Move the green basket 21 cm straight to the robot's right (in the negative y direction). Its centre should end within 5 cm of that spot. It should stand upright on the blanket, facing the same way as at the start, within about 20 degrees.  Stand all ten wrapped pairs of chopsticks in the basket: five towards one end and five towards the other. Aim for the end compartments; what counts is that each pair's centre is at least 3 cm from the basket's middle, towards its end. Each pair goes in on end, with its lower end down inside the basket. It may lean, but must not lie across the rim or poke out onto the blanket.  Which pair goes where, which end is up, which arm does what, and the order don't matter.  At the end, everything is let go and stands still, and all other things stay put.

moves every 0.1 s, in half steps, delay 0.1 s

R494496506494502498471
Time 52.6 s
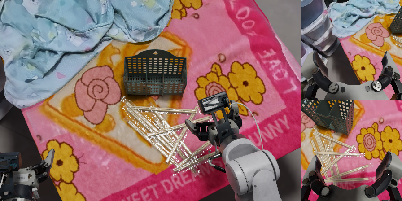C571 R533764338472559575594502534126e567758223 L417757314496532595600500505126e426744176

R485492513486502495471
R471480529478504495462
R462476538470506493476
R454472546470504491487
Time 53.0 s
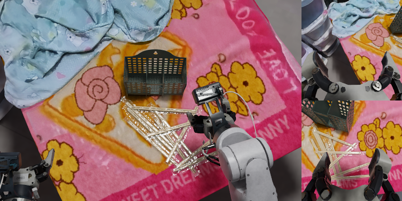C571 R529763341478573565595503530080e570753239 L417757314496532595600500505126e426744176

R452474548470504491500e691360711
R474488547467506481500e657316705
R484492551467508477500e561320669
R479488557469508479500
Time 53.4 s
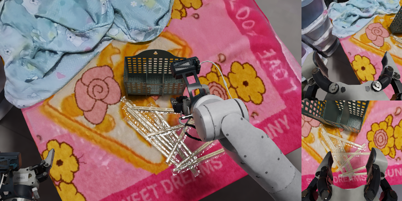C571 R518760350484589542597505525078e583729275 L417757314496532595600500505126e426744176

R471486557471506483500
R464492552471508487500
R464496554473512487500
R466502555488516489500
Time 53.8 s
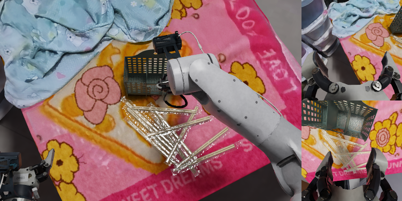C571 R510760358493597524598502520078e574711290 L417757314496532595600500505126e426744176

R470504549502520494500
R475510531502516498500e453476512
R479510525506514500500e472480509
R489506528512516499500
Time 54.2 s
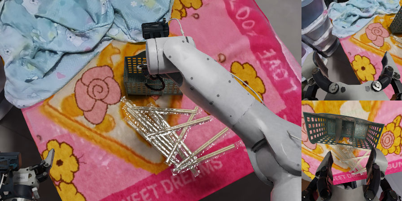C571 R504760366497596527600500509078e562705294 L417757314496532595600500505126e426744176

R485510517510512498500
R485510511508510498500
R490508510506508500500
R496506506
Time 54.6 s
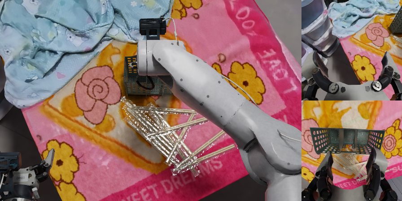C571 R501762368500594533600500501078e559704295 L417757314496532595600500505126e426744176

R496506506504506500500
R494504510506508500500e494492502
R492506508504506500500e492492502
R497504512506506498500
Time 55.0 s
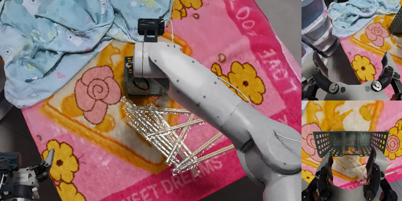C571 R499763370501593537600500497078e557705294 L417757314496532595600500505126e426744176

R498504506
hold
hold
hold
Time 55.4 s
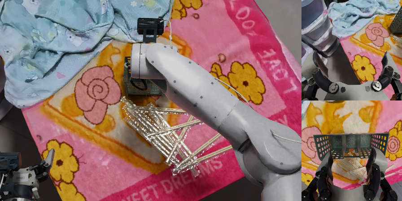C571 R499763371501593537600500496078e556705294 L417757314496532595600500505126e426744176

hold
R500502504
R502508508
R502512508
R502512506
R502512508
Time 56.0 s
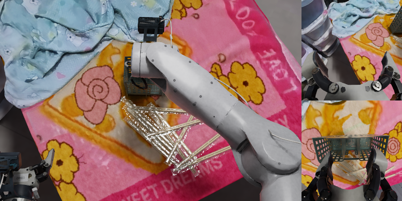C571 R499765372502593538600500495078e555705294 L417757314496532595600500505126e426744176

R502512508
R502512506
R500512504498498500500
R500514504
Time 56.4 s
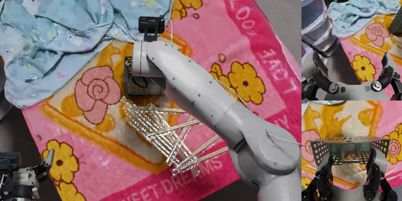C571 R500767374502593538600500496078e554706294 L417757314496532595600500505126e426744176

R500514502
R500514500
R498514500
R498514500
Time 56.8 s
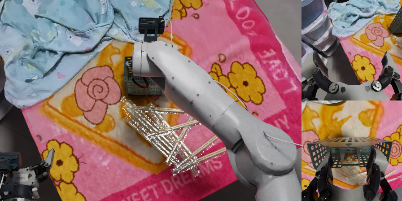C571 R500770374502593538600500496078e553707294 L417757314496532595600500505126e426744176

R500514498
R500516498
R500516500
R500516500
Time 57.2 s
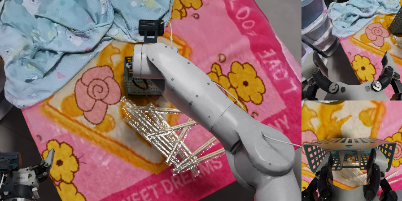C571 R500773374502593537600500496078e552708293 L417757314496532595600500505126e426744176

R498514498
R498514498
R498514498
R500510498500500502460
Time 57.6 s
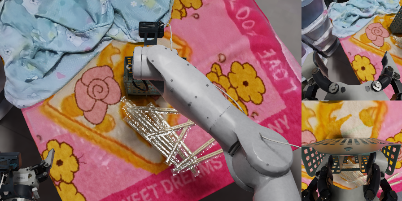C571 R500775374502593538600500496078e552710293 L417757314496532595600500505126e426744176

R500504498500500502460
R500500500500500500460
R498500500500500500460
R500500500500500500460
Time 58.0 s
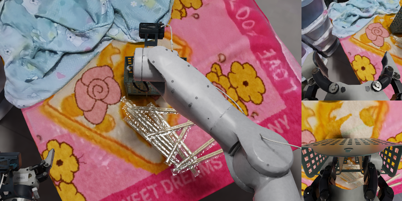C571 R500776374501593538600500496059e552710293 L417757314496532595600500505126e426744176

R500500500500500500460
R500494500
R500488500
R500484500
R500484502e498502500
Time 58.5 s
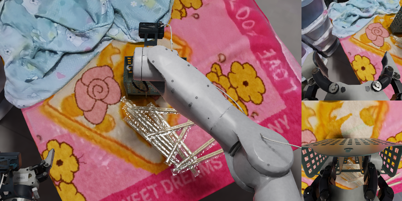C571 R500774374501593537600501496059e552710293 L417757314496532595600500505126e426744176

R500484502e498502500
R494490498
R496488498
R498484502
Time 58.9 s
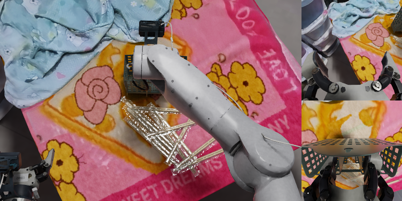C571 R500772374501593537600500496059e553710293 L417757314496532595600500505126e426744176

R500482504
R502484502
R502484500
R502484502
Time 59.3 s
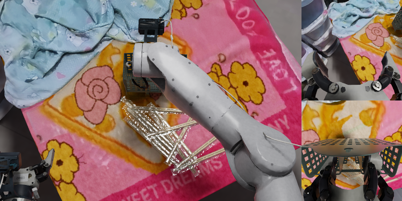C571 R500769374501593537600501496059e553708293 L417757314496532595600500505126e426744176

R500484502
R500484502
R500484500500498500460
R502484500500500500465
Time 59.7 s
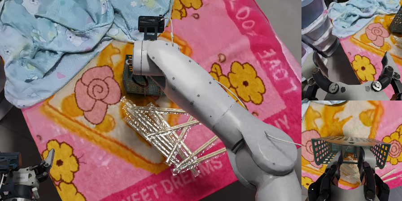C571 R499766374501593537600501496019e553707294 L417757314496532595600500505126e426744176

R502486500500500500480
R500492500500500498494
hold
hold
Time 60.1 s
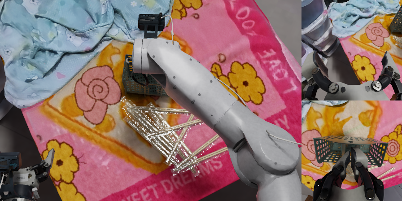C571 R499764374501593537600500496000e554706294 L417757314496532595600500505126e426744176

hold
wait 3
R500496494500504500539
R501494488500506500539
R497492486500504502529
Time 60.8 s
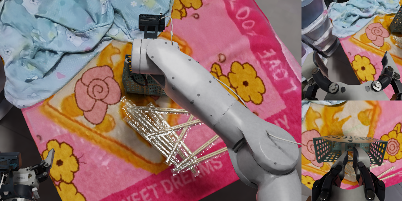C571 R500764373502593537600500494028e554706294 L417757314496532595600500505126e426744176

R498494492500502500510
R498496494500504500540
R498494490500506500539
R497492488500504500526
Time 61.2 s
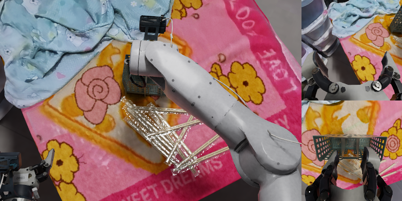C571 R500762371504593537599500490072e554707294 L417757314496532595600500505126e426744176

R498494490500504500508
R494500492
R490502492
R496500498
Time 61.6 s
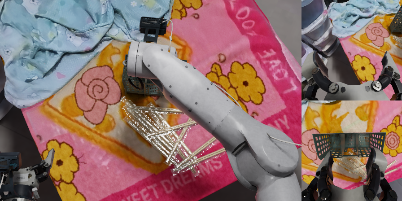C571 R500762370505593537599500488077e554709293 L417757314496532595600500505126e426744176

hold
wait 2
R500504504
R500508506
R500508504
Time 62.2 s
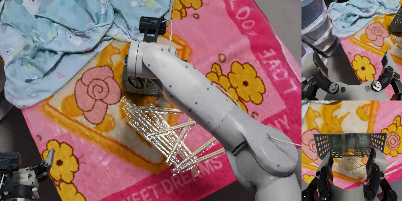C571 R500763370504593537599500488077e553709293 L417757314496532595600500505126e426744176

R500510504
R500510506
R500512506
R498512508
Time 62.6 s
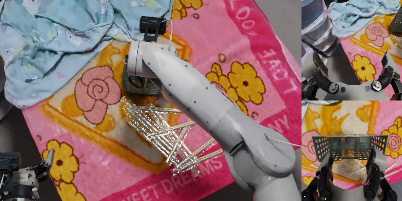C571 R500764372504593537599500488077e552710293 L417757314496532595600500505126e426744176

R500510504
R500510504500498502500
R500512506
R502514506
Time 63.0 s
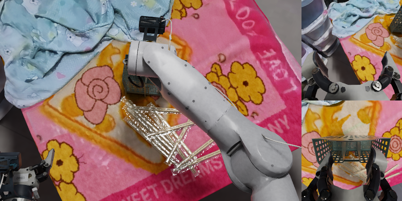C571 R499766373504593537599501489077e551710293 L417757314496532595600500505126e426744176

R500514504
R500510502
R500510500
R500512500
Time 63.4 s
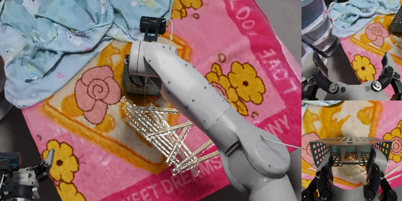C571 R500768374504593537599501489077e550711292 L417757314496532595600500505126e426744176

R498516500
R500516500
R500510498
R500510498
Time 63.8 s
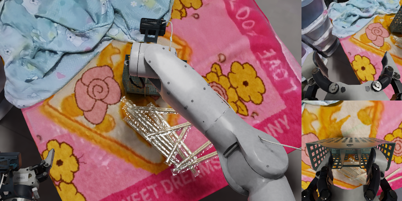C571 R500771374504593537599501489077e549712292 L417757314496532595600500505126e426744176

R498512500
R498516500
R498516498
R500512498
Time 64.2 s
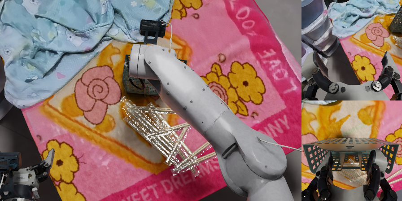C571 R499773374504593537599501489077e549713291 L417757314496532595600500505126e426744176

R500512498
R500514500
R500510500
R500504498500500500460
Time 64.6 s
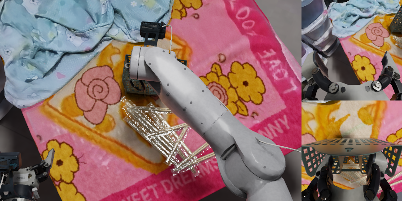C571 R500775374504593537599501489077e549714291 L417757314496532595600500505126e426744176

R498500500500500500460
R498500500500500500460
R500502500500500500460
R500502500500500500460
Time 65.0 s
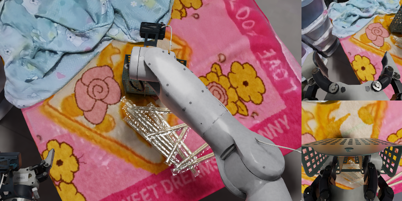C571 R499775374504593537599501489059e548714291 L417757314496532595600500505126e426744176

R500500500500500500460
R500494500
R500490500
R500486500
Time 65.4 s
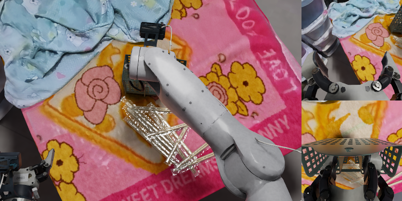C571 R499775373503593537599501489059e549714291 L417757314496532595600500505126e426744176

R502482502
R502482502
R500486502
R500488502
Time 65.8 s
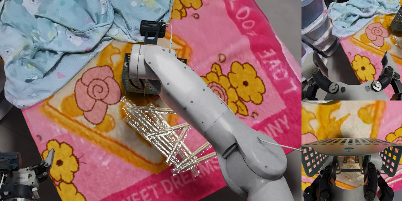C571 R499772373503593537599501489059e549713291 L417757314496532595600500505126e426744176

R500486502
R502482502
R502482502
R500482502
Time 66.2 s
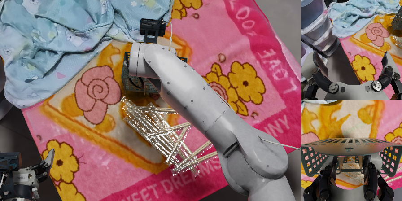C571 R499770373503593537599501489059e550712292 L417757314496532595600500505126e426744176

R500484502
R500484502
R502484502
R502482502
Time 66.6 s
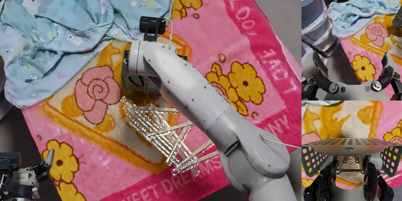C571 R499767373503593537599501489059e550710292 L417757314496532595600500505126e426744176

R502482502
R500484502
R500490502
R500496502
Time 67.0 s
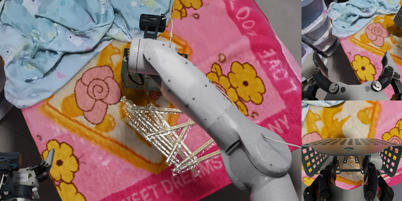C571 R499765374503593537599501489059e551709293 L417757314496532595600500505126e426744176

hold
hold
R520498505
R538498508
R559498513500498500490
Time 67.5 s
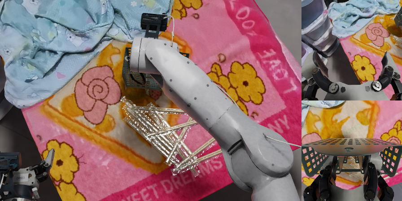C571 R503764375504593537599500488059e554709293 L417757314496532595600500505126e426744176

R565498513
R565498515
R563498515500498500490
R565498515
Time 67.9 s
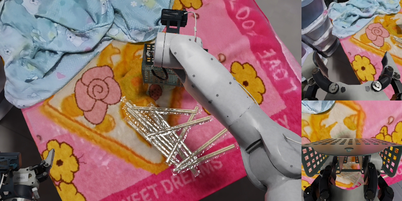C571 R516764377503593537600500490059e563710293 L417757314496532595600500505126e426744176

R565500513500498500490
R565502513
R567502515500496502490
R565502515
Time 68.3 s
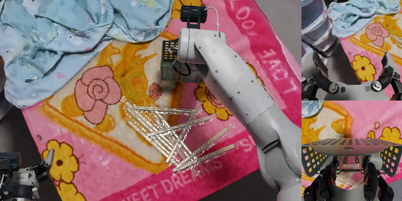C571 R532765381503593537600500492059e571710291 L417757314496532595600500505126e426744176

R565508515
R563514515500498500490
R563516513
R540510508
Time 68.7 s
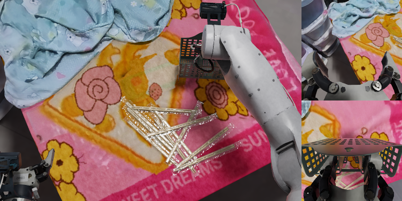C571 R544767384502593537600500493059e577711290 L417757314496532595600500505126e426744176

R526516505500498500490
R522522505e512496497
R526524503e512496497
R526516503
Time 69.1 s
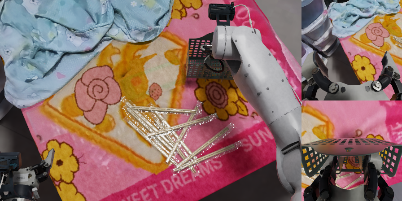C571 R547771384502593537600500495059e578711289 L417757314496532595600500505126e426744176

R516512503500498500490
R512514503
R512512503
R508512500
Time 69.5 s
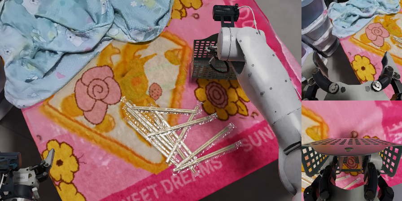C571 R550773385502593538600500495059e579711289 L417757314496532595600500505126e426744176

R504512500
R504514500
R502508500
hold
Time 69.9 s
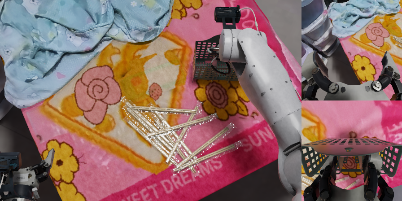C571 R551775385502593538600500495059e579712289 L417757314496532595600500505126e426744176

hold
hold
R498500502500498502519
R498500502500498502519
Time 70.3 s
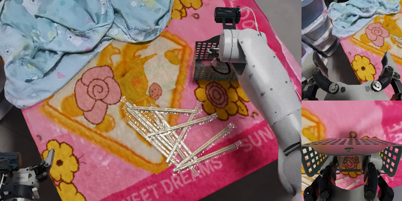C571 R551775385501593538600500496060e579712289 L417757314496532595600500505126e426744176

R502500500500500500517
hold
hold
hold
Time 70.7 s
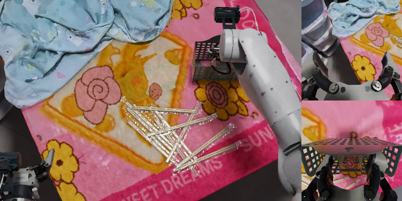C571 R551775385501593538600501496077e579711289 L417757314496532595600500505126e426744176

hold
R500488500
R500476500
R500450494500498502500
R501434486
R499438484
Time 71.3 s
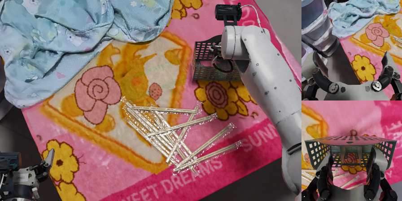C571 R551765383500593537600502497077e583709288 L417757314496532595600500505126e426744176

R495450482
R499476488
R500492498
hold
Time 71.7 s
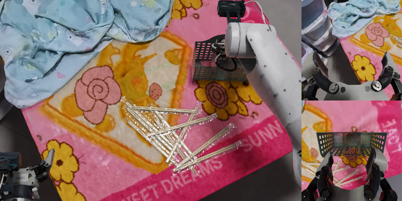C571 R550761381499593537600502497077e586707288 L417757314496532595600500505126e426744176

hold
R500498492496494498500
R501496484490488496500
R501492472484480493500
R502492464480474493500
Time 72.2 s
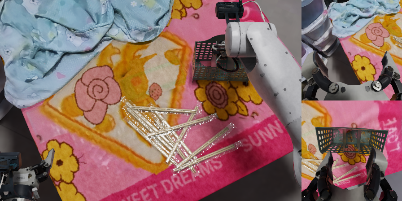C571 R550760377499595530600499506077e586705288 L417757314496532595600500505126e426744176

R500492462480470493500
R502494462480470491500e502464508
R500496462478472491500e500456510
R510496462479472487500
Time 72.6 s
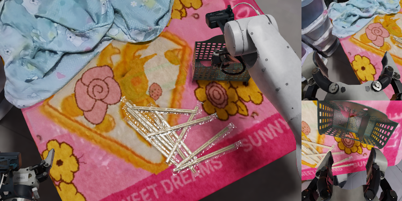C571 R549759368499599515596497528077e585700289 L417757314496532595600500505126e426744176

R506496464478470489500
R506498464480470489500
R510498464481472487500
R508502462479472487500
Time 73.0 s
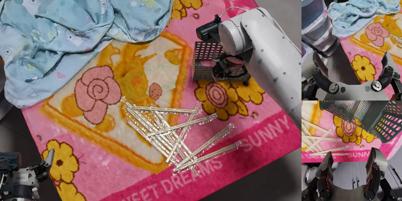C571 R549759360503600499587498549077e583690291 L417757314496532595600500505126e426744176

R510504460481476487493
R510506454482482489493
R506508456490504492462
R502508460498522494465
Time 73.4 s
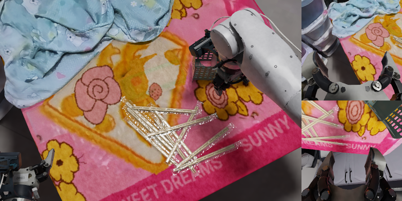C571 R549761351510599488583499556059e581682292 L417757314496532595600500505126e426744176

R500512462502532498470e525472487
R498512464504536500487e525470487
R505512468504536496494
R501514468504536500500
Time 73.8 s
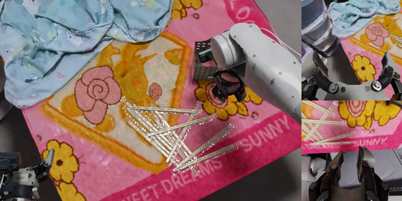C571 R549763344507599488594497533029e586678290 L417757314496532595600500505126e426744176

R497518468504534500500
R497518470504534500500e523494487
R493520470504536500500e519494489
R501520472504536498500
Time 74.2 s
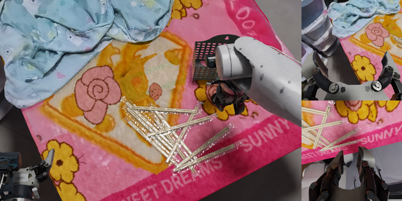C571 R548767338504599490600496506029e592678287 L417757314496532595600500505126e426744176

R499524474502536500500
R495526476502536500500
R493526476504536500500
R493528478504536500500
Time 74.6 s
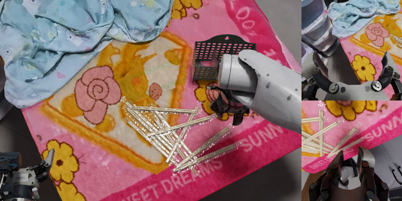C571 R548772334503600492597496478029e595679285 L417757314496532595600500505126e426744176

R493530480504536502500
R507530486506538496500
R513534489504538494500e482468505
R509536488504536494500
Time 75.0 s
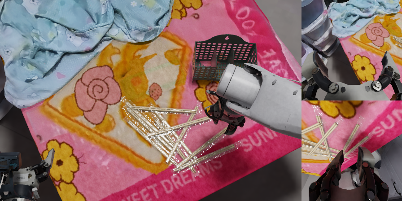C571 R546779330499600494588498452029e595676285 L417757314496532595600500505126e426744176

R504536494504536496500
R498536490502532498500e498512504
R498524494502520500500
R500520498502514500500
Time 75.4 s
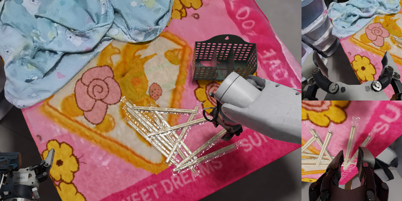C571 R547785329500600498575498434029e593676286 L417757314496532595600500505126e426744176

R498520500502518500500e482490509
R498520500502518500500e473482511
R506514504502512496500
R506512502502510498500
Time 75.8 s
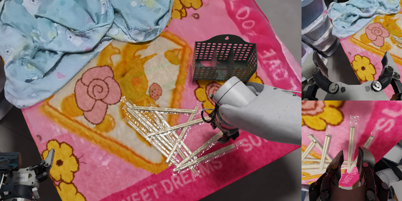C571 R546788329500600498567499426029e590675287 L417757314496532595600500505126e426744176

R500512502502510500500
R500514500502512500500e476486509
R500516502502512500500e471482511
R506506504502506496500
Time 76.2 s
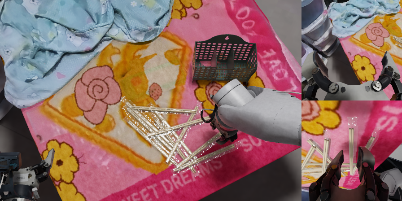C571 R546791329499600500561500420029e588674288 L417757314496532595600500505126e426744176

R504502502
hold
hold
hold
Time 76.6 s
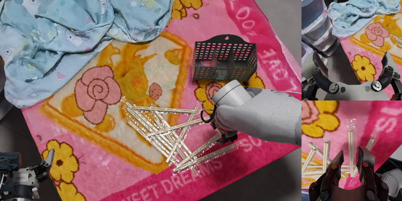C571 R546791329500600500560500420029e586673289 L417757314496532595600500505126e426744176

R500506502
R502510500500500502500
R504512498
R504512500
R502514502e482496507
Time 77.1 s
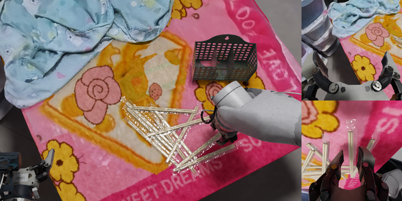C571 R546794329499600500560500420029e585673289 L417757314496532595600500505126e426744176

R502514502e478492507
R504512502
R504512502
R500514500
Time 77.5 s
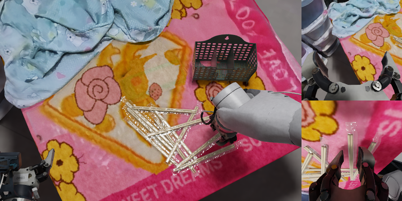C571 R546796329499600500560500420029e583674290 L417757314496532595600500505126e426744176

R500514500
R500514502
R500512502
R500514502e486500505
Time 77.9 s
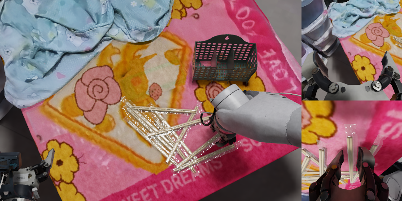C571 R547798329500600500560500420029e582675291 L417757314496532595600500505126e426744176

R500500500
R500500500
hold
hold
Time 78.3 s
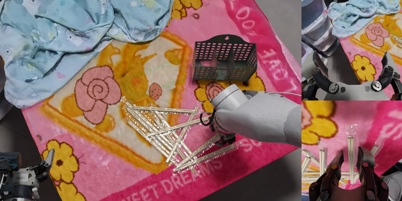C571 R546798329499600500560501420029e581674291 L417757314496532595600500505126e426744176

R500502500498500500470
R500500500498500500470
R502500500500500500483
R502500500500500500491
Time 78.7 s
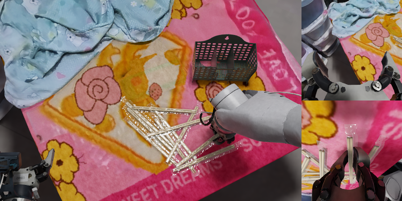C571 R546799329499600499560500420009e581674291 L417757314496532595600500505126e426744176

R500484500500500500491
R500470500500500500491
R500446500
R502432500
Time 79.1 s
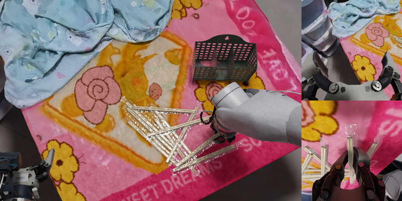C571 R546793328500600499560500420009e582671290 L417757314496532595600500505126e426744176

R500454504
R500484502e496484496
Re494492500
hold
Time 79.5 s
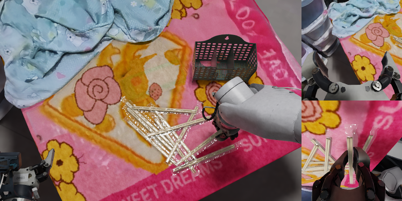C571 R546787329500600499560500420009e583666288 L417757314496532595600500505126e426744176

hold
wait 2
R502482506506498496491
R504462510512496491491
R507432518523490485491
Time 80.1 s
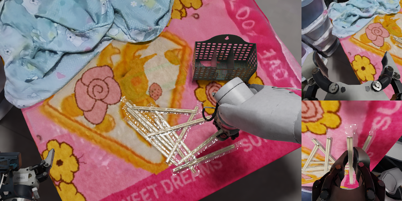C571 R547782330504600506562502421009e583661286 L417757314496532595600500505126e426744176

R511414525529488481491
R513406533531488481491
R514408535531486481491
R518410541531486479491
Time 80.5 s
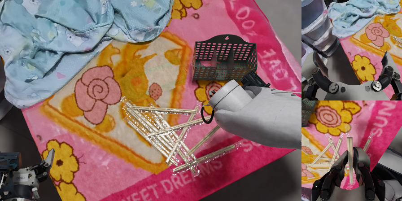C571 R550766336515595526568509427009e582651281 L417757314496532595600500505126e426744176

R520412543531488479491e483446467
R524414549531488479491e483452469
R528418551531488479491
R528424555531488479491
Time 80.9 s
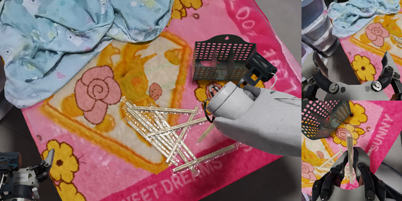C571 R555749346526584548576513436009e580642276 L417757314496532595600500505126e426744176

R526428555531488479491
R527432557531488479491
R527438559531488479491
R529446561531490479491
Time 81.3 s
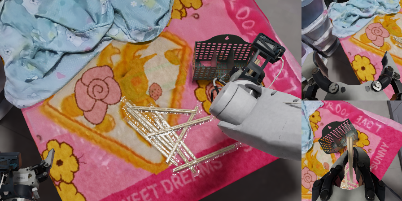C571 R561733360532564570584515448009e578638273 L417757314496532595600500505126e426744176

R529450563531490479491
R527460563529490481491
R527468561529490481491
R518482539517494487491
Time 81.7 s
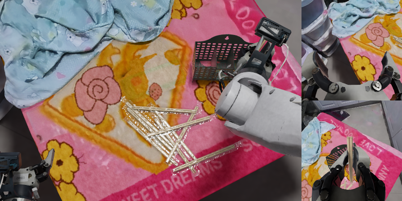C571 R565725371533544583589513457009e577640275 L417757314496532595600500505126e426744176

R518490541517494487491
R519482561527490481491e499536530
R527496567529490479491e498550542
R525510569527490483491
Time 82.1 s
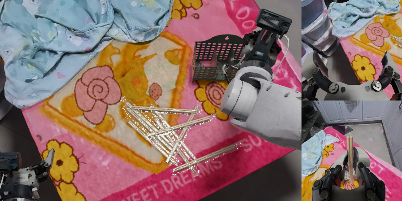C571 R568722382531525592593509466009e575645280 L417757314496532595600500505126e426744176

R518512541515496489491
R513536525506500494491
R505554524504498496491
R503548516
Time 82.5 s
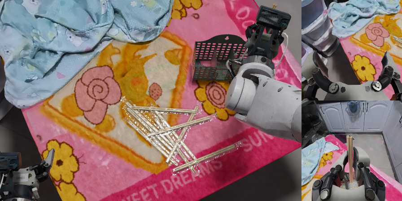C571 R571728389530517594595507469009e574654286 L417757314496532595600500505126e426744176

R500550506e505544520
R498560504e507556522
R502566498
R502558500
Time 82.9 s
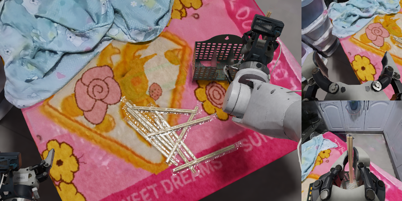C571 R571740390530517594595506469009e573663290 L417757314496532595600500505126e426744176

R500550502
R500546500
R498536500
R498526502
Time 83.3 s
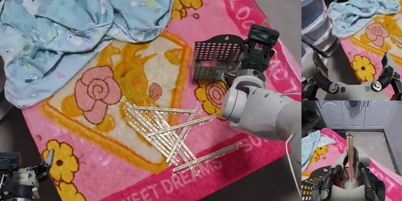C571 R572748390530517594595506469009e573670293 L417757314496532595600500505126e426744176

R498522502
R498516502e506522502
R498514502e508520502
R502514500
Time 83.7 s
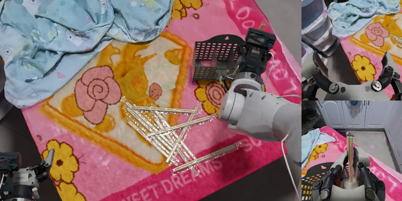C571 R571753390530517594595506469009e572674294 L417757314496532595600500505126e426744176

R502512500
R500512502
R500508502
R500504502
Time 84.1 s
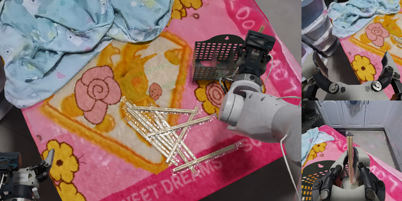C571 R572755390530517594595506469009e573676294 L417757314496532595600500505126e426744176

hold
hold
hold
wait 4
R500500500502500500519
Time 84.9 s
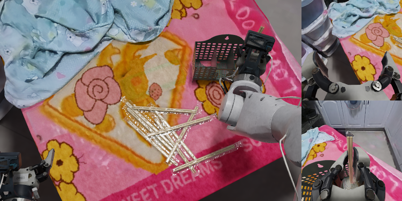C571 R572755390530516594595506469009e572677294 L417757314496532595600500505126e426744176

R500500500502500500519
R500500500500500500515
hold
hold
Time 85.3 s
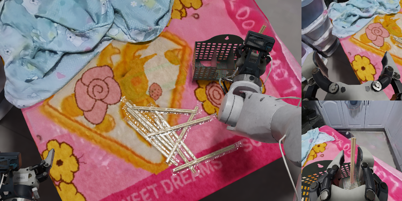C571 R571755390530516594595506469027e572677294 L417757314496532595600500505126e426744176

hold
hold
R493502480494504504500
R488504459488506509500
R481508443483508515500
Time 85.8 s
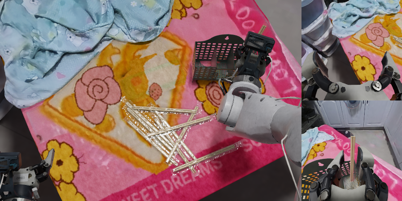C571 R570755386531520593594508467027e574675293 L417757314496532595600500505126e426744176

R479510433481512517500
R475510435483510515500
R475512435483510515500e533486487
R479518431481512517500e537492486
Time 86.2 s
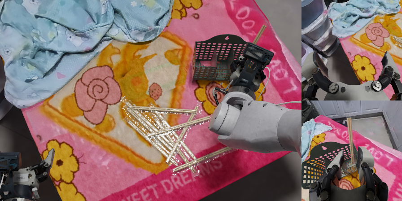C571 R567758373536535586590513457027e578669291 L417757314496532595600500505126e426744176

R477520435481510517500
R475520437481510517500
R477522433481510517500
R477522437483510515500
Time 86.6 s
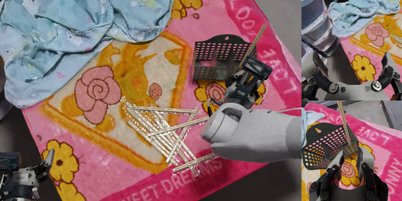C571 R562762360537551577584518448027e583668289 L417757314496532595600500505126e426744176

R479526439481510515500
R477528437481510517500
R481524443483510515500
R478528445481512517500
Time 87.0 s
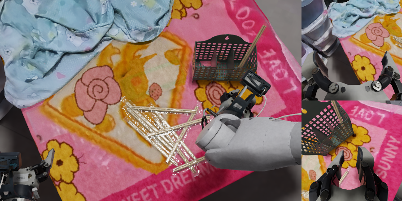C571 R558768347537565567577519439027e586668288 L417757314496532595600500505126e426744176

R479532441479514519500e522514493
R482526453483510515500e522516495
R484530451481510517500
R481538443477512521500
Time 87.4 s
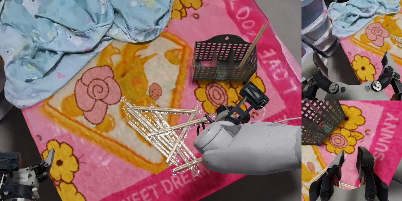C571 R555773337533577554569520430027e589670287 L417757314496532595600500505126e426744176

R488528457483508513500
R488526463483510515500
R484536453475516521500
R486540453473518523500
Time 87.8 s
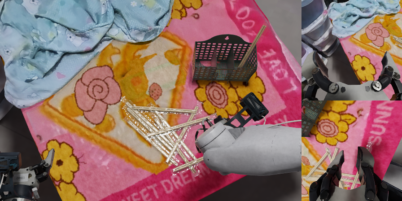C571 R551781326525590536558516420027e593673285 L417757314496532595600500505126e426744176

R490534464477516521500
R497522480485510513500
R497520484485508511500
R495522482481510513500
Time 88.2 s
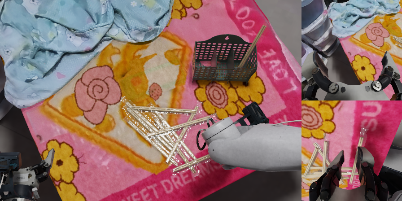C571 R549786322517595525551513415027e596675284 L417757314496532595600500505126e426744176

R497520484483512513500
R500512492492508508500e514516493
R500510492490506508500
R498512492487508511500
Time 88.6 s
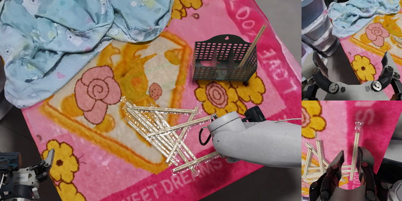C571 R549789319511598514545508411027e598677283 L417757314496532595600500505126e426744176

R500514494487510511500
R500514492485508511500
R500508494492504506500
R500506498492506506500
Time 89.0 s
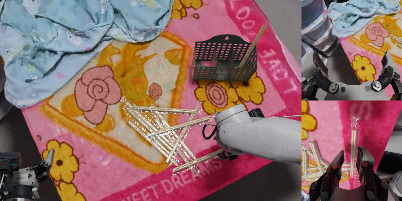C571 R548791318504600506540504408027e600679282 L417757314496532595600500505126e426744176

R498508494487508511500
R502506498494506508500
R504504498
hold
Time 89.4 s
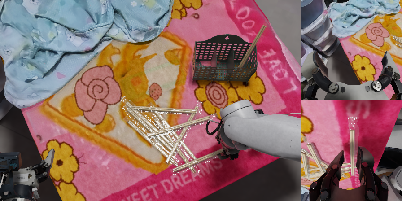C571 R548792318499600502537502407027e600680282 L417757314496532595600500505126e426744176

hold
R500506496498500498500
R502512494
R502512496496500500500
R502512498
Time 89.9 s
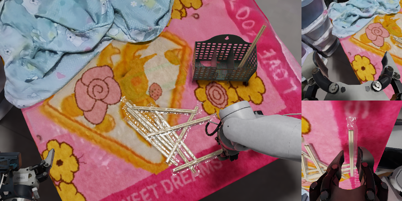C571 R548793317500600500537500407027e600681282 L417757314496532595600500505126e426744176

R502514498
R500514498
R500512500
R502514500
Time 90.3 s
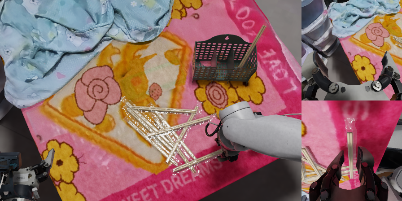C571 R548796317500600499537500407027e599682283 L417757314496532595600500505126e426744176

R500514500
R500514500
R500514502
R502512502
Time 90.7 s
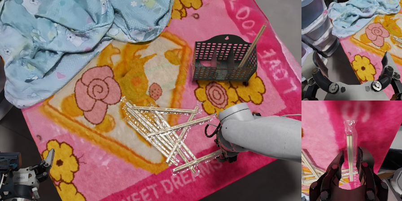C571 R548798317500600499537499407027e598683283 L417757314496532595600500505126e426744176

R500500500
R500500500
hold
hold
R500500500500500500472
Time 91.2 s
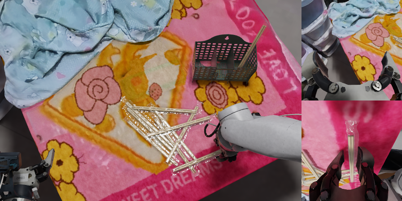C571 R548798317500600500537500407027e598683284 L417757314496532595600500505126e426744176

R500500500500500500472
R500500500500500500485
R500500500500500500491
R500486500500500500491
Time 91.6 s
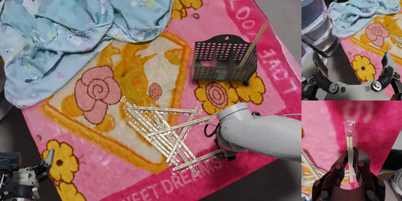C571 R548798317500600500537500407009e598683283 L417757314496532595600500505126e426744176

R500470500500500500491
R500448498
R500432498
R500454502
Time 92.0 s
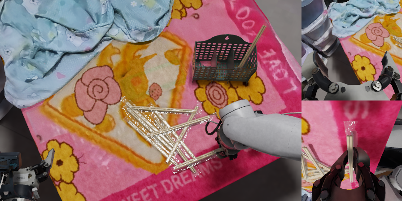C571 R548788317500600500537500407009e600680282 L417757314496532595600500505126e426744176

R500484502
hold
hold
hold
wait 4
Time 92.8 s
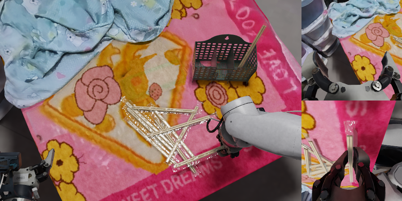C571 R548787317501600500537500407009e602677280 L417757314496532595600500505126e426744176

R502484504504496496491
R504468510510494492491
R503440522519488485491
R507422528523486481491
R506412538527484481491
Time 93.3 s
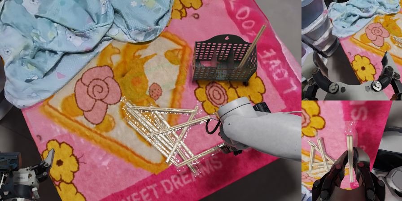C571 R550777321510599511544506410009e601673279 L417757314496532595600500505126e426744176

R510414542527482479491
R512418547527482477491
R514420551527482479491
R516422555527482479491
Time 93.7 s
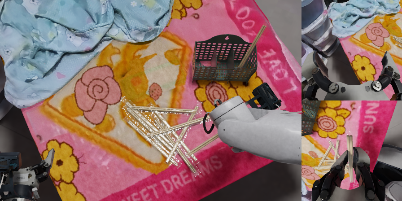C571 R554758332524591534558515420009e600663277 L417757314496532595600500505126e426744176

R517424557527484479491e482456491
R517428561525484477491e480456493
R521430565525484477491
R523434567527484479491
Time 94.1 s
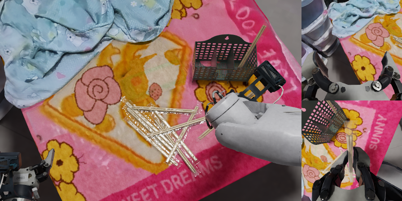C571 R557743344532578554570519431009e598657276 L417757314496532595600500505126e426744176

R523438569527486479491
R523446569525486479491e476466497
R523450571525486477491e470462499
R527454569525486477491
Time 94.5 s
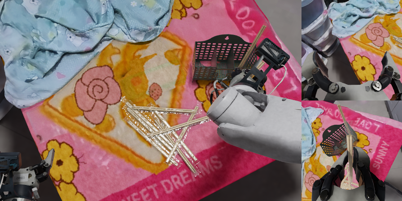C571 R561733357536563569579519442009e595653275 L417757314496532595600500505126e426744176

R523464565523486481491
R516478543515492489491e476482503
R516484545517492487491e468480509
R519474563523486479491
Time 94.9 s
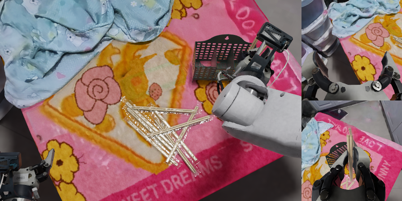C571 R564727368535548580586517452009e592651276 L417757314496532595600500505126e426744176

R516488543515492487491
R514494541515492487491
R513488561523486481491
R519502569523488479491
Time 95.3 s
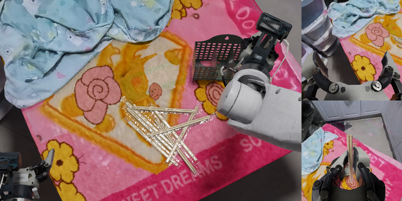C571 R568724381532529590592511463009e587653280 L417757314496532595600500505126e426744176

R519514569521488481491
R510514542511492488491
R509536520502498496491
R499556520504498498491
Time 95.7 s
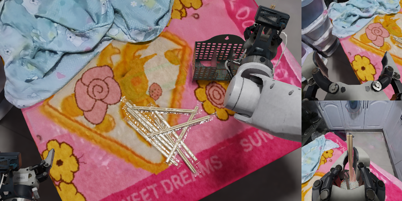C571 R570727388530520593595508468009e584658285 L417757314496532595600500505126e426744176

R497550514
R494552504
R492558504
R494562500e499550516
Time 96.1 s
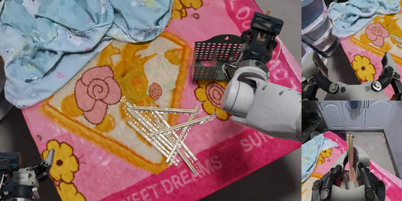C571 R570738390530518594595507469009e582666289 L417757314496532595600500505126e426744176

R496556500e501548512
R498548500
R496544500
R494534502
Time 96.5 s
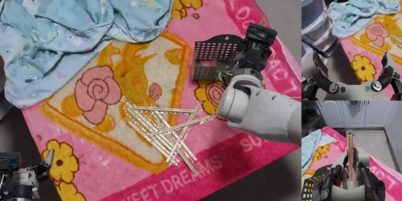C571 R570748389530519594595507468009e581674291 L417757314496532595600500505126e426744176

R494526502
R496514502
R496510502
R496510504
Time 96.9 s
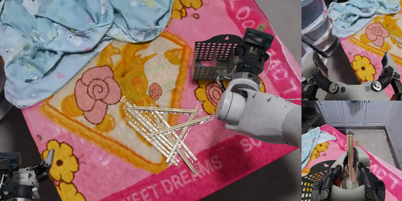C571 R569752389530519594595507469009e580677292 L417757314496532595600500505126e426744176

R496514502
R496514502
R496514502
R496514502
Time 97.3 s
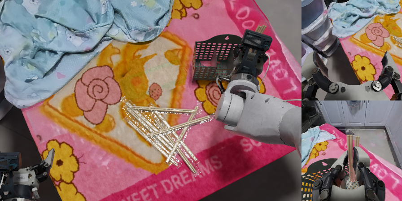C571 R569755389530519594595507469009e579679293 L417757314496532595600500505126e426744176

R496508502
R496502502
R496498502e508506498
R496498502e508506498
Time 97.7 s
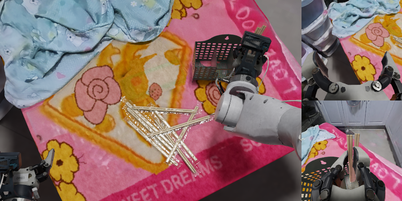C571 R568756390529519594595507469009e579680293 L417757314496532595600500505126e426744176

hold
hold
hold
hold
R500500502500500500519
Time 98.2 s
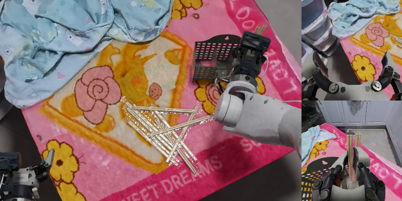C571 R568756390529519594595507469010e580681293 L417757314496532595600500505126e426744176

R500500500500500500519
R500500500500500500515
hold
hold
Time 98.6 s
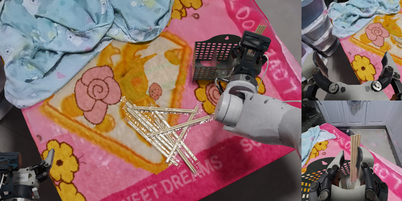C571 R569756390530519594595507469026e580681293 L417757314496532595600500505126e426744176

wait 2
R493502482494504504500
R486504465490508510500
R472508449483510517500
R467510438479514521500
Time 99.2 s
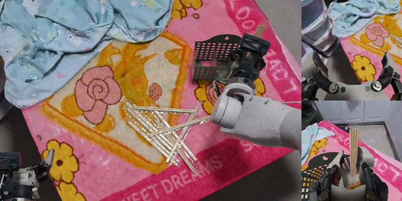C571 R567758383533528590592510463026e581679292 L417757314496532595600500505126e426744176

R470506453485510515500
R466510456485510517500e518498493
R466520444479514521500e518502493
R470514459485510517500
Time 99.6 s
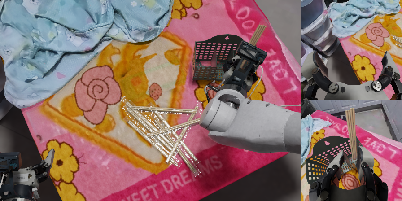C571 R561761372538544582586516452026e584677291 L417757314496532595600500505126e426744176

R470516461485510515500
R466524450479514519500
R470518465485508515500
R471520467485510515500
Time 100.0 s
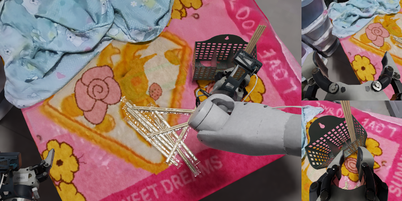C571 R555764365538557573580520444026e585677290 L417757314496532595600500505126e426744176

R468534455477516521500
R458538454475518525500
R460538456475518525500
R466538462477518525500
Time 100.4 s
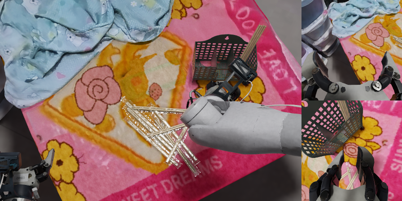C571 R549772355535575556568521430026e584679291 L417757314496532595600500505126e426744176

R467538467477518523500
R471538471475518523500
R473538475475518525500
R479536479477520525500
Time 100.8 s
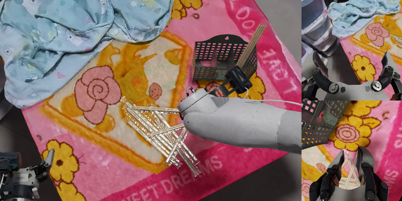C571 R542780348527589537555517418026e583681291 L417757314496532595600500505126e426744176

R485534481477518521500
R492522490485512513500
R494518494487510513500
R492520490483512515500
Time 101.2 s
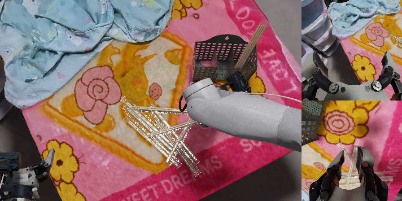C571 R539786345518596522545512411026e584684291 L417757314496532595600500505126e426744176

R494518492485512513500
R496510498492508508500
R498510498492508510500
R496512496489510512500e494496502
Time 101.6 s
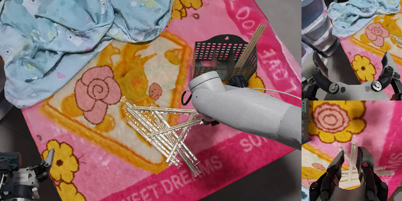C571 R538789343511599513538508408026e584686291 L417757314496532595600500505126e426744176

R498514496487510511500e492496504
R500510498488508509500
R502508498488510509500
R500510498487510511500
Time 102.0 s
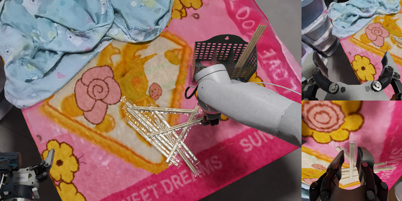C571 R538791342504600503531502405026e583686292 L417757314496532595600500505126e426744176

R498506500494506508500
hold
hold
hold
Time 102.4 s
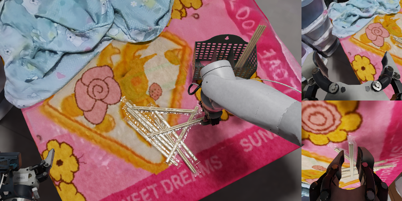C571 R538792342500600500529500404026e583688292 L417757314496532595600500505126e426744176

R498506500
R496510498
R498510498
R498512500
R500514500
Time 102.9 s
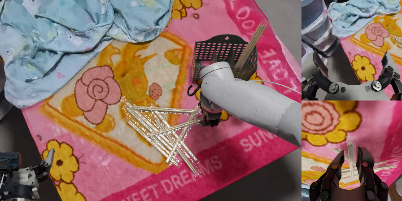C571 R537794341500600500528500404026e582688292 L417757314496532595600500505126e426744176

R500512500e490492504
R500512502e486490505
R504512504
R504512502
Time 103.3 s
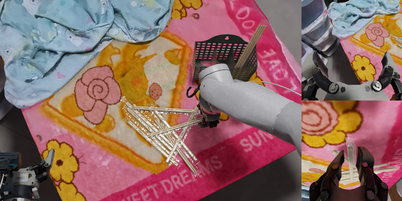C571 R537796342500600500528500404026e581688293 L417757314496532595600500505126e426744176

R502514500
R502516500
R502514500
R502514500
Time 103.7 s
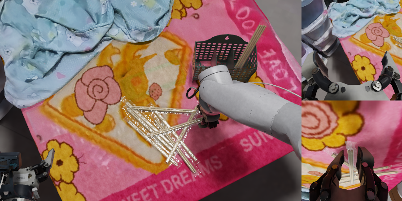C571 R537798342500600500528500404027e580689293 L417757314496532595600500505126e426744176

R500500500
R500500500
hold
hold
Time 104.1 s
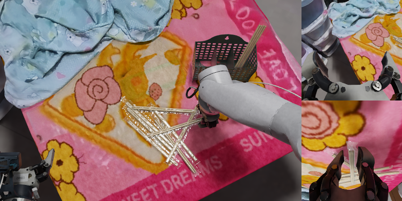C571 R537798342500600500528500404028e580690293 L417757314496532595600500505126e426744176

R502502500500500500472
R502500500500500500472
R502500500500500500484
R502500500500500500490
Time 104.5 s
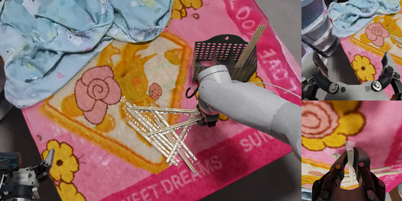C571 R536798342500600500528500404010e580689293 L417757314496532595600500505126e426744176

R502486500500500500490
R502470500500500500490e502470500
R500446500e506454496
R502430502
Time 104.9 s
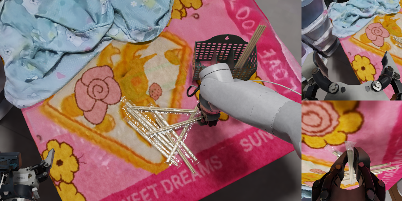C571 R537793342499600500528500404010e580686293 L417757314496532595600500505126e426744176

R500454502
R500484502
hold
hold
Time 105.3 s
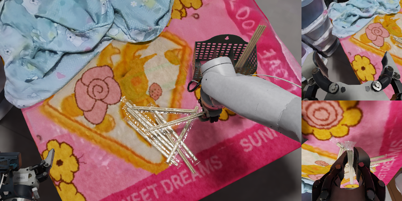C571 R537787342499600500528501404010e582680292 L417757314496532595600500505126e426744176

hold
R504484500504496494490
R506466504508492490490
R507438514517486487490
R515420521523484481490
R517410523525482479490
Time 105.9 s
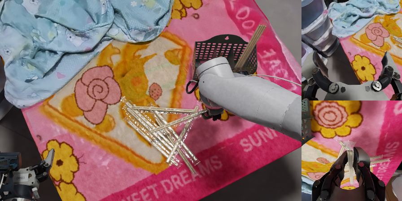C571 R540774345512598513538508408010e583673290 L417757314496532595600500505126e426744176

R519410525525480479490
R523412527525482479490
R527414527525482477490
R529416531525480477490e501444476
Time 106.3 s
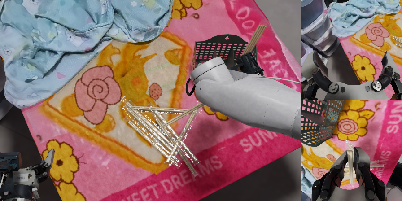C571 R544759350523592531551516415010e584663287 L417757314496532595600500505126e426744176

R531418533523480479490e501446476
R534420536523482477490
R534424536525482477490
R534430538525482479490
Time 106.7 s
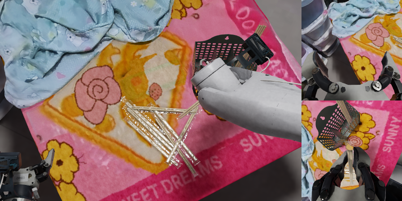C571 R551742358532581550565520427010e585654282 L417757314496532595600500505126e426744176

R536434540523482479490e501462476
R538438542523484479490e495460478
R540438544525484477490
R538448544523482477490
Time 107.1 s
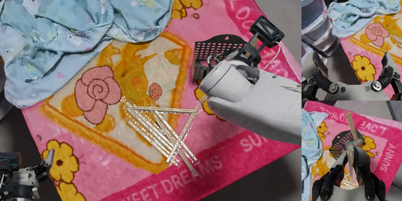C571 R559729367536564568577520440010e586649278 L417757314496532595600500505126e426744176

R536456544523482479490e495478488
R536466546523484479490e486478491
R538466550523484475490
R536478552521484477490
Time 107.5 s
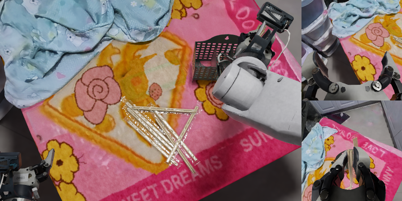C571 R565720377535546582587516454010e586647276 L417757314496532595600500505126e426744176

R534484554523484479490
R532500555521484479490
R531510557519486481490
R524540541513492487490
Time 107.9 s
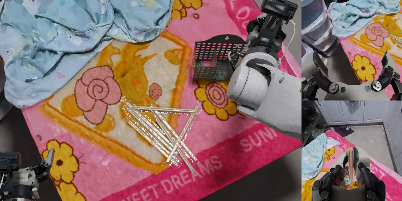C571 R571718388529527592594509468010e585650280 L417757314496532595600500505126e426744176

R517564523506496492490
R506552508
R502550500
R498558500
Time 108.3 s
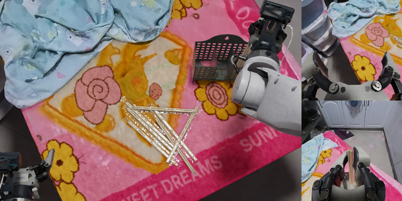C571 R573728391529522593595507469010e584658285 L417757314496532595600500505126e426744176

R498564496e507546516
R498554496e509544512
R500548498
R498544498
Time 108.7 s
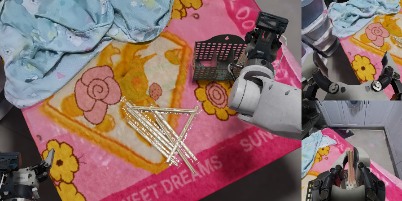C571 R573740390528523593595506469010e584665288 L417757314496532595600500505126e426744176

R498534498
R498526500
R498514502
R498510502
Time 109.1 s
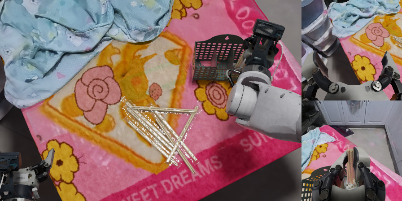C571 R573746390529523593595506469010e583669289 L417757314496532595600500505126e426744176

R496510502
R496514500
R496514500
R498512500
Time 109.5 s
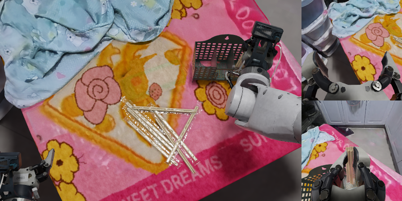C571 R573748390528523593595506469010e583671290 L417757314496532595600500505126e426744176

R498512502
R498508502
R496502502e508508498
Re508504498
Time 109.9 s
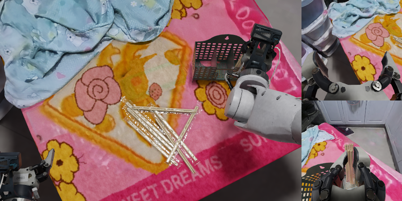C571 R573750390528523593595506470010e583673290 L417757314496532595600500505126e426744176

hold
hold
hold
R500500502500500502519
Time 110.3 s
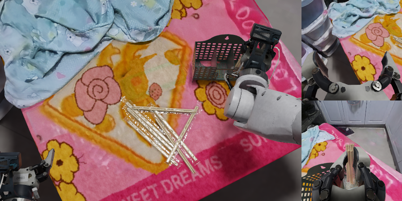C571 R573750390528523593595506470010e583673290 L417757314496532595600500505126e426744176

R500500500500500502519
R500498500500500500515
hold
hold
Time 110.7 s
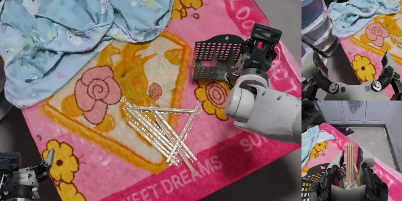C571 R573750390528523593595507469027e583673290 L417757314496532595600500505126e426744176

hold
hold
R491502486496504506500
R483504473494510510500
R468506459489514516500
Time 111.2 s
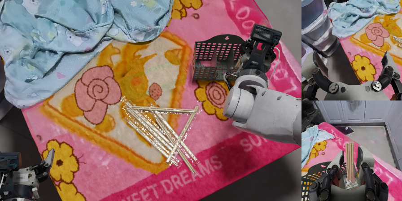C571 R572750387531527591593509466027e584672290 L417757314496532595600500505126e426744176

R456512448485518521500
R464506464489512516500
R461508468491510516500
R456516458487518519500e502512502
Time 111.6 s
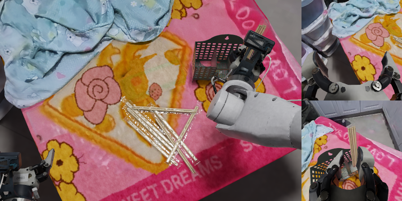C571 R565753378537538584587516454027e584672290 L417757314496532595600500505126e426744176

R457514466489512516500e502514502
R455518470489512518500
R454526464487518519500
R455518474491510516500
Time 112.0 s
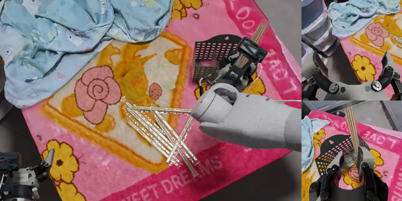C571 R555757370541552575578523442027e582674291 L417757314496532595600500505126e426744176

R457520476489512516500
R451528470485518519500
R455520480491512516500
R459522482491514516500
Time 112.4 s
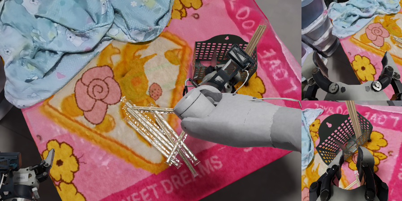C571 R547761365541562567570525434027e578676293 L417757314496532595600500505126e426744176

R453532474487520519500
R459522484491512516500
R461524484491514516500
R453536478485520521500
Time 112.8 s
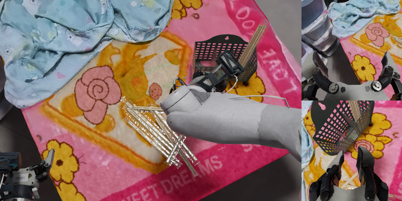C571 R540767360541572556558527423027e573678294 L417757314496532595600500505126e426744176

R463524486491512516500
R466524488491514516500e474504505
R459534480485522521500e468510507
R455538482485522521500
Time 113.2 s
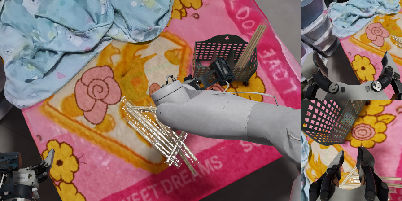C571 R531773356536582544545526414027e568681295 L417757314496532595600500505126e426744176

R457540484483524523500
R459540484483524525500
R464536488485524525500
R470534489483524523500
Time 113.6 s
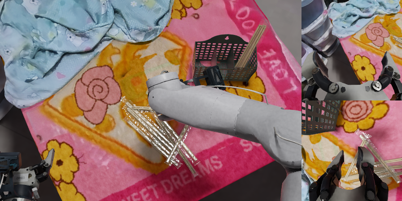C571 R522781352527592528526521406027e564686296 L417757314496532595600500505126e426744176

R476530491485522521500
R486520497491514514500e506534498
R490518498491512514500e512538497
R488520493487516517500
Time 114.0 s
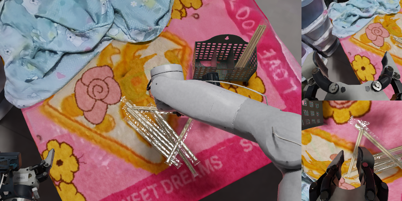C571 R518786351518597517513515402027e564692296 L417757314496532595600500505126e426744176

R490518494487516515500
R494510500494510510500
R496510500494510510500e510528494
R496512496491512514500e512536493
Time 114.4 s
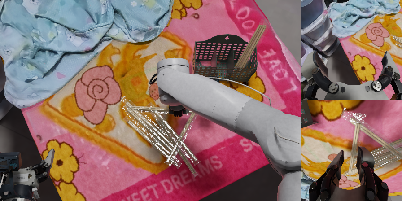C571 R516788350511599509504509400027e565696296 L417757314496532595600500505126e426744176

R496516496489516516500
R496510498492512510500
R498508500494510510500
R496506498491510512500e508530492
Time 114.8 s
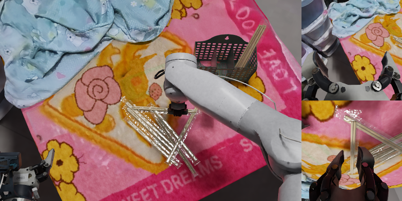C571 R515790349502600503495503400027e567701295 L417757314496532595600500505126e426744176

R502506500494506506500e508526494
R500504500
hold
hold
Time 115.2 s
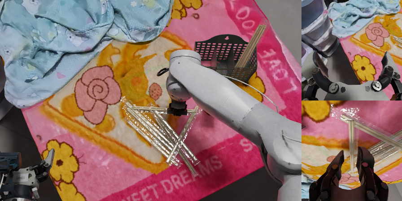C571 R515791349500600500492500400027e567703294 L417757314496532595600500505126e426744176

hold
R502506498
R504510498502502500500
R504512496
R502514496
R502516498e500524494
R504516500e498526494
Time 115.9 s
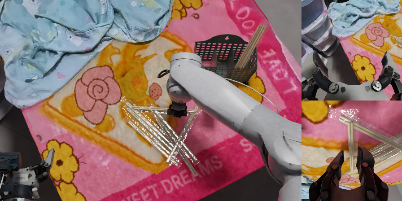C571 R516794349500600501492501400027e568705293 L417757314496532595600500505126e426744176

R498514496
R500514500
R500514500
R500514500
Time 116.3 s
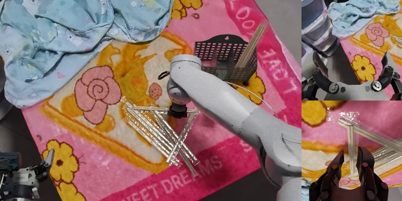C571 R516796349499600501491501400027e567708293 L417757314496532595600500505126e426744176

R502516500
R502516498
R502516498
R502516498
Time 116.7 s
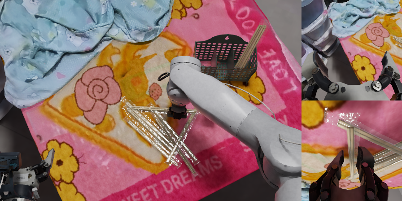C571 R516798349499600501492501400028e566709293 L417757314496532595600500505126e426744176

R500500500
R500500500
hold
hold
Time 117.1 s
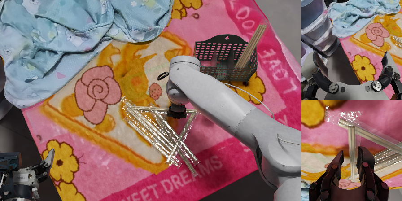C571 R515798349499600501491501400029e566709293 L417757314496532595600500505126e426744176

R502502500500500500471
R502502500500500500471
R502500498500500500484
R502500498500500500491
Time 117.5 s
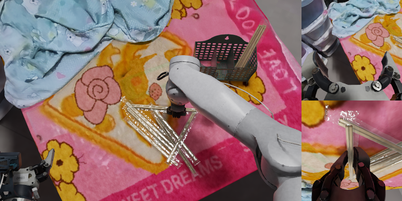C571 R515798349499600501492501400009e566709293 L417757314496532595600500505126e426744176

R502486500500500500491
R500472500500500500491
R500446502
R498430502e524484501
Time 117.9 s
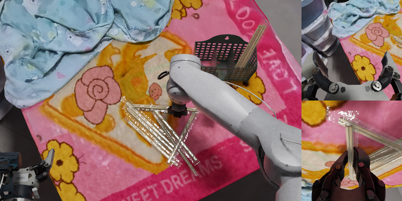C571 R516793348500600500492500400009e567707293 L417757314496532595600500505126e426744176

R498452506e516494499
R492484502
hold
hold
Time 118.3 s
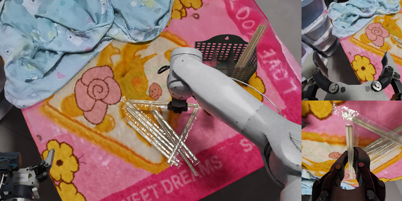C571 R515787349499600501492500400009e570705293 L417757314496532595600500505126e426744176

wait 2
R506482502504496494491
R510466504507492488491
R514440511511484480491
R521424513513480475491
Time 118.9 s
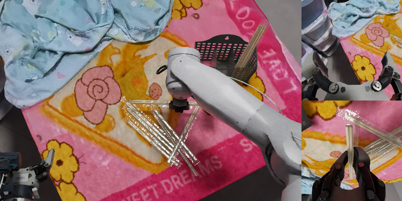C571 R518781350508600505497505400010e570702294 L417757314496532595600500505126e426744176

R525416517515478473491
R529418519517478473491
R535422520515478471491e506430506
R541424520515478471491e504412504
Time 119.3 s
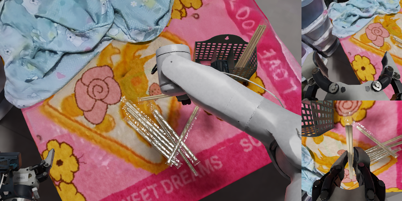C571 R524765353525595517514514402010e571693295 L417757314496532595600500505126e426744176

R549424526517478469491
R551426526515478471491
R553432526515478471491
R557434529515480471491
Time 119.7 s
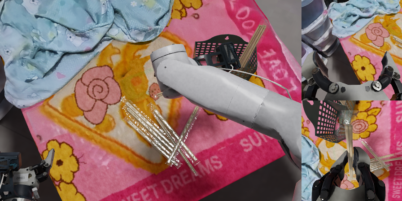C571 R535749359542584535536520409010e573678294 L417757314496532595600500505126e426744176

R557440529515480471491
R559444531515480469491
R557450531513478469491e515454485
R557454533513478471491e517456485
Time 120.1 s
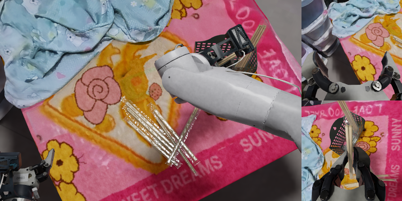C571 R546738366552569551554520418010e577671292 L417757314496532595600500505126e426744176

R561458535515480471491
R559464535515480471491
R555474534513480471491e517480489
R552480536511482472491e511476488
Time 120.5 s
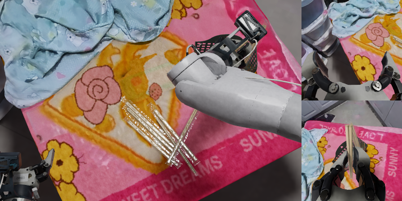C571 R556731373555553565568517428010e580667290 L417757314496532595600500505126e426744176

R552482540513482471491
R550488540513480471491
R548504542511482472491
R546512548509484472491e484494505
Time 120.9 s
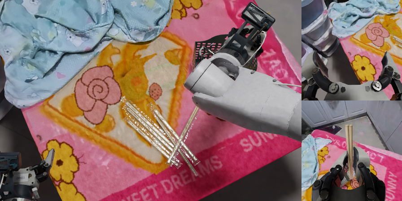C571 R565727382553533578581509441010e582666289 L417757314496532595600500505126e426744176

R536540538507490480491e465500512
R527554527505494486491
R515544513500498494491
R506548500
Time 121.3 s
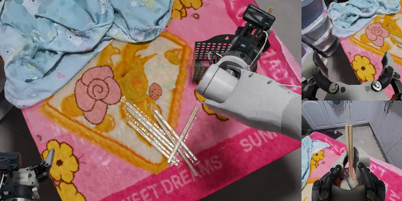C571 R570736388551526582584503446010e578669291 L417757314496532595600500505126e426744176

R498558498e469526515
R496564496e467526515
R500552498
R502548498
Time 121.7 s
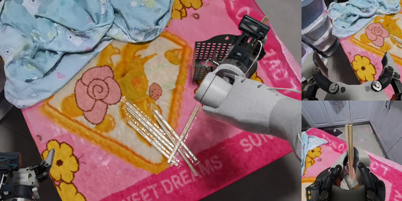C571 R569747388551525582584504446009e574675293 L417757314496532595600500505126e426744176

R500546496
R500536498
R500528498
R500514500
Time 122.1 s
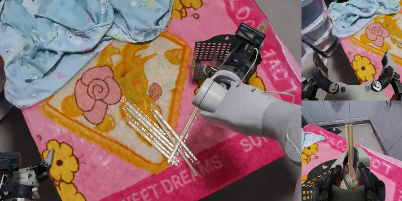C571 R569755387551526582584503446009e572680295 L417757314496532595600500505126e426744176

R500512500
R500512502
R500514500
R500512500
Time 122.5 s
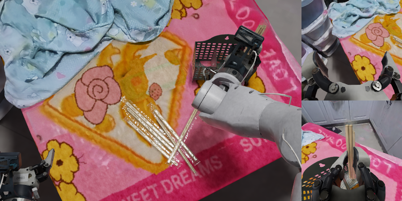C571 R569758387552526582584503446009e571682295 L417757314496532595600500505126e426744176

R498512500
R498514500
R498510502
hold
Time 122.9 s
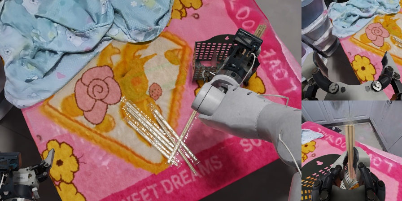C571 R569760387552526582584503446009e570684295 L417757314496532595600500505126e426744176

hold
hold
hold
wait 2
R500498500500500500519
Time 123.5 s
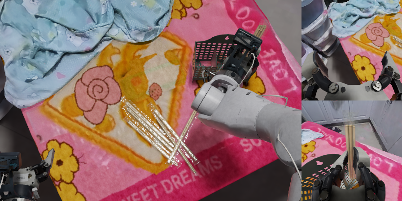C571 R569760387552526582584503446009e570684295 L417757314496532595600500505126e426744176

R500498500500500500519
R500500500500500500515
hold
hold
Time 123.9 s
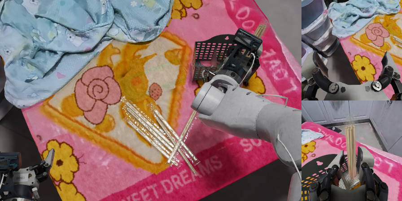C571 R569760387552525582584503446027e570684295 L417757314496532595600500505126e426744176

hold
hold
R487502481494500504500
R474502463488500507500
R462504450482498509500
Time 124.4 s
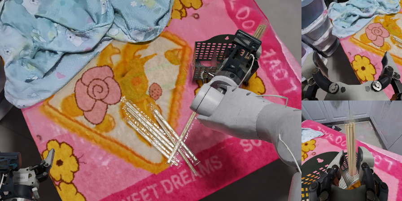C571 R566760383551530581584503446027e571682295 L417757314496532595600500505126e426744176

R456508446479498511500
R452510444479498513500
R470504465488498507500
R469508467486498507500
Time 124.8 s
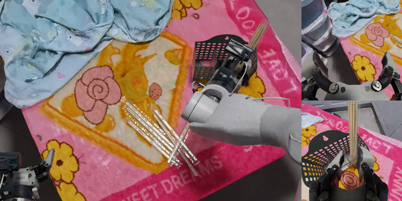C571 R558762374547544577585502447027e572676294 L417757314496532595600500505126e426744176

R464516454479498511500
R450518446479498513500e488470497
R471510467488500507500e482474499
R469510471488496505500
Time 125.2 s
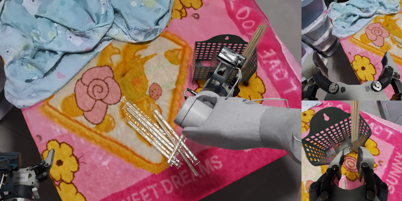C571 R550765365543556571585502447027e572673294 L417757314496532595600500505126e426744176

R466522458480498509500
R456524452477498511500
R454524454477498513500
R452530452475498515500e482484499
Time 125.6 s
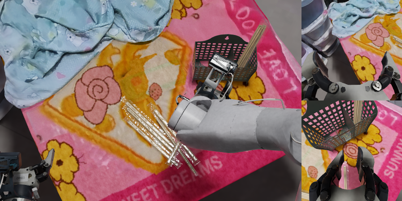C571 R543770357537570562585501448027e570671293 L417757314496532595600500505126e426744176

R462526462479498511500e478482499
R465526466479496511500
R464536460471498515500
R473524473479500511500
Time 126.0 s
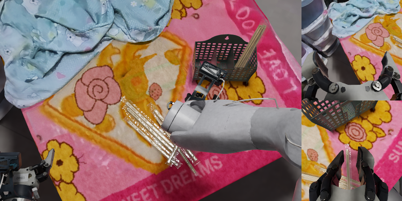C571 R534777348528583548586500449027e567669294 L417757314496532595600500505126e426744176

R477526479481500511500e486494501
R475534473475498515500e482494501
R487522485484498509500
R492518492484500507500
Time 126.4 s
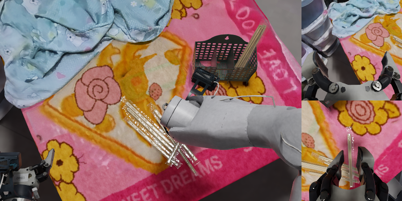C571 R528783343519592534587501450027e566670294 L417757314496532595600500505126e426744176

R489524485480498509500
R489524487482500509500e486500501
R494514494488502505500e478490501
R500510498490500506500
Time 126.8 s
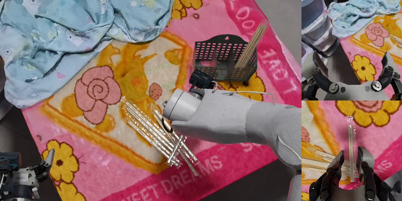C571 R526787340513596523587500451027e565671294 L417757314496532595600500505126e426744176

R502512498488500507500
R502514498488500507500
R502512496488500505500e484498501
R502510496488500503500e478494501
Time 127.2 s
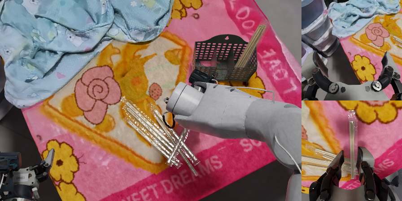C571 R524790339507599514587501451027e564671295 L417757314496532595600500505126e426744176

R504508500490500504500
R502510500488500507500
R504508498492500506500
R506504504e492498500
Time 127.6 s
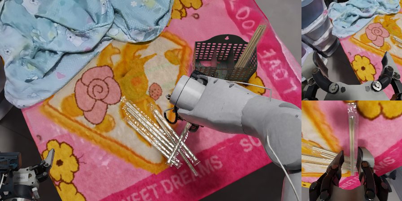C571 R524791338503600507588501452027e562672295 L417757314496532595600500505126e426744176

R504502502e490496500
R504500502
R504498502
hold
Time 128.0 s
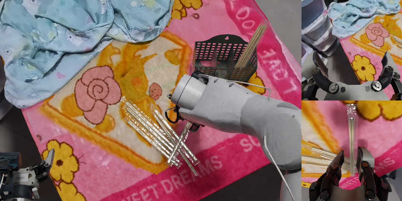C571 R524791338503600507588501452027e561672295 L417757314496532595600500505126e426744176

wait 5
R502506498498502498500
R502512498
R502514496
R502514496
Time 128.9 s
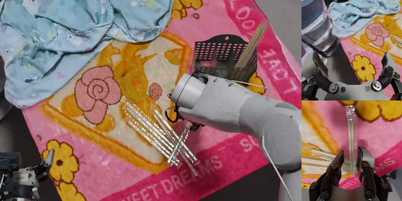C571 R525793338504600506587500451027e560672295 L417757314496532595600500505126e426744176

R502514500e484502501
R500514500e480502501
R504514500
R502514500
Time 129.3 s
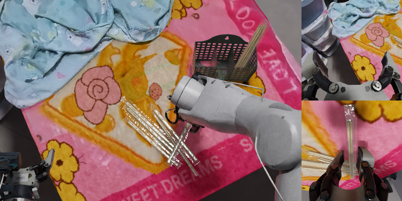C571 R525795338503600506587500451027e558673295 L417757314496532595600500505126e426744176

R500514500
R500514500
R500516500
R500516498
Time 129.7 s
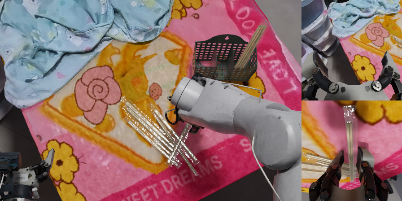C571 R525798338503600506587500451027e557675296 L417757314496532595600500505126e426744176

R500514500
R500514500
R500500500
R500500500
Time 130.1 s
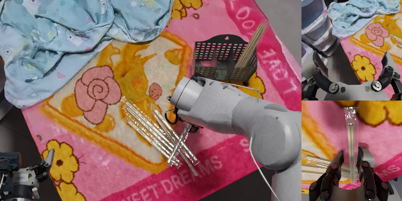C571 R524798339503600506587500451028e557676296 L417757314496532595600500505126e426744176

hold
hold
R500502498500500500471
R500502498500500500471
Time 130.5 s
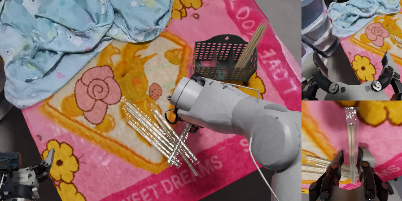C571 R524798339503600506587500451016e557676296 L417757314496532595600500505126e426744176

R500500500500500500484
R500500498500500500491
R500486498500500500491
R500470498500500500491
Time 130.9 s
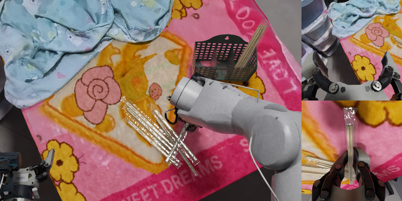C571 R524798339504600506587500451009e557674295 L417757314496532595600500505126e426744176

R500446500
R498432500
R496454500
R496484500
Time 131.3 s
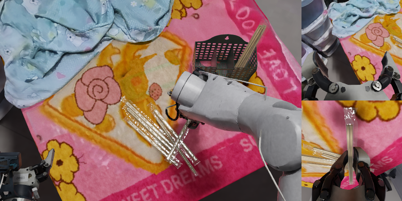C571 R524787340504600507587500451009e559669294 L417757314496532595600500505126e426744176

R500500496
hold
hold
R500482502506498498491
R502464506514496495491
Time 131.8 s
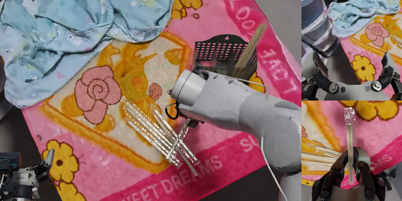C571 R525786339504600508587500451009e559665293 L417757314496532595600500505126e426744176

R499436514524490493491
R499416518531488489491
R499408522534488490491
R499410524534486490491
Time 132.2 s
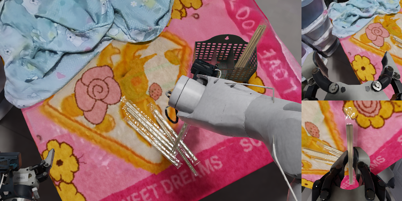C571 R526771344511595529591503458009e560655289 L417757314496532595600500505126e426744176

R501416526533486489491
R501418530535486488491
R502422534535486488491
R506426534535486488491
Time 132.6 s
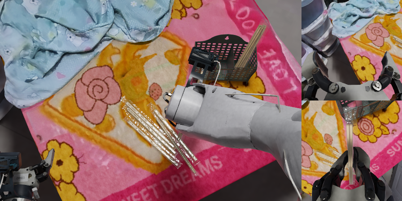C571 R526754351514584553595504468009e560645283 L417757314496532595600500505126e426744176

R508432540535486488491
R508436540535486488491
R508442544535488488491
R508448544533488487491
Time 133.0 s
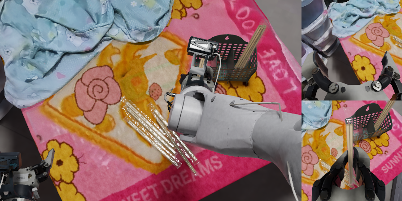C571 R528741360515565574597503478009e559641279 L417757314496532595600500505126e426744176

R508454548533488487491
R510458550535488488491
R510468552535488488491
R512474555533488487491e499528524
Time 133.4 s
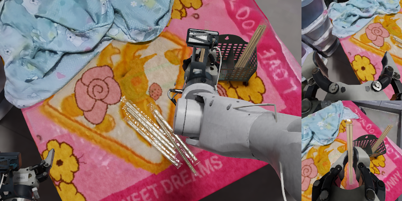C571 R530731371512543590599498487009e557642280 L417757314496532595600500505126e426744176

R511484557533488487491e501538530
R511490557533490489491
R511502561531490489491
R509508566531490487491
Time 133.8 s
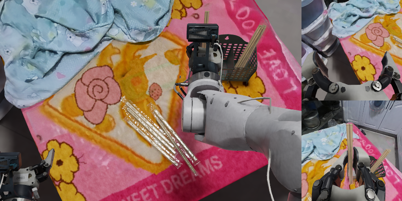C571 R531727385506516599600491495009e555652287 L417757314496532595600500505126e426744176

R510538552520494491491
R506564534510496494491e498582536
R503550518e505556522
R504552506
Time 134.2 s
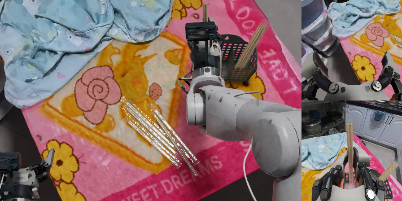C571 R533736391504509600599487497009e553663292 L417757314496532595600500505126e426744176

R498560502
R496568496
R496560496
R496552500e506550510
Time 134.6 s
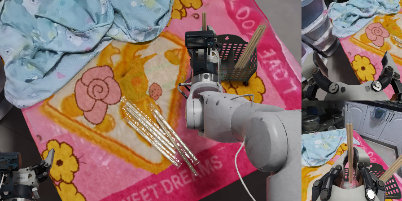C571 R533747391504508600599487497009e553673295 L417757314496532595600500505126e426744176

R496546500e508546508
R500538498
R498528498
R498522500
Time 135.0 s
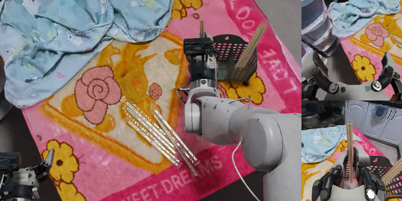C571 R533755391504508600599487497009e553680296 L417757314496532595600500505126e426744176

R498518500
R496514500
R496514500
R496514500
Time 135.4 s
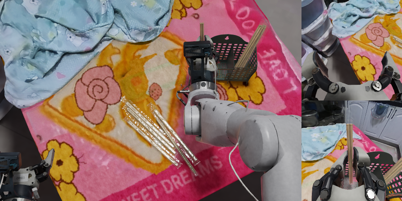C571 R533758391504508600599487497009e553683296 L417757314496532595600500505126e426744176

R496514500
R496510500
R496504500
hold
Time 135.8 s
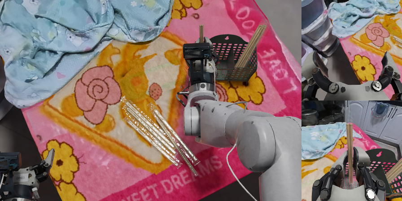C571 R533760391504508600599487497009e552685296 L417757314496532595600500505126e426744176

R496498500
R496498500
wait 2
R498500500502500502519
R498500500502500502519
R500502500500500500515
hold
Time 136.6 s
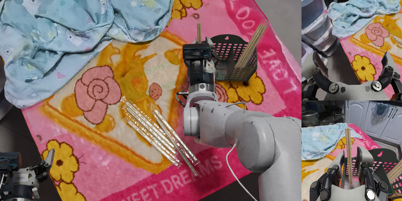C571 R532760391504508600599488497026e552686296 L417757314496532595600500505126e426744176

hold
hold
hold
R495502484494496498500
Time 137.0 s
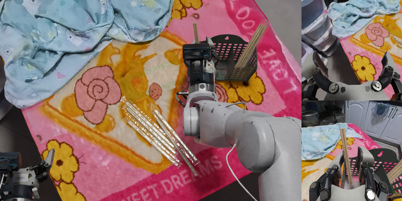C571 R532760391504508600599488497027e552684296 L417757314496532595600500505126e426744176

R489504467486494495500
R478508451478492493500
R469508441474488491500
R472504453480490493500
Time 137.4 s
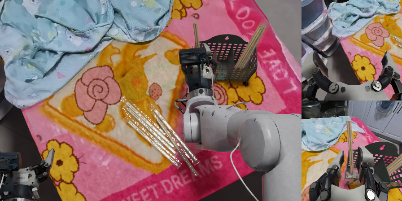C571 R527762382498521598599484505027e553678296 L417757314496532595600500505126e426744176

R468508459480490493500e504464494
R458514452474488493500e500464492
R462510458480492495500
R458510464482490493500
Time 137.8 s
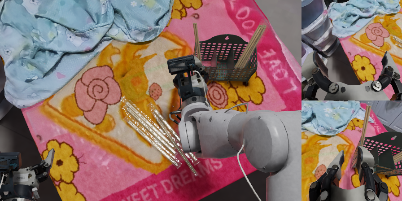C571 R520764374493536593597481515027e552670294 L417757314496532595600500505126e426744176

R448520460474488493500
R455512468480490495500
R453512472480490493507
R447524466474488491507
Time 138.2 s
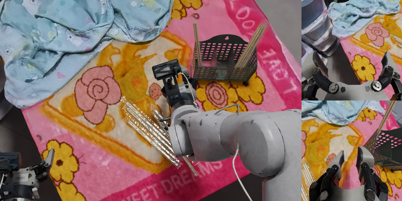C571 R512769367489552585595479525029e548665293 L417757314496532595600500505126e426744176

R451514474482490495500e492492496
R453514478482490495507e494498498
R447526474474490493507
R457516482482490495500
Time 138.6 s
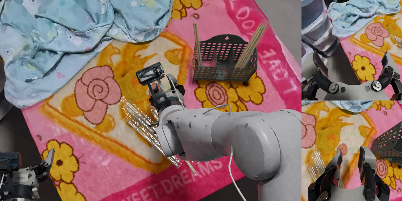C571 R502774360486566573591479536039e544664291 L417757314496532595600500505126e426744176

R457516486480490495500
R453530478472488491500
R445530480470484491500
R449532482468484493500e478522501
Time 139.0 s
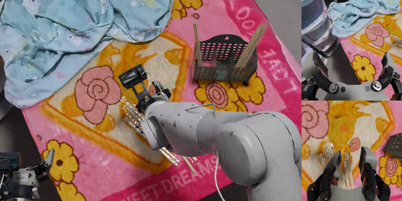C571 R492780355484580558586482548040e538665290 L417757314496532595600500505126e426744176

R456530488470486491500e484530505
R464528488472488493500
R474518493482492497500
R484516497484494495500
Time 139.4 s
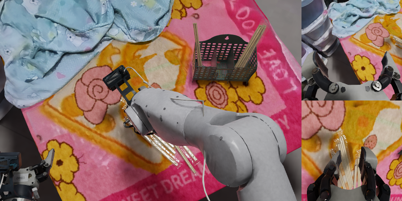C571 R485785353484590540580488559040e534670291 L417757314496532595600500505126e426744176

R486518493480492493500
R486516497484492495500
R492512502490494498500e502526506
R494512500488494495500e504530506
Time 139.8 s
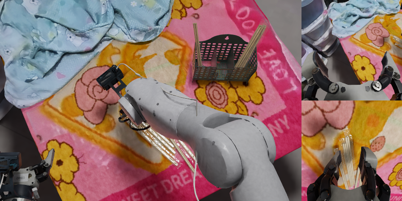C571 R483788352486595529576492564040e532675291 L417757314496532595600500505126e426744176

R492512496484494497500
R490512498484494497500
R492512498486494495500
R492510500486494495500
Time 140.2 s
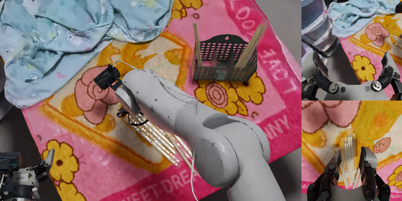C571 R481790350488598517573497569040e531682291 L417757314496532595600500505126e426744176

R496510500486494495500
R498506504492496500500
R500504504
hold
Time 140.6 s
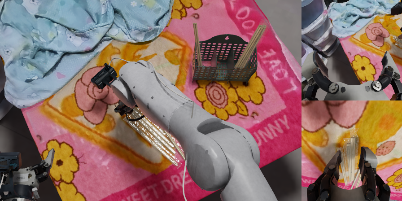C571 R480791350489599510570501571040e529688291 L417757314496532595600500505126e426744176

hold
hold
R502506500500502498500
R502512500
R500512500
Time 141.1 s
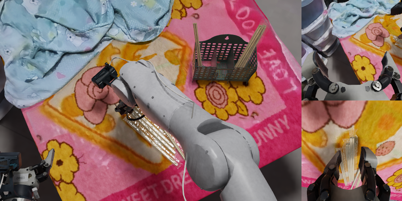C571 R481792350490599510571500570040e528689291 L417757314496532595600500505126e426744176

R500512500
R500514500
R500514498
R500514498
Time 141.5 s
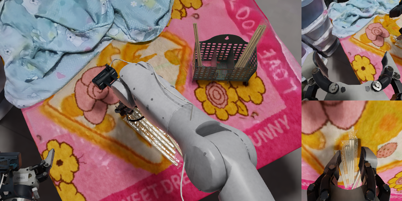C571 R481795350490599510571500570040e528692290 L417757314496532595600500505126e426744176

R498514500
R498514500
R500514498
R500514500
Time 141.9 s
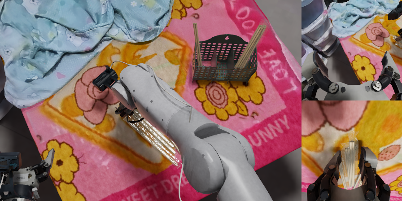C571 R481797350490599510571500570040e528694290 L417757314496532595600500505126e426744176

R500512500e506522500
R500500500
R500500500500500500500
hold
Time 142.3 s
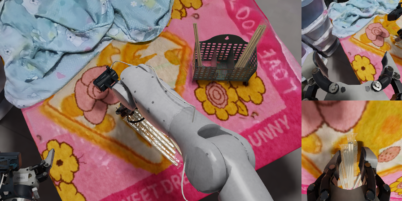C571 R481798351490599511571499571040e528696290 L417757314496532595600500505126e426744176

hold
R500500498500500500460
R500500498500500500460
R500500500500500500473
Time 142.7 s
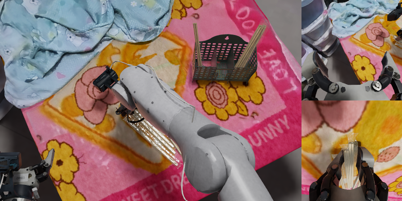C571 R481798351491599511570499571018e528696290 L417757314496532595600500505126e426744176

R500500502500500500482
R500484500500500500482
R500470500500500500482
R500446502
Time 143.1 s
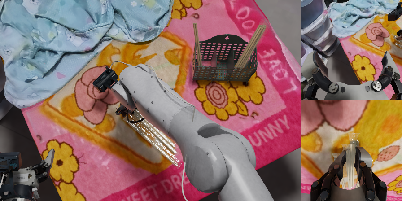C571 R482794351491599511570499571018e529691291 L417757314496532595600500505126e426744176

R498430500
R498452502
R498482502
R500502496
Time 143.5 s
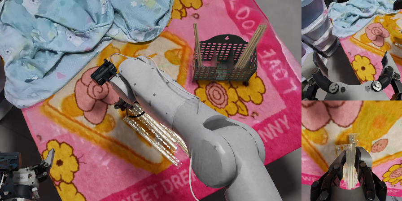C571 R481787351491599511570499571018e532683292 L417757314496532595600500505126e426744176

R498502496
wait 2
R504480500506500506490
R508458504512502511490
R521420513517502519490
R525398517523502525490
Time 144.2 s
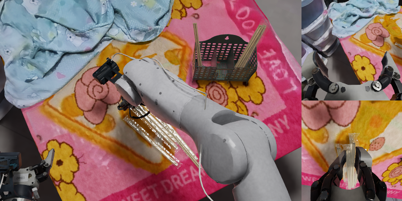C571 R483780352482597519571499571018e539674292 L417757314496532595600500505126e426744176

R537388518525502525490
R539390518527500525490e617424485
R547394522527502525490e625446482
R545396520523502529490
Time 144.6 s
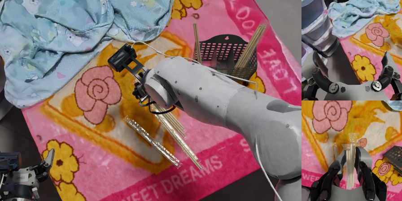C571 R491758358466586537572498569018e559658290 L417757314496532595600500505126e426744176

R549400524525502529490
R557404531527502527490
R563412533525502525490
R565414535525502527490e602510462
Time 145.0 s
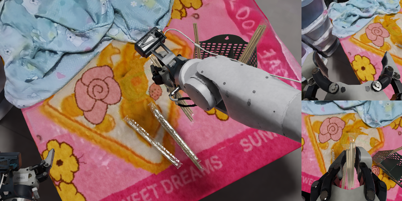C571 R502738364451569552573500569018e580653283 L417757314496532595600500505126e426744176

R566422541527502527490e598526466
R562428543527504529490
R560438545525504529490
R564448547525502527490
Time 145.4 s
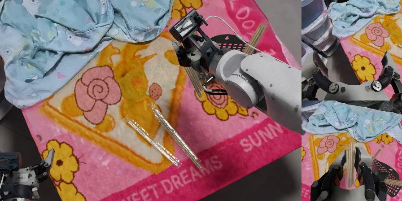C571 R514723373439546565573502568018e595657278 L417757314496532595600500505126e426744176

R562462553525504525490
R558474553523504525490e530552499
R538488536515502517490e520542503
R536496542515504517490
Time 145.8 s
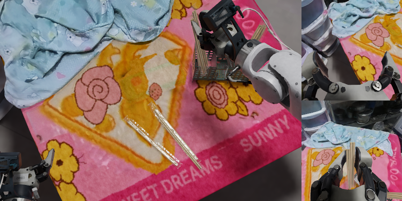C571 R525717382435525572574503567018e601665277 L417757314496532595600500505126e426744176

R534496552519502521490
R532508541511502513490
R521536527506502504490
R513554521506500504490
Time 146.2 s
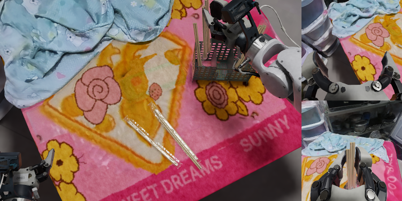C571 R530717390433511574575504567018e601672280 L417757314496532595600500505126e426744176

R511550513
R506554504e496536510
R500558500e494542510
R504564498
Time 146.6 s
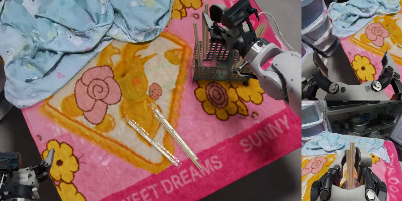C571 R531729391433509574574504567018e598679283 L417757314496532595600500505126e426744176

R504558498
R500548500
R500544498
R502536498
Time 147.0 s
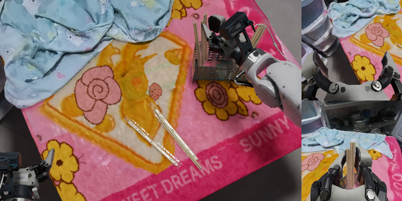C571 R531739391434510574575504566018e596684285 L417757314496532595600500505126e426744176

R500528500
R500514500
R500510500e502514500
R500510500
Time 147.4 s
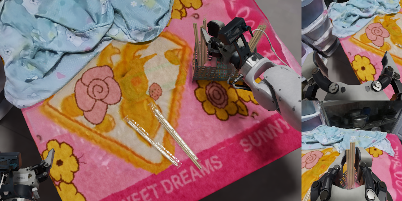C571 R531744391433510574574504567018e595688286 L417757314496532595600500505126e426744176

R502514500
R502512502
R500512502
R500514500
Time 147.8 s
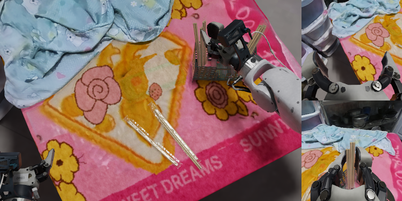C571 R532746391434510574575504566018e594689286 L417757314496532595600500505126e426744176

R500510500
hold
hold
R498496500
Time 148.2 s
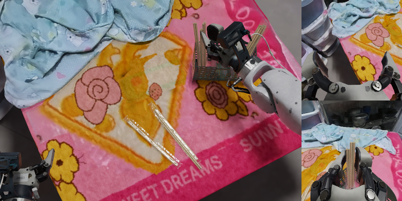C571 R532748391434510574575504566018e594690286 L417757314496532595600500505126e426744176

hold
R498498500500500500519
R500498500500500500519
R500498500500500500515
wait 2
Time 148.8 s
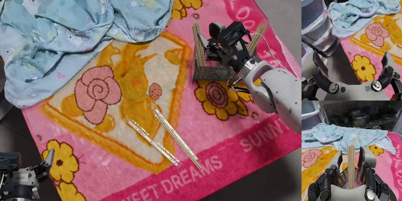C571 R532748391433510574575504567035e594690286 L417757314496532595600500505126e426744176

hold
hold
R505502486496500496500
R509506472490500492500
R508512450481500485500
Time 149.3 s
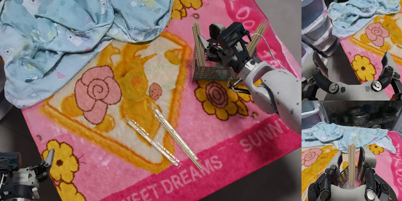C571 R532748388434515574575504566035e597687284 L417757314496532595600500505126e426744176

R507516434475500479500
R500506454485500487500
R490508458486500489500e525486477
R484526445479500481500e525486477
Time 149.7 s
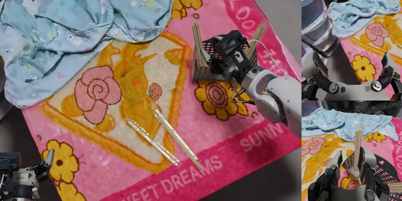C571 R533752378438533571576504565035e603681280 L417757314496532595600500505126e426744176

R484514457485498487500
R476514461484498489500
R476530453479502483500
R474526455483500485500
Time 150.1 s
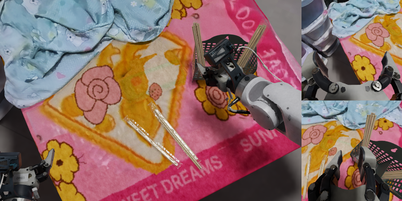C571 R529758367443552564577505564035e604678278 L417757314496532595600500505126e426744176

R470526459485498487500
R468538455481500483500
R470532459483498485500
R468532463483498485500
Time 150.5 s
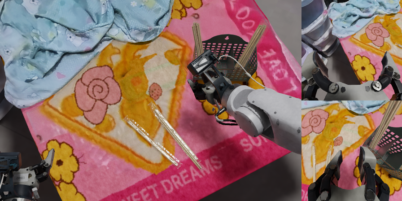C571 R524764360448563557577505564035e601676280 L417757314496532595600500505126e426744176

R466538460479502481500
R466530464483498485500e473502519
R465532466483498485500e469506523
R466544464477502481500
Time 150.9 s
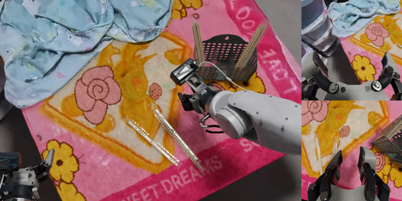C571 R518771352458577548578504562035e595674284 L417757314496532595600500505126e426744176

R471530475485500487500
R475530481485500485500
R475542473477500479500
R465542470473498477500
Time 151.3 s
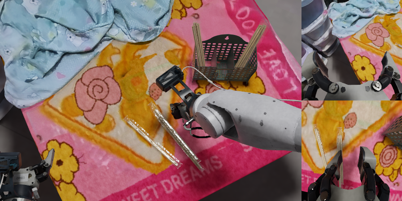C571 R512779346468588535578504562035e585675289 L417757314496532595600500505126e426744176

R475538479477500479500
R482524493487502485500
R488522493487502485500
R490524492485500485500e459522512
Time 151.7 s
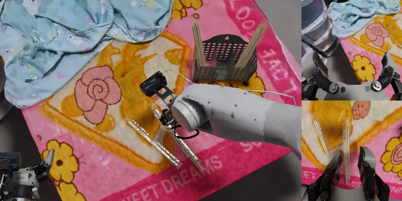C571 R509785342481596522579502561035e573676294 L417757314496532595600500505126e426744176

R488522493485500487500e464524510
R492514498490502494500
R492510498490500494500
R496512496486500489500
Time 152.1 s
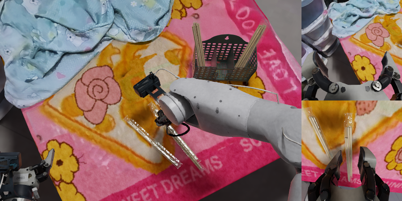C571 R507788340488598513579502561035e566680296 L417757314496532595600500505126e426744176

R494514498489500487500
R496514500488500489500
R498510498492500494500
R500508502492502492500
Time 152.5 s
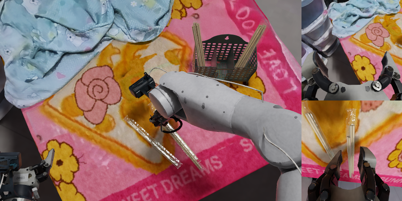C571 R506790339495600505579501561035e559682296 L417757314496532595600500505126e426744176

R500510498488502489500
R498508502494500494500
R502504502
hold
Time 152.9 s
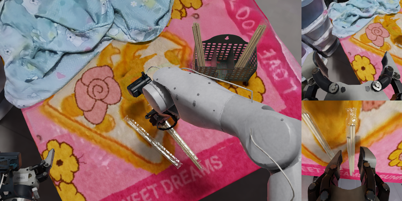C571 R506791339500600500580500561035e555684297 L417757314496532595600500505126e426744176

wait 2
R480498495500496500500
R458492488500492500500
R443492485500490500494
R443496487500490500494
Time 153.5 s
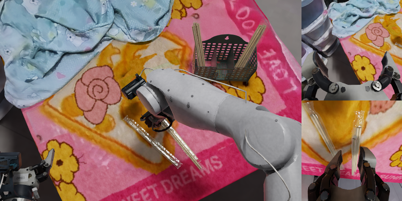C571 R500790337500600500577500564034e551684296 L417757314496532595600500505126e426744176

R450498488500492502500
R460498490500494502500
R470498493500494500500
R478498495
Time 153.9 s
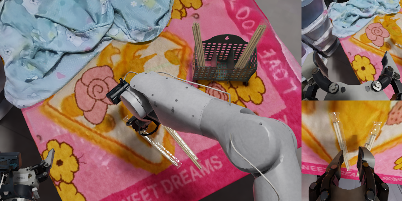C571 R492790335500600500573500568030e546685296 L417757314496532595600500505126e426744176

R482502497500496500500e494516500
R484506497500496500500e494518500
R482508493498496502500
R484506497
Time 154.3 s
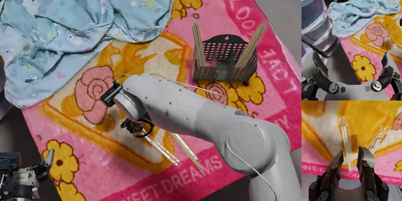C571 R489791334500600500571500570030e544687295 L417757314496532595600500505126e426744176

R484504499500496500500
R486504497
R490504498500496502500
R494502500
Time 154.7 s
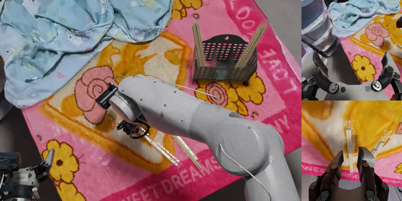C571 R487792334500600499569500572030e542688295 L417757314496532595600500505126e426744176

hold
hold
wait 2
R498506500
R500512500
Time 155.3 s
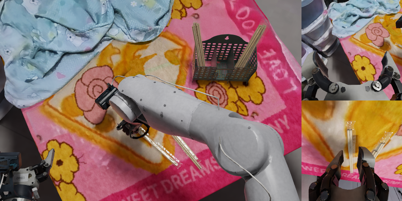C571 R486792334500600500569501573030e542689295 L417757314496532595600500505126e426744176

R500512500
R500512500
R500514500
R502514500
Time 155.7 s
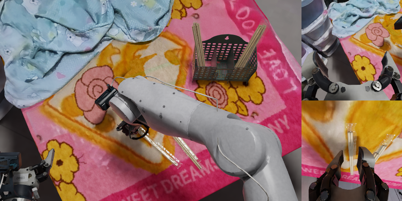C571 R486795334499600499569501573030e541691295 L417757314496532595600500505126e426744176

R502514500
R502514502
R502514500
R502514500
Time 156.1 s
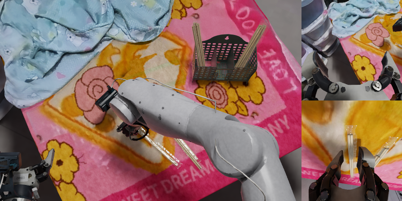C571 R486797334499600499569501573030e540692294 L417757314496532595600500505126e426744176

R502514500
R502514500
R502514502
R500500500
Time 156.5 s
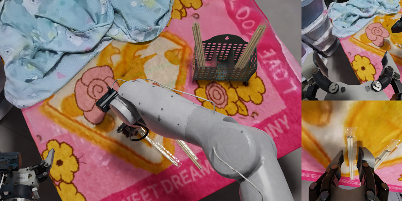C571 R486798334499600500569501572030e540693294 L417757314496532595600500505126e426744176

R500500500
hold
hold
R502502500500500500470
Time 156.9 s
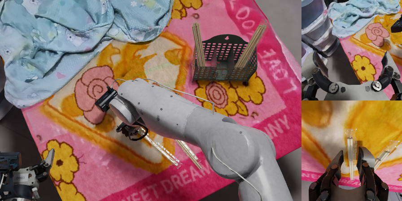C571 R485798334499600500569501573030e539694294 L417757314496532595600500505126e426744176

R502500500500500500470
R502500500500500500483
R502500498500500500491
R502486500500500500491
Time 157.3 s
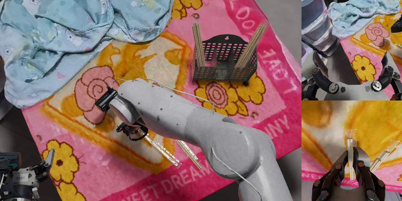C571 R485798334499600500569501573009e540693294 L417757314496532595600500505126e426744176

R502470500500500500491
R500446502
R498430500
R498452502
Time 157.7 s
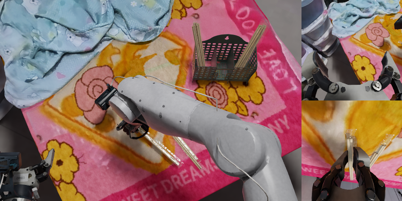C571 R486789334499600499569501573009e541689295 L417757314496532595600500505126e426744176

R498482502
hold
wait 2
R508484502506506502491
R512466507512508507491
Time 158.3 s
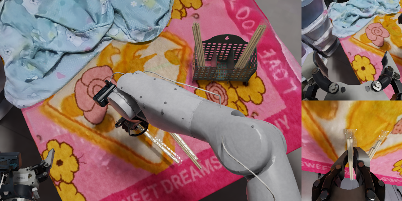C571 R486786334499600501570500572009e545683295 L417757314496532595600500505126e426744176

R523438513522512511491
R533420517527518515491
R547412520529518515491
R553412520529518515491
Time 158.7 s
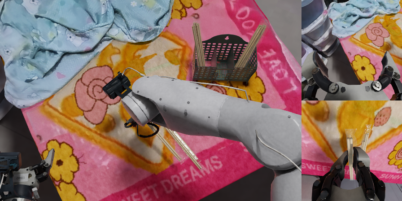C571 R493772339491597520579494562009e561674295 L417757314496532595600500505126e426744176

R561416523529518515491e613474477
R565418527529518515491e615488471
R569422529527518517491
R573422531529518517491
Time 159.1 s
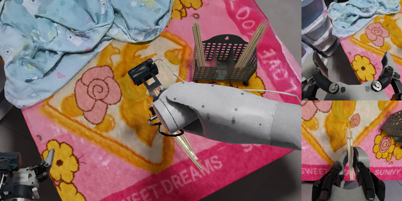C571 R507756345485589542587492549009e582669289 L417757314496532595600500505126e426744176

R582426536529518515491
R584434536529518515491
R588438540529520515491
R588442540527520515491
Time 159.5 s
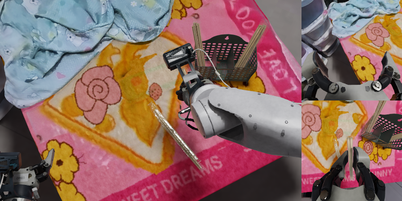C571 R524742354483576563594493534009e600669279 L417757314496532595600500505126e426744176

R577452535523516513491
R565462531522514511491
R559468529520514509491e540534464
R537482516512508505491
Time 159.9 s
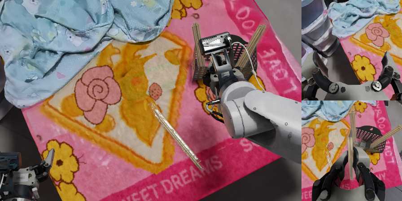C571 R539733361485562577597496522009e612675269 L417757314496532595600500505126e426744176

R535484518512508509491
R547476528518512511491
R559474533520514511491
R559476535520514509491
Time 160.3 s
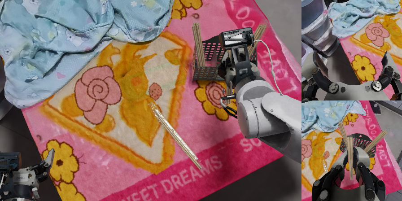C571 R547728366487553584599500515009e616679265 L417757314496532595600500505126e426744176

R560478539522514511491
R553482534520514511491
R554490536520516511491
R556488543524516511491
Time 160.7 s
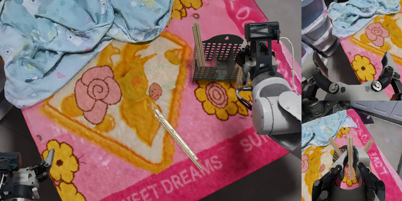C571 R558724373493538592600506506009e618683262 L417757314496532595600500505126e426744176

R547496532516512509491
R542502536516512509491
R546500548524516511491
R536508536516512509491
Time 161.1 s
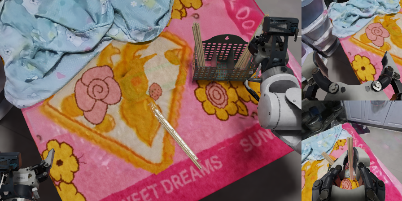C571 R568723383501522597599514496009e618687263 L417757314496532595600500505126e426744176

R523536523508506504491
R519554523508506504491
R515546513
R504548500e494524506
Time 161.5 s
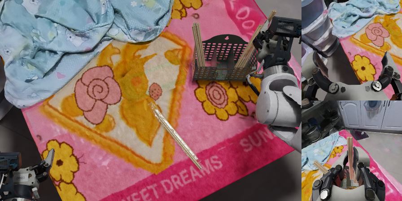C571 R572730386504519598598517493009e616690266 L417757314496532595600500505126e426744176

R498558496e494530508
R498568494
R498562494
R498550496
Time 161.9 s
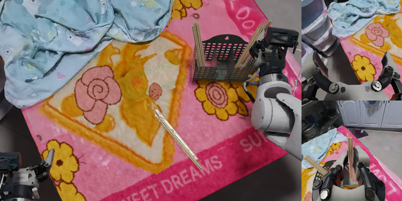C571 R571741385504518598598517493009e614694268 L417757314496532595600500505126e426744176

R498548494
R500540496
R500532496
R502524498
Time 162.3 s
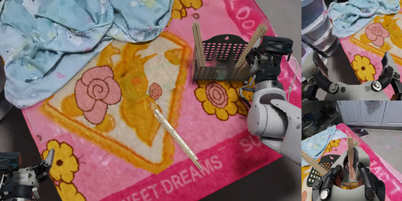C571 R571749384504518598598517493009e612696270 L417757314496532595600500505126e426744176

R500520498
R500518498
R500518498
R502516498
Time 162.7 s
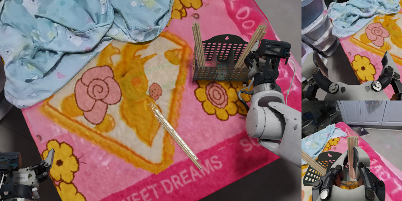C571 R571752384504518598598517493009e611697271 L417757314496532595600500505126e426744176

R500516498
R500512500
R500508500
hold
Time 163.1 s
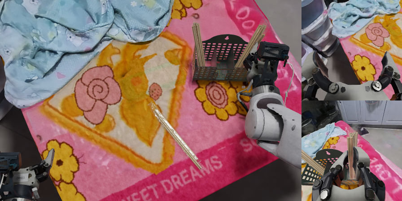C571 R571754384504518598598517493009e611698271 L417757314496532595600500505126e426744176

hold
hold
R500500500500500500519
R500500500500500500519
R500500500500500500515
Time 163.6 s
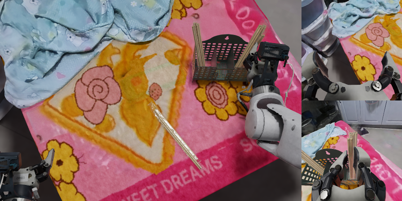C571 R571754384504518598598517493024e611698271 L417757314496532595600500505126e426744176

hold
hold
hold
hold
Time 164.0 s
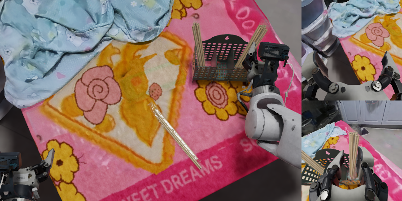C571 R571754384504518598598517493026e612698270 L417757314496532595600500505126e426744176

R493502482494496496500
R484504465486492493500
R470506451480488493500
R460506444478486491500
R462506450480488491500
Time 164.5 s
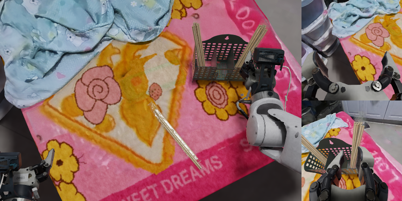C571 R566757375498531595599510499026e614695267 L417757314496532595600500505126e426744176

R458508454480490493500
R450512454478488491500
R448512458480488491500
R446514462480488491500
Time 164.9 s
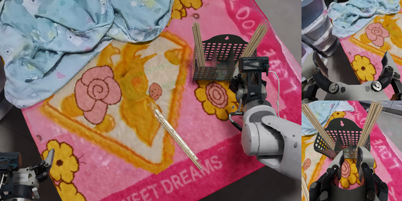C571 R557760365493546589600504505026e615692267 L417757314496532595600500505126e426744176

R440520461478488491500
R440518463480488493500e485498519
R439520465480486493506e481500523
R439524467478488491506
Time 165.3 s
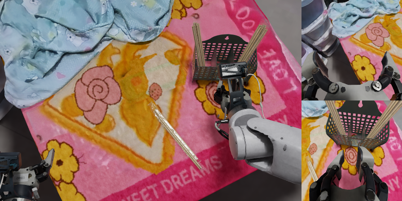C571 R545765358489560579599500514028e612691271 L417757314496532595600500505126e426744176

R439522469480488491500
R439522473480486491507
R443528473476486489506
R449524480480490491500
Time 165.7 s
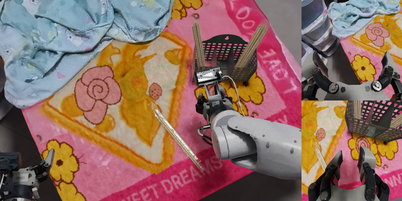C571 R533771351486573567597496524037e605689278 L417757314496532595600500505126e426744176

R449526482480488491500
R445532478476486489500
R457522484480490491500
R459526486478488489500
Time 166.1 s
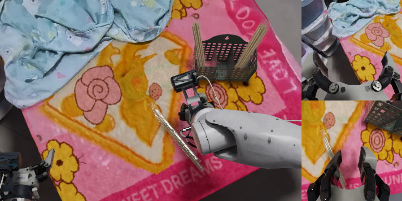C571 R522777346486584553594495533037e594686286 L417757314496532595600500505126e426744176

R453534482473484487500
R466520490484490491500
R474518497484492491500
R472528489476488489500
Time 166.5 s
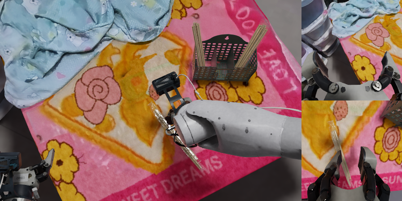C571 R515782343489592538591494542037e584684291 L417757314496532595600500505126e426744176

R474520493482490493500
R484520495482492493500
R486522493480490491500
R486518497484490491500
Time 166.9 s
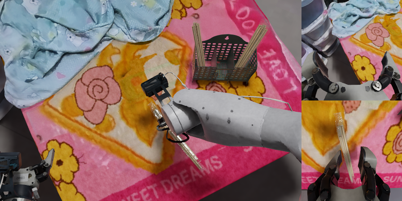C571 R510787340492597523586496550037e575684294 L417757314496532595600500505126e426744176

R492512500490494494500
R494512498488496493500
R494512496484494493500
R494512500484492493500
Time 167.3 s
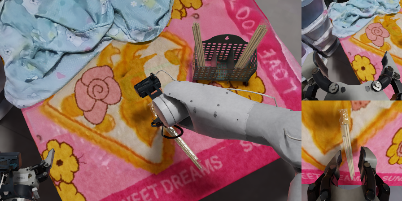C571 R508789339495599513583497555037e568685296 L417757314496532595600500505126e426744176

R496512500486492493500
R498508500492496496500e484516501
R500508500490496496500e484518501
R496508498486494495500
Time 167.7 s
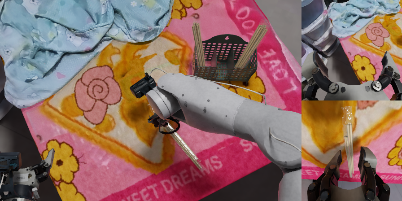C571 R508791339499600503581499559037e563688296 L417757314496532595600500505126e426744176

R496504502492496498500
hold
hold
hold
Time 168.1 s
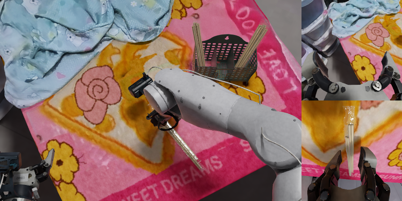C571 R507792339500600500579500561037e560689297 L417757314496532595600500505126e426744176

hold
R496502504
R494504510
R492504510
R494504510
R493504512
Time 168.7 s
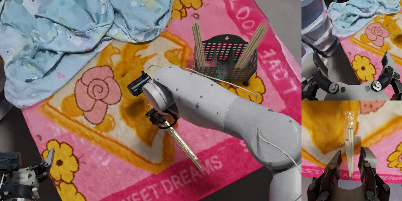C571 R506793341500600500579500561037e558691297 L417757314496532595600500505126e426744176

R491504512
R494502506
R494502506500500500495
R494504510500500500495
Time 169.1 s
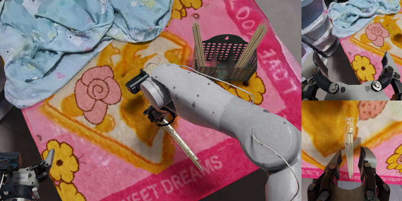C571 R505793343500600500580500561036e555692296 L417757314496532595600500505126e426744176

R491504512
R496502506
R496502506
R494504510
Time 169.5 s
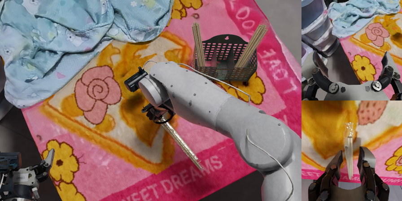C571 R504794344500600500580500561033e553693296 L417757314496532595600500505126e426744176

R491504512
R494502506
R494502506
R494504510
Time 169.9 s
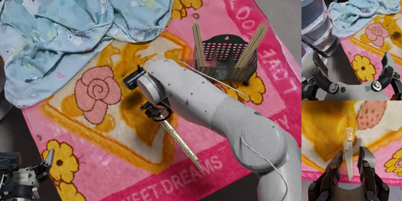C571 R503794346500600500580500561033e551695296 L417757314496532595600500505126e426744176

R491504512
R496502506
R496506504
R498512504
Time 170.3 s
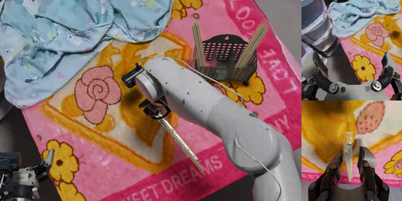C571 R502795348500600500580500561033e548696296 L417757314496532595600500505126e426744176

R498512502
R500512500
R500512500
R500514500
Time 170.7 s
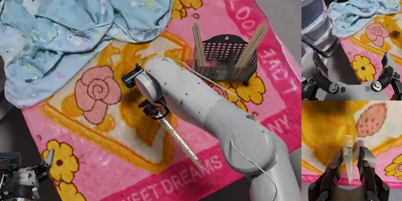C571 R501798348500600500580501560033e547698295 L417757314496532595600500505126e426744176

R500514500
R500516500
R500500500
R500500500
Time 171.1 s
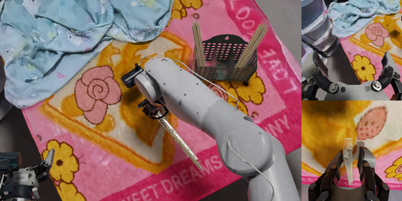C571 R501798349499600500580500560033e546699295 L417757314496532595600500505126e426744176

hold
hold
R500502500500500500467
R500502500500500500467
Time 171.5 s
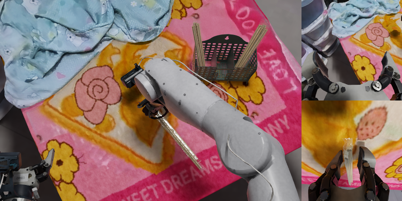C571 R501798349500600500580500560014e546699295 L417757314496532595600500505126e426744176

R500500498500500500480
R500500498500500500492
R500484500500500500492
R500470500500500500492
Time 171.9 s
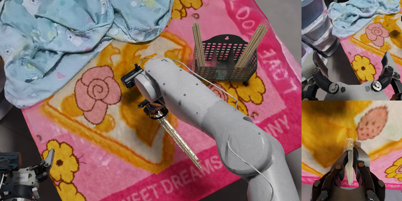C571 R501797348500600500580500561009e547697295 L417757314496532595600500505126e426744176

R500446502
R498430502
R496452504
R498482502
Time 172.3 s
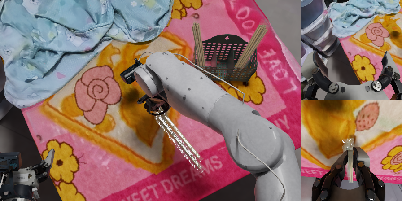C571 R501787349500600500580500561009e549693296 L417757314496532595600500505126e426744176

hold
hold
hold
hold
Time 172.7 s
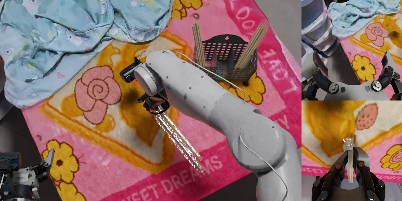C571 R501787348500600500580500561009e552690296 L417757314496532595600500505126e426744176

R502478504506500504492
R504458506512500511492
R509422514521500519492
R513400517527498523492
R517388519529496523491
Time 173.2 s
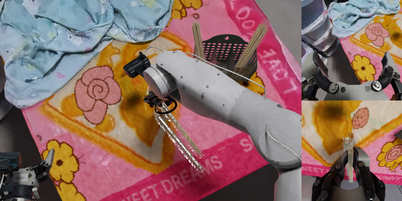C571 R503774351488598514580501560009e565683295 L417757314496532595600500505126e426744176

R519390521529496525491e609468471
R523392525529498525491e606484465
R523394525529498527492
R527396529529498525491
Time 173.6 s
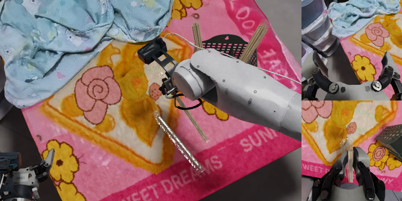C571 R508753357471590534579502562009e586676289 L417757314496532595600500505126e426744176

R531400531529498525492
R532406537529498525491
R534412540529498525491e562522459
R536422544529498523491e554530462
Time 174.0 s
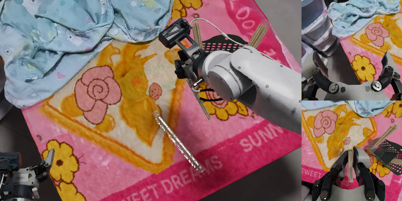C571 R515733365456574551577503563009e600676281 L417757314496532595600500505126e426744176

R534430544529498525491
R536440546529498525491
R538448550527498525492
R540462556527500523492
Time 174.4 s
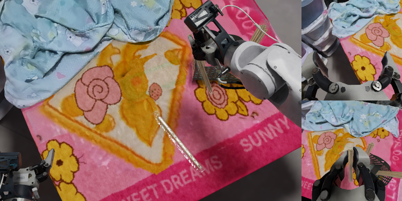C571 R523719376441549564575503566009e609681274 L417757314496532595600500505126e426744176

R539470560527502523492
R524490535515500513492
R524502539514500511492
R523500557521498519492
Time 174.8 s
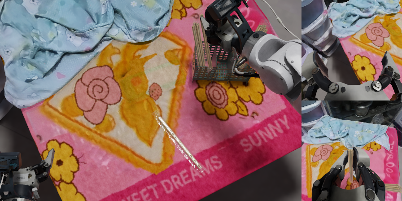C571 R527715384436533569574503567009e609684274 L417757314496532595600500505126e426744176

R524510543511502513492
R517542523504502502492
R509558518504500502492
R509552512e492528508
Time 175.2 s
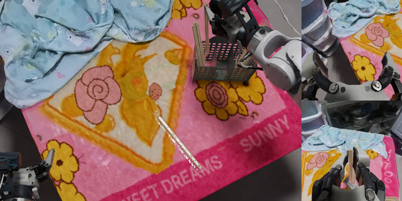C571 R530720391434523572574503567009e608688276 L417757314496532595600500505126e426744176

R508556502e496530502
R502558496
R504566494
R502562494
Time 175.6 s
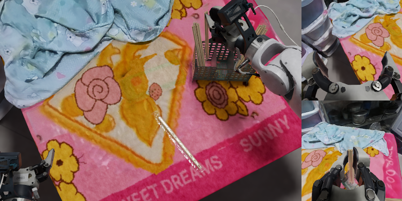C571 R532731391435524572575503566009e606693277 L417757314496532595600500505126e426744176

R502552496
R502550496
R500540498
R500534498
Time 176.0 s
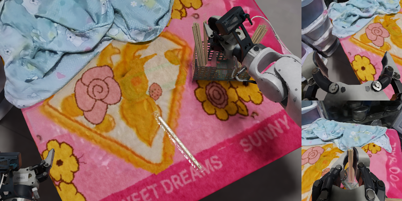C571 R532740390435524572575503566009e605696278 L417757314496532595600500505126e426744176

R500520498
R500516498
R500516498
R500520498
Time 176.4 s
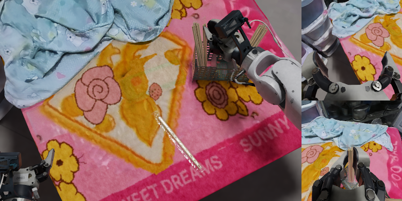C571 R532743390435524572575503566009e604697278 L417757314496532595600500505126e426744176

R500520498
R500518498
R500518498
R500512498
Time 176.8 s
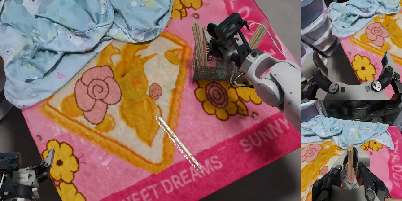C571 R532746390435524572575503566009e604698278 L417757314496532595600500505126e426744176

R500508498e500512498
Re500510498
hold
hold
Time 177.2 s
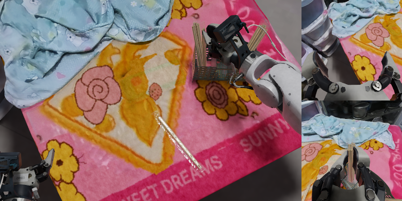C571 R532747389435524572575503567009e604699278 L417757314496532595600500505126e426744176

hold
R502500500500500500519
R500500500500500500519
R500500500500500500515
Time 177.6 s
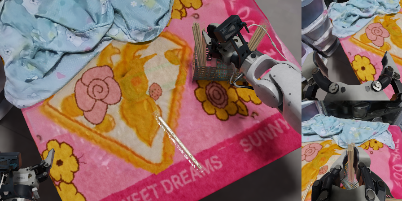C571 R532747390435524572575503567024e604699278 L417757314496532595600500505126e426744176

hold
hold
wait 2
R505502484496500496500
R509504468490500492500
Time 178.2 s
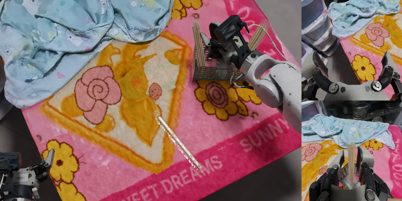C571 R533747389435526572575503566026e605698277 L417757314496532595600500505126e426744176

R506510448483500485500
R501516434479500481500
R496508448485498487500
R486514449484500489500
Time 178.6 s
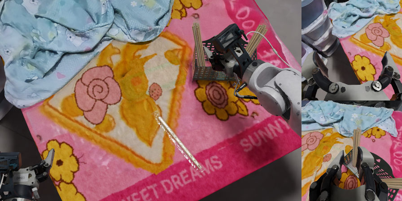C571 R534750378439542567575503566026e610695272 L417757314496532595600500505126e426744176

R483526443481502483500
R476524445483498485500
R474524451485498487500
R472534449481500485500
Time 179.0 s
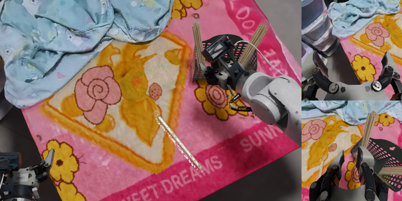C571 R531756368446557562576503565026e612694271 L417757314496532595600500505126e426744176

R468534449481500485500e494508508
R462532452483500485500e487510513
R460536452483500485500
R460536454483498487500
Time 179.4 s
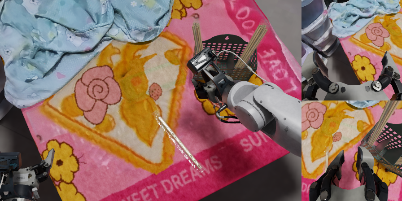C571 R525763358454571554577503563026e609695273 L417757314496532595600500505126e426744176

R462540456481500485500
R462546456479500483500
R464538460483498485500
R470540465481500483500
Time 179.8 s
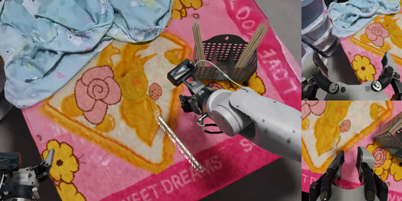C571 R518771350462582543577503563026e603695280 L417757314496532595600500505126e426744176

R468548463477502479500
R473534475485500485500
R477534477483500485500e457514526
R481542475479502481500e447516528
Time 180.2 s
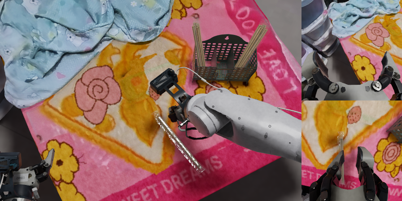C571 R512780343475592529578502562026e592696286 L417757314496532595600500505126e426744176

R477530481485500487500
R487524487485502487500
R493526488483502485500
R488526489487500487500
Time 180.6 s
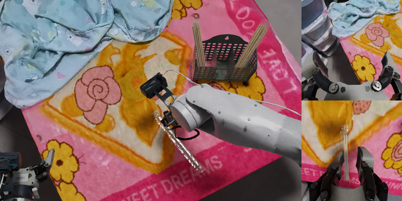C571 R509785340483597519579502561026e585697290 L417757314496532595600500505126e426744176

R494518494490500492500
R496516492488502489500
R498516494489502487500
R496514494488500489500
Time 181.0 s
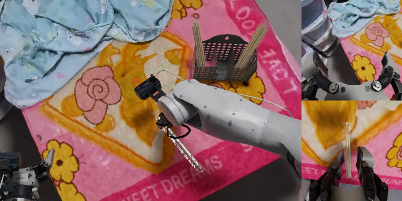C571 R508788338490599511579501561026e577698293 L417757314496532595600500505126e426744176

R498514496488500489500
R498512498490500492500
R498512496490500492500
R502512496488502489500
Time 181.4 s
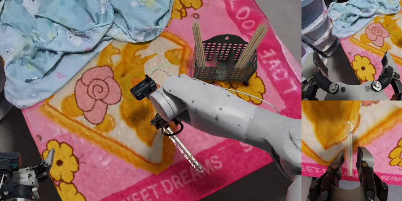C571 R508790337497600503579501561026e571699294 L417757314496532595600500505126e426744176

R500508498492502494500
hold
hold
hold
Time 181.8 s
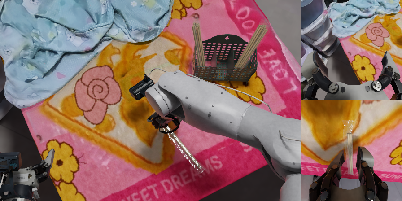C571 R508791337499600500580501560026e567699295 L417757314496532595600500505126e426744176

hold
R500506498
R500512498
R500512500500500498500
R500512500
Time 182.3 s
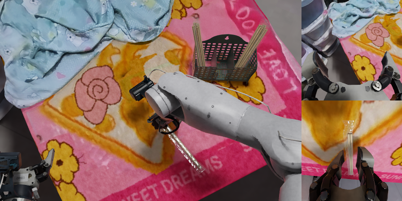C571 R508793337500600500580500560026e567700295 L417757314496532595600500505126e426744176

R500514500
R502514502
R502514502
R500514502
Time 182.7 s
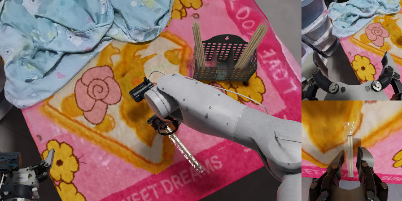C571 R507795337500600500580500560026e566701295 L417757314496532595600500505126e426744176

R500512500
R500512500
R502514502
R502514502
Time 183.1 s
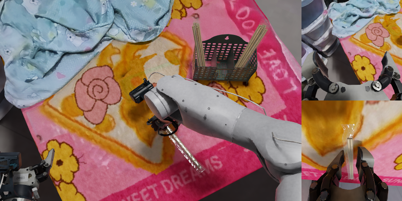C571 R507798337500600500580500560026e565702295 L417757314496532595600500505126e426744176

R500514502
R500500500
R500500500
hold
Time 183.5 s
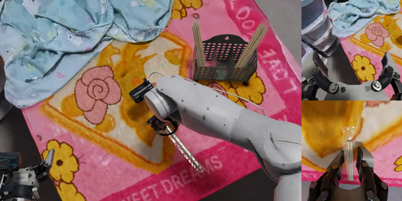C571 R507798337500600500580500560026e564703295 L417757314496532595600500505126e426744176

hold
R500502500500500500473
R500500500500500500473
R500500500500500500485
R500500500500500500491
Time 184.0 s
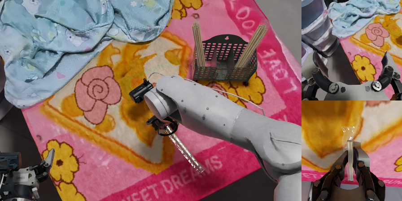C571 R507798337500600500580500560009e565703295 L417757314496532595600500505126e426744176

R500484500500500500491
R500468500500500500491
R498444502
R498430502
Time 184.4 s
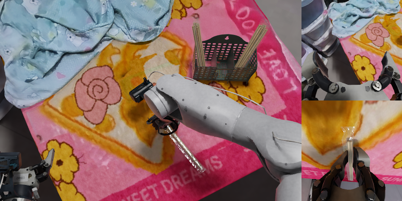C571 R508792336501600499580500560009e566700295 L417757314496532595600500505126e426744176

R496452504
R496480504
hold
hold
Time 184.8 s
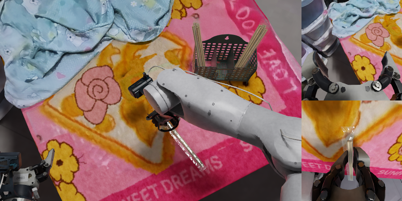C571 R507787337500600500580500560009e570696295 L417757314496532595600500505126e426744176

hold
R502476506508500506491
R504452510514500511491
R509416520521498519491
R509394526529496525491
R516384535533496525491
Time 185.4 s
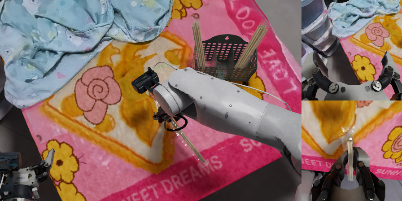C571 R510770341486598516579501561009e583691291 L417757314496532595600500505126e426744176

R518386537531496525491
R522390543531498525491e580494458
R524394545533498525491e572504455
R524400547531496527491
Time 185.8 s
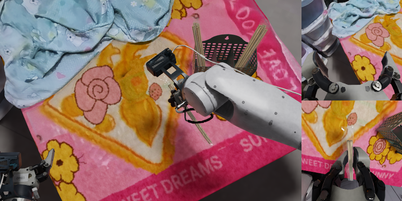C571 R514749350468587537578502563009e598688283 L417757314496532595600500505126e426744176

R528406551531496527491
R531412559531498525491
R533420560531498525491
R533432566531498525491
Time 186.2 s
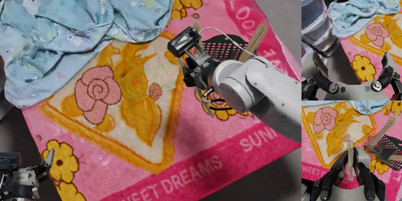C571 R519733361453572552576502565009e607689276 L417757314496532595600500505126e426744176

R537442568531500525491
R535458566527500523491
R533470566525500521491e509526488
R524484547517500515491e502524494
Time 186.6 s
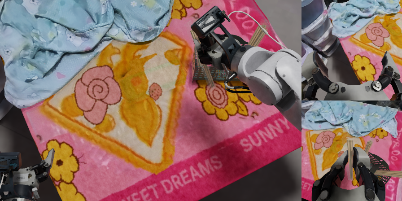C571 R525723374442550564574501567009e611691272 L417757314496532595600500505126e426744176

R524494549517500515491
R523494561523498519491
R524504549515502515491
R518534537508502508491
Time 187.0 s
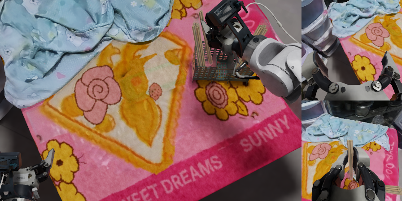C571 R529721384437534570574501567009e610695273 L417757314496532595600500505126e426744176

R511552533508498506491
R511546521
R508554504
R500560496
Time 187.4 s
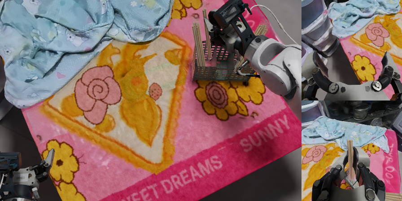C571 R531729388435529571574501567009e608699274 L417757314496532595600500505126e426744176

R502572492
R502566492
R502556494
R500552494e494526498
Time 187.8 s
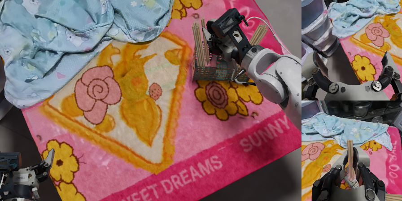C571 R531743387435530570574500568009e607703274 L417757314496532595600500505126e426744176

R500542494e496524498
R500530496
R502522498
R500518498
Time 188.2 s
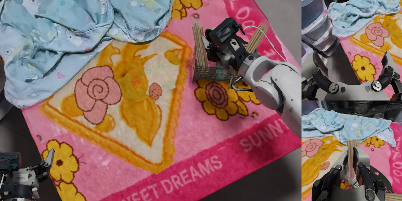C571 R531748386435530570574501567009e606705274 L417757314496532595600500505126e426744176

R500518498
R500518498
R502518498
R500516498
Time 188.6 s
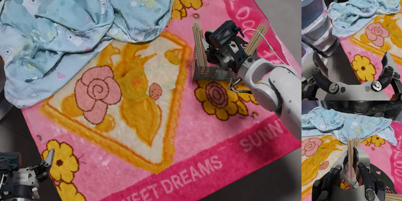C571 R531751386435530570574501567009e605706274 L417757314496532595600500505126e426744176

R500514498
R500508498
R500504500
hold
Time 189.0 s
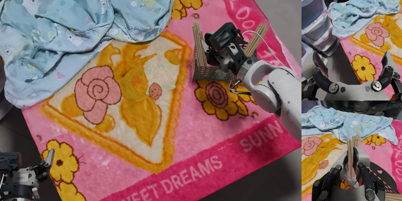C571 R531752386435530570574501567009e605707274 L417757314496532595600500505126e426744176

hold
R500502500500500500519
R500502500500500500519
R500502498500500500515
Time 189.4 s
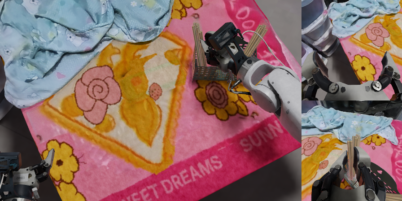C571 R531752386435530570574501567024e605707275 L417757314496532595600500505126e426744176

hold
hold
hold
hold
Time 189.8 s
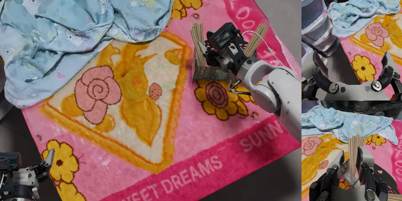C571 R531752386435530570574501568026e606706273 L417757314496532595600500505126e426744176

R513500485
R527500471
R540498456502508500508
R540496446502516500508
R522500457500510500505
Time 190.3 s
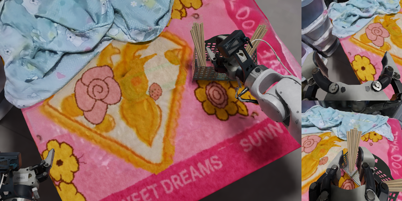C571 R539752378440529575578500562033e612705267 L417757314496532595600500505126e426744176

R512496458502516502515
R516492459504526502515
R506498462502516502509
R501498468500512502516
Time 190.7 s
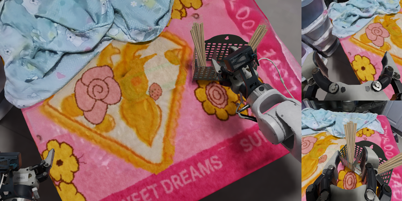C571 R542751371450527582586499552048e617703260 L417757314496532595600500505126e426744176

R511496474502516502515
R505496474502514502509
R505500478500512502500
R503500482500510502500
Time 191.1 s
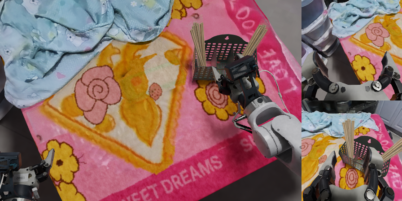C571 R544750367460525588591500542062e619702258 L417757314496532595600500505126e426744176

R503500488
R500500490500504500507
R506498490502508500507
R505500486500508500505
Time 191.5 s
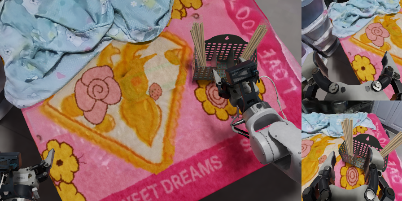C571 R545749365464524590593499537068e620702257 L417757314496532595600500505126e426744176

R503500486500508500500
R500500492
R498502496
hold
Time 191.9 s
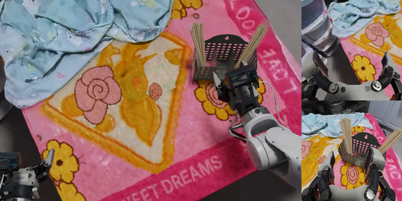C571 R546749363467524591594499534069e620702256 L417757314496532595600500505126e426744176

hold
hold
hold
hold
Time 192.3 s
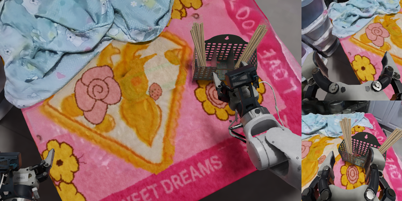C571 R546749363467524591594499534069e620702256 L417757314496532595600500505126e426744176

hold
hold
hold
hold
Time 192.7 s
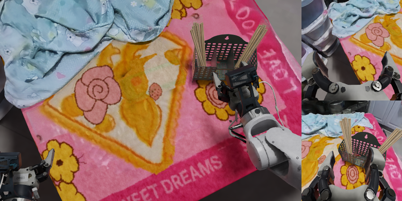C571 R546749363467524591594499534069e620702256 L417757314496532595600500505126e426744176

hold
hold
hold
hold
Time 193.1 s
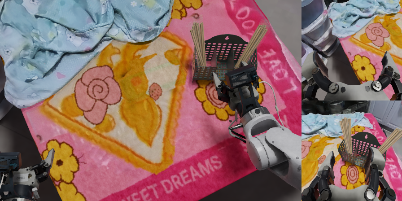C571 R546749363467524591594499534069e620702256 L417757314496532595600500505126e426744176

done
